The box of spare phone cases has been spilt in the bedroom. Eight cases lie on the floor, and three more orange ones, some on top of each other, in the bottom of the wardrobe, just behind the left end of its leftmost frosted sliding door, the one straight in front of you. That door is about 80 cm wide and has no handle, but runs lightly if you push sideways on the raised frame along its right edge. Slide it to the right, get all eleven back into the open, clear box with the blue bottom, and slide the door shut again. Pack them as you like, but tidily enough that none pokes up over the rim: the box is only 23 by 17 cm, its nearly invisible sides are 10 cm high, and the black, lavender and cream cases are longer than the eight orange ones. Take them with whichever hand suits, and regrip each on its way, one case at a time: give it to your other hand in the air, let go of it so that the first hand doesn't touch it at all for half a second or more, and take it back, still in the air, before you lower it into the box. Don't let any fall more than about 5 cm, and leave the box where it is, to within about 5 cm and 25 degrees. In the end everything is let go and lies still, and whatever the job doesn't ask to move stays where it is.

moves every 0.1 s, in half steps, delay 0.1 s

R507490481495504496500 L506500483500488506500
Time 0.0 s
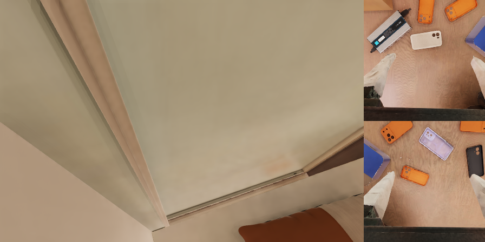C558 R460688355514591461407499464101 L615687409511589457404499473101

R513480464491508495500 L510500467500478513500
R527472431486520485500 L514520456509462522500
R532468410487530478500 L514542454516448531500
R536488398494546468500 L503570461525442538500
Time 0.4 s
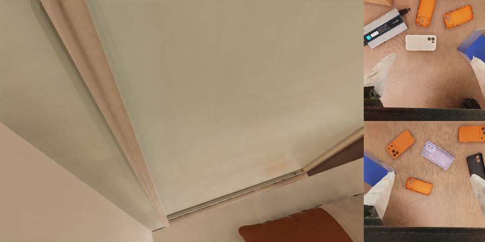C558 R464684346518586453404505474101 L617688403511591459412489453101

R539508397500558460500 L488590468528442546500
R535536406508560458500 L473604480532440547500
R526552414512560460500 L469614487534438546500
R514570426518560462500 L443620480530442553500
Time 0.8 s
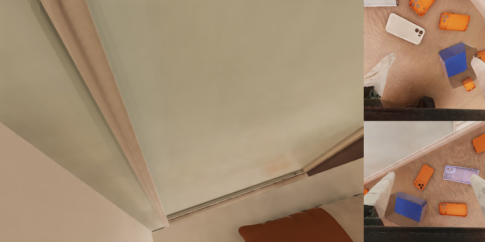C558 R472683325523578442408536512101 L616702395499596472445476420101

R498582434521562465500 L434626476530440553500
R489594437522560463500 L419626477528444552500
R481600434520560461500 L407626482528448552500
R463604436520558467500 L395622492529452551500
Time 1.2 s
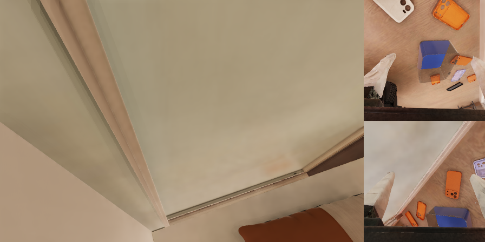C558 R474695311523576440438559551101 L606720388479595479487476404101

R454602439520552469500 L389616501527458548500
R456582457514538478500 L390600512525466543500
R459564473511528487500 L397586521525472537500
R474538491506516494500 L418562522520482528500
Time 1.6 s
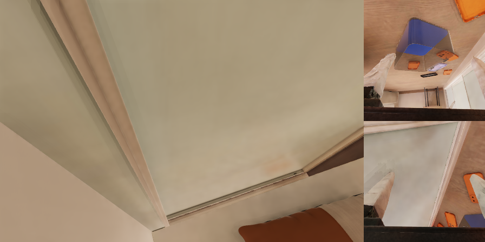C558 R468710300521578441471563572101 L587738385457588481522490403101

R487518495 L438544518514488520500
R494508500 L466524513507494511500
R496504501 L485508505
L495502502
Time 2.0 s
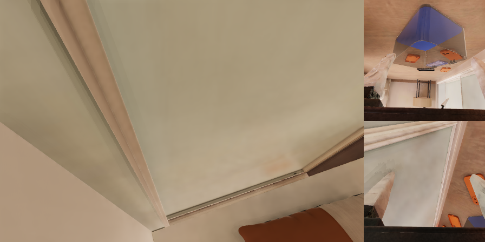C558 R466713299520578441475562574101 L577745388449585484530500405101

R496502501
R496502501
R496502501
R497502501
R497504501
R496504501
R496502501
R496502501
R497502501
R497504501
R496504501
R496502501
R496502501
R497504501
R497504501
R497502501
R496502501
R496502501
R497504501
R497504501
R497502501
R496502501
R495502496
R494504492
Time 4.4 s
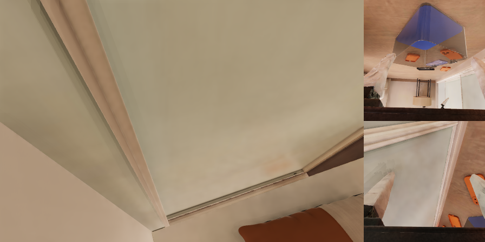C558 R466713299520578441475563574101 L577746387448584484530500405101

R494504487
R494502487
R494502487
R494502487
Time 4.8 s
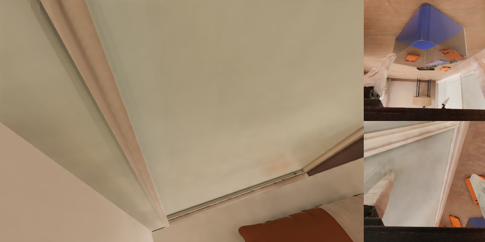C558 R466713297520578441475562574101 L577746387448584484530500405101

R495500485
R494500487
R495500490
R495502490
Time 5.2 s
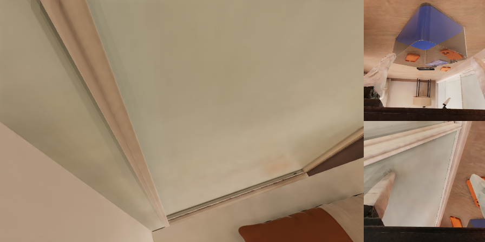C558 R465713295520578441475562574101 L577746387448584484530500405101

R493502489
R494502487
R494502487
R495500485
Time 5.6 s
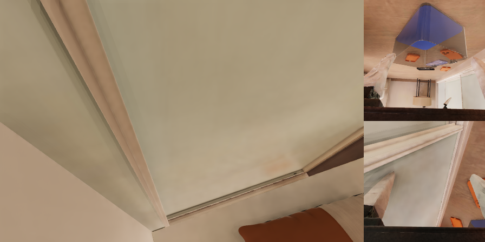C558 R464713293520579442475562575101 L577746387448584484530500405101

R493498483
R500500500500500500500
R500500500
hold
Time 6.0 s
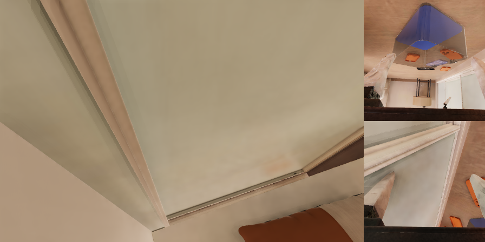C558 R464714293521580443475560576101 L577746387448584484530500405101

hold
hold
R492498493
R489494488497502501500
R484496486
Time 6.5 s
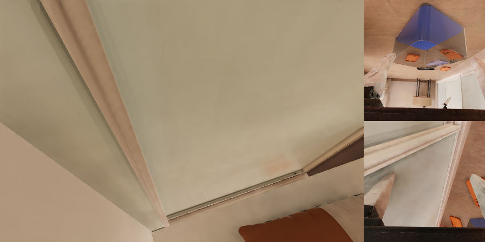C558 R464714293521580443475560576101 L577746387448584484530500405101

R482496485
R480496484
R478498484
R478498484
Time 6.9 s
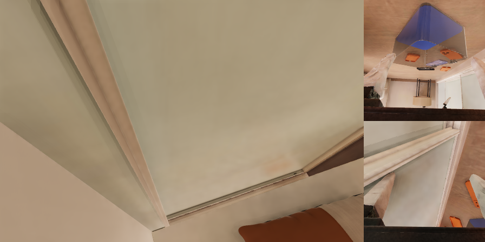C558 R461714292521580443476560576100 L577746387448584484530500405101

R476498485
R468496482
R461496480494504504500
R451498476494506506500
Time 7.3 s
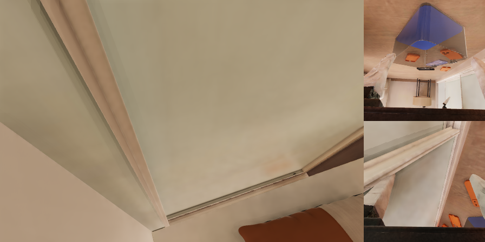C558 R460714292524580445475560576100 L577746387448584484530500405101

R445498474495508507500
R440496472495508507500
R438496472495506507500
R436498471494504504500
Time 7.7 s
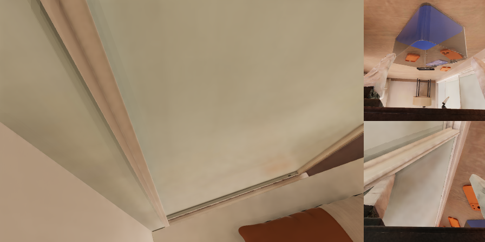C558 R453714289523580444475560576100 L577746387448584484530500405101

R436498471494504504500
R434498470496502505500
R432498471
R429498468
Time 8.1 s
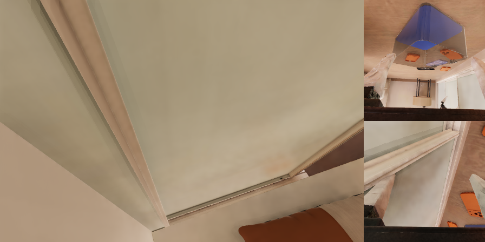C558 R442714286521580444476560576100 L577746387448584484530500405101

R423498466
R417498466495502502500
R411498464494504504500
R405498462494504504500
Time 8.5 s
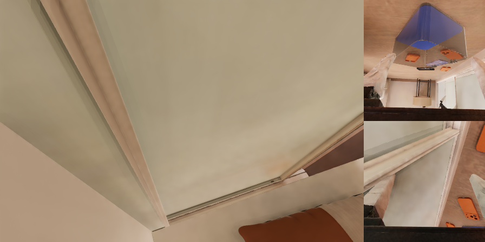C558 R430714282523580444475560576100 L577746387448584484530500405101

R403498461496506505500
R403498461496504505500
R407500463496504505500
R415500465495502502500
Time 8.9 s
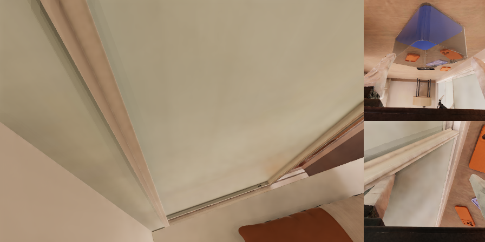C558 R411714276521580444476560576100 L577746387448584484530500405101

R422498468
R429498473
R435498475
R441500475
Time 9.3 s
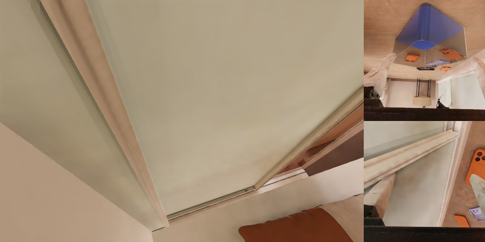C558 R396713271519579442477561576100 L577746387448584484530500405101

R445500476
R450500478499502502500
R454500481499506502500
R462500482500508500500
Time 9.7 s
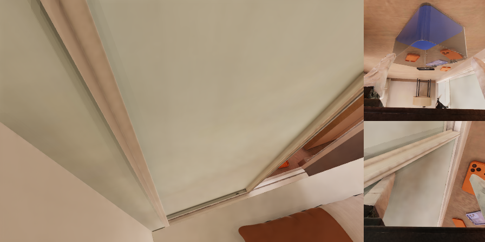C558 R386713267518579442477561576100 L577746387448584484530500405101

R464500483498508499500
R467500484498506499500
R467500484497506501500
R473500486499506502500
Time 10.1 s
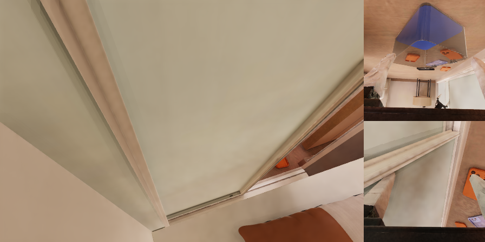C558 R379713265516579441480561577100 L577746387448584484530500405101

R477498488
R481498489498504499500
R483498490
R491500514499500502490
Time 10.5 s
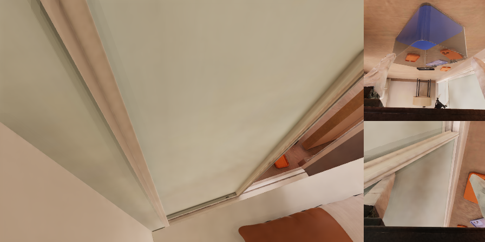C558 R374714264514579441483561578100 L577746387448584484530500405101

R497502537499500502490
R524532557511498504494
R543560564521498507500
R573580551527500508500
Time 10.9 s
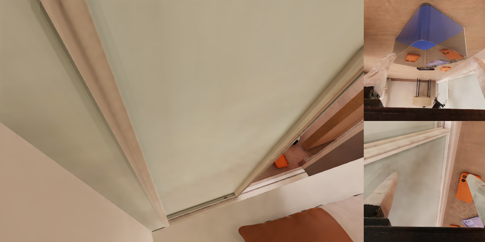C558 R375717271512582444478558579091 L577746387448584484530500405101

R590588539529498508500
R594588534531498509500
R594588535533496510500
R593588537533496510500
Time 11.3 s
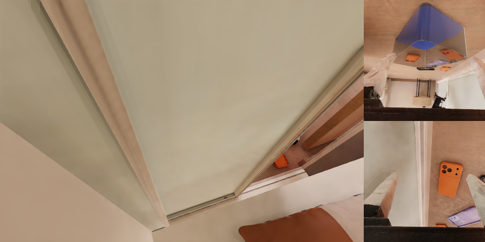C558 R390735280506592461472539588091 L577746387448584484530500405101

R593590537532498511500
R588586538530498511500
R587582537529496508500
R565560527521496507500
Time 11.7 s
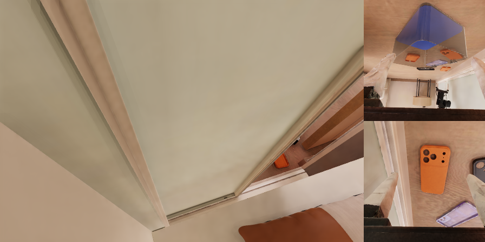C558 R406752287498598481468517593091 L577746387448584484530500405101

R550544520517498506500
R524520511509500503500
R510506501
hold
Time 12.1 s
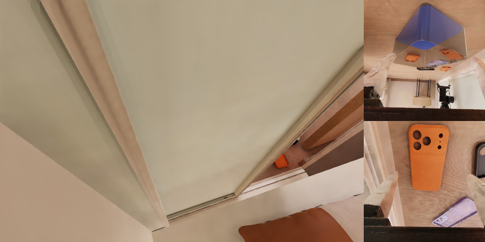C558 R414760291495599490466508594091 L577746387448584484530500405101

hold
hold
hold
hold
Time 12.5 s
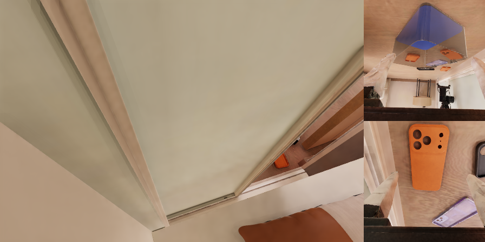C558 R415760291495599490466507594091 L577746387448584484530500405101

hold
hold
R498520495
R495538490502500501500
R495572490
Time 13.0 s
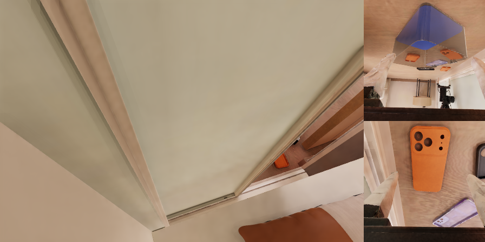C558 R414761289495599490466508594091 L577746387448584484530500405101

R495596496504502499500
R501590498
R507572498
R506546496
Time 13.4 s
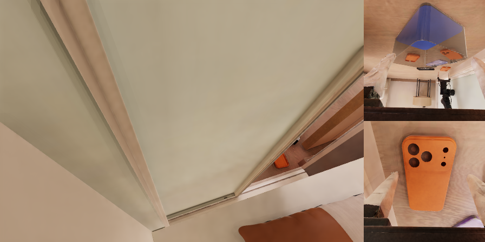C558 R412775289494600493467505594091 L577746387448584484530500405101

R506534496
R505520498500500500460
R505510498500500500460
R503502503501500503460
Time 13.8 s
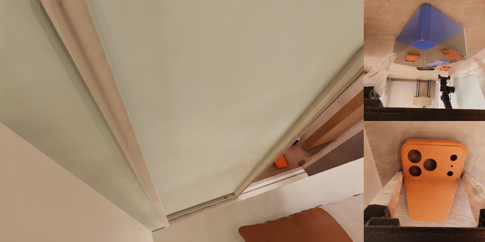C558 R413780288495599491466507594076 L577746387448584484530500405101

R500500500500500500500
R500500500500500500500
hold
R500500500500500500514
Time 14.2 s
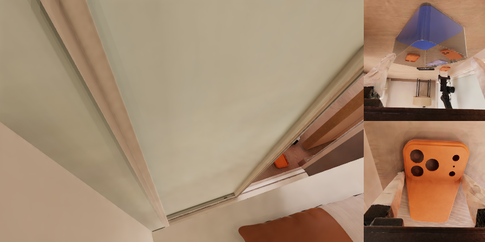C558 R413780288495599491466506594074 L577746387448584484530500405101

hold
R500500500500500500496
R500500500500500500488
R500502500500500500493
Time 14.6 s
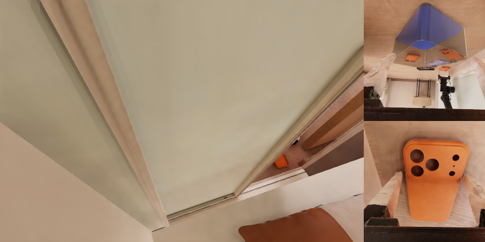C558 R413780288495599491466506594077 L577746387448584484530500405101

hold
hold
R501500503500500500512
R501500504500500500512
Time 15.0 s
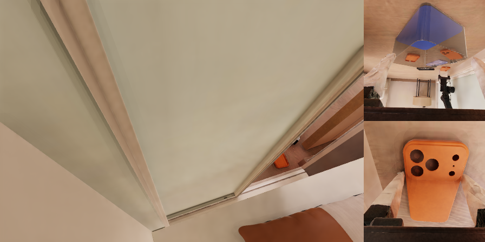C558 R413780288495599491466506594076 L577746387448584484530500405101

R500502506500500500507
R502502507
R502504507
R502504505
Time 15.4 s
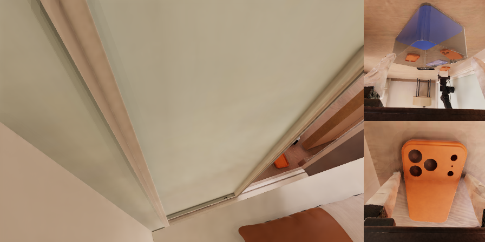C558 R413780289494599491466506594085 L577746387448584484530500405101

R503506503
R501508503
R501506503
R501504504
R501504504
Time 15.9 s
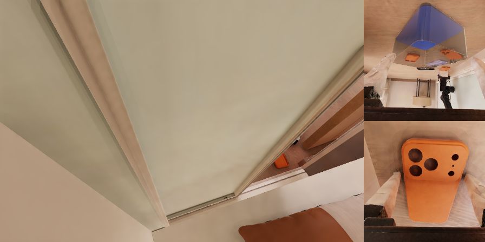C558 R413781289494599491466507594085 L577746387448584484530500405101

R501504504
R501504504
R501504504
R501504504
R501502504
R501502504
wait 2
R499502502500500500460
R499502502500500500460
R499502502500500500460
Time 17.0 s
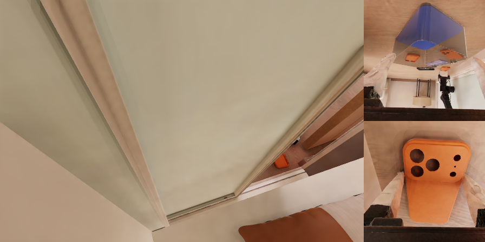C558 R413781288495599490466507594074 L577746387448584484530500405101

R501502504500500500460
R501502504502502501460
R501502504
R499480508
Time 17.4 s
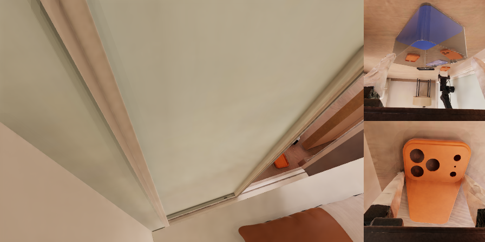C558 R413781288494599490466507594074 L577746387448584484530500405101

R497458514
R499420521
R498388518
R519378530
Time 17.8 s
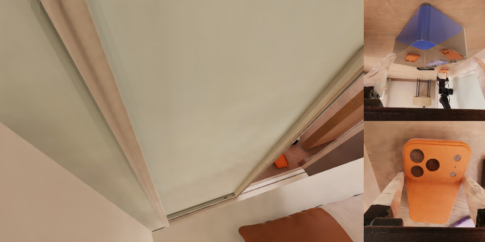C558 R412773294494600493467505594074 L577746387448584484530500405101

R542380543
R572404560499498497490
R591426566
R606454572
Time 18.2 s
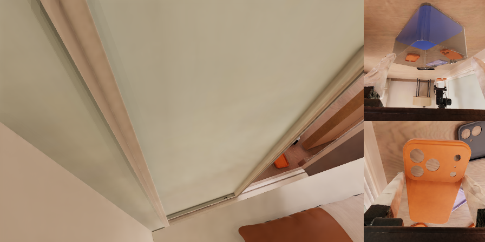C558 R420754303494599492467505594074 L577746387448584484530500405101

R611470576
R615484577499498496490
R615490577500498494490
R615494577502498494490
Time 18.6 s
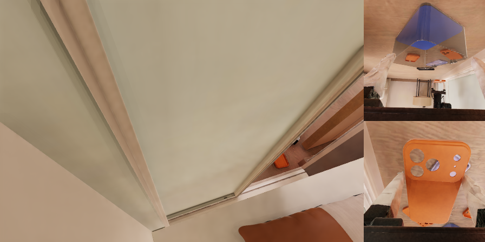C558 R441749318494599491466506594074 L577746387448584484530500405101

R612494578
R616496580502498494490
R615496581502496494490
R613498583502496494490
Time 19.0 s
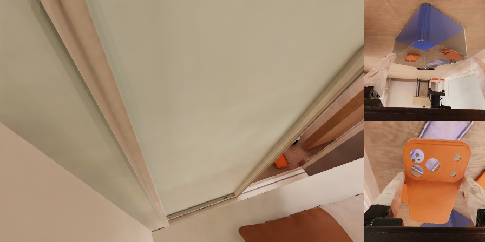C558 R462749331495599491466507594074 L577746387448584484530500405101

R611500586505498493490
R611500586506498494490
R611500586506496496490
R612502585504496495490 L481498512497498509500
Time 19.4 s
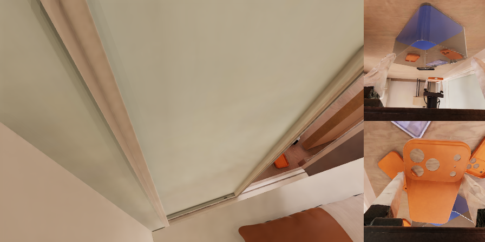C558 R483748346496600491467507594074 L577746387448584484530500405101

R612502585504496495490 L460496524493494519500
R611502586505496498490 L431502533501498522500
R612502585506496496490 L411510534508504520500
R608504579504496495490 L389516501502502513500
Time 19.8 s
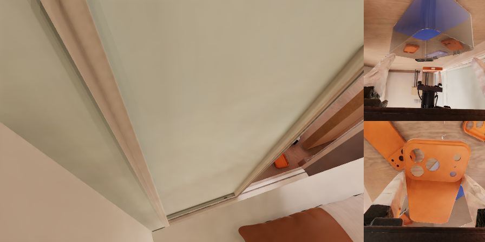C558 R504748361498600492466507594074 L568745389440577479533500406101

R601504574 L380522472496496505500
R578504562 L377520463
R559502549 L384520467
R529502525 L413516477
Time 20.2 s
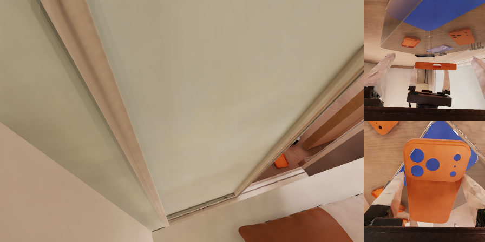C558 R521748373500600493465507594074 L547748384438575477535500406101

R509502510 L438510484
L470508494
L489506500
L499504502
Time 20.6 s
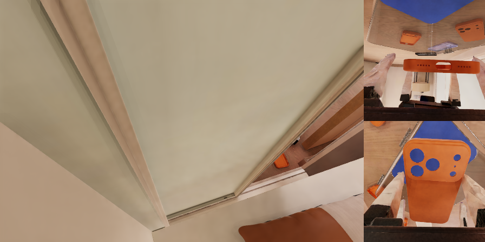C558 R523748375500600493465506593074 L536749380437574477534500406101

L501502503
L499502502
hold
hold
L501504503
L501504503
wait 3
L502502501501500498460
L500502500501500498460
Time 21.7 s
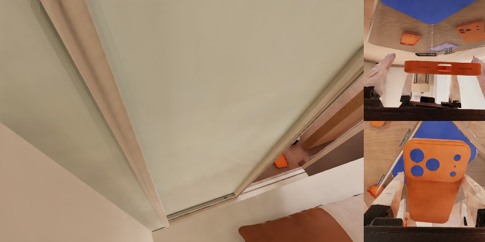C558 R523748375500600493465506593074 L536750381437574477534500406101

L500500500500500500460
L499500502500502500460
L499500502500502500460
L499500502502500501460
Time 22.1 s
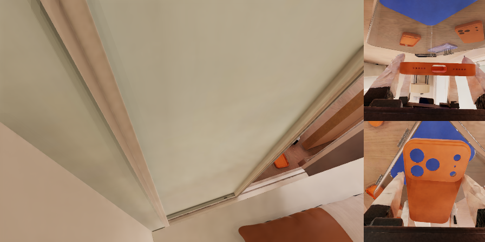C558 R523748376499600494464505593074 L537750380438575477534500406075

R503500499500500500527
R503502499500500500527
R504506501506502496523
R503508503511502493505
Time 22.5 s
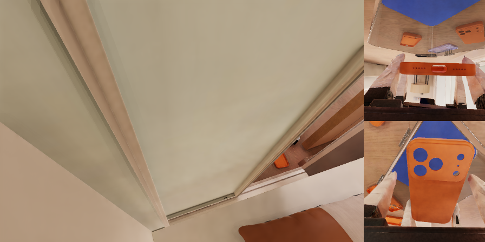C558 R524748375500600494465506593097 L536750381438575477534500406075

R501510503511500493500
R502508501510500495500
R500504500507500498500
hold
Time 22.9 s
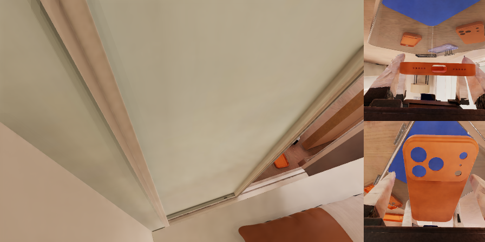C558 R524750376504600500466501594099 L536750381438575478534500406075

hold
hold
hold
hold
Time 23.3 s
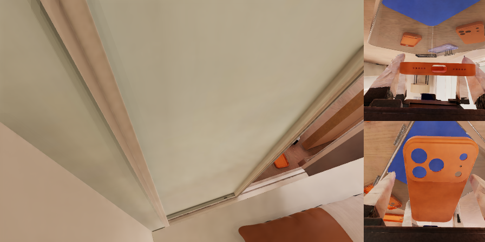C558 R524750376504600501466501594099 L536750381438575478534500406075

hold
R500502500500500500460
R500502500500500500460
R500502500500500500460
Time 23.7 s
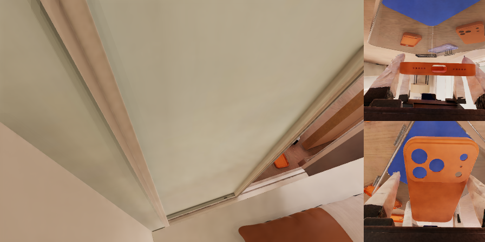C558 R524750376504600501466500594080 L536750381438575477534500406075

R502500501500500500460
R502500501500500500460
R502500501500500500460
L499500502500502500527
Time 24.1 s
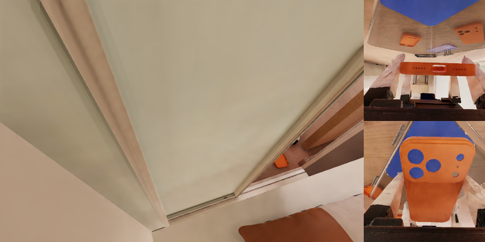C558 R524750376504600502466500594074 L537750380438575477535500406075

L500500500500502500527
L520494509500500500522
L540488512
L574482524
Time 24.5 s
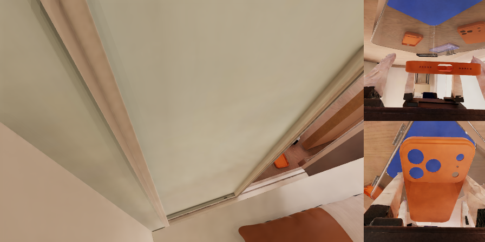C558 R524750376504600502466500594074 L538749382437574479534502406100

L599474527
R498502499499486502490 L617484499504488482500
R498502499498474506490 L621496469511478468500
R499502497496456511490 L614504430515468459500
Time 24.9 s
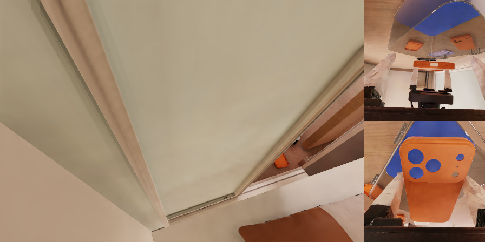C558 R524750376503600501461500592074 L556747387443580480537503407100

R497504497493440514490 L611510410517464453500
R501504498490432516490 L604516399518464455500
R500504500490430516490 L603520396519464458500
R501504503489434513490 L598528403520466461500
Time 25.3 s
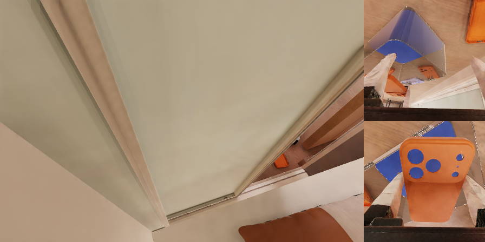C558 R524751374494600495430500572074 L574751377471595486555504416100

R499504504488436511490 L589534411521468465500
R498504506489452507490 L566534434518478474500
R495502507492466506490 L547532453512486483500
R499518515497482503490 L522522480507492492500
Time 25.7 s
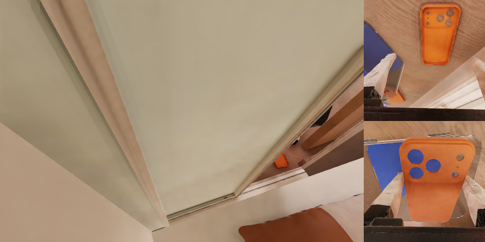C558 R524751373492598482406498534074 L592758360497600498572500431100

R503532522 L507512498
R501548522506498500490 L499504502
R498556516513498498490
R494560504511500498490
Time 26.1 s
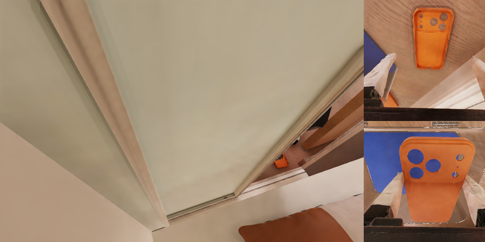C558 R525757376493598484404498529074 L593759359500600500574500432100

R494558500506500500490
R494560500504500501490
R497560501
R495558502504498501490
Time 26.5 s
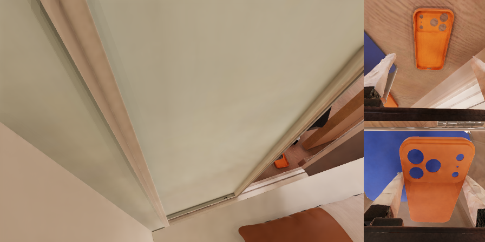C558 R525768376494599488404498529074 L593760359500600500574500432100

R497554503
R497540503
R497530503
R496516505503498499514
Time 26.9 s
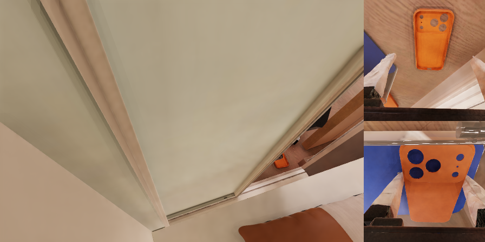C558 R525777375494599489404498530074 L593760359500600500574500432100

R497508503503498499509
R497502501502498501507
hold
R499476504
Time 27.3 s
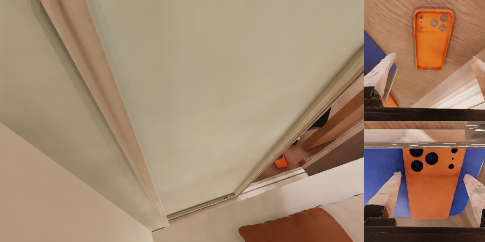C558 R525778376495599490404498529083 L593760359500600500574500432100

R501452504
R505408504
R506378500
R494374487509514493517
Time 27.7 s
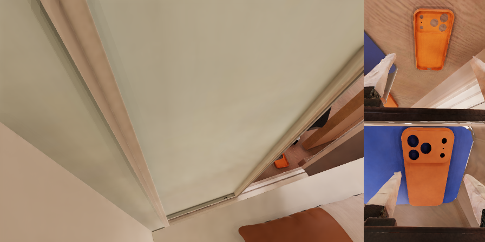C558 R524768378493599491404496529083 L593760359500600500574500432100

R477382475519530490517
R448424454529550483510
R437458446537564473500
R419482435533572472500
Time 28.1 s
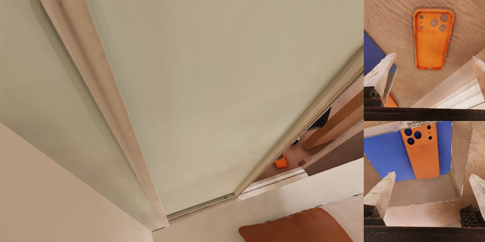C558 R519750375505599510414499552099 L593760359500600500574500432100

R418484437530572470500
R420484444525568466500
R419488448520564467500
R431492463513550475500
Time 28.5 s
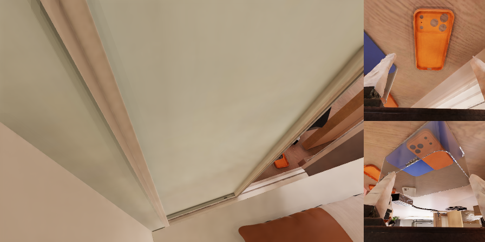C558 R507746364539590522450501586099 L593760359500600500574500432100

R444498478508536484500
R469502497505516491500
R481504506
R494502506
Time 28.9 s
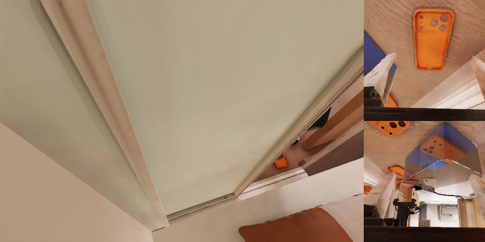C558 R498746359553583516469501595099 L593760359500600500574500432100

hold
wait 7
L498520495
L493542491
L492574493
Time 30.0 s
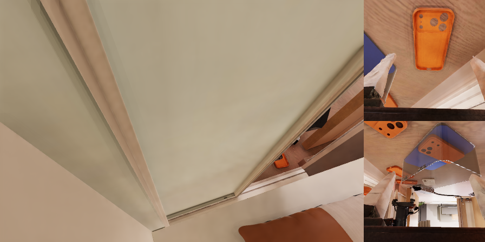C558 R498746360553583517469501595099 L593761358500600500574500433100

L491596497
L494588506
L496572511
L497550509
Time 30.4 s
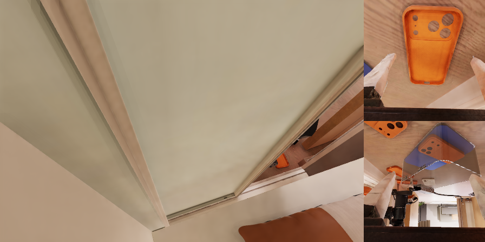C558 R498746360553583517469501595099 L592775356500600500574500433100

L500536506
L499520504500500500460
L501510503500500500460
L500504500499500502460
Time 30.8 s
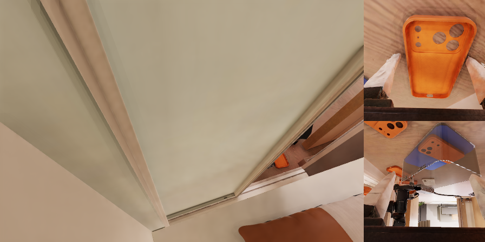C558 R498746360553583517469501595099 L592781358500600501574500433086

L501502498499500502460
L501500498500500500460
L501500498500500500460
L501480498
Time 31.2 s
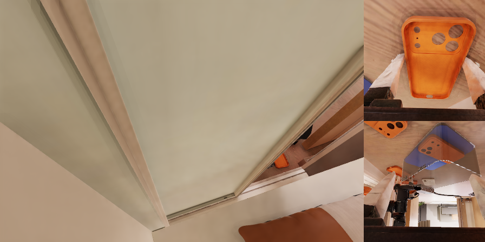C558 R498746360553583517469501595099 L592781358500600501574501433074

L501458496
L503422497
L500390487
L499370485
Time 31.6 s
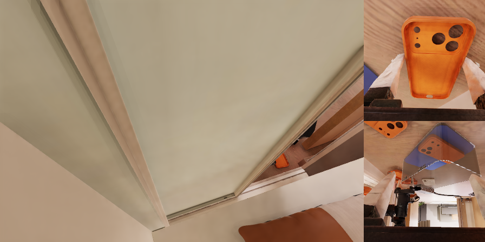C558 R498746360553583517469501595099 L592774360501600503574501433074

L502362484
L466390494495512502490
L428418506495526502490
L390460522497536503490
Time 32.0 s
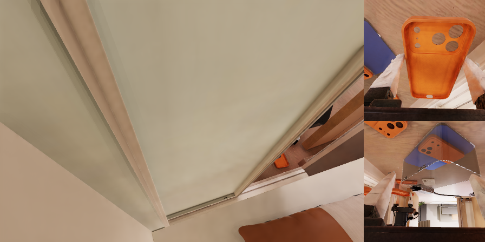C558 R498746360553583517469501595099 L591754358502600501573499431074

L377488535501540504490
L371504539501540503490
L370508543503540503490
R519502500503504491500 L373508540501538503490
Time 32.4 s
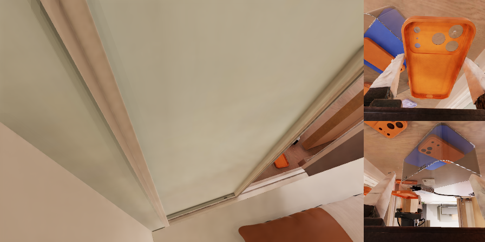C558 R498746360553583517469501595099 L567749364501600500550499414074

R537502498507506481500 L382508539501538503490
R562510505506506483500 L407508535503530503490
R583516512504504489500 L431508526502522501490
R601518527502500494500 L465506515503512499490
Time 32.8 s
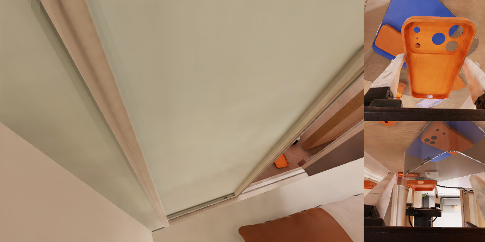C558 R506746360561577517472500596099 L547749370500600500531500405074

R608520532 L485504507
R597516530 L497500503
R582512525
R558510516
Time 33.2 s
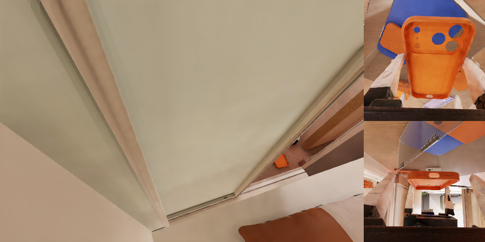C558 R525750366562576518472500596099 L545750371501600501527501404074

R543508511
R521506506
R509502503
hold
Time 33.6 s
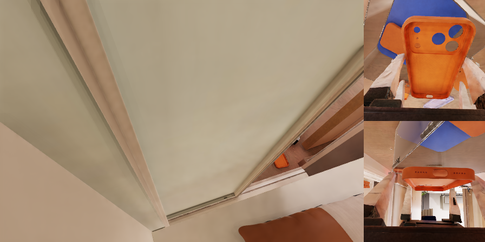C558 R531751367562576518472501596099 L545750371501600501527501404074

hold
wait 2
R500502500500502500460
R500502500500502500460
R500502500500500500460
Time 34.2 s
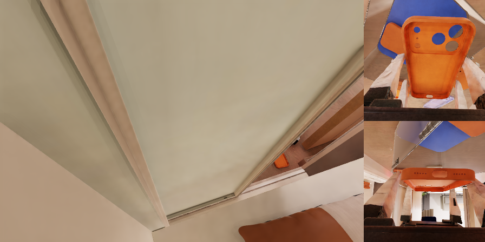C558 R532751368562576518472500596086 L544750371500600501527501404074

R499500497500500500460
R499500497500500500460
R501500498498500499460
L500502500500500500527
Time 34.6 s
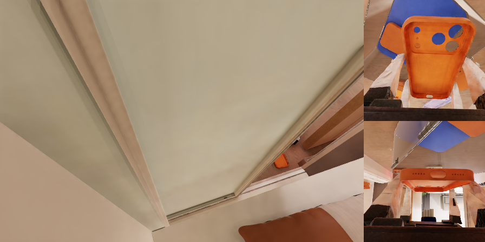C558 R532751368562576518472500596074 L544750371501600501527501404074

L500502500500500500527
L500504500500500500523
L501506498500500500505
L501506498
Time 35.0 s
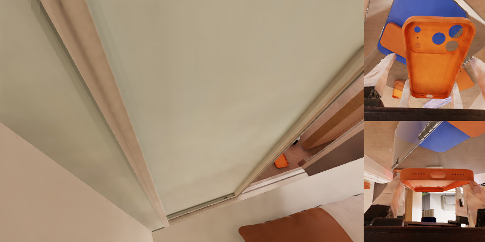C558 R532751368562576518472500596074 L544750371501600501527501404100

L501508498
L500506500
L500504500
L501504498
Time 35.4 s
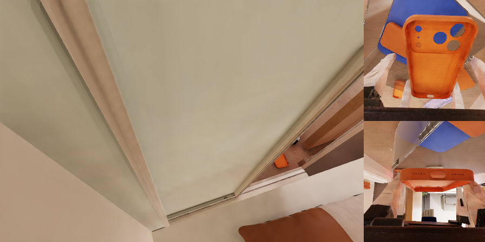C558 R532751368562576518472500596074 L544750371500600501527501404100

L501504498
L503504499
L503504499
L502504501
L502504501
L502504501
L502504501
L502504501
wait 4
L501502498
L501504498
L500506500500500500460
L500504500500500500460
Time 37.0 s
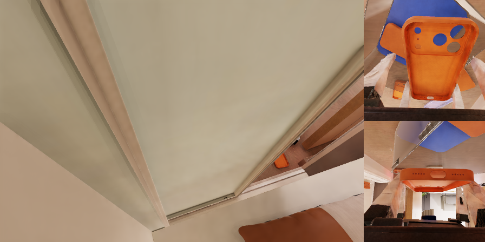C558 R532751368562576518472500596074 L544751371500600501527501404093

L500502500500500500460
L500500500500500500460
L500500500500500500460
L500500500500500500460
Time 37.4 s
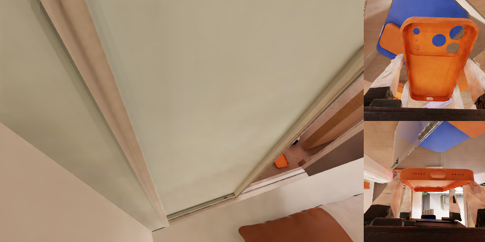C558 R532751368562576518472500596074 L544751371500600501527501404075

R501500498500500500527
R501502498500500500527
R479496494502500501523
R459490490502500501505
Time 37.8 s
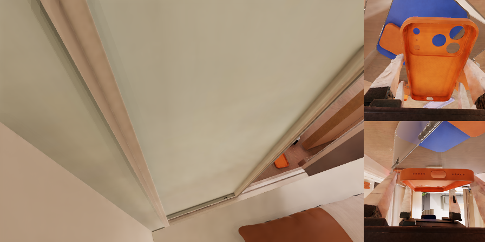C558 R531751368563576518472500596097 L544751371500600501527501404075

R421480478
R401472469
R381480458495508513500 L500500500501514498490
R377490452494516521500 L500500500501528498490
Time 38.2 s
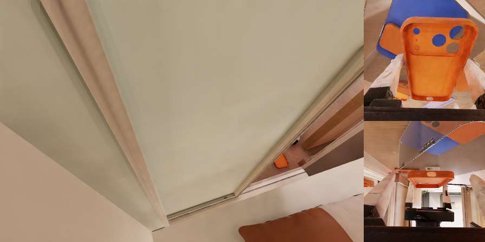C558 R517748363562576517473500596099 L544752371500600501525501403075

R377500452496520528500 L499500497501548496490
R378506450496524535500 L501500498505562493490
R379508446496526535500 L499500497503570491490
R379506446496526535500 L499500497503574492490
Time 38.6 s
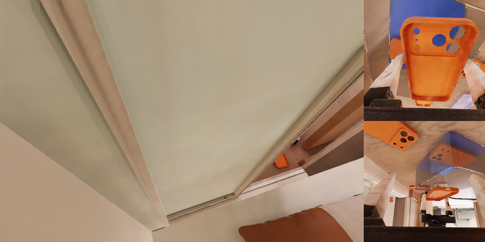C558 R493748354548587507486499599099 L545752370505600501488502401075

R379510446496526535500 L494498500503574492490
R381510447498526535500 L496498499501574492490
R381518447500526536500 L494498498498574493490
R382522443501526534500 L496498499496574492490
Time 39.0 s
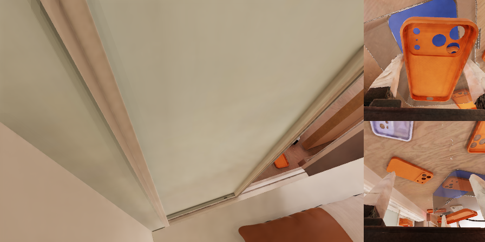C558 R470751344526597500504499600099 L545752369510599499437505422075

R390530446502524530500 L497498501496574492490
R397536449502522530500 L497498503496574492490
R425536460503516522500 L497498501494574494490
R447534477503512516500 L497498501493572495490
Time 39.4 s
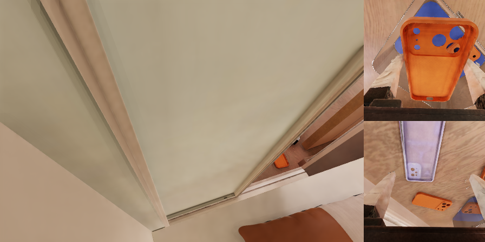C558 R450756334506600498519500598099 L545752368512599489406508467075

R471522492504506508500 L497498503492568497490
R487510500 L497498501494564498490
R497502503 L499498502494548498490
R497500503 L501500503496534499490
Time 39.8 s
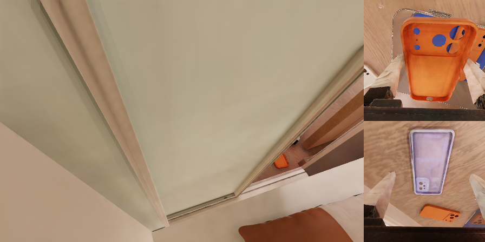C558 R445760332501600499522500598099 L544752368507598480401510512075

R499500504 L505516510498516499490
R499500504 L508532520
R499500504 L507548522508502496490
L503556520517502495490
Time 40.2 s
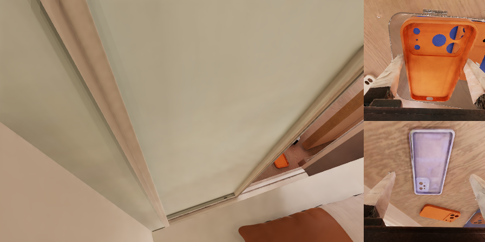C558 R445760332501600499522500598099 L545754368504597477404510525075

L500560506514500496490
L499558497508500496490
L499560502
L498560506505500498490
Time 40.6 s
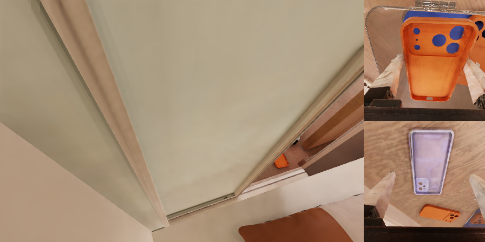C558 R445760332501600500522500598099 L545766369507599484404511526075

L497556508
L498548506
L498536506504502499490
L498528506
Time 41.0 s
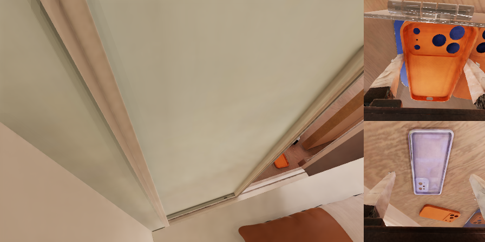C558 R445760332501600500522500597099 L545775370508599486404511526075

L499516502502500501514
L499508502500500500509
L499502502500500500507
L499502504
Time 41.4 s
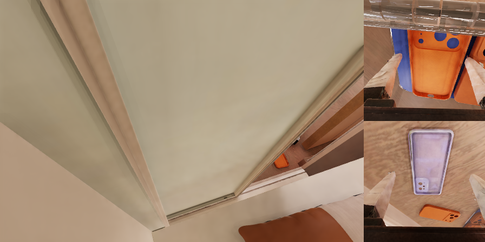C558 R445760332501600500522500597099 L545778370508599487404511527083

L497478508
L495456509
L495416507
L494382494
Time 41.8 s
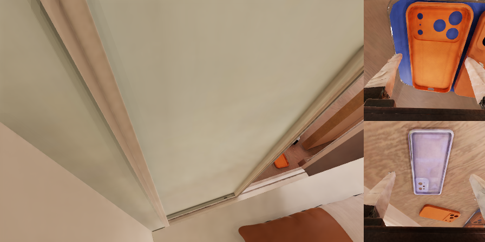C558 R445760332501600500522500597099 L545774373508599489405511528083

L505372491502484501518
L516374491506468500518
L532418499514448503510
L544456503520432505500
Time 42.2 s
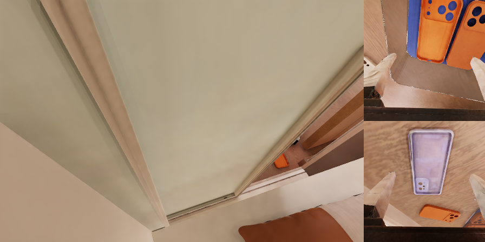C558 R445760332501600500522500597099 L546753375510599494401510511100

L552482508523426506500
L552490508523424508500
L552490508521424512500
L552488508519422513500
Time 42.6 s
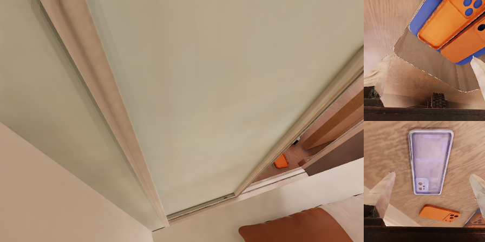C558 R445760332501600500522500597099 L553750378500599514408506460100

L553488512516422514500
L553488512514424515500
L554488511510422519500
L554488511508422520500
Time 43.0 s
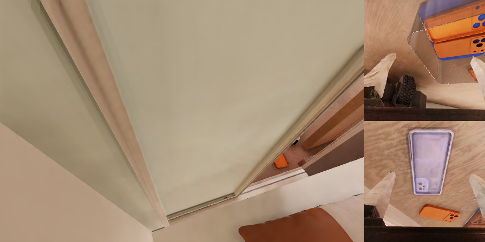C558 R445760332501600500522500597099 L561749382478595521442505419100

L555488513503422520500
L554490515501422522500
L553490519498426518500
L550492522498430516500
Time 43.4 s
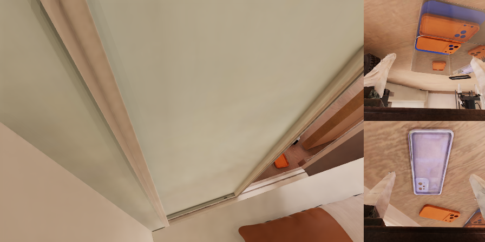C558 R445760332501600500522500597099 L569747384454589504495501400100

L536494524497446514500
L527500525499462510500
L512502521502482505500
L505504517
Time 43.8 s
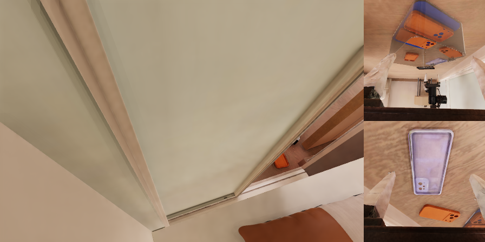C558 R445760332501600500522500597099 L575745385448584483529499404100

L500502506
hold
hold
R514518496
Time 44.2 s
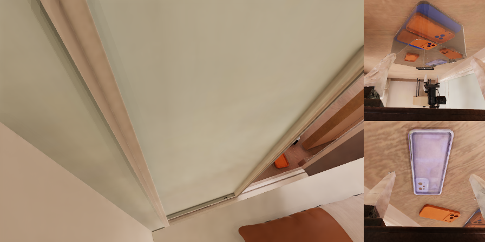C558 R445760332501600500522500597099 L576746386448584483530499405100

R530536494
R545570493
R550592492
R532588499
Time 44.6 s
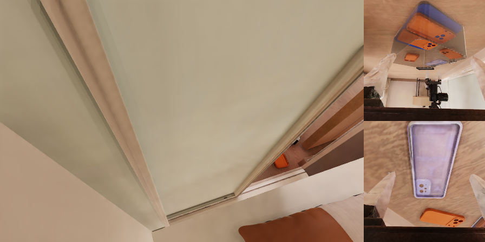C558 R450768330500600499523501597099 L576746386448584483530500405100

R515574505
R500550506
R500536506
R503520503500500500460
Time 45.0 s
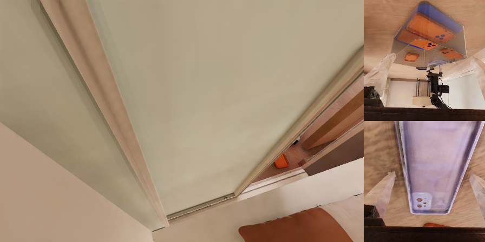C558 R452781330501600500522500598099 L576746386448584483530500405100

R504510501500500500460
R504502501500500500460
R504502499500500500460
R504502499500500500460
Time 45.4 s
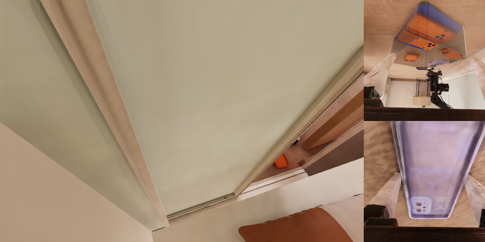C558 R452782330501600500522500598082 L576746386448584483530500405100

R504500499500500500460
R504480499
R504458499
R505418498
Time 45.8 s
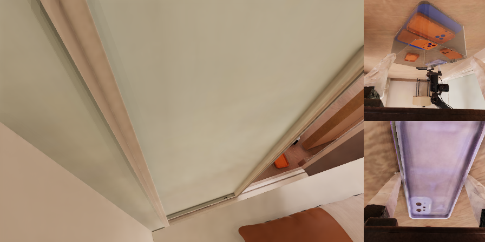C558 R452781331500600501522499597082 L576746387448584483530500405100

R507392492
R524378498494494498490
R545378505494490498490
R577402529497486497490
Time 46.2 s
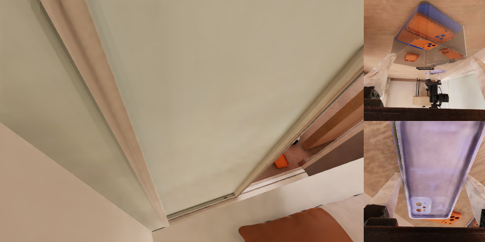C558 R454762333500600501521499598082 L576746387448584483530500405100

R600426542497482497490
R614456555499478496490
R616474561500478494490
R620488562500478494490
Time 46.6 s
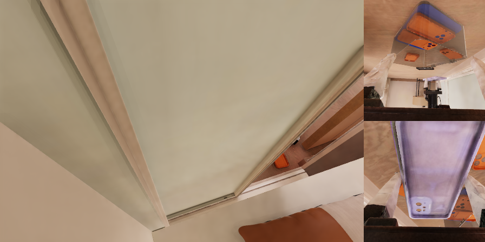C558 R471750342498600500509500600082 L576746387448584483530500405100

R618496568502478494490
R619502572502476494490
R619502572503476497490
R618502574503478497490
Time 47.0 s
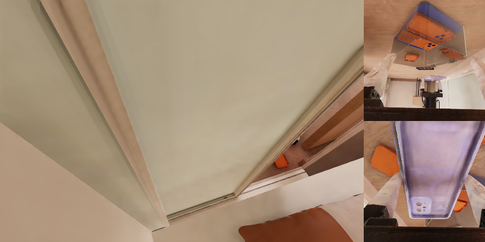C558 R490749352500600498496502600082 L576746387448584483530500405100

R619502570502478494490
R617502571503478497490
R617502571503478499490
R614502568501478496490 L479502512497498509500
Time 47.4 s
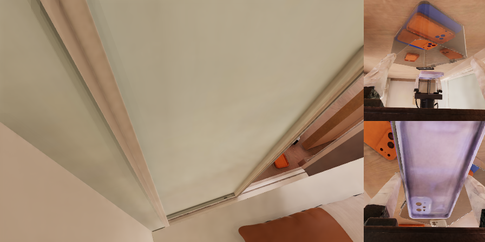C558 R514749366500600500479500598082 L576746387448584483530500405100

R608502566501480496490 L459502526493494519500
R581502552501484498490 L425514524498496518500
R562502541501488498490 L401524516504500514500
R532502522 L387526489501502509500
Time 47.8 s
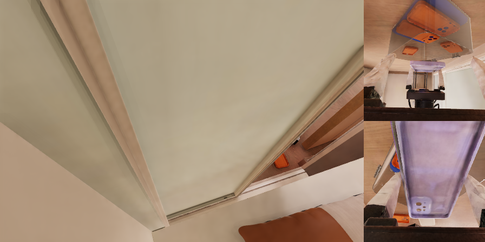C558 R532749377501600500468500595082 L567747388442578478535500406100

R514500509 L389526471
R504498501 L411518475
R504498499 L435510481
R504498499 L467506490
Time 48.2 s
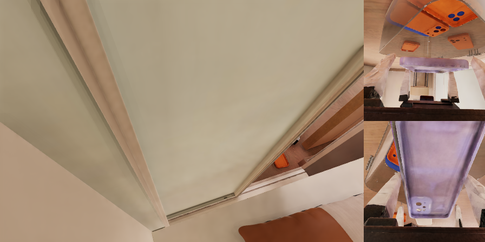C558 R534750379501600500466500594082 L549751384440577478534500406100

R504498501 L486502497
L496500501
hold
R502498501
R504496501
R502498501
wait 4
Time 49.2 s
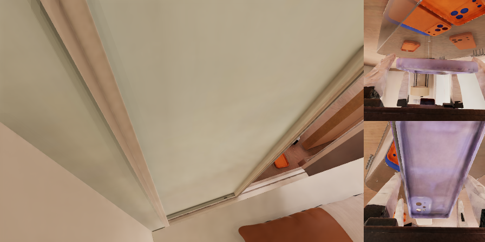C558 R534750379501600500466500594082 L547751383440577478534500406100

L500502500500500500460
L500502500500500500460
L500502500500502500460
L500500500500500500460
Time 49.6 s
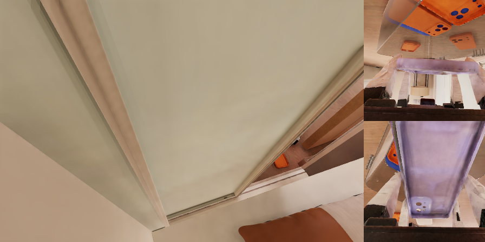C558 R534750379501600500466500594082 L547752383440577478534500406082

L502500501500500500460
L502500501500500500460
R502498501500500500519
R502500501500500500519
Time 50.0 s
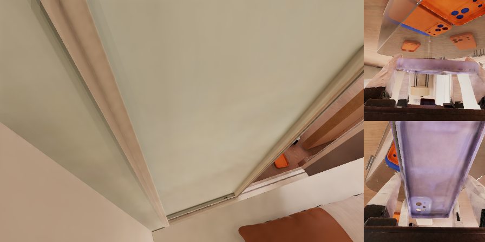C558 R534750379501600500466500594082 L547752383440577478534500406082

R502502501500500500517
R499506497
R497508497
R496508499499500504500
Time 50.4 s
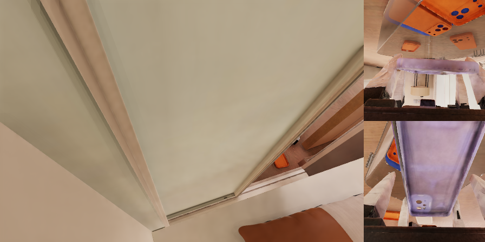C558 R535749379501600500466500594099 L547752383440577478534500406082

R496506499
R496506499
R496504499
R496504499
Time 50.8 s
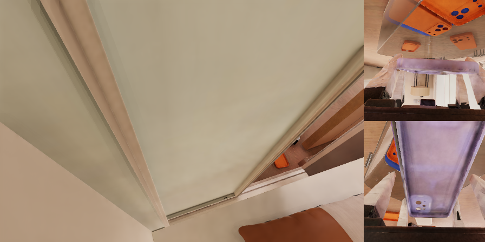C558 R535750379501600500466500594099 L547752383440577478534500406082

R496504499
R496504499
R496504499
R496504499
R497504497
R499502497
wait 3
R498502499
R498506499
R498506499500500500460
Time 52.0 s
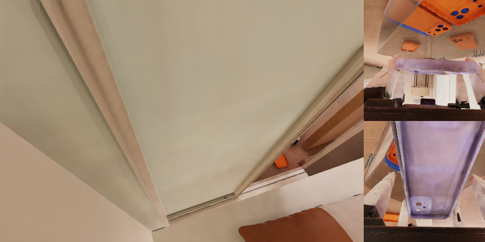C558 R535750379500600500466500594099 L547752383440577478534500406082

R500504500500500500460
R500502500500500500460
R500502500500500500460
R500502500501500498460
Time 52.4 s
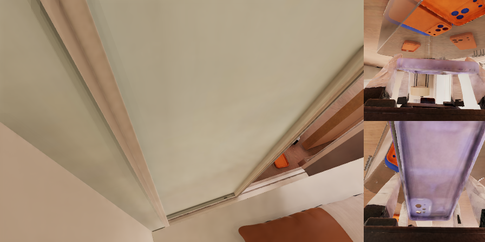C558 R534751379500600500466500594082 L547752383440577478534500406082

R500502500501500498460
L500500500500500500520
L498502499500500500520
L517496506500500500517
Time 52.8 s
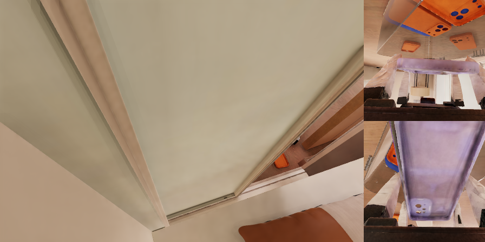C558 R534751379500600499466501594082 L547752383440577478534500406091

L536490513
L571482527
L594474529
R500500500500484500490 L608476519501502490500
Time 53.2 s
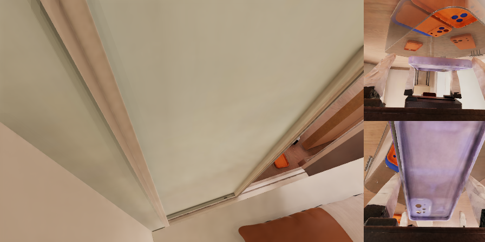C558 R534751379500600499466501594082 L554749387438576479533501406100

R502500501500468500490 L609480505504504482500
R500500500500448500490 L586484486504502482500
R500500500500432500490 L566486475502502482500
R500502500500424500490 L533490478500502489500
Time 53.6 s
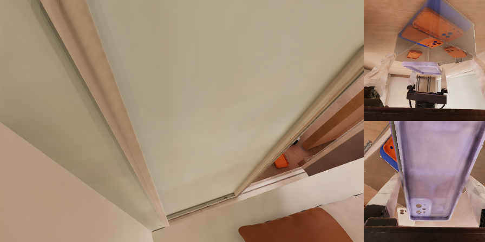C558 R534751378500600499439501579082 L572747390446582485531503405100

R500502500500422500490 L514494479495500496500
R500502500502422501490 L505498491
R499502502502420501490 L503500497
R500502500502420501490
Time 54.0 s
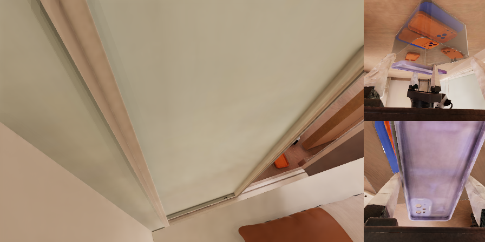C558 R534751378501600500405501532082 L575745387448584484530501405100

R500502500501422498490
R500502500501420498490
R500502500500420500490
R500502500499422502490
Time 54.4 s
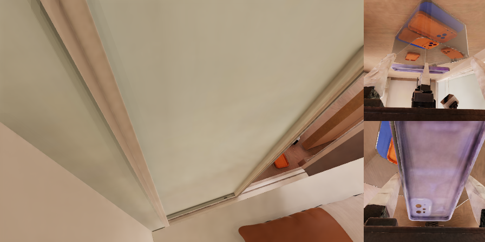C558 R535752379501600500402501479082 L575745387448584484530501405100

R500502500501422503490
R500502500502420501490
R500502500500420500490
R498516499500424500490
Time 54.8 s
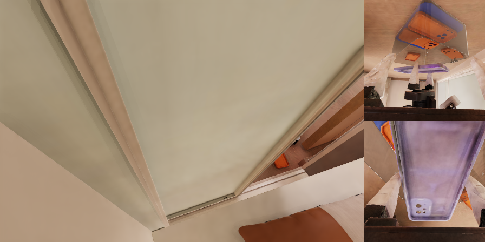C558 R534752379500600501437501422082 L575746387448584484530501405100

R500532500499428502490
R497576501499460502490
R499612504500492500490
R492610504
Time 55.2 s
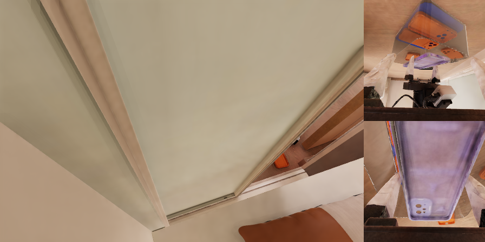C558 R535761378501600501472501404082 L575746387448584484530501405100

R490590509
R499558510
R502540505
R501520503500500500514
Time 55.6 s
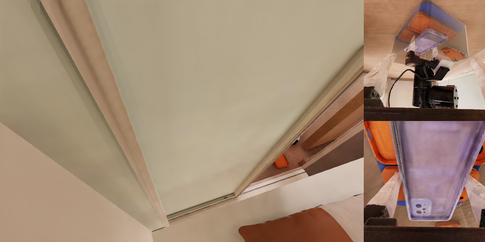C558 R534776379499600501472501404082 L575746387448584484530501405100

R500510500499500502509
R500502500500500500507
hold
R499478502
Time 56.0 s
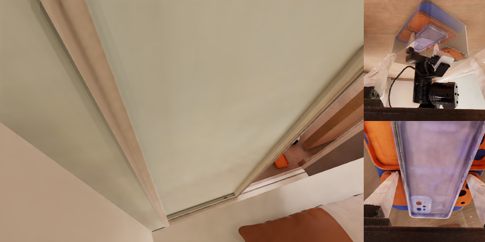C558 R535778379500600500471500404090 L575746387448584484530501405100

R500458500
R504418499
R508390494
R504378482499510497510
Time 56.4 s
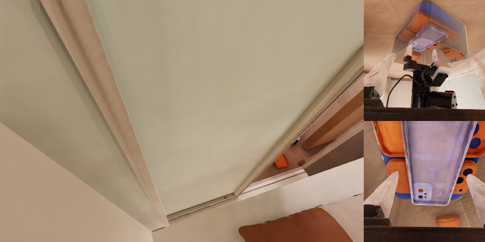C558 R533768380499600501472501404090 L575746387448584484530501405100

R496378469499522497510
R479422439498548495506
R466466418498570495500
R453494405496582499500
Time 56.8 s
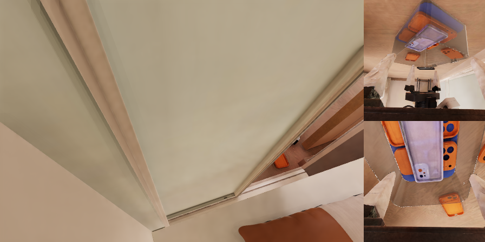C558 R531751374501600501450502414099 L575746387448584484530501405100

R453498407494580498500
R456498408492578497500
R452500409494580498500
R452502409494580498500
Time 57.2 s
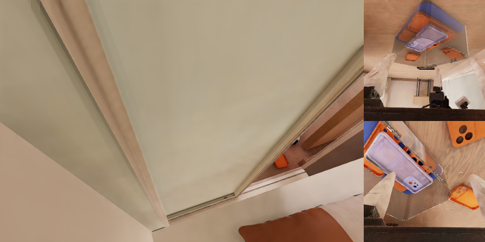C558 R522751358502600499411501455099 L575746387448584484530501405100

R452504409494580500500
R454510409493578502500
R454514409493578502500
R457522412493576502500
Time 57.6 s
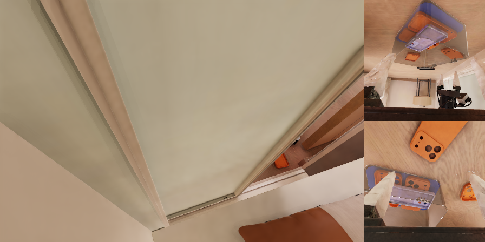C558 R513753341500600495401501510099 L575746387448584484530501405100

R457528417493572502500
R468530435495552502500
R474528453497538503500
R489516477499520502500
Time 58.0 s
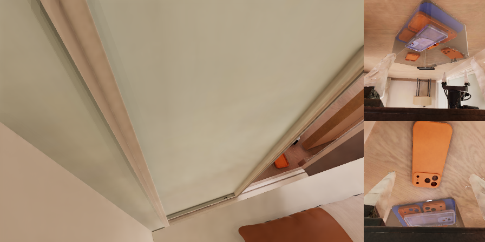C558 R505758327497600492415501552099 L575746387448584484530501405100

R495508496
hold
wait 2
R501522503
R501542503
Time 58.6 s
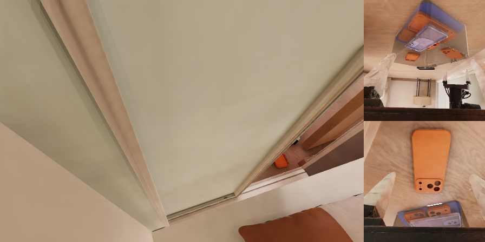C558 R504760325496600493417501556099 L575746387448584484530501405100

R499574504
R498596506500498500500
R495590507
R494574511
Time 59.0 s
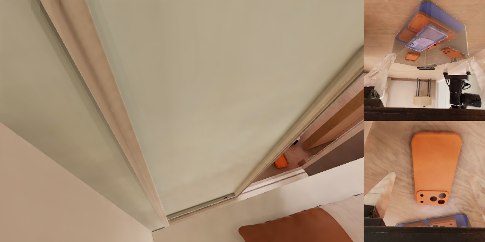C558 R505773325497600492418502557099 L575746387448584484530501405100

R497548508
R501532503
R500516500500498500460
R501508498500498500460
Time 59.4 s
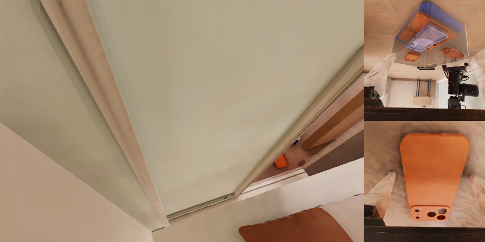C558 R504781326496600493417501556092 L575746387448584484530501405100

R500504500499500502460
R501502498499500502460
R502502501500500500460
R500502500500500500460
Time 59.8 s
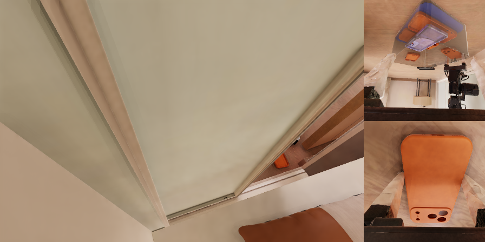C558 R505782326496600493417501556074 L575746387448584484530501405100

R500478500
R500456500
R501414496
R507384492
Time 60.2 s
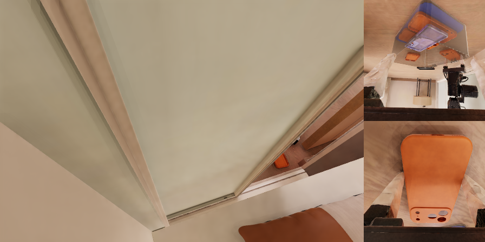C558 R503778327495600494417499556074 L575746387448584484530501405100

R510364489
R510358489
R524392534499516496490
R537428575499532496490
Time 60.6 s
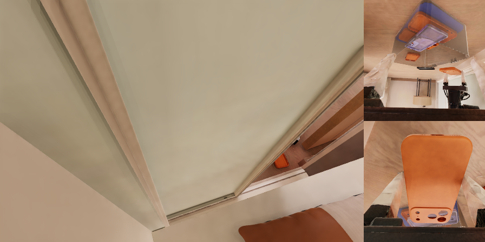C558 R504755328495600493419500559074 L575746387448584484530501405100

R544468615503534497490
R545490629505534498490
R546500633506534496490 L480496514497496509500
R545502635505534498490 L461494526493494521500
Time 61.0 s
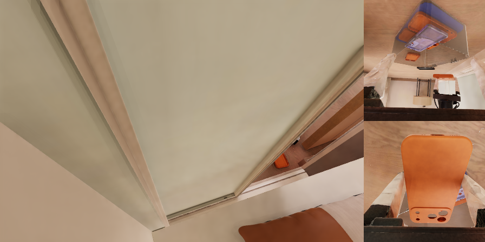C558 R512748344496600494436502577074 L575746387448584484530501405100

R543502630505532498490 L432498535499500525500
R542502625505530498490 L413506537509504522500
R531502598503522499490 L389512503504502514500
R524502575503514499490 L377518471494496504500
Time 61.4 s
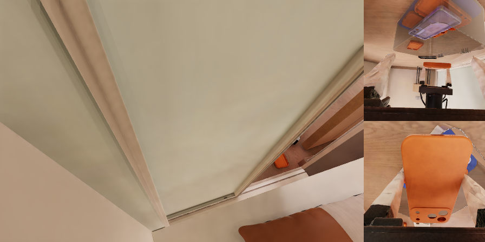C558 R520748370496600498461500592074 L563745390438576480532502405100

R513502536500508500490 L374518461494498504500
R506500513 L378516467498500506500
L411514477
R504498499 L434508483
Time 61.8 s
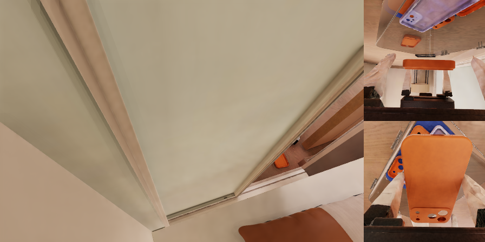C558 R522749377496600499466499594074 L542748382438574476535499406100

R503498499 L468506495
R503498499 L487504500
L497500503
L497500503
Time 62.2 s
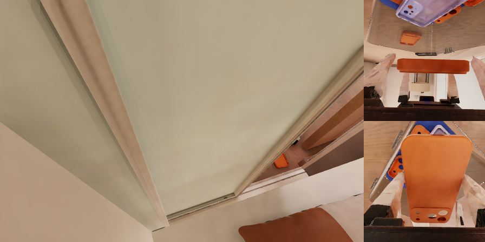C558 R522748377496600499466500594074 L536749381437574477534499406100

L497500503
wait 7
L500500500500502500460
L500500500500502500460
L501500498500500500460
L499500497500500500460
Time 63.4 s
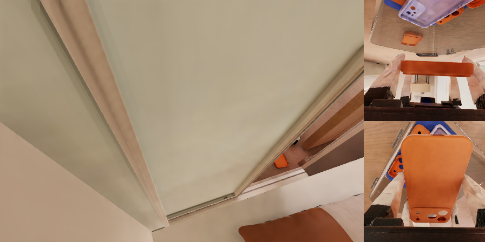C558 R523748377496600499466500594074 L536750381437574478534500406075

L499500497499500502460
L501500498497500501460
R502500501501500498527 L501500496
R502500501501500498527
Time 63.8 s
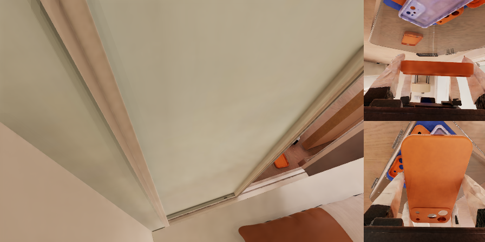C558 R522748377496600499466500594076 L535750381437574478534500406075

R501504498501500496523
R497506501505500493505
R496506501505500491500
R494508498503500491500
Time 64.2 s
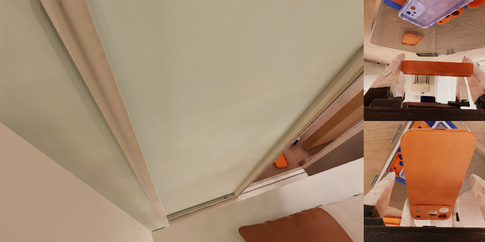C558 R524749377501600500467500594099 L535750381437574478534500406075

R495504496
R495502496
R496502499
R497502497
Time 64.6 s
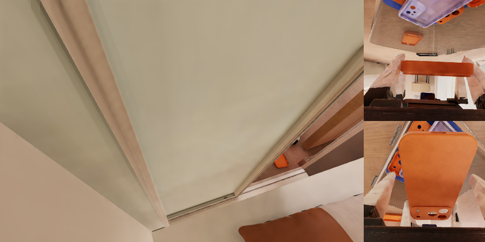C558 R523749377504600501467500594099 L535750381436574478534500406075

hold
R497502497
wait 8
R500500500500500500460
R499500502500500500460
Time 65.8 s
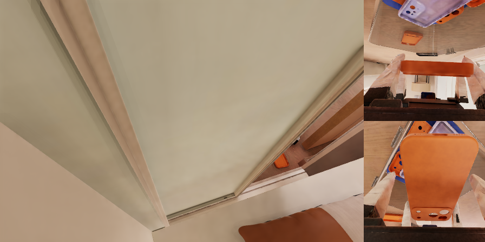C558 R523749377504600501467500594093 L535750381436574477534500406075

R499500502500500500460
R500500500500500500460
R500502500500500500460
R500500500500500500460
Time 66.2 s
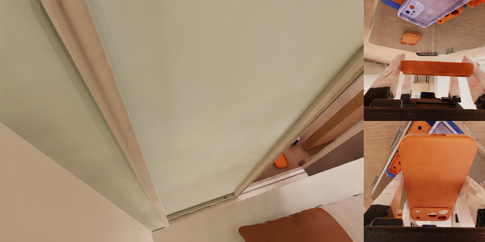C558 R523749377504600501467500594074 L535750381436574477534500406075

L499500502503500499527
L500500500501500498527
L521494507500500500522
L541488515
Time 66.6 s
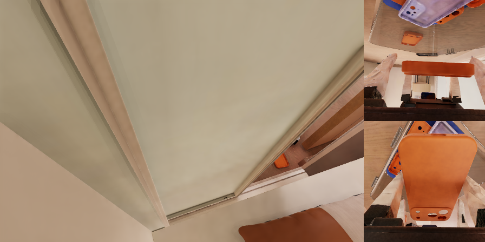C558 R523749377504600501467500594074 L535750381436574478533500406098

L579480528
L606474531501500496500
R500502500499486504490 L623484512505522480500
R500502500499474508490 L629492489508544467500
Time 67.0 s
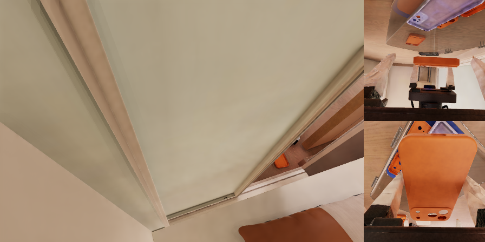C558 R523749377504600502465500594074 L550747389436575483528502404100

R501504498498456512490 L628492444500552458500
R501506496495442513490 L629494419493558453500
R503506497493436514490 L625496417487562453500
R502506501492432516490 L623500423485564452500
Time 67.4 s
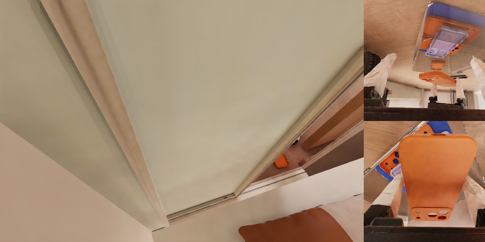C558 R522750375495600498435498576074 L572748385458590508487502401100

R503508503490434516490 L620502432480560455500
R503508503489438513490 L613504440477560458500
R502506507491454507490 L614508449474560459500
R502504507494468504490 L611512450471562462500
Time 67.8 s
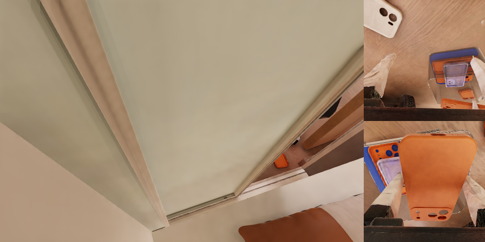C558 R522751374488598487408494540074 L595749373491599506442500418100

R501518515497484503490 L614518449463560466500
R505534523 L612522459463560468500
R503552522509498499490 L610532465463556474500
R499562515517498495490 L602544475465554479500
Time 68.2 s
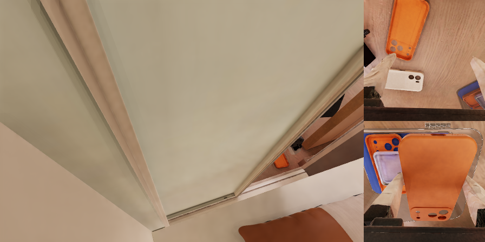C558 R523755377489598485405494529074 L617752361510597477411498454100

R497564503517502495490 L581546486474540484500
R496562499516502497490 L558546499484526490500
R498558499513500498490 L527532508494512498500
R496554499511500498490 L511516504
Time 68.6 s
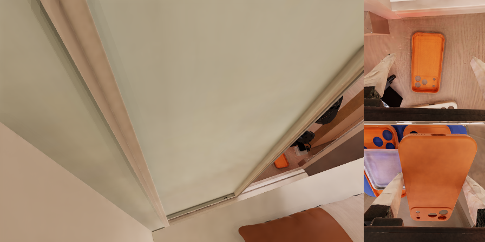C558 R523767377493600496404494529074 L631759357509590458402500479100

R497542501509500499490 L503506503
R495532502508500501490
R499518504504500499514
R499508502500500500509
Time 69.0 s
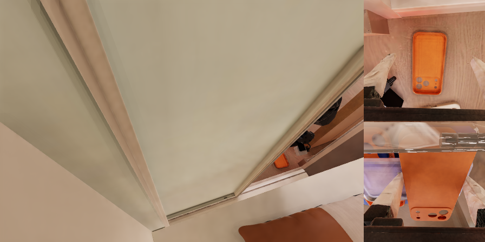C558 R523774377494600503404494528074 L631760357509590458402500480100

R499502504500500500507
R499502504
R501480503
R504458501
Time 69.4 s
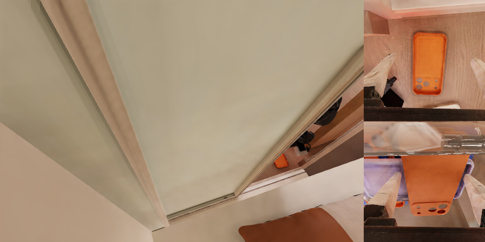C558 R523774377494600503404494528083 L631760357509590458402500479100

R507418498
R508390494
R491388484509518493517
R472400471519538488517
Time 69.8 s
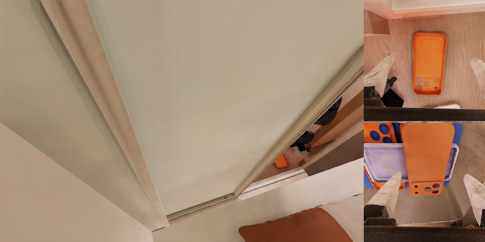C558 R523759378495600505405493530086 L631760357509590458402500479100

R447438453525556483511
R435468445527568478500
R424486439524572475500
R420486444520572473500
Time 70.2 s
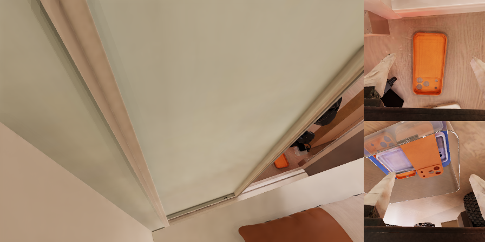C558 R514748372516596524423497563099 L631760357509590458402500479100

R424488450516568474500
R426490457514564473500
R439494470509548480500
R448502486506532489500
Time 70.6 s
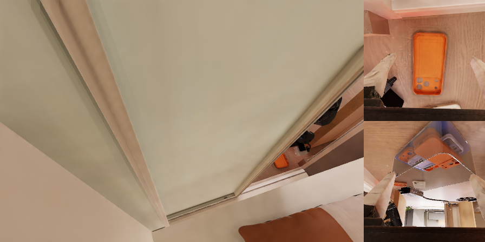C558 R502745362547586519459502591099 L631760357509590458402500479100

R472502501506516496500
R485506505504506501500
R496504505
R499502504
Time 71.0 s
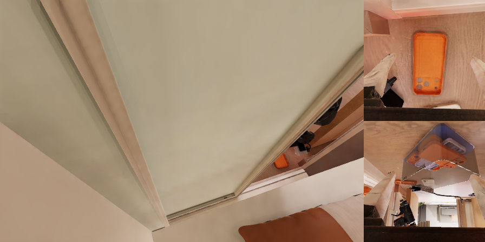C558 R497745360552584516469501595099 L631760357509590458402500479100

hold
hold
L502520501
L504540501
L502574505
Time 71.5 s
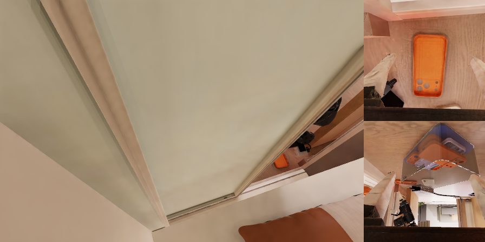C558 R497746360552584516469501595099 L632760357509590457402500479100

L499596510504498501500
L497592514
L494576517
L493554514
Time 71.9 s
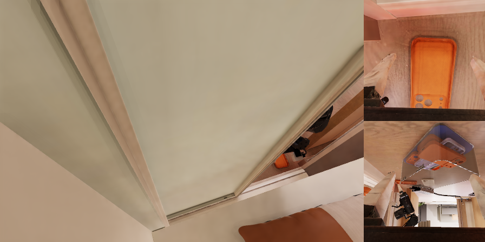C558 R497746361552584516469501595099 L633775355510589456402500479100

L494540511
L495522509502500501460
L495512507502500501460
L496506505502500501460
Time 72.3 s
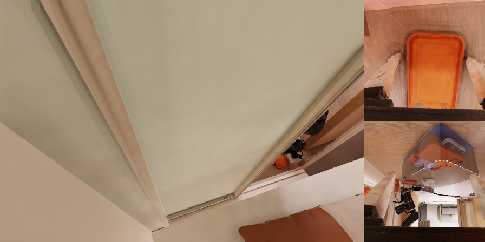C558 R497746361552584516469501595099 L632781357509590457402500479080

L497504503502500501460
L497502503500500500460
L497502503500500500460
L496480505
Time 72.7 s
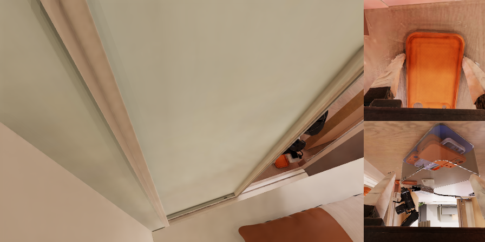C558 R497746361552584516469501595099 L632781357509590457402500479074

L499458504
L497416501
L500382489
L486364486498490499490
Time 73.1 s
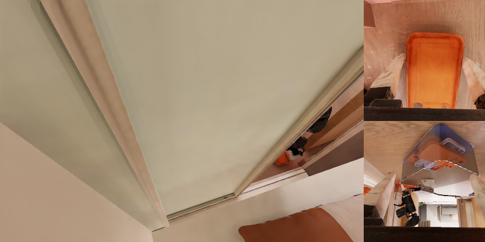C558 R497746361552584516469501595099 L631773360509591460402500479074

L471360485498480499490
L423388490499462502490
L393418498502446505490
L362456506505440510490
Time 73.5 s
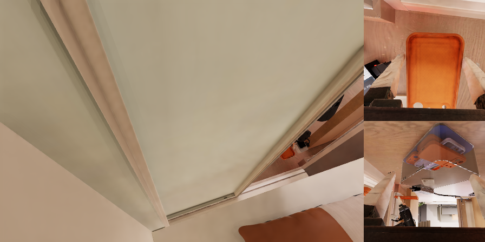C558 R497746361552584516469501595099 L625751359521591463410503456074

L357478513507438511490
R509486493504500489500 L353490513506440513490
R515474486509502476500 L353496513506440513490
R527462471508504465500 L354498516506440513490
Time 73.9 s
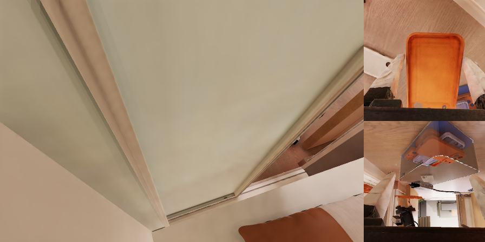C558 R499744362557580520469499595099 L600746361530593479442500419074

R536458464508506458500 L354498518506440513490
R557470476505506468500 L355496519506442513490
R570488489501504479500 L355496519507442511490
R595502513500500487500 L362498517505444510490
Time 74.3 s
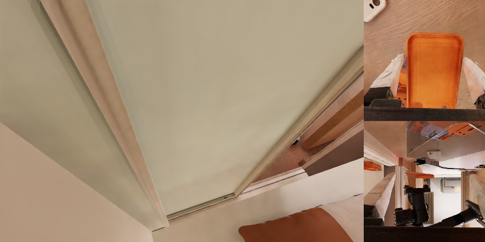C558 R507737357575562522473499596099 L574744364529596495488498401074

R606516525 L366500518505448510490
R599514531 L393502519504464508490
R584512528 L419502520502476505490
R559510519 L457504514503488503490
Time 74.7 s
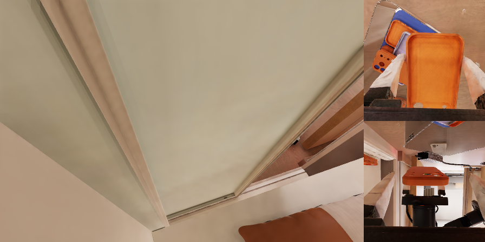C558 R525739361577560521473501596099 L553743366523597505525499403074

R544508514 L480504510
R523506508 L494502506
R509502503 L497500503
hold
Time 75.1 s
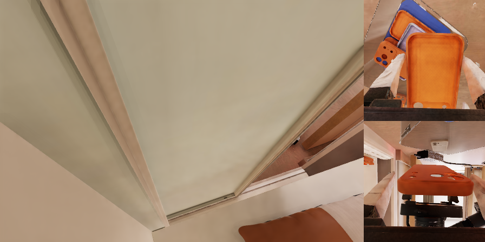C558 R532740363578559522473501596099 L549744367523597507528500404074

hold
hold
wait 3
L505496504
L511494506499502497490
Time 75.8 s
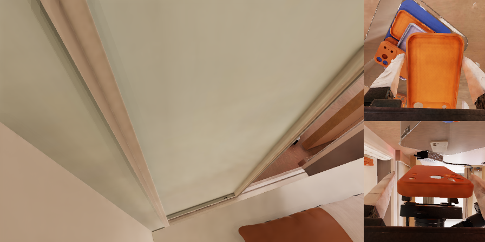C558 R532740363577560522473500596099 L549744368523597507528501404074

L509496505
L504498499
R500500500500500500460
R500502500500500500460
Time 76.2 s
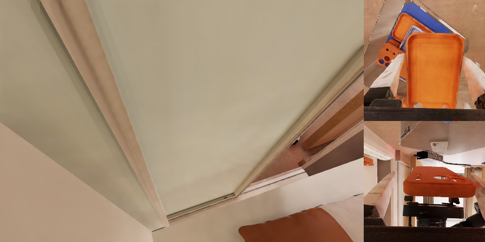C558 R533740363577560522473500596099 L550744369523597507527501404074

R500502500500500500460
R501500498500500500460
R499500497500500500460
R499500497500500500460
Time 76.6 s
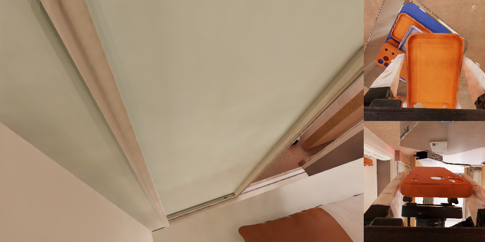C558 R533740364577560522472500596074 L550744368523597507527500404074

L499500502500500500527
L499500502500500500527
L494502498497500514523
L487502493492498529505
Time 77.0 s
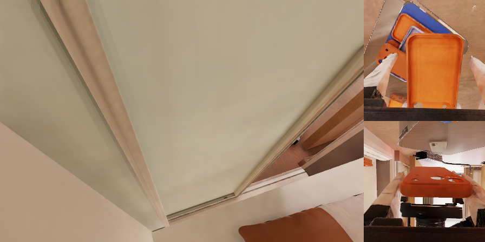C558 R532740364577560523472500596074 L549744369522597507526501403098

L487498489486496544500
L488498485483496553500
L496496486484494545500
L504496489488494534500
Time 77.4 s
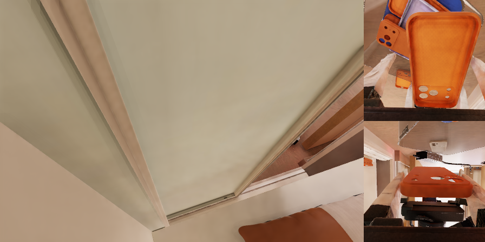C558 R533740364577560523472500596074 L543744368489599499525502403100

L505498493494496517500
L508500494
L504502495
hold
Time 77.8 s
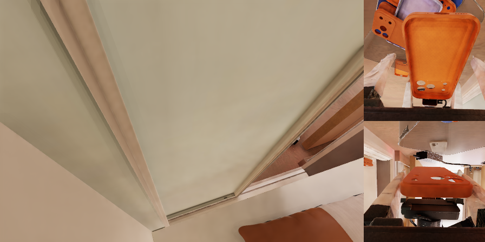C558 R532740364577560523472500596074 L543744367478597495526501403100

hold
L501502498500498500460
L501502498500498500460
L503502499500498500460
L503502499500500500460
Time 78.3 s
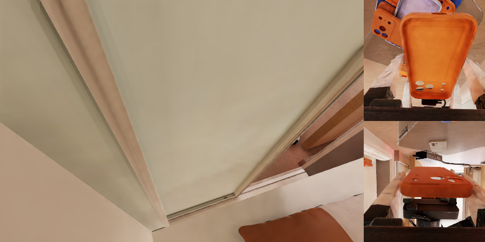C558 R532740364577560523472499596074 L544744367478597495526501404075

L503502499500500500460
L503502499500498500460
R500500500498500499527
R500502500498500499527
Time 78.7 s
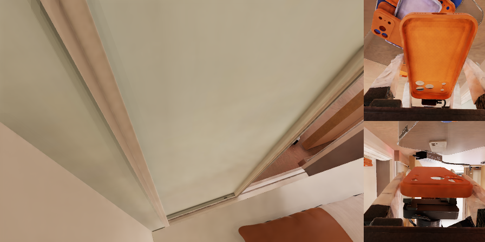C558 R532740364577559523472499596076 L544744367478597495526501404075

R480496495500500500523
R458490492502500501505
R422482481
R400474471
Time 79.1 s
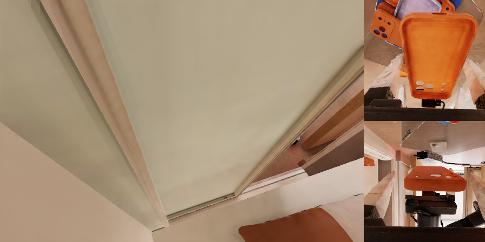C558 R527739362578559522472500596099 L544744367478597495527501404075

R379484470500508513500 L500502500501516496490
R374494472501514522500 L499504502502530494490
R371508480506516530500 L497506501501548490490
R370516483511520534500 L497510503501562485490
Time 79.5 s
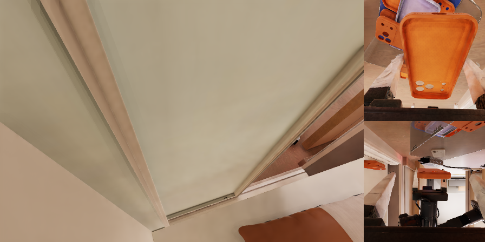C558 R505737356573565518478498597099 L544744367480598498512500401075

R371516482511524534500 L495512507502572484490
R369518485511526534500 L490512509499576485490
R369520487512530532500 L490512509496576486490
R368520489512534532500 L490512511496576486490
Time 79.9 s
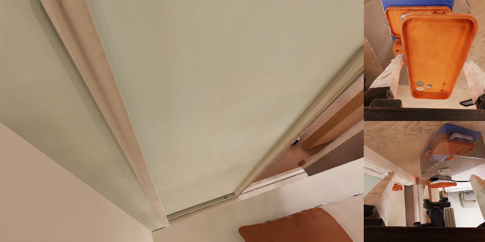C558 R481740351561579512495489599099 L546746367492600503462500407075

R366520488510536531500 L490512511495578485490
R368520489508538531500 L490512511492578487490
R369520487506540530500 L490512511489576490490
R369522487504542529500 L492512510488574492490
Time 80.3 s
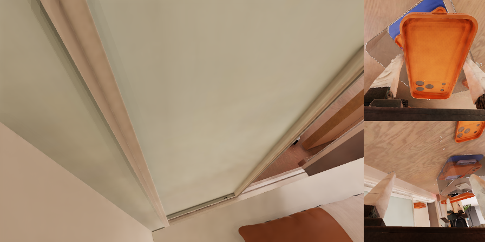C558 R455743348545589503522486596099 L545748367503600499418502442075

R369522487503542529500 L493512514488574492490
R368520489501542528500 L493512514486576493490
R371522488499540527500 L493510514486572497490
R369524487497540527500 L495510515487566500490
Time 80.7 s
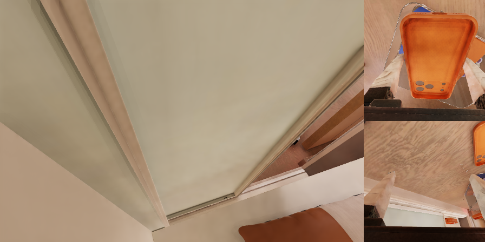C558 R431747344527596493551492586099 L544750367504599486400503494075

R371530488504538525500 L498508512489550500490
R371534492511538523500 L501508509492534499490
R382538486514534520500 L502524518498518499490
R389544484515530516500 L504540525
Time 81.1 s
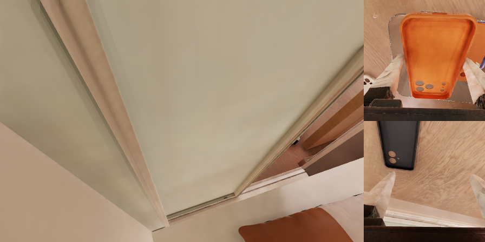C558 R406753341509599492572499569099 L543751368498598478403504526075

R417540488511522510500 L506556525512502496490
R441536494508514507500 L501564522519502494490
R471522503506508502500 L497566508519502494490
R489510507 L497566501517500493490
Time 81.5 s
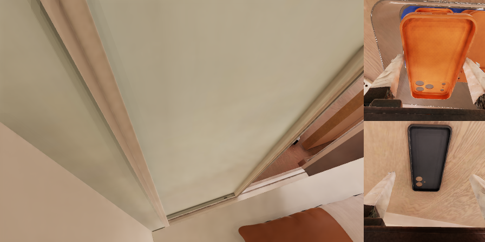C558 R392759338501600498580500560099 L544761371499599486404503528075

R498504506 L497562503517500493490
R500502506 L496558505517502495490
R500502506 L495544507511502498490
R500502506 L497534508508500496490
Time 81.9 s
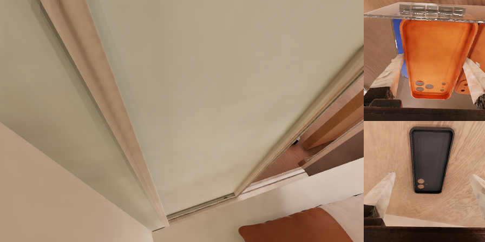C558 R391760338501600499581500559099 L544770371502600495404504528075

R500502506 L497520508505500498514
R500502506 L496510505503502499509
R500502506 L498504506503502499507
L498504506
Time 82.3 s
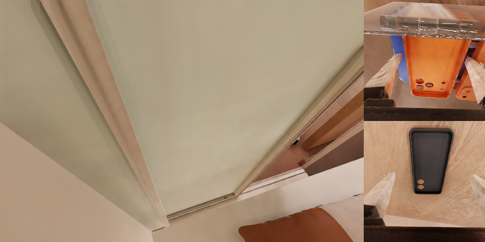C558 R391760339501600499581500559099 L544774371504600498404504528084

L498482506
L498460506
L496422505
L494388494
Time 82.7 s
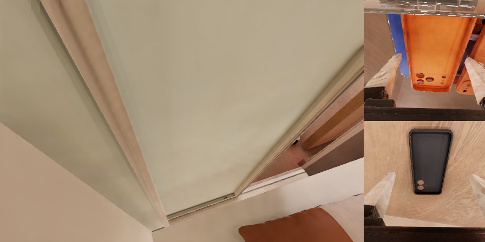C558 R391760339501600499581500559099 L545771373505600500404505529083

L506384494503480503517
L522396499508458501517
L539436503513442498510
L546468508516432502500
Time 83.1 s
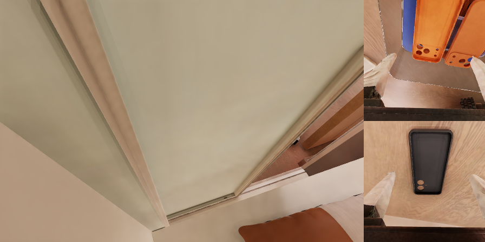C558 R391760339501600499581500559099 L545752374504600505400503508099

L548488515520428505500
L551492518520428505500
L550492516519426507500
L550490516518426509500
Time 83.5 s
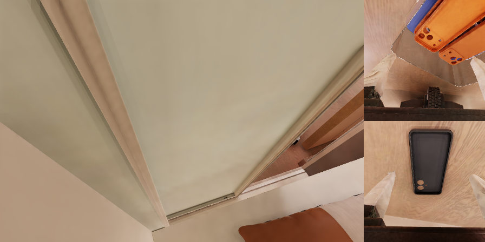C558 R391760339501600499581500559099 L553749378493598519410502457100

L552492514515426512500
L550490514511424512500
L552490514510424514500
L552490516507426517500
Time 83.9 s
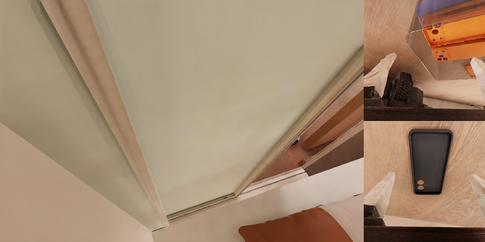C558 R391760339501600499581500559099 L561748382472594520445502416100

L553492517505424517500
L552492521503426516500
L548494521501430515500
L545496522499434515500
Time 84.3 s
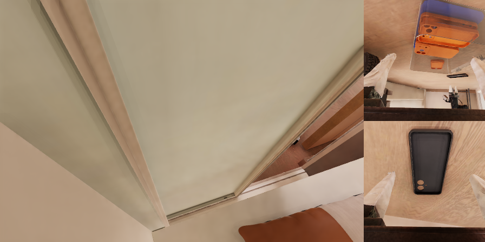C558 R391760339501600499581500559099 L568747384454589505490500400100

L534498523500450511500
L523502530504466508500
L510504520502484505500
L503506516
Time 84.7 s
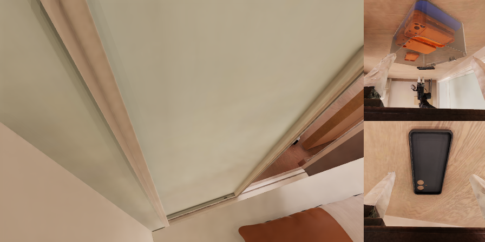C558 R391760339501600499581500559099 L575745385448584483530499404100

L499506508
L498504506
L501502504
L501502504
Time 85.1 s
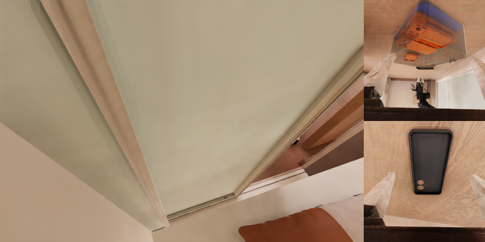C558 R391760339501600499581500559099 L575745386448584483530500405100

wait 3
R509518486
R516536472
R527570459
R531594456
R524590475
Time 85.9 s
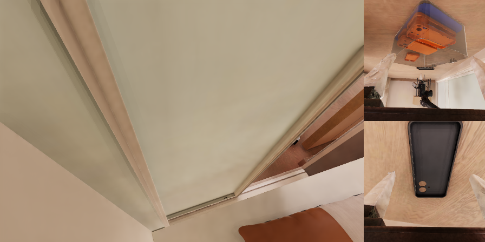C558 R394769334500600499582500557099 L575746387448584483530500405100

R511574493
R499550504
R498536506
R499518502502500501460
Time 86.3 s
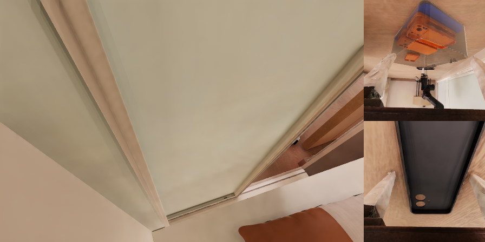C558 R396781331501600499581500558099 L575746387448584483530500405100

R503508499500498500460
R502504501500498500460
R504504501500498500460
R504504501500500500460
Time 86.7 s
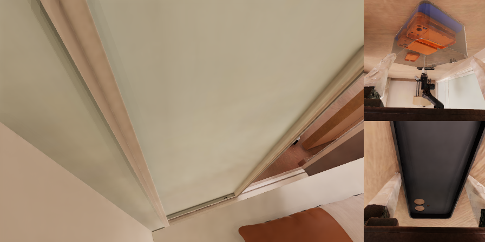C558 R395782331500600500582501558081 L575746387448584483530500405100

R506504502501500498460
R506480502
R504454501
R506412500500498500490
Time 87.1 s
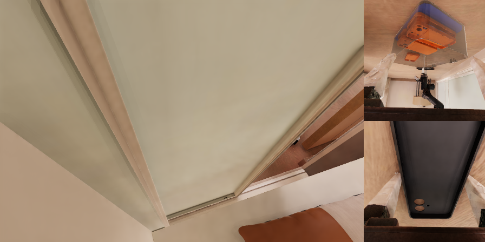C558 R396781333501600501582499558081 L575746387448584483530500405100

R507380492497494501490
R537374496497488503490
R564380504495482502490
R601410519498474499490
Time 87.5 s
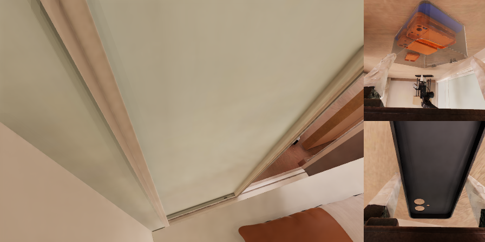C558 R399761335500600501579500561081 L575746387448584483530500405100

R618432527498468499490
R632462534498466499490
R635478538499466497490
R640490543501464496490
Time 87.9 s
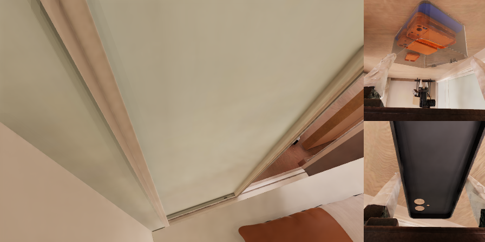C558 R421750341499600500565501576081 L575746387448584483530500405100

R637494545501464496490
R639496545504464495490
R638498547506464496490
R640496543504462495490
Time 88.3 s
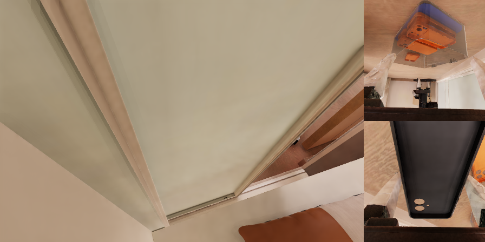C558 R446750350498600501546500589081 L575746387448584483530500405100

R642496542501462492490
R642496542496464492490
R641498544496464492490
R641500544498466493490
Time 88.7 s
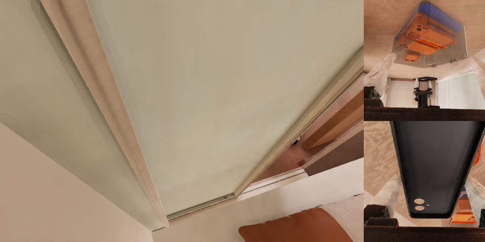C558 R471749358498600500522500597081 L575746387448584483530500405100

R640500543500466494490
R643498540501466492490
R643498538500466494490
R643500538499466496490 L479502512497498509500
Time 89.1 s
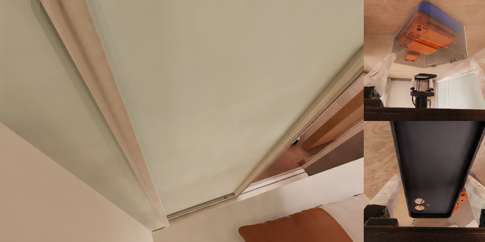C558 R496749367499600501499499600081 L575746387448584483530500405100

R642500542500466494490 L458504523493494519500
R635502544501468496490 L424516522498496516500
R627502543501468498490 L400524513502500511500
R601502534499474497490 L386524487501502509500
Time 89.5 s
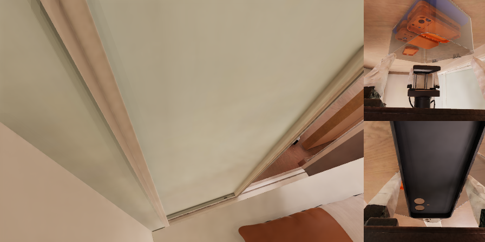C558 R521749375500600500477500597081 L567747388442579479534500406100

R575502527501482496490 L389524471
R537502515501490498490 L412518473
R515500505 L435512479
L467506490
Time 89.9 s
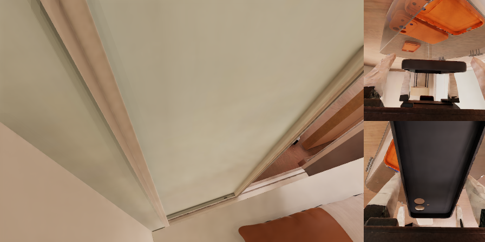C558 R533750379501600501467500594081 L549751384440577479534500406100

L487502495
hold
hold
hold
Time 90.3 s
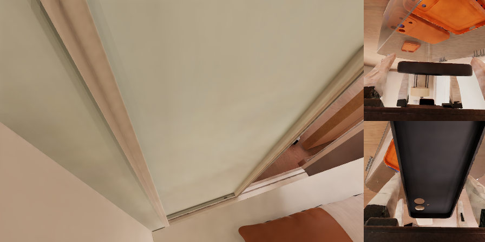C558 R533750379501600500467500594081 L547752383440577479534500406100

hold
hold
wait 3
L500500500500500500460
L499502502500500500460
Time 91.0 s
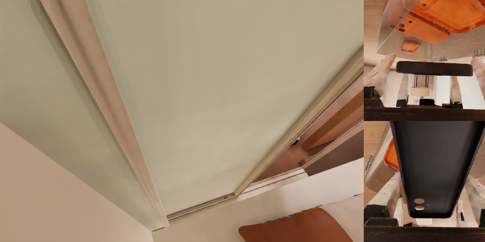C558 R534750379501600500466500594081 L546751383440577479534500406093

L499502502500500500460
L500500500497500501460
L500500500498500499460
L502502501500500500460
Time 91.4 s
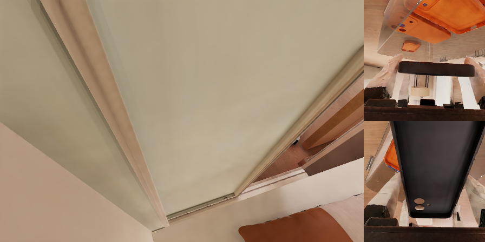C558 R533750379501600500466500594081 L546752383440577479534501406081

R500500500500502500520
R501502498500500500520
R500504500500500500517
R500508500
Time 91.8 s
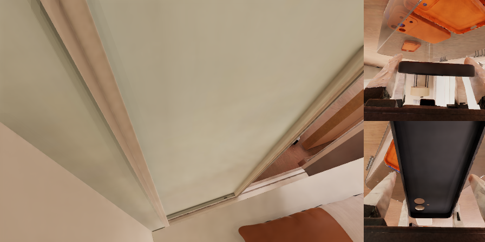C558 R533750379501600500466500594098 L546752383440577479534501406081

R500510500
R500510500501500498500
R499508497
R497506497
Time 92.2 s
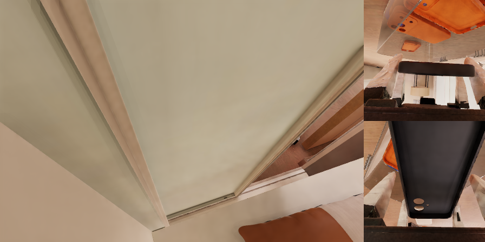C558 R534750379502600500466501594099 L546752383440577479534501406081

R496504499
R498502499
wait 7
R497502501500500500460
R497502501500500500460
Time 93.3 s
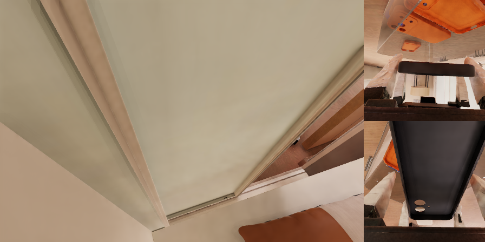C558 R534751379502600500466501594092 L546752383440577479534501406081

R500502500500500500460
R500502500502500501460
R500502500502500501460
R498502499500500500460
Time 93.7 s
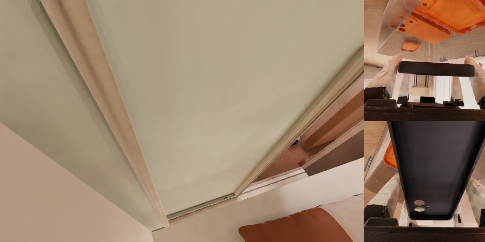C558 R534751379502600500466501594081 L546752383440577479534501406081

L500500500500500500520
L500500500500500500520
L519496507500500500517
L538490513
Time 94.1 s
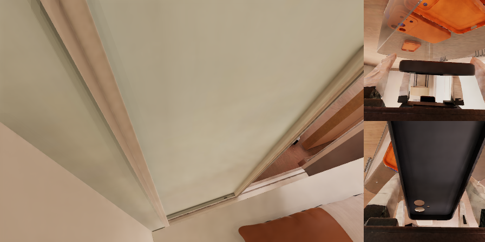C558 R534751379502600500466500594081 L546751383439576479534501406099

L572482526
L594474529
R502498501500484500490 L610476518502500488500
R502500501500470500490 L613480504505502480500
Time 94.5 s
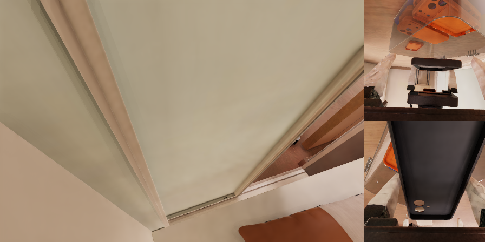C558 R534751379502600500464501593081 L559748389439577480533502405100

R500500500500450500490 L588484485502502482500
R500500500500436500490 L568488475502502484500
R500500500500428500490 L537492479500500489500
R500500500500424500490 L516494480
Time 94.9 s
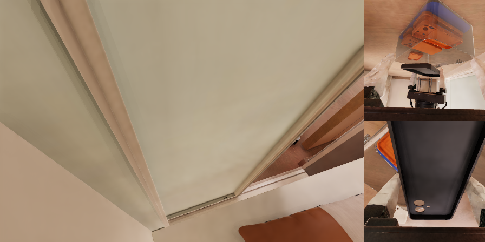C558 R533751379502600501431501572081 L574746389447583485530502405100

R500502500502424501490 L506498489
R500502500502424501490 L504500495
R503502499500424500490
R503502499500424500490
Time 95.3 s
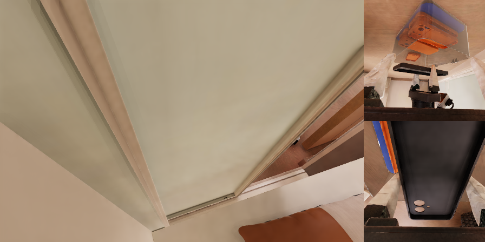C558 R533751379501600502402500522081 L575746388448584484530501405100

R500502500500424500490
R500502500500424500490
R500502500500424500490
R500500500500424500490
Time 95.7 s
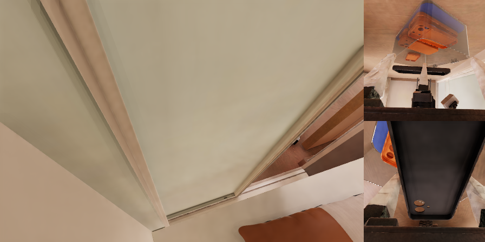C558 R534752379500600502406501465081 L575746388448584484530501405100

R500500500500424500490
R500502500500424500490
R501502498500422500490
R501504498500422500490
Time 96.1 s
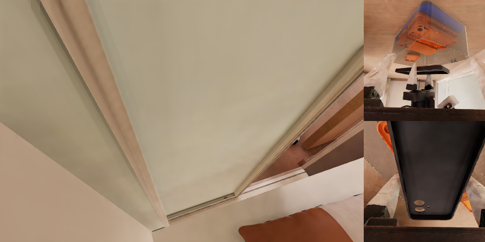C558 R534752380500600502435502424081 L575746387448584484530500405100

R501544498498448499490
R498586499498472499490
R493596502499490504490
R492580506
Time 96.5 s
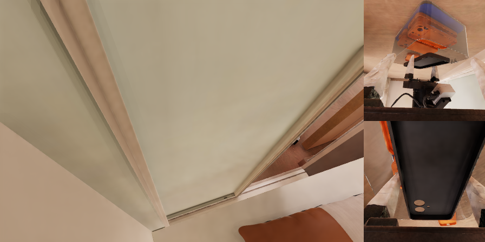C558 R534761378500600501471500404081 L575746387448584484530500405100

R499554504
R501538503
R502520501500500500514
R503508499500500500509
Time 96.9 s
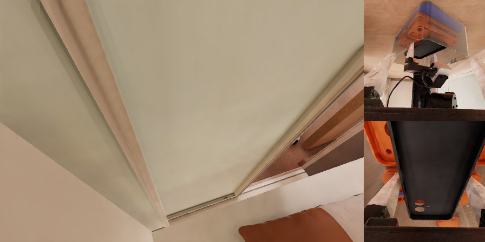C558 R533771379499600501472500404081 L575746387448584484530500405100

R502502501501500498507
hold
R501476498
R499450497
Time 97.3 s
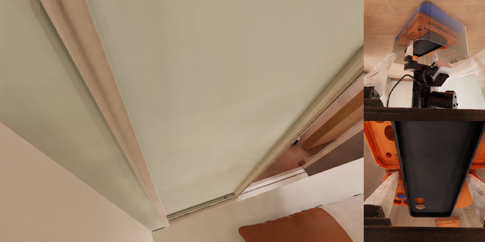C558 R533772379499600501472501404090 L575746387448584484530500405100

R503406497498502499511
R507376492499504497511
R479398493498536493507
R450436486495570490500
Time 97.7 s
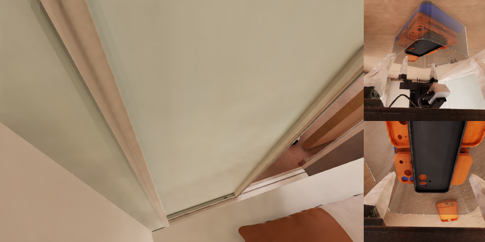C558 R532758381498600501471501404099 L575746387448584484530500405100

R421474489495582496500
R414490497495582496500
R416496498493582495500
R415498500494582498500
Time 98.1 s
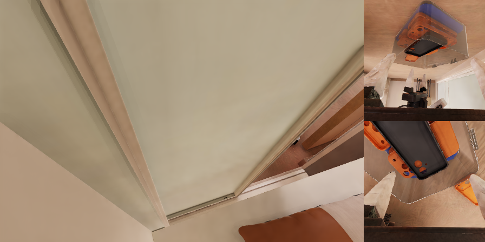C558 R519750378504600496419501441099 L575746387448584484530500405100

R414500503496580501500
R414500503494580500500
R413500505494580504500
R413502507498580512500
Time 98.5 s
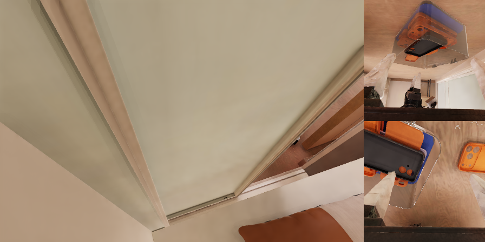C558 R504749378502599489400502499099 L575746387448584484530500405100

R418506505497578514500
R420508499495580515500
R419510501495580515500
R417512500492580516500
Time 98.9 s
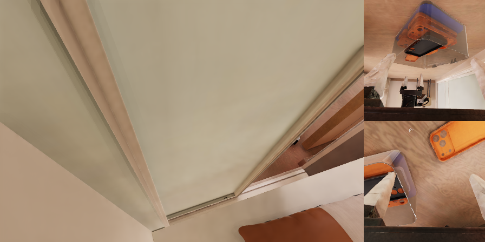C558 R489751378488599490418496557099 L575746387448584484530500405100

R416518502492580516500
R418522503495580515500
R419526501495578513500
R422530500495574513500
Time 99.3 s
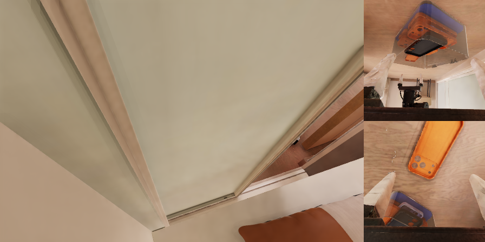C558 R473754378475597497464494593099 L575746387448584484530500405100

R436528501496558511500
R453526500497542509500
R477516500497522503500
R492508499499506502500
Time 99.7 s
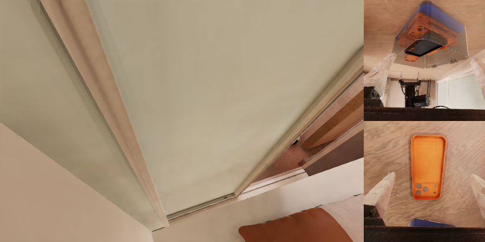C558 R462759378470595505501495600099 L575746387448584484530500405100

hold
hold
hold
hold
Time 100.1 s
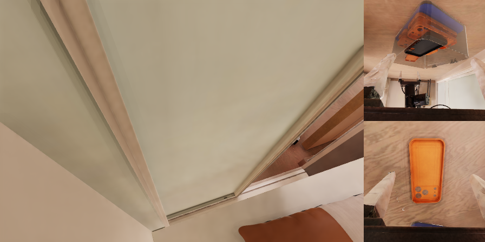C558 R461760379469595506502495600099 L575746387448584484530500405100

R499522497
R496542499497500497500
R494572500495498496500
R490590505497496497500
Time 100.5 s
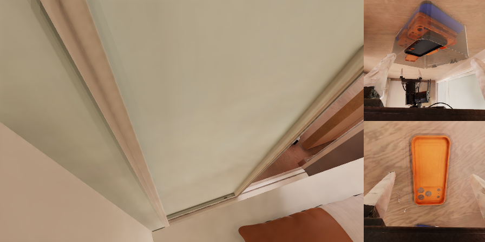C558 R462765378471596504502497600099 L575746387448584484530500405100

R492582506497498497500
R494562506497500497500
R495542507499498497500
R495530507499498497500
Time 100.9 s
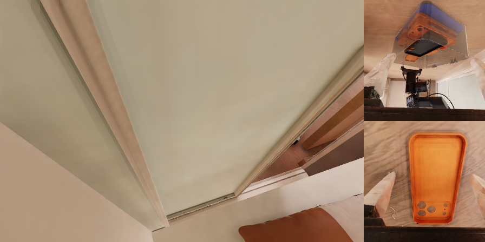C558 R462779377474597501501500600099 L575746387448584484530500405100

R496516505498498499460
R496508505500498500460
R499502504500500500460
R499502502500500500460
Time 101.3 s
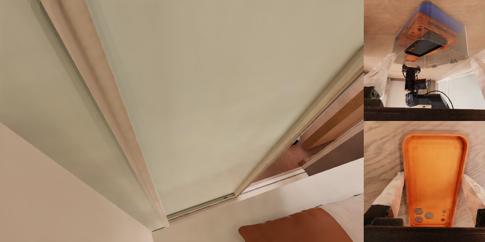C558 R461782378475597500500500600074 L575746387448584484530500405100

R497502501500500500460
R498502499500500500460
R497478501503500503490
R497452501504500506490
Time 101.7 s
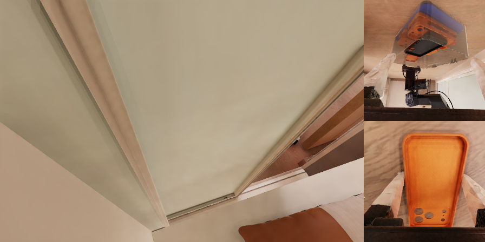C558 R461781378475597500501500600074 L575746387448584484530500405100

R500410500506502506490
R505382498508502507490
R515368495505498504490 L488492509499500510500
R526366492 L477484517496498518500
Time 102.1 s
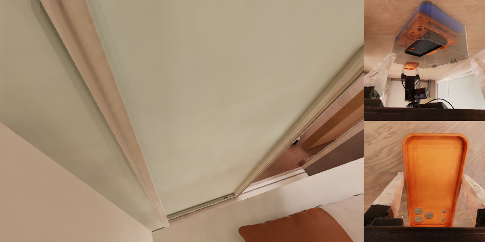C558 R460764379469595505502495600074 L575746387447583483531500405100

R573406496496486488490 L470482525494498521500
R615446492489476477490 L466486535498500523500
R644478494492476474490 L463490533503502520500
R646488495498478482490 L461492531506506519500
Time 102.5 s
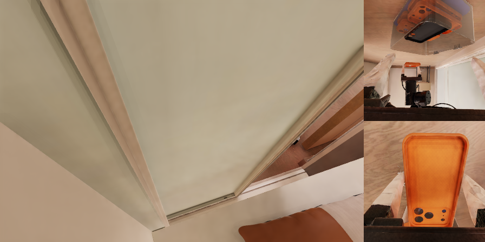C558 R471749379474597500493498600074 L570742388438575477532498405100

R651492488498480487490 L452494515505506517500
R654492485498482487490 L444498503502504511500
R648492489500484487490 L415508482498498506500
R641492493502484488490 L391516472497496503500
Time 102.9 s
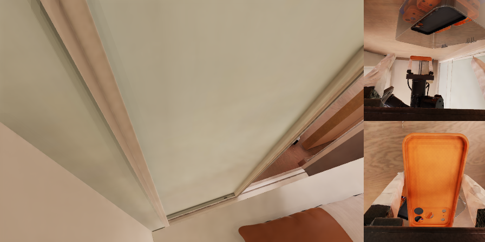C558 R501747378482598497475499597074 L561741390431570480531503405100

R608494494501486490490 L374516466494496504500
R580496497500488494490 L375516468494498504500
R538500501501494498490 L402514482
R515502505 L431510492
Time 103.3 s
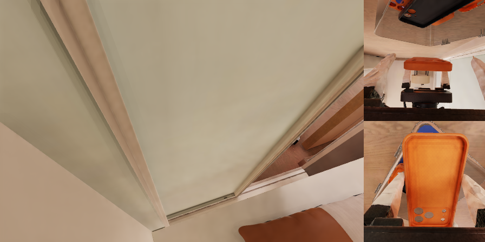C558 R520746377488599496468500595074 L540744382431568474534499406100

R501500504 L466508501
R498500506 L484504503
R499500504 L494502506
L495500507
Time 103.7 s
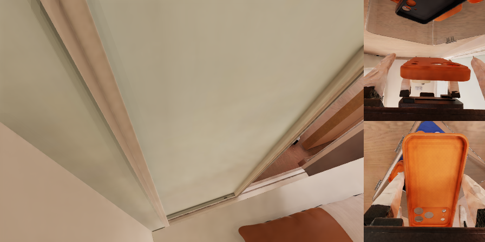C558 R521746377488599496468500595074 L535745380431568474534499406100

R499500504 L495500507
R499500504 L495500507
R499500504 L495500507
L495500507
L495500507
L496500505
L496500505
L497498503
L497498503
L497500503
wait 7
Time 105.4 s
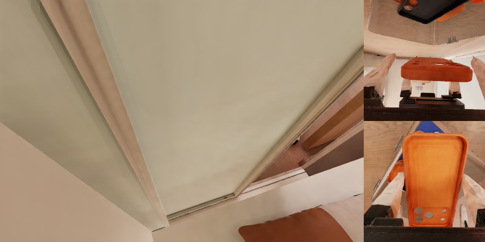C558 R521746377488599496467500594074 L534745381431568475534499406100

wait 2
L500500500500500500460
L500500500500500500460
L500500500500500500460
L500500500500500500460
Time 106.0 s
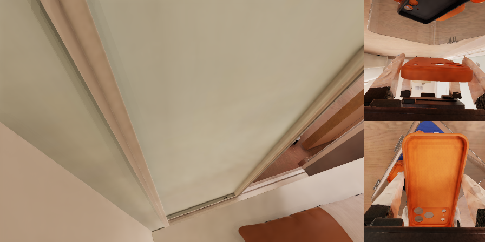C558 R521746377488599496467500594074 L534745381431568475534500406075

L500500500500500500460
L500500500500500500460
R500502500500500500527
R500502500500500500527
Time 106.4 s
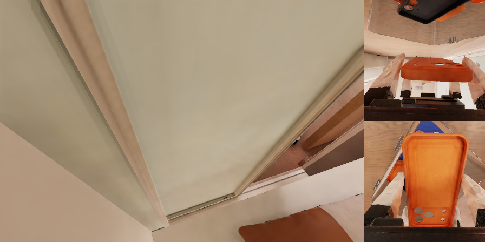C558 R521746377488599496467500594075 L534745381431568475534499406075

R500504500505500485523
R500506500511500470505
R491506495511502468500
R491504490509504469500
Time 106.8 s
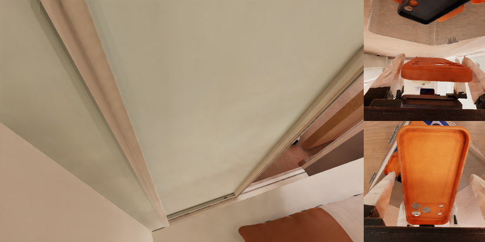C558 R522746379502600502465499594099 L534746381431568475534499406075

R493502491504502482500
R489502494
R497500497
R499500496
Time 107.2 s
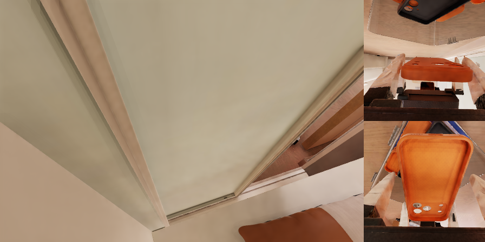C558 R521747378513599505466500594099 L534746381431568475534499406075

hold
hold
hold
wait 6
R500500500500500500460
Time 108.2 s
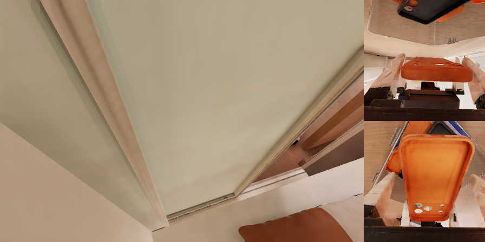C558 R521747377513599505466500594099 L534746381431568475534499406075

R500500500500500500460
R500500500500500500460
R500500500500500500460
R500500500500500500460
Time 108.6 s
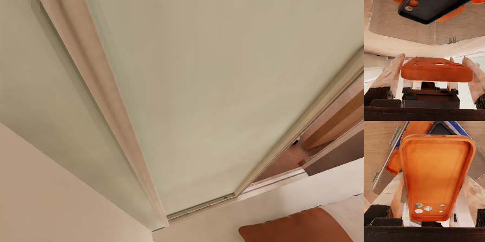C558 R521747377513599504466500594074 L534746381431568475534500406075

R500500500500500500460
L502500501500500500527
L502502501500500500527
L521496507500500500523
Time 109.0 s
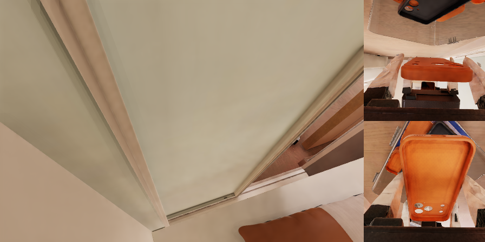C558 R521747377513599504466500594074 L534746381431568475534500406078

L541490517
L577482528505502498460
L604474531505504498460
R498502499500490506490 L623476499504498482460
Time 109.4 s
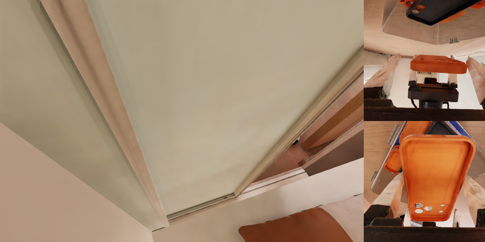C558 R522747378514599506465500594074 L542743386429567477532502405077

R499506497499480510490 L629482472504494465465
R503508497497460516490 L622482431501494456478
R502510494495446520490 L619482411502494454491
R506510496492438523490 L617480397498496453500
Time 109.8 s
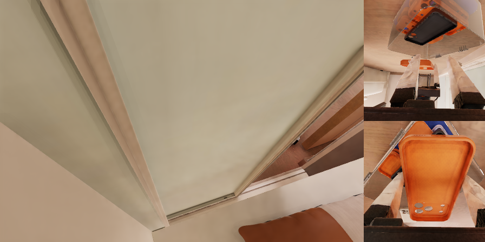C558 R520748377503600505447497585074 L564742384447583484531502405033

R505512498489436524490 L619480392497496450500
R502514505488438521490 L617480397498498451500
R500514506487442519490 L617482404500498451500
R501512509489456513490 L615484405500500453500
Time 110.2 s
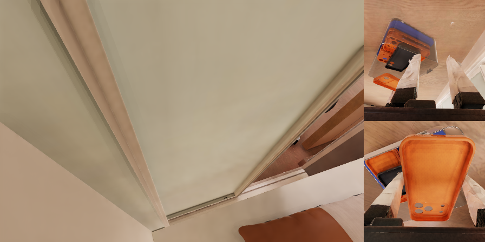C558 R520750374487599493417493555074 L586741368478597487530494405032

R503510510492468510490 L611488408500502453500
R505522517496484505490 L606492404500502458500
R508534524 L598494403501502460500
R505548523510498497490 L592498397501500467500
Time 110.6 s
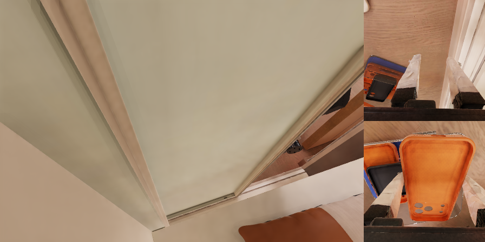C558 R520752375483597485409491540074 L605739353505599488525488404032

R500558517517498495490 L581506397501502473500
R497556503519500494490 L571512396501502479500
R497550501522500493490 L560516398503500484500
R498536499517500493490 L541516421503500491500
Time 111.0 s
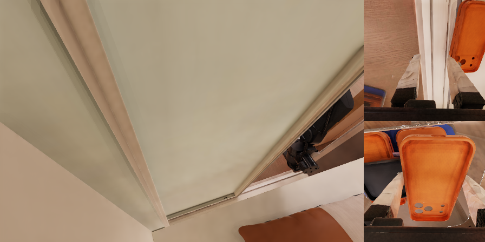C558 R521763378488599496408491538074 L622738330526596488521483404032

R496526499512500496490 L525518441
R497516501507498498514 L511516476
R499508504504498499509 L504514495
R500502506502498501507 L502508505
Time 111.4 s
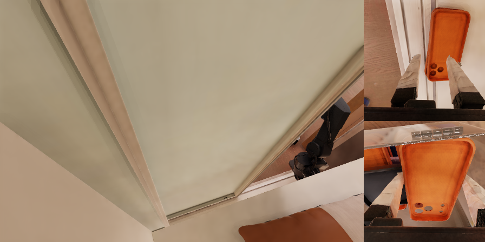C558 R521767377491600503408491537079 L627739319529595488521482404032

R498502506 L502506505
R501478503 L503504503
R505454504 L503502503
R501414498506506496517 L503502503
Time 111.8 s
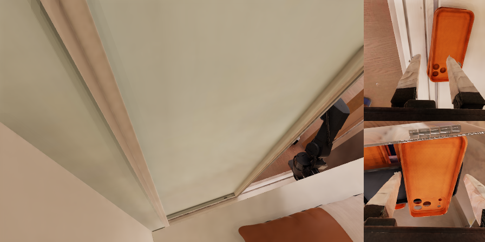C558 R521767377491600503408490537083 L626740320529595489521483404032

R495388490509514493517 L504502501
R467414467519538481510 L504500501
R447452451530562470500 L504502501
R419478435528572470500 L504502501
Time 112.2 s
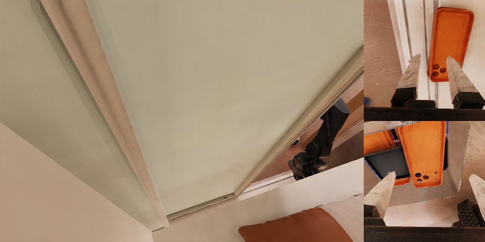C558 R518750376503599517415493552099 L626740320529595489521483404032

R416482438522572468500 L503502503
R420484446517568466500 L503502503
R422488451513564469500 L503502503
R433492468510550478500 L504500501
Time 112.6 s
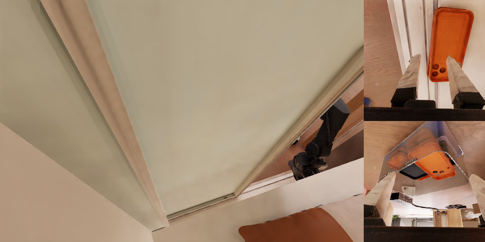C558 R506746364540589522450501586099 L627740319529595489521483404032

R446500485507536486500 L504500501
R470502500507516492500 L504502501
R482506508504504499500 L503502503
R495502507 L503502503
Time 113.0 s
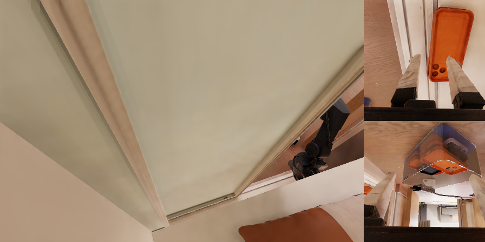C558 R497746360553584515469502595099 L627740319529595489521483404032

R500500506 L505502504
R500500506 L503502503
R500502506 L504500501
R501502504 L504500501
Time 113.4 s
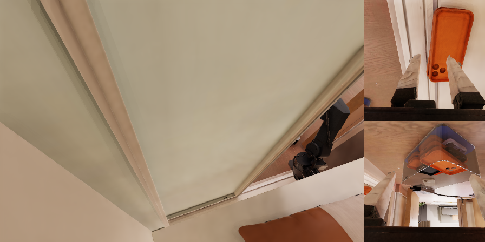C558 R497746360553584515470502595099 L627740319529595489521483404032

R501500504 L503500503
L503500503
hold
hold
L504500501
L504502501
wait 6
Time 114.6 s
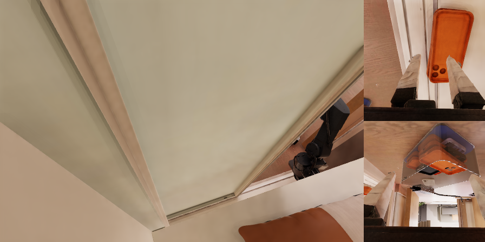C558 R497746360553584516469501595099 L627740320529595489520483404032

hold
L501516496
L501532490
L505554487
L504570489
L506566496
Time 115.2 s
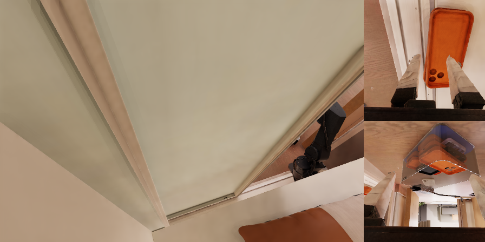C558 R497746360553584516469501595099 L628744317529595488520482404032

L505558504
L505540504
L506530502
L502518501500498500468
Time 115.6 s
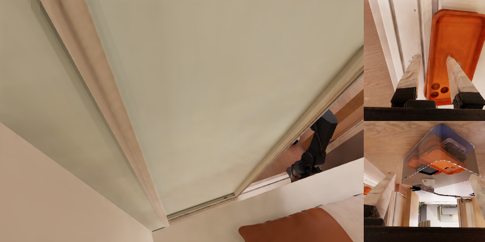C558 R497746360553584516469501595099 L629754316529595489520483404032

L499510502500498500468
L499504504500500500482
L499502502500500500492
L498500499500500500493
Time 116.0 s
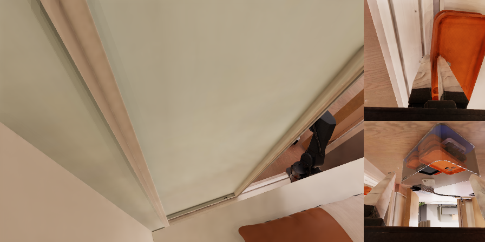C558 R497746360553584516469501595099 L630756316529595489520483404007

L498500499500500500494
L498478499500500500495
L498454499
L474432520
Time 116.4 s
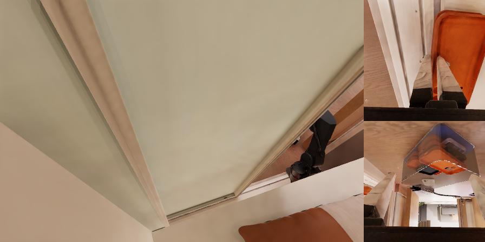C558 R497746360553584516469501595099 L630755317529595490520484403005

L449416537497500503500
L407432547493502508500
L392452546491502507500
L379474553494504506498
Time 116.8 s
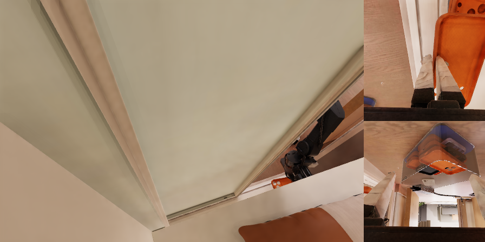C558 R497746360553584516469501595099 L618744325528595488519483403003

L376490562496506505498
L376496568496508505498
L376500573496508505498
L375504572498508506498
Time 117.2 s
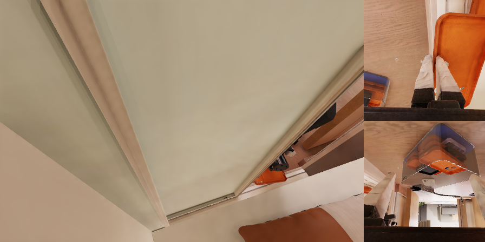C558 R497746360553584516469501595099 L596742336525595483516479404003

L370510573497508508498
R507494486503508492500 L369512570497508508498
R515488469505516485500 L368514572497508508498
R517484453504520482500 L371518569499510508498
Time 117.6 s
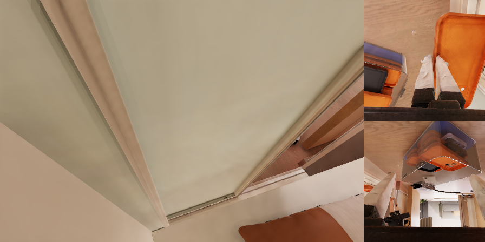C558 R498745360556581517473499596099 L573742347521595479514476404003

R522482444503522480500 L376520568500510506498
R530484447503520480500 L401516556499508504498
R535488451502516482500 L423512545499506504498
R554496466498512489500 L459508526
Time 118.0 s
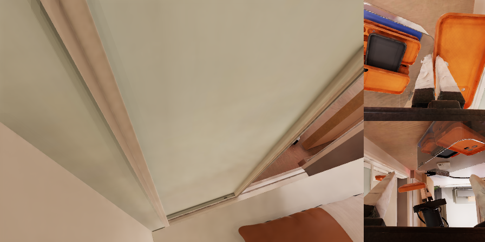C558 R503741353569571513486496599099 L552745358516596477509475404002

R571504481494508494500 L483504511
R600508500494506492500
R615516505494506494500 L499498497
R609516509498502495500 L499496496
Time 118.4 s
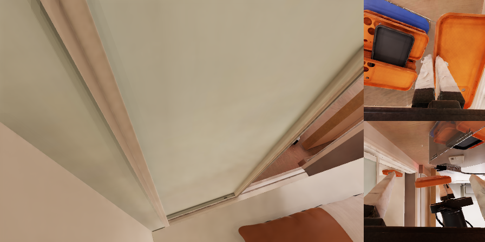C558 R518742349572569506493499600099 L549746361516596477508476403002

R595514508 L499496496
R567510503
R547508500
R523504500
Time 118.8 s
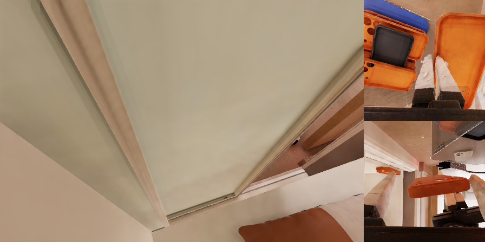C558 R534745350574567505493500600099 L549746360516596477508476403002

R509502499
hold
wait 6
L499500502506500500499
L499500502513500498499
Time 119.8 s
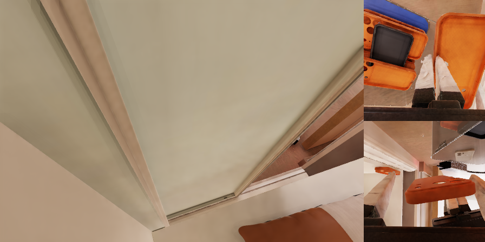C558 R536745350574567505493500600099 L549746360516596478509476403002

L498498499520502497499
L497496497523502495499
L498496495520502497499
L497498497516502497499
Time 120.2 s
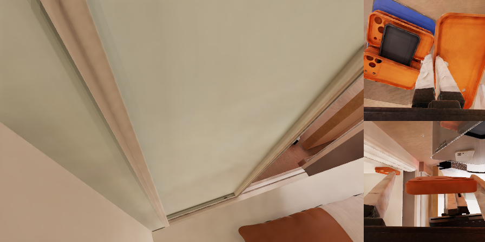C558 R536745350574567505493500600099 L549745361518598490509489401002

L498502499509504499499
L497504503
R500502500500500500460 L499502504
R500502500500500500460 L499502504
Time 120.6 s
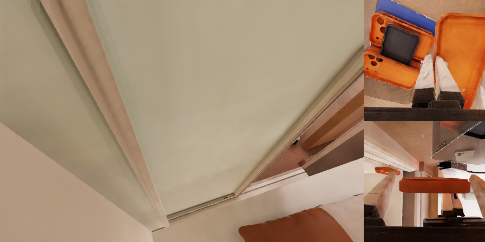C558 R536745350574567505493500600099 L549745360519598495509493401002

R500500500500500500460 L499502504
R500500500500500500460
R500500500500500500460
R500500500500500500460
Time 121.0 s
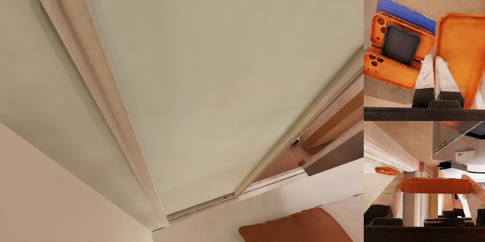C558 R536745350574567505493500600074 L549745360519598495509493401002

L499502502500500500514
L499502502500500500514
L499490502500500500510
L499478502
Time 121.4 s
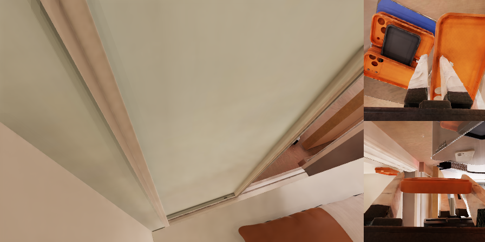C558 R536745350574567505493500600074 L549745360519598495509493401014

L500472487504502514540
L506474470503502527540
L518480455503500533540
L524488449503498533540
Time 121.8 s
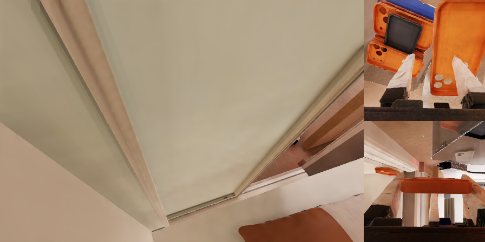C558 R536745350574567505493500600074 L546741360509600498506497400048

L524494456501498526540
L520494467500498519524
L515496482501498509508
L510498491
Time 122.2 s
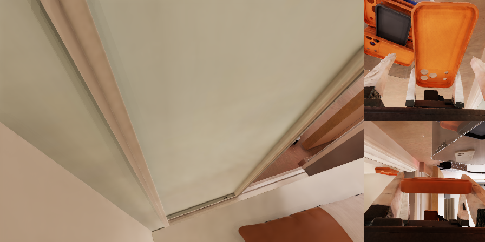C558 R536745350574567505493500600074 L548740353488599500506501400100

L505500498
L504500499
L504500499
L504500499
L504500499
L504500499
hold
hold
L504500499
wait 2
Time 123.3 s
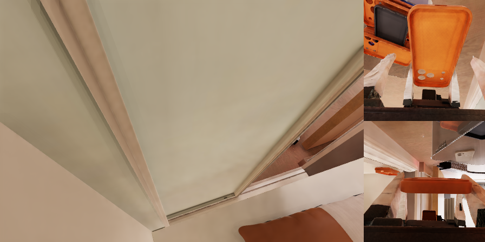C558 R536745350574567505493500600074 L549740352488599500506501400100

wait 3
L499516497
L496530494
L495538496
L492540504
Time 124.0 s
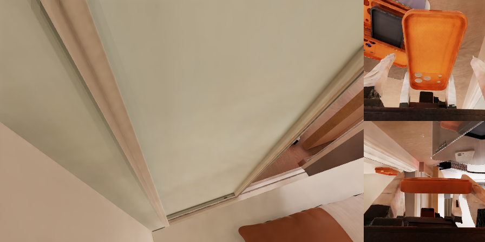C558 R536745350574567505493500600074 L550742350487599500507501400100

L494528506500502500460
L495514502500500500460
L496504501500500500460
L496502501498500499460
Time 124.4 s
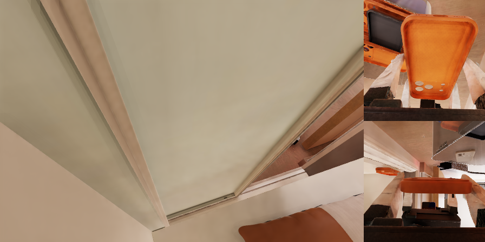C558 R536745350574568504494500600074 L549746351488599500507501400075

L496502501498500499460
L496502499500500500460
R499500502500500500527 L497502497
R499500502500498500527 L496502501
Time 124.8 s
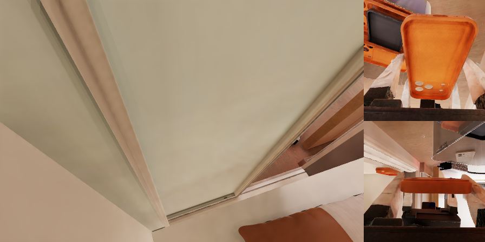C558 R536745350574568504494500600076 L549746351488599500507501400075

R481496500500498500522 L496502501
R461490497500500500505
R426482493
R404474489
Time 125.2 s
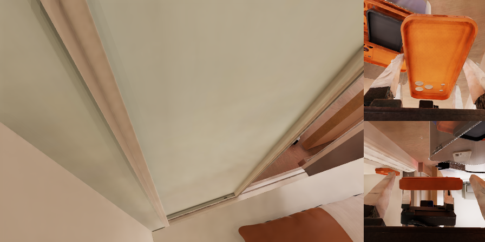C558 R531744351574567506493499600099 L549746351488599500507501400075

R388484505496492511500 L495502507499516497490
R384496522494482521500 L496504511499532496490
R394510541496474528500 L493506521499554491490
R404520549496472530500 L488506528498570489490
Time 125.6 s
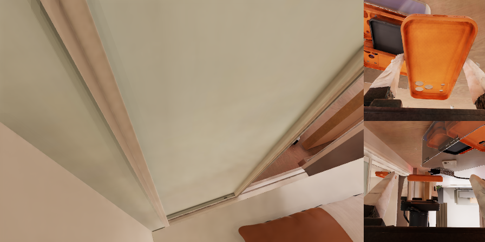C558 R511742353567573510484501599099 L549747352491600501490500400075

R428518542498478525500 L483508534498578489490
R446514534497484520500 L485510537496580488490
R472508518499492510500 L485510535493580489490
R490502509 L485508537493582491490
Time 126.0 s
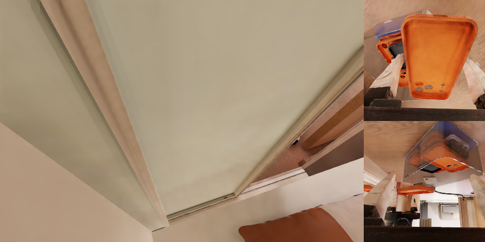C558 R498745360554583516470501595099 L548749356500600500439500421075

L485508537490582492490
L487508538490580492490
L487508538487580495490
L487508538488580498490
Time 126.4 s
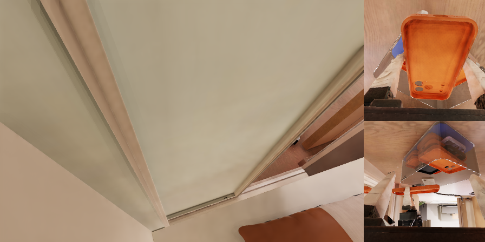C558 R498745361553583517470500595099 L546750362503600491405501470075

L488508538487576500490
L489508536489572500490
L493506531491554501490
L494506523495540502490
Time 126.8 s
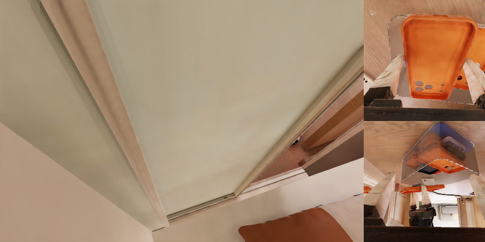C558 R498745361553583517470500595099 L543751367496598482403501524075

L501520522497520501490
L508536524
L509554522510502495490
L505562521520502492490
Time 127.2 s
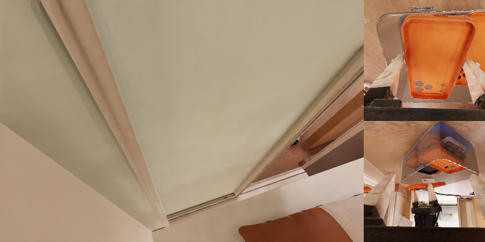C558 R498745361553583516470501595099 L543755371493598481407500536075

L502558507522500491490
L500550500522500491490
L498540499518502492490
L498530499513500494490
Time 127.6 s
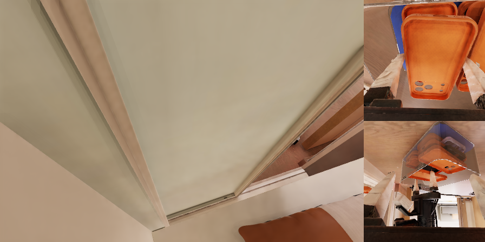C558 R498745361553583516470501595099 L543765372498600495407500537075

L497518501507500498514
L499510502503500499509
L501504503501500498507
hold
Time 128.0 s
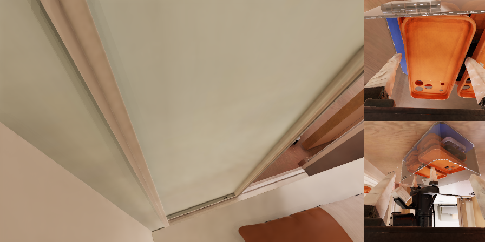C558 R498745361553583516470501595099 L543768372500600499407500536084

L501476503
L501452503
L507412498501496503500
L512382485497488503500
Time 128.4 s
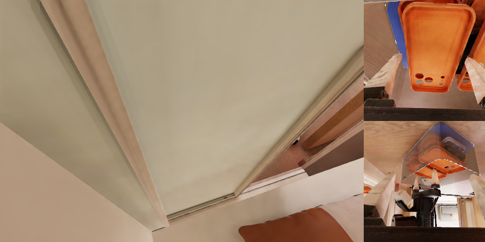C558 R498745361553583516470501595099 L544764374501600501407501536084

L554406466491458507460
L592442450486428510460
L626470445485414505463
L628476444484414503482
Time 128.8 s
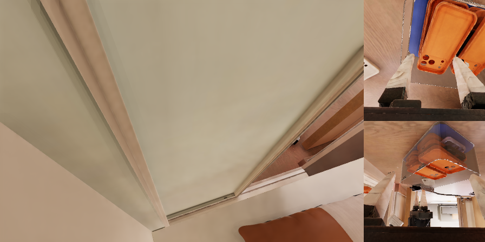C558 R498745361553583516470501595099 L553750370497600496400497503045

L623476448482416502493
L622478450481416500500
L623478453482416496500
L621478452483416494500
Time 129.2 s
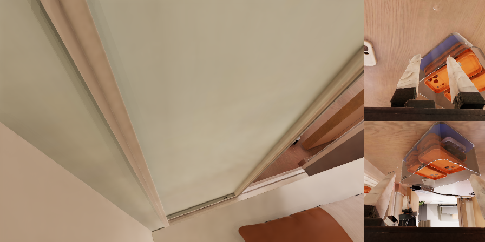C558 R498745361553583516470501595099 L576747361502599485416493446033

L622478450482418491500
L622478450482418491500
L623480440485418488500
L624480427488422487500
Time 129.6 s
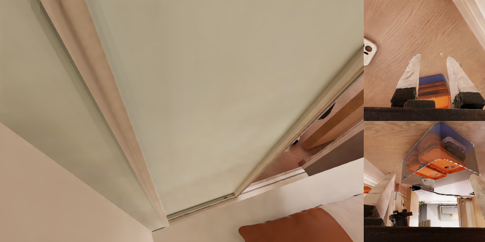C558 R498745361553583516470501595099 L598745353517597481460489409033

L617484410490432486500
L611486402492440487500
L593494393493456489500
L577502392496470492500
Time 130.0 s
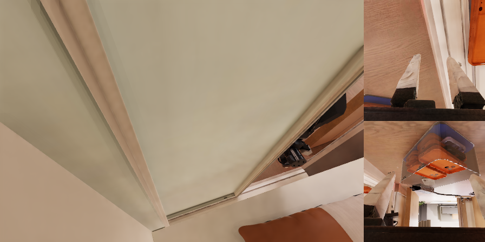C558 R498745361553583516470501595099 L617742339531594486501485401033

L547512415499484496500
L529516436501494498500
L508514471
L502514494
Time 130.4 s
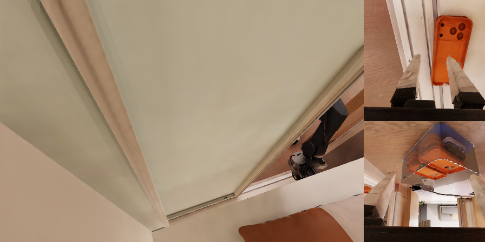C558 R498745361553583516470501595099 L629742320536592488514482403033

L499508504
L499504504
hold
hold
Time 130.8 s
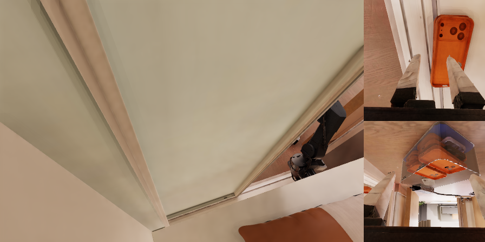C558 R498745361553583516470501595099 L629743320536593489514483402033

L500516494
L498532487
L500556483
L502574484502502501500
L505570491
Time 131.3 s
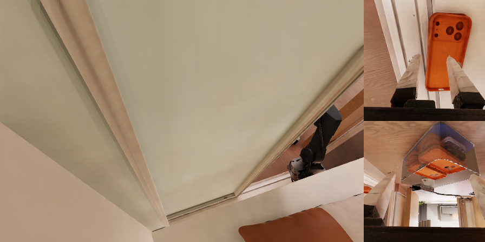C558 R498745361553583516470501595099 L629748316536592488515482403033

L508560503
L507542505
L508530503
L504518501501502498468
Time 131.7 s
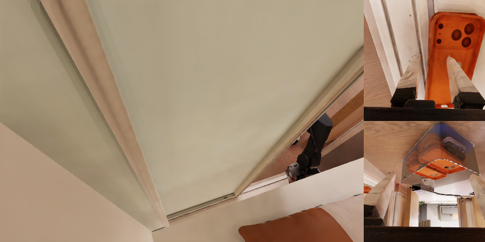C558 R498745361553583516470501595099 L631757315536593489515482403033

L501510503503502499468
L501504503502500501482
L500502500
hold
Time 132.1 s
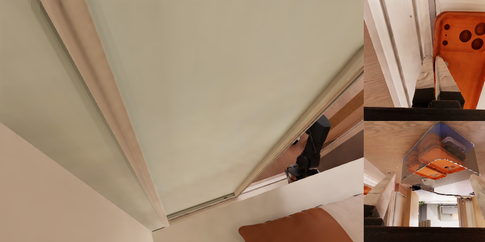C558 R498745361553583516470501595099 L631759316536593489514484402002

hold
L503478499
L503456499
L484430520
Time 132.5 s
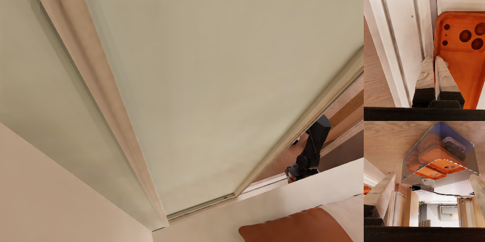C558 R498745361553583516470501595099 L631758317536593490514485402002

L471408532
L431422545494502504499
L407444546492502506499
L386470551493504508499
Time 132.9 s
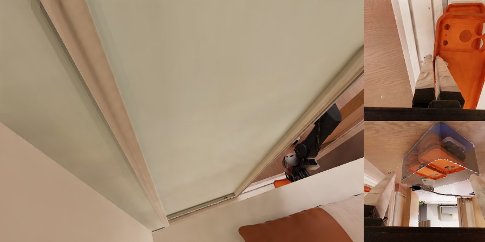C558 R498745361553583516470501595099 L622747324536593489514483402002

L379488554497504509499
L379494554497504508499
L377498552495504507499
L377500554495504509499
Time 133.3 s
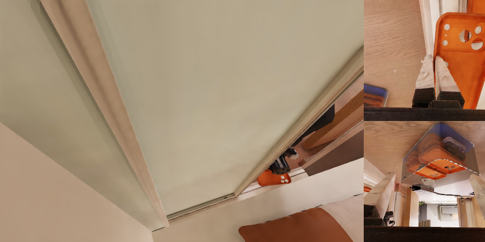C558 R498745361553583516470501595099 L600744333532593485513480403002

L373506559499506508499
L374506561499506508499
L370506560499506508499
R505492485503506492500 L372506561499506508499
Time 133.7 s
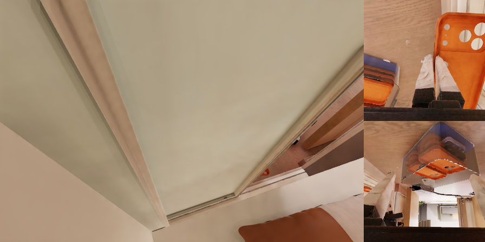C558 R498745361553583516470501595099 L578743342527594481513477404002

R511484470506514483500 L370506560497506508499
R514478454506520479500 L379506561498506506499
R517478447504520478500 L381506560500506506499
R523478447504518478500 L407508547501506504499
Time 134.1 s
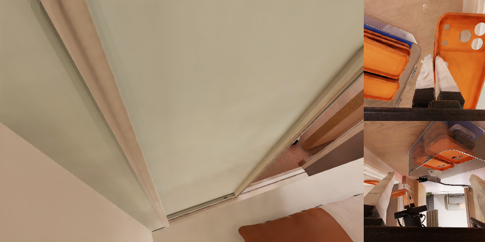C558 R499742357563576516478497598099 L555743352523595479512475404002

R529480449503518480500 L428506534
R542486460500514483500 L463504521
R552494472498508487500 L486502510
R581504488497506490500
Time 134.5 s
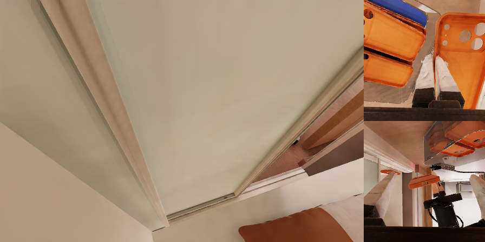C558 R505739349573567511489497599099 L544745359521595479510476403002

R601512498494506494500
R604512507496504492500
R593514512498502493500
R569512508
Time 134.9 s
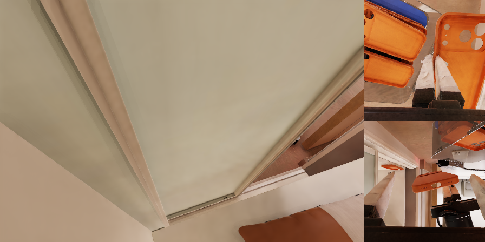C558 R522742348576565505493501600099 L544745359521595479510476403002

R551508505
R525504502
R511502500
hold
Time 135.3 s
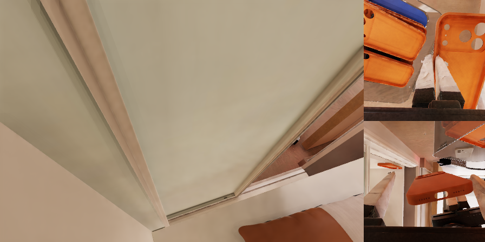C558 R530743349577564505493501600099 L544745359521595479510476403002

hold
hold
hold
hold
hold
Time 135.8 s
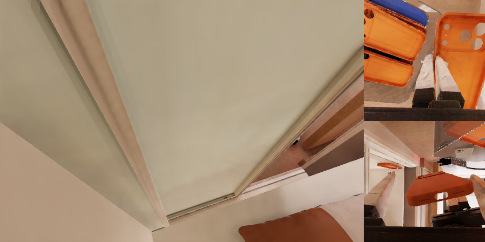C558 R531743349577564505493501600099 L544745359521595479510476403002

hold
L498500499504500501499
L498500499508502501499
L498498499517504500499
L498498499523504500499
L495496496525504501499
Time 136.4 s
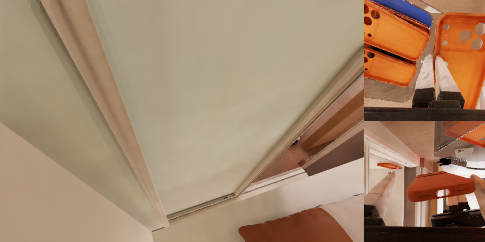C558 R531743349577564505493501600099 L544744359521597486510484402002

L494498498525504501499
L493502502520506499499
L494506504515504499499
L495506507508502501499
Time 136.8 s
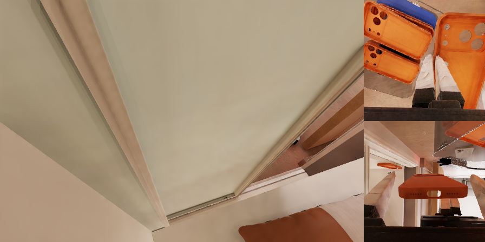C558 R531743349577564505493501600099 L544743358521598500509498400002

L498506506
R500500500500500500460 L501506504
R500500500500500500460 L501504504
R500500500500500500460 L501504504
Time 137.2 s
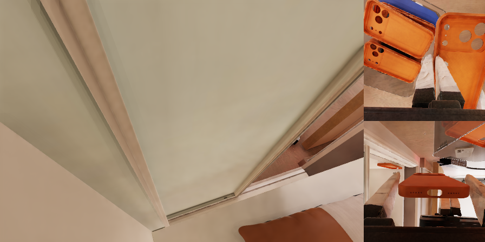C558 R531743349577564505493501600080 L543743358521598501508500400002

R499500502502500501460 L499504502
R499500502502500501460 L499504502
R499500502500500500460 L501504504
L501504504503502499514
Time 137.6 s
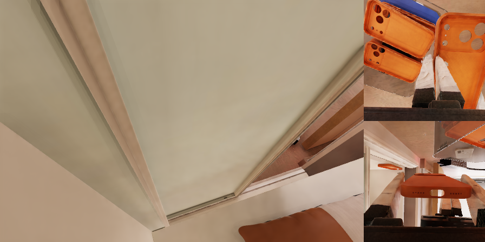C558 R531743349577564505493501600074 L543743358520598502508500400002

L501504503503502499514
L501492503500502500510
L501478504
L502474488500500517540
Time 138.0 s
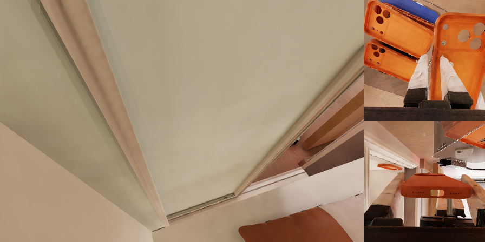C558 R531744349577564505493501600074 L543743359521598502508501400014

L507476469498500535540
L519482452493496542540
L530488447492494540540
L526492456496496530540
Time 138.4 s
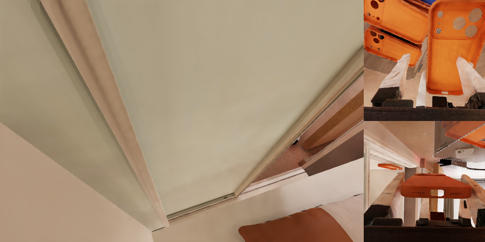C558 R531743349577564505493501600074 L541739355497600502505502400068

L522496469496498522524
L514498484498498512508
L510500495
L504502499
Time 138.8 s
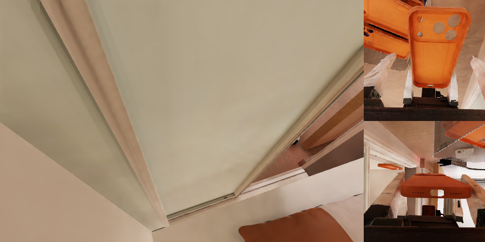C558 R531743349577564505493501600074 L544738350483599499507501400100

hold
hold
hold
hold
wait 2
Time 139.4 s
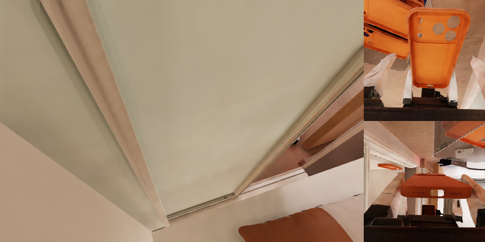C558 R531743349577564505493501600074 L544739350483599500507501400100

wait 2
L498512499
L494526498
L494534498
L492538504
L494526506501502498460
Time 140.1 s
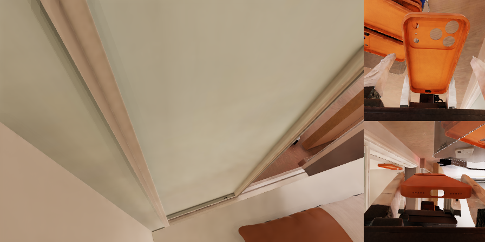C558 R531743349577564505493501600074 L544742349483599499507500400100

L496514505501500498460
L496504501500500500460
L496502499500500500460
L498502499500500500460
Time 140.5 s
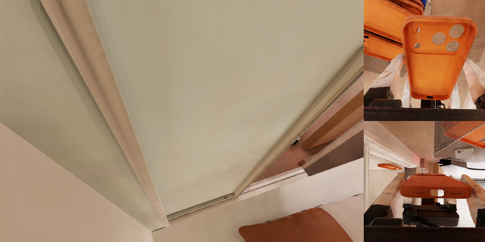C558 R531743349577564505493501600074 L544745350483599500506501400075

L498502499500500500460
R500500500500500500527
R500500500500500500527
R480496497500500500522
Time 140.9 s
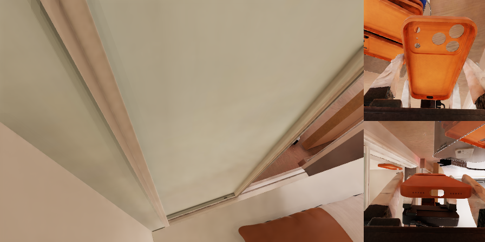C558 R531743349577564505493501600086 L544745349483599500506501400075

R459490496500500500505
R422484493502498505500
R400476490504496506500
R384488503498490516500 L493502508499514496490
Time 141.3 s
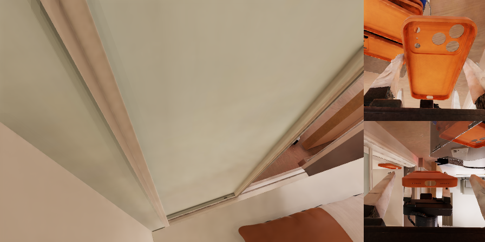C558 R521741349577564508491498600099 L544745349483599500506501400075

R379504518493484525500 L488504515500528494490
R388518539495478532500 L477508528500548489490
R396528548494474536500 L467508539500564487490
R423526543496480528500 L458510547498572487490
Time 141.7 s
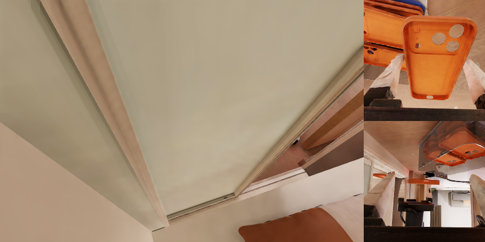C558 R500742353564576512478503597099 L542746351490599501482499402075

R440522536500486523500 L457512550496576486490
R469512521500492513500 L456512552494578487490
R487504508 L457512550493578489490
R495502502 L458512551491576490490
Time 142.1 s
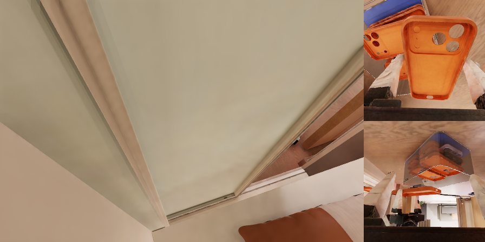C558 R491745358553583516469501595099 L536748359500600500433500425075

R496502501 L460512554488576492490
R496502501 L462512554487576493490
R497502501 L461512556487576493490
R497502501 L463512550487570495490
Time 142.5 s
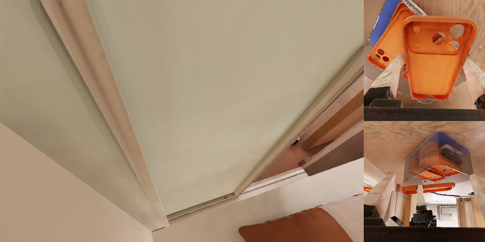C558 R491745358553583516469501595099 L529750366503599489404500472075

L463510550487568500490
R496502501 L473508541491552501490
R497502501 L480506533493536502490
L490520528497518501490
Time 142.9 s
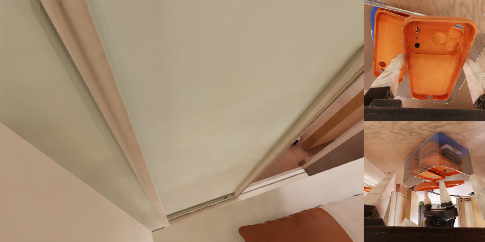C558 R491745358553583516469501595099 L523752373498598480401501514075

L498534529
R496502501 L501550526511502498490
R496502501 L506560519524502494490
L502546505524500494490
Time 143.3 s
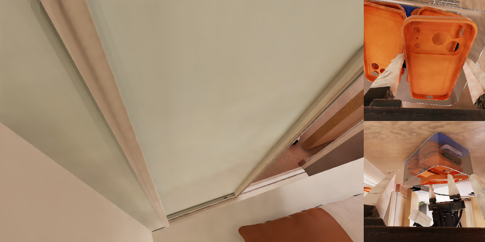C558 R491745358553583516469501595099 L522759378497599484402500520075

L501530498518500496490
L499520497516502497490
L498518499516502497490
L498510499509500499514
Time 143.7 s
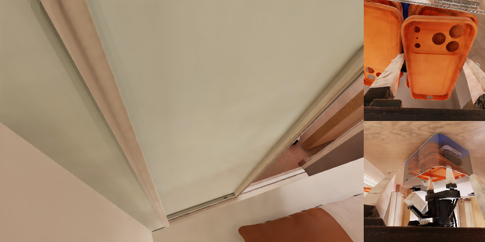C558 R491745358553583516469501595099 L522764378500600497402500520075

L500506500503500499509
L499502504501500498507
L498502506
L499476504
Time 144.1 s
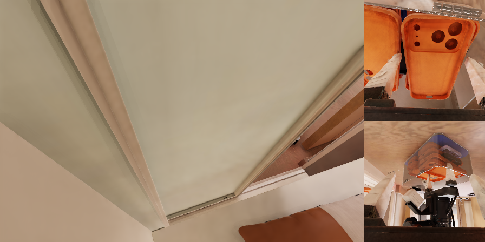C558 R490745358553583516469501595099 L522766377500600500402500520083

L501452503
L514420496501494503500
L526396482496482505500
L574420460491456507460
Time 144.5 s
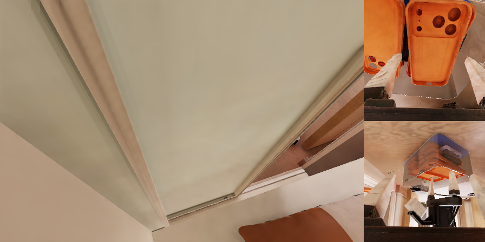C558 R490745358553583516469501595099 L523757380501600501401501516083

L611452446488434509460
L643474438487422506463
L647478438486420504482
L640476442487424502493
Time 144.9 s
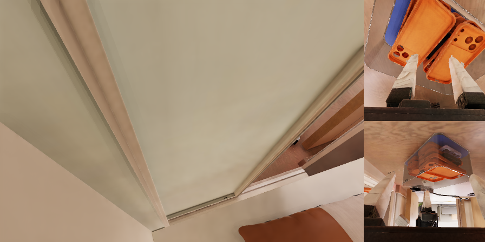C558 R490745358553583516469501595099 L542749372497600494404495473036

L637478445487426500500
L637480445486426497500
L637482445484424497500
L635482444484424497500
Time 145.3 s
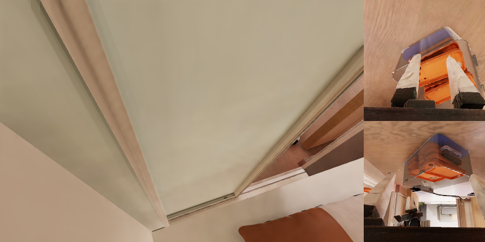C558 R490745359553583516469501595099 L567747363502599486431492429032

L635482444485424495500
L632484439485428495500
L629486436487430495500
L625490428489438494500
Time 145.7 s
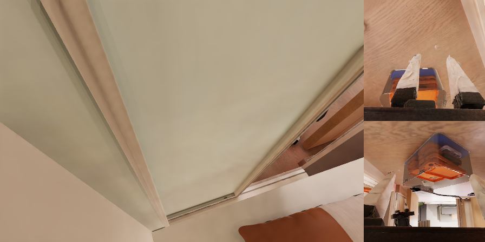C558 R490745359553583516469501595099 L588746355512598482469486406032

L624492421492444493500
L616494412493454491500
L611496408495462490500
L596500405496472492500
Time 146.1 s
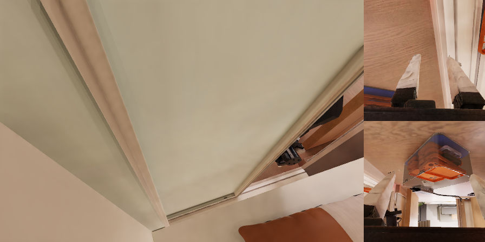C558 R490745359553583516469501595099 L614746339524596484511481402032

L585506405498480493500
L554510426501490496500
L535512443
L513512475
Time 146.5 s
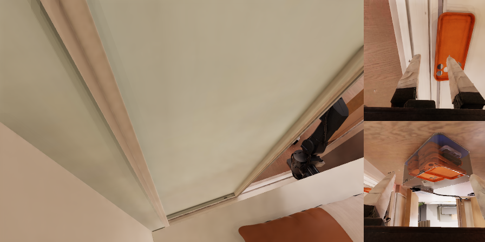C558 R490745359553583516469501595099 L629745321530594485522478405032

L502512494
L498508506
L498506506
hold
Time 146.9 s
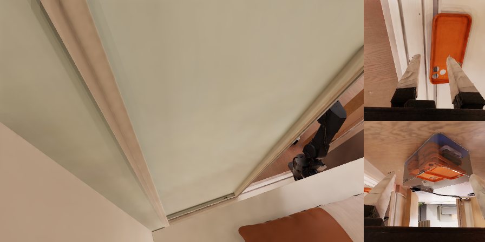C558 R490745358553583516469501595099 L630746319530594486522479405032

hold
L499516496
L498532489500498500500
L501556485
L500574487502496501500
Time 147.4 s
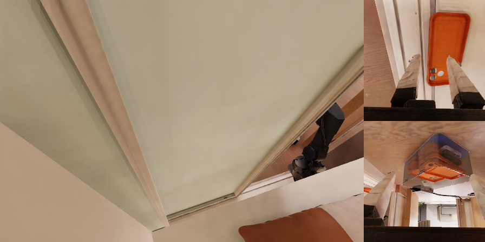C558 R490745358553583516469501595099 L630749317530594485522478405032

L503568497
L503556503
L505540504
L506530500
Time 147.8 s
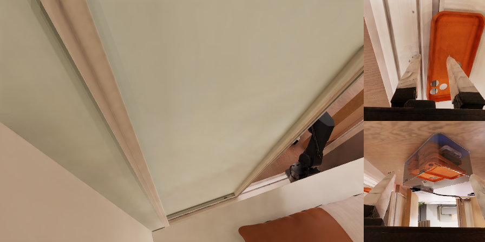C558 R490745358553583516469501595099 L631759315530594487524479405032

L504518501503500499468
L499510504503500499468
L497504503500500500482
L497504501500500500493
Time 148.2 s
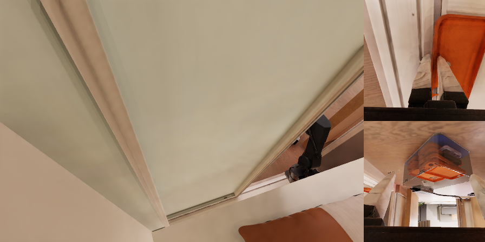C558 R490745358553583516469501595099 L632762315530594487524480405008

L500502500500500500494
L499502502500500500495
L499478502
L500452500
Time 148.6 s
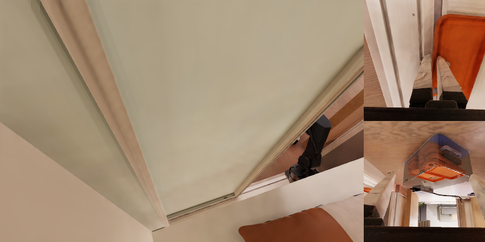C558 R490745358553583516469501595099 L632762315530594487524480405006

L471430522499502502496
L447412536497502503500
L407424546495504507500
L390442546493504508500
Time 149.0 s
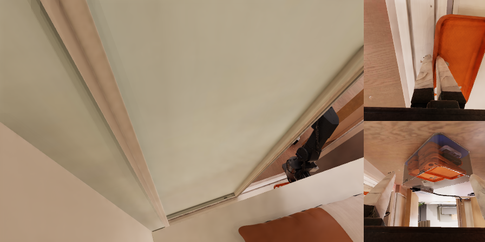C558 R490745358553583516469501595099 L625753322530595488523481404004

L377464552494506506497
L376478562496508505497
R512494491503506492500 L373486570498508506497
R524488481505514487500 L376488573499510504498
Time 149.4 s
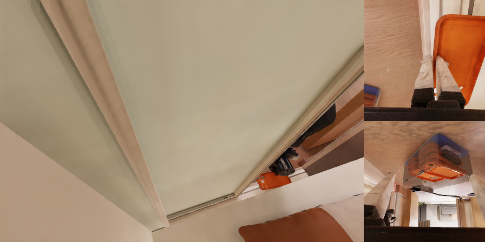C558 R491745359553583517470500595099 L602747332527595484520478404003

R529486472505516485500 L375492570498510506498
R533486467502516484500 L371498571499510508498
R533486467502516484500 L368502572499510508498
R534486470503514484500 L366504571499512510498
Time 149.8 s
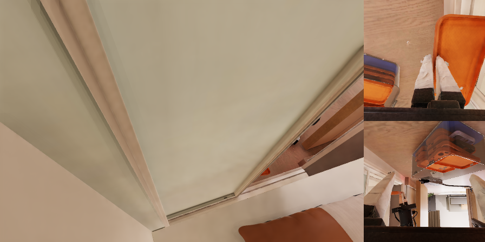C558 R496743355562577514480498598099 L580744344523595480516476404003

R537488473503510486500 L371506571499512508498
R539488474503510486500 L377508571500510506498
R551492482502508488500 L401508558501508504498
R560498487499506491500 L424508547501508503498
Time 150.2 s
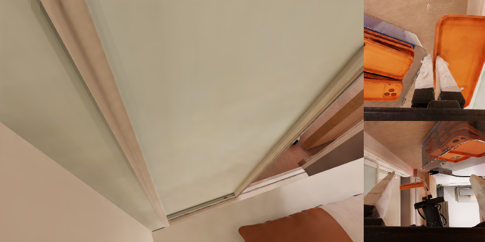C558 R502741350570571511488496599099 L557745355517596477512475404003

R591506496496506492500 L461506526
R616512503494508494500 L484502509
R630512510496504492500 L496498499
R627514513498500493500 L499496496
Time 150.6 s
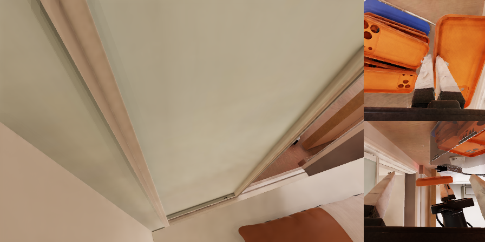C558 R519743349572569505493500600099 L550746361516596478508476403003

R597510509 L499496497
R572506507 L499496497
R535506504 L499496497
R515502501 L499496497
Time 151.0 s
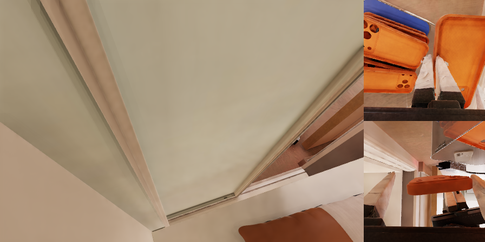C558 R536745351574567505492501600099 L550746361516596478508476403003

L499496497
L499496497
hold
hold
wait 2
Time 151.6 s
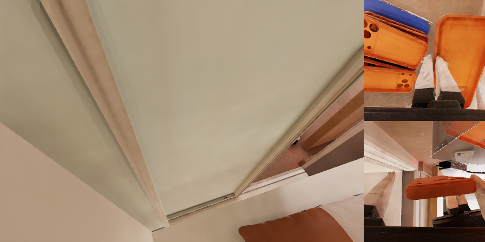C558 R537745351574567505493501600099 L550746361516596477509476403003

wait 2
L500500500504500499498
L499500502509500499498
L497500501515502499498
L497500501519504500498
L499498497517504500498
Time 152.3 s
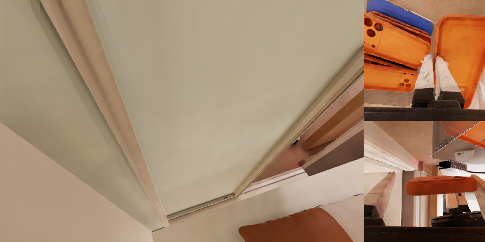C558 R537745351574567505493501600099 L550746361517597484509483402002

L499498497513502498498
L499500497506502500498
hold
R500500500500500500460 L499502504
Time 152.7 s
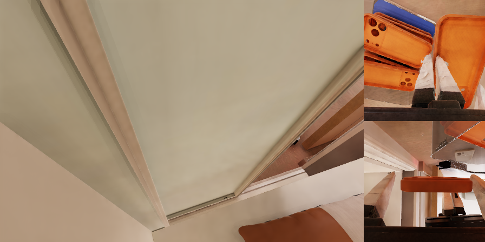C558 R537745351574567505493501600099 L550745360517598491509489401002

R500502500500500500460 L499504504
R500502500500500500460 L499504504
R500500500500500500460 L498502506
R500500500500500500460 L500502506
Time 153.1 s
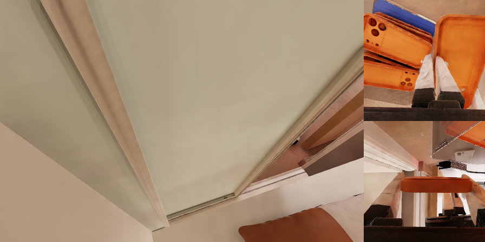C558 R537745351574567505493501600074 L550745360517598491509489401002

R500500500500500500460 L498502506
L499504504503502499514
L499504504503502499514
L499492504502502501510
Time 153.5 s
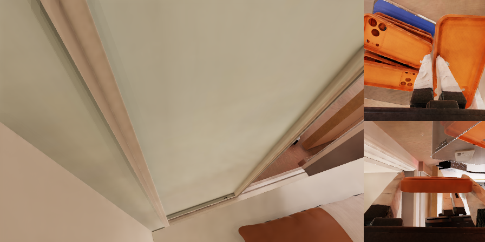C558 R537745351574567505493501600074 L550745360517598491509489401009

L498478506
L499474491504504512540
L505474474508504526540
L512482460508502531540
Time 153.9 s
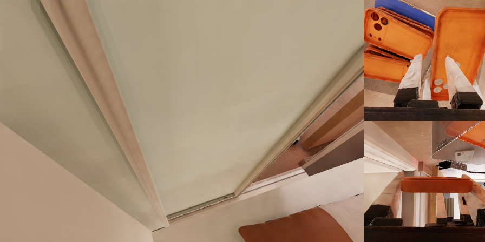C558 R537745351574567505493501600074 L548742360510599493508492401038

L521490452508502531540
L519496460506502525540
L517498470505500517524
L510498484504502508508
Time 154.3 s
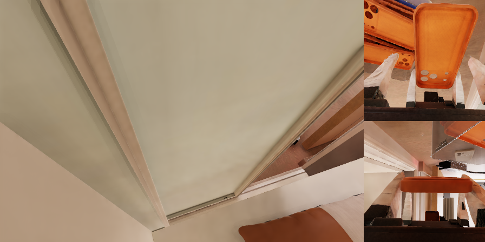C558 R537745351574567505493501600074 L549740353490599498507499400096

L506500496
hold
L501504503
L501504503
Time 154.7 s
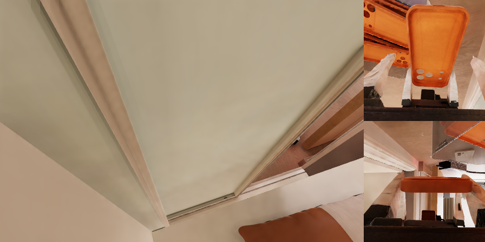C558 R537745351574567505493501600074 L550739352488599499507500400100

L503504503
L502504505
L502504505
L502504505
L503504503
L501504503
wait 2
L501502503
L501502503
hold
L501502504
L501502504
hold
L499516502
L498532499
L498538499
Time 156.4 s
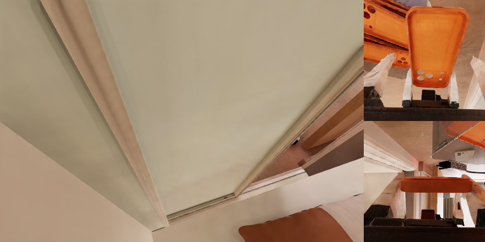C558 R537745351574567505493501600074 L550741351488599499506500400100

L493540502
L492526504500500500460
L497514503500500500460
L497506501500500500460
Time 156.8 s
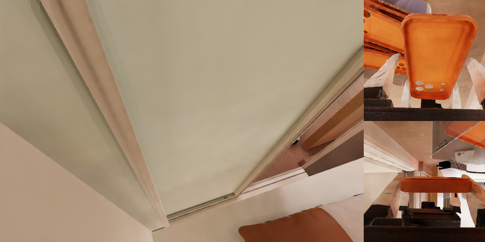C558 R537745351574567505493501600074 L550746351488599499506500400081

L498502499500500500460
L499502502500500500460
L499502502500500500460
R498502499500500500527
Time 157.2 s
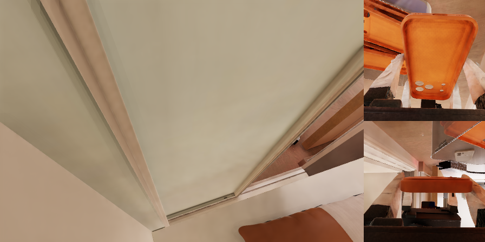C558 R537745351574567505493501600074 L550746351488599499506500400075

R500502500500500500527
R480496497500500500523
R461490497500500500505
R424484494
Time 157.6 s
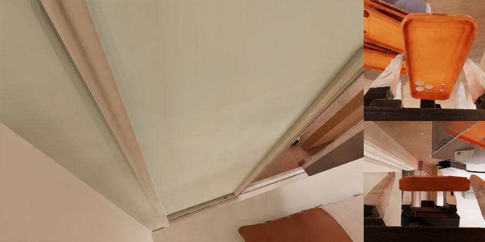C558 R535745351574567506492500600099 L550746351488599499507500400075

R402474488
R383486505497492514500 L499502504501514498490
R381498523496482522500 L497504509499528496490
R392510542496476528500 L493506519499546491490
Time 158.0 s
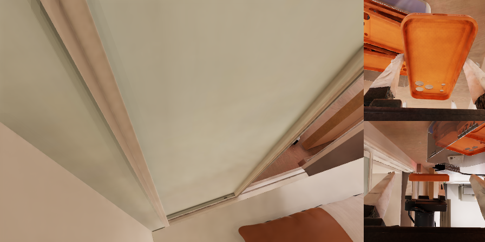C558 R517742352571570508488501599099 L550747352488599500500500400075

R400518549495472532500 L491508526500562487490
R425516543497478527500 L484506533498572487490
R445514536500484519500 L482506534496576488490
R469508521500492511500 L483508534493574489490
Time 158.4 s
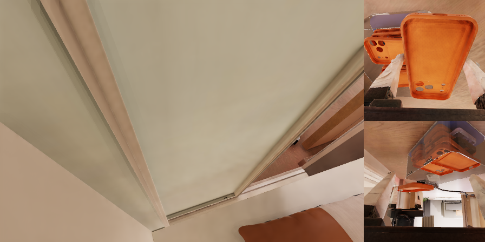C558 R501745360556581515472502596099 L549748355498600501456500410075

R487504508 L485508537493574489490
L487508538491576488490
L485506535490576492490
L485508537489574494490
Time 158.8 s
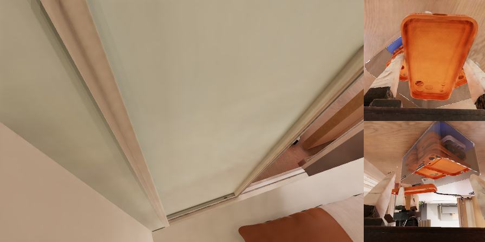C558 R498745361553583517470500595099 L547750361504600494415500448075

L487508536487574495490
L487506536488568498490
L489506536490564499490
L490504528491550501490
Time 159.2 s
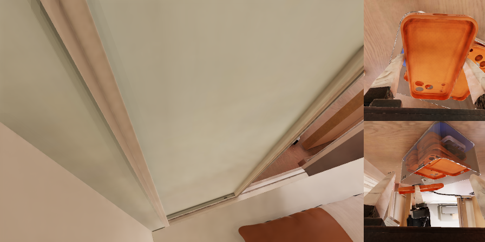C558 R498745361553583517470500595099 L545751366501599483400501498075

L494504521493536502490
L498520523498518499490
L503536527
L505552523512500496490
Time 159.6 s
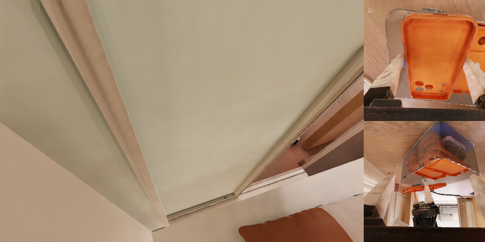C558 R498745361553583517470500595099 L544753369496598479402500519075

L502560518523502495490
L501546504523500495490
L501530496518498496490
L499520497516500497490
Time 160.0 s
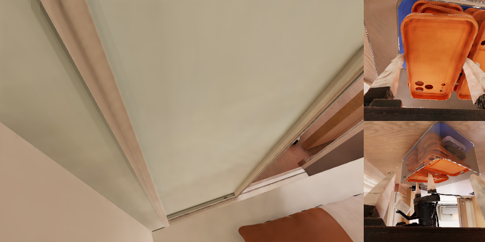C558 R498745361553583517470500595099 L545763372499600492402500520075

L497518497516500497490
L498512499510500497514
L501506498503500499509
L499500502500500500507
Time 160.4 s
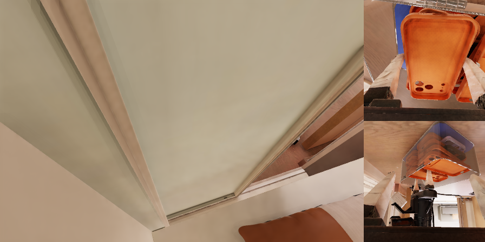C558 R498745361553583517470500595099 L544765372500600499402500520080

hold
L499478502
L500454500
L513422505500490500517
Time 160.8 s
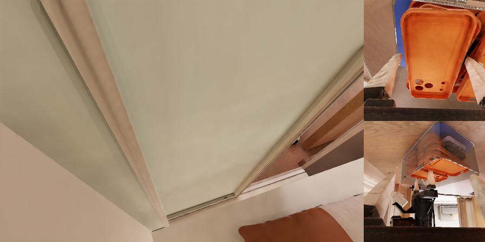C558 R498745361553583517470500595099 L544764373501600500402501520083

L527398503497478501517
L568428518497452501510
L599466531497428501500
L625492542501418498500
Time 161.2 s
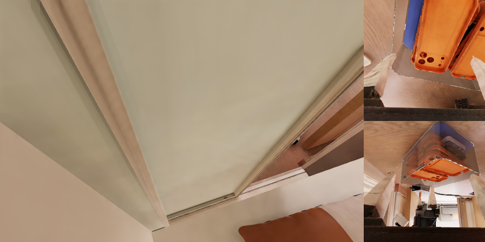C558 R498745361553583517470500595099 L551751377499600500400499496100

L626496547501420496500
L620494545501420498500
L619494547501418498500
L620496549501418496500
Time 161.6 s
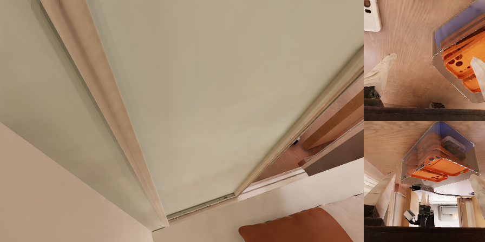C558 R498745361553583517470500595099 L573751386499600501419500441100

L620496549499420496500
L620498551499420497500
L621500554501420496500
L620506556503420497500
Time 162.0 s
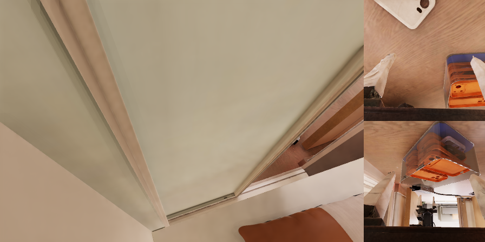C558 R498745361553583517470500595099 L595752396499600500466499406100

L619512553503418497500
L615524554504422495500
L607534557506426496500
L581538548505446498500
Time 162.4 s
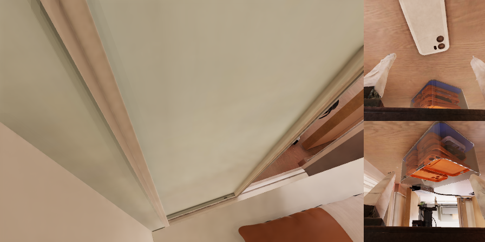C558 R498745361553583517470500595099 L616755404499600499522499403100

L559536538505462498500
L527522518503482499500
L509510510
hold
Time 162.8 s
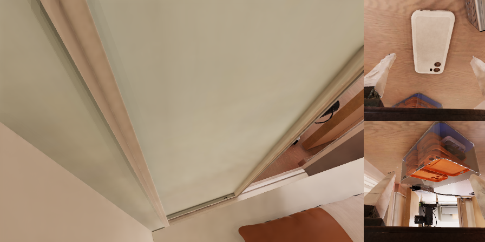C558 R498745361553583517470500595099 L626760409500600501543501410100

hold
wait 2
L486518493
L471536485500498500500
L454566479
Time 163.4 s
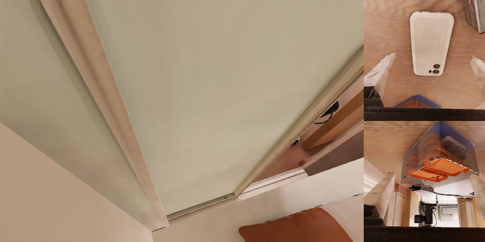C558 R498745361553583517470500595099 L626761409501600501544500410100

L450588484
L466586494
L483572507
L496550511
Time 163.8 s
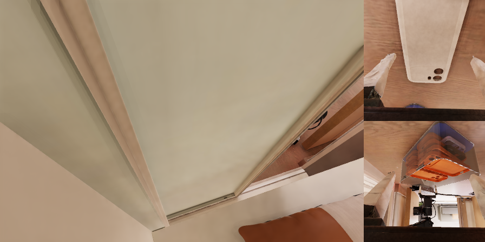C558 R498745361553583517470500595099 L618776404500600499544499410100

L499536508
L498520506502498501460
L499508504500498500460
L499502504500498500460
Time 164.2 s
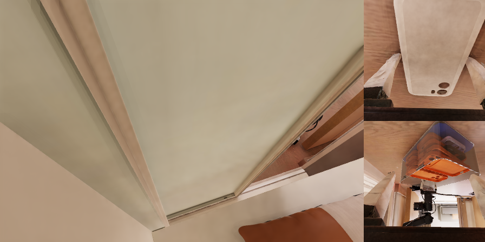C558 R498745361553583517470500595099 L618782405499600500544500410085

L499500504502500501460
L499500504502500501460
L499500502500500500460
L499478502
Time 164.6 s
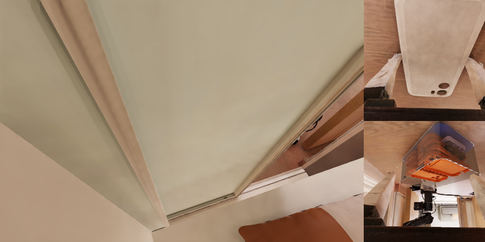C558 R498745361553583517470500595099 L618782405499600500544500410083

L499456502
L499416502
L503388491
L493372485
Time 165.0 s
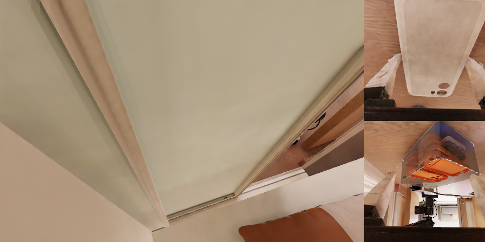C558 R498745361553583517470500595099 L617772408499600502544503410083

L480370478
L439400461496504499490
L406428447494508500490
L380462438494510504490
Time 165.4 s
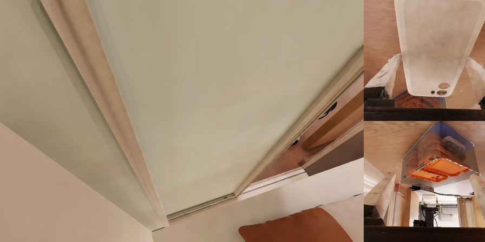C558 R498745361553583517470500595099 L611752404502600503543501410083

L374484442496510505490
L371496439494510504490
L371498445496508505490
R512502513507500492500 L371500452498508506490
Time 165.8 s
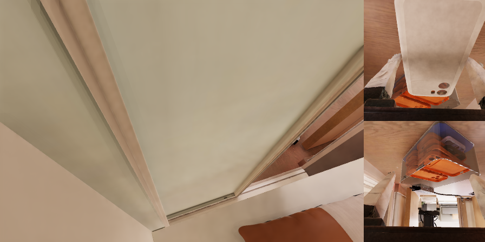C558 R498745361553583517470500595099 L588749394502600501538500408083

R527504526512500483500 L372502454501510504490
R552510533512500485500 L370502454501510503490
R572516536508500490500 L370502454499510502490
R597516537501502492500 L373502457499510502490
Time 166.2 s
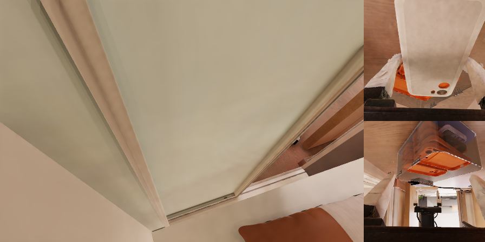C558 R504746365559578521470497595099 L565749384501600500533500406083

R605520538498504495500 L379504463501510503490
R598516535498502493500 L405504475501508503490
R584514528498502493500 L429504483499506502490
R557512520 L466504494
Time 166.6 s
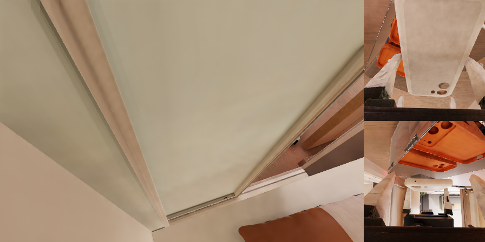C558 R522749371562577518472500596099 L545749376500600499529500404083

R541508517 L486502504
R522504510 L497500503
R511502506
hold
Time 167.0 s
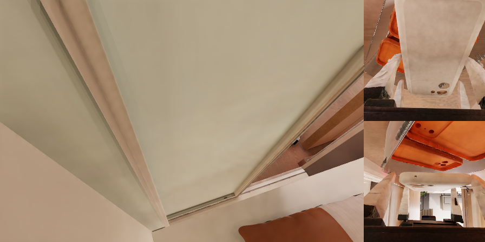C558 R529751373563576518472501596099 L542750376500600500527500404083

hold
hold
hold
hold
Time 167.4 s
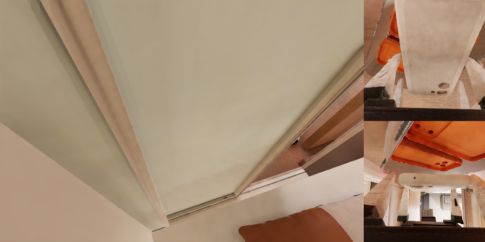C558 R529751373562576518472500596099 L542750376500600500527500404083

hold
hold
R500500500500500500460
R500500500500500500460
R500500500500500500460
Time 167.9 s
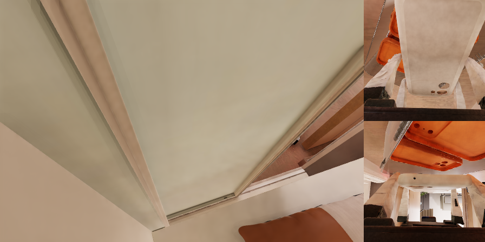C558 R529751373563576518472500596084 L542750376500600500527500404083

R500500500500500500460
R500500500500500500460
R500500500500500500460
L502502501500500500519
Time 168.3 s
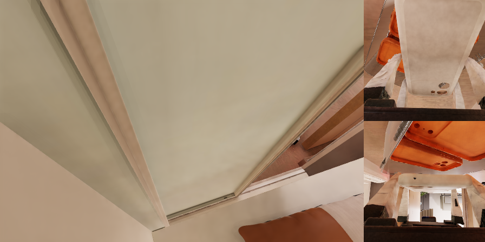C558 R529751373563576518472500596083 L542750376500600500527500404083

L502502501501500498519
L500504500500500500516
L500504500
L502506501
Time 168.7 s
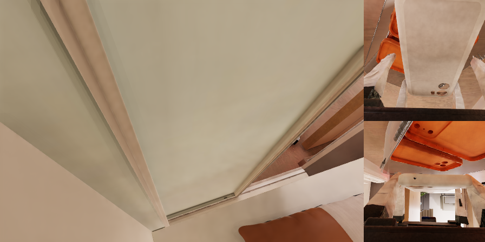C558 R529751373562576518472500596083 L542750376500600500528500404100

L500506500
L500504500
hold
hold
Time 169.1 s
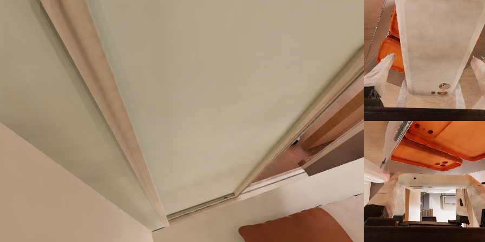C558 R529751373562576518472500596083 L542750377500600500528500404100

hold
L500502500500500500460
L502504501500500500460
L502502501500500500460
L502502501500500500460
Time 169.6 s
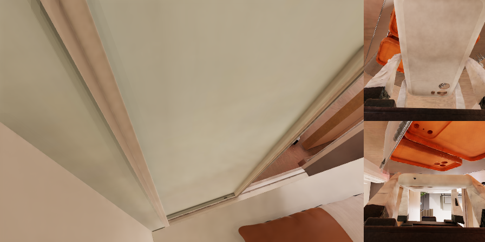C558 R529751373562576518472500596083 L542750376500600500527500404083

L500502500500500500460
L501502498500500500460
R500500500500500500518
R500500500500500500518
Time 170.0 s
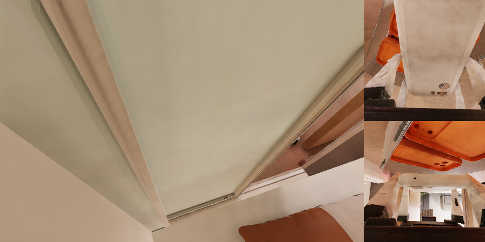C558 R529751373562576518472500596083 L541750376500600500527500404083

R477494492500500500516
R454488486
R412480473502498505500
R388470462504496506500
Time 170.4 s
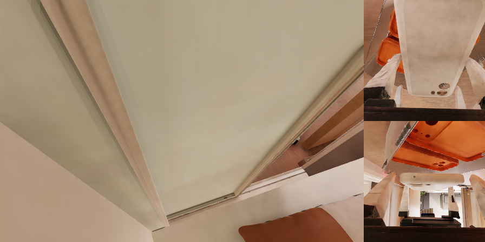C558 R523750373563576519472499596099 L542750377500600500527500404083

R375468440499500510500 L495502502500512500490
R376470426493506513500 L488502504500526500490
R377472416486510514500 L478504509501544498490
R378472414485512514500 L470506513501560498490
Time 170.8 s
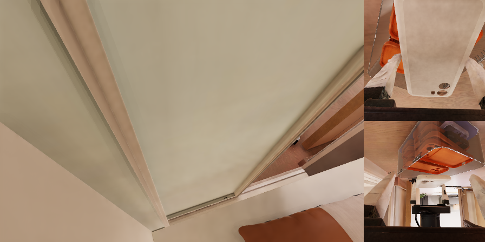C558 R504745365559578520471497596099 L541751377500600500518500402083

R379472417483514513500 L465516515501562498490
R378472414478514513500 L466530518501558498490
R377472416478514515500 L478542513501534498490
R377474416476516515500 L490548511503510499490
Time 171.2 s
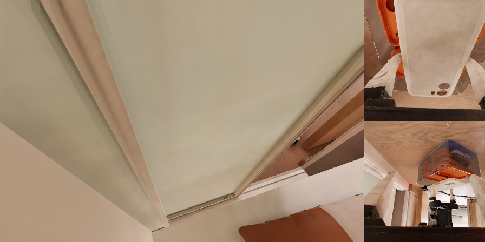C558 R478740347554584505480507598099 L535755379501600500473500404083

R377474416476516515500 L499542504
R375476417476514515500 L501534503
R375476417476512515500 L499518502498498499514
R376474418478510515500 L497508501498498499509
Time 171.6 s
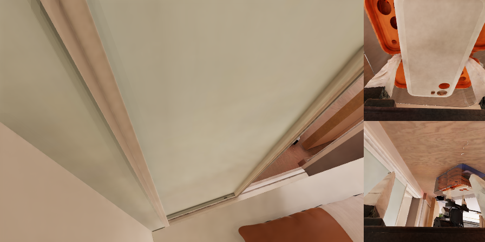C558 R455734332547587487488520597099 L535762379502600501471501404083

R376476420480510514500 L498502499500500500507
R374476419482510515500
R373476421482510515500 L501478498
R375474422482510515500 L500458500
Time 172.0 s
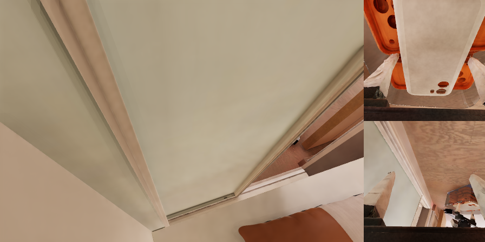C558 R432729316538588473492532594099 L534762379502600500472501404092

R374476423482508515500 L518434504502492507509
R374476423482506515500 L532418499501484515509
R376476426484506515500 L578440502503470529505
R376474426484506515500 L607462502502456541500
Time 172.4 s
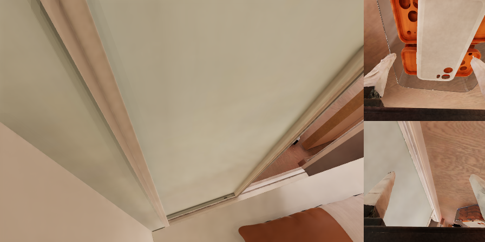C558 R409725300528588461494542590099 L537752383493600503477502403100

R376474424483506513500 L640480505501450539500
R374474425483504513500 L642480508499448538500
R371476426484504515500 L630478510495452538500
R374476425484506515500 L625482513492456533500
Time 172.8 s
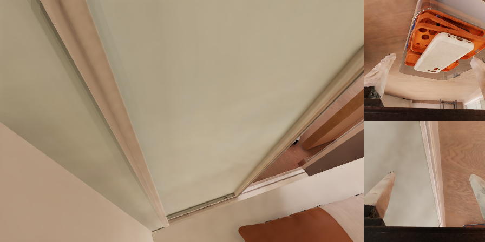C558 R389720287521585452494550586099 L555749385465594500505501400100

R380476419485506514500 L597486513494466523500
R383476416485504514500 L574492514497476514500
R424482409488502511500 L535496510500488506500
R465490409491500507500 L515500505
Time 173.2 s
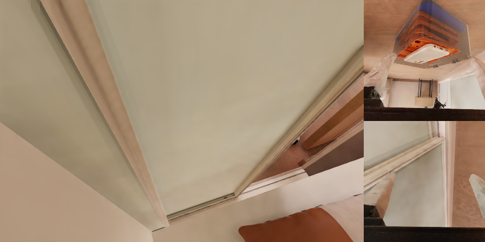C558 R365715268510580441491559580099 L575746387448584485529500404100

R505496425497496503500
R531498443497494501500
R523498472
R510498489
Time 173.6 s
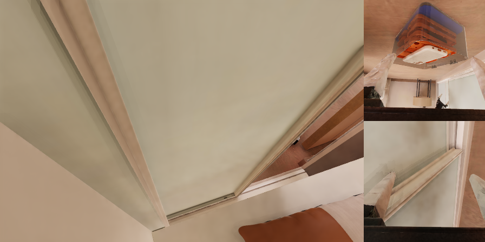C558 R365714256509579439490561578099 L576746387448584484530500405100

R501496496
R499496497
R499496497
hold
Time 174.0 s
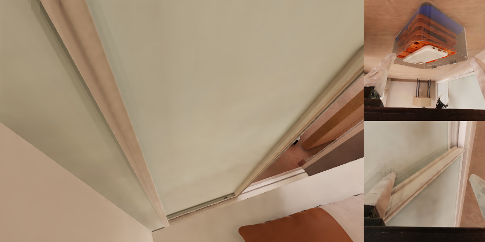C558 R366714255509579439490561578099 L576746388448584484530501405100

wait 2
R506498502500498500500
R511498504500496500500
R518498504
R518498502499496502500
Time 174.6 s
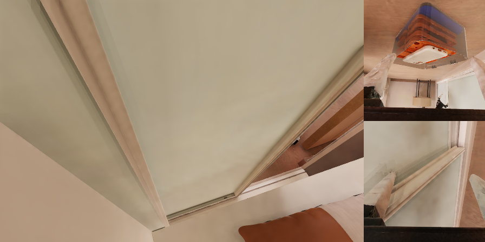C558 R366714255509579439489562578099 L576746388449584484530501405100

R522496504500494500500
R526498505
R532498505500492500500
R540496501500490500500
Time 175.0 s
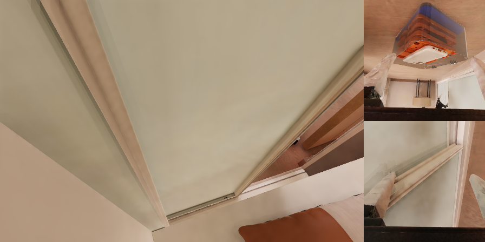C558 R368714258509579439489562578099 L576746388449584484530501405100

R551498501500486500500
R559498500500482500500
R568498499499480497500
R575498497499478497500
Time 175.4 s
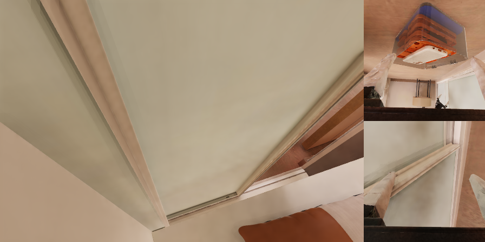C558 R371714261509579439487561578099 L576746388449584484530501405100

R583498500501478498500
R587498501501478498500
R590498502499478496500
R594498504499478497500
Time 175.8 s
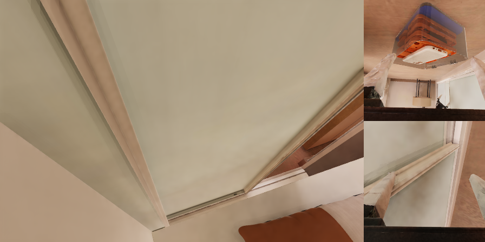C558 R380714264513579440482561577099 L576746388449584484530501405100

R597496507499482497500
R603496509499488497500
R607494510499490497500
R610494514499490497500
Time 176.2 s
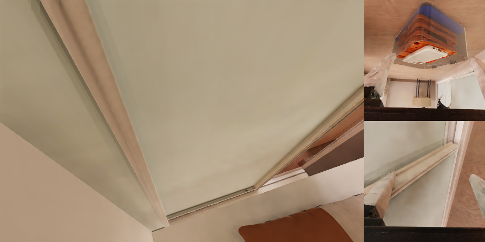C558 R392714267516579441479561576099 L576746388448584484530501405100

R612492514498488499500
R614492515498488499500
R614492515499490497500
R613492517499490497500
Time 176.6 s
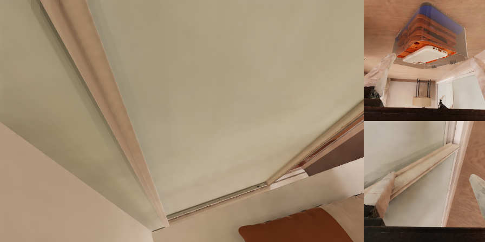C558 R409715272515580442479560577099 L576746388448584484530501405100

R609490516497490497500
R602490517497492497500
R592490516496492499500
R585492518498494499500
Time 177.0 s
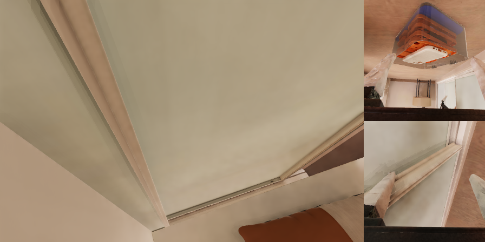C558 R427715276518579442477561576099 L576746388448584484530501405100

R576494519
R567494520
R562494518
R557496518
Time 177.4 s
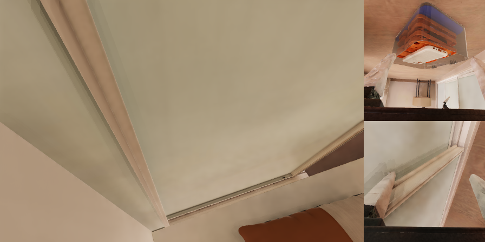C558 R440714279519579441475562575099 L576746388448584484530501405100

R553496517
R548496515
R544496514
R540496512
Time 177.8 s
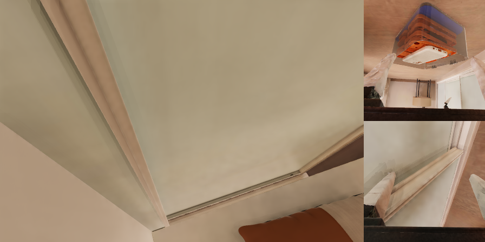C558 R449714282519579441475562575099 L576746388448584484530501405100

R534498512
R530498511
R526498509
R523498508
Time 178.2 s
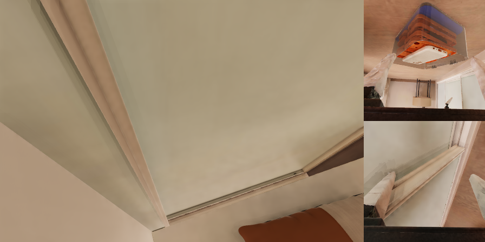C558 R455714284519579441475562575099 L576746388449584484530501405100

R503498520
R490498535
R473500558503498499500
R460504577508502501500
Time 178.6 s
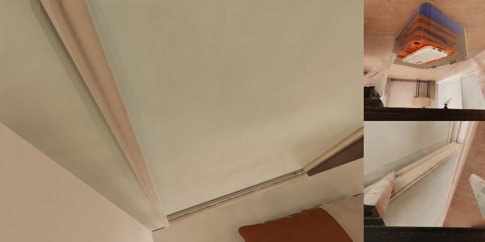C558 R455713288520578440475563574099 L576746388449584484530501405100

R461508573511504504500
R473506558513504505500
R487502531508502503500
R493500513
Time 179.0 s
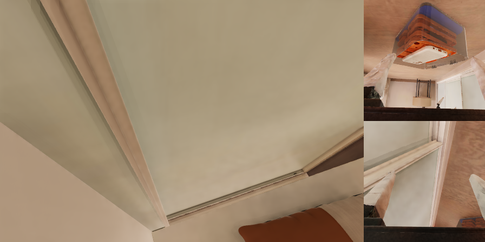C558 R449714299518582445474558578099 L576746388449584484530501405100

R499500504
hold
hold
hold
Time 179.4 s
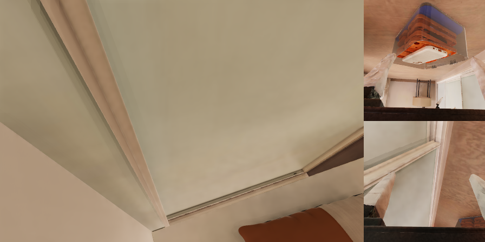C558 R449713300517582445474557578099 L576746388449584484530501405100

hold
hold
hold
hold
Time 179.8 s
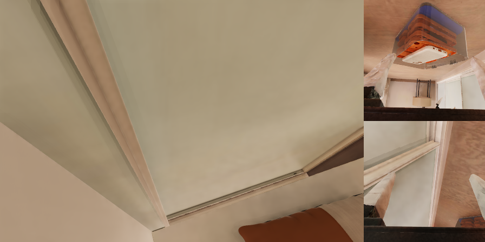C558 R449714300517582446474557578099 L576746388449584484530501405100

hold
hold
hold
hold
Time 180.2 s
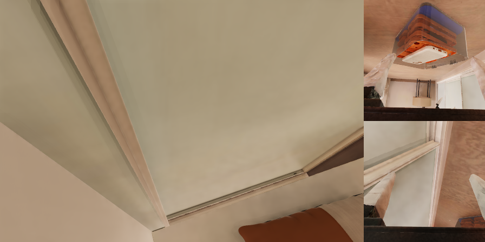C558 R449714300517582446474557578099 L576746388449584484530501405100

hold
hold
hold
hold
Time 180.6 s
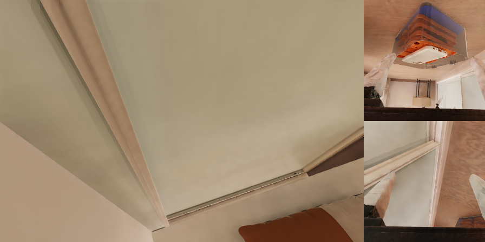C558 R449714300517582446474557578099 L576746388449584484530501405100

done
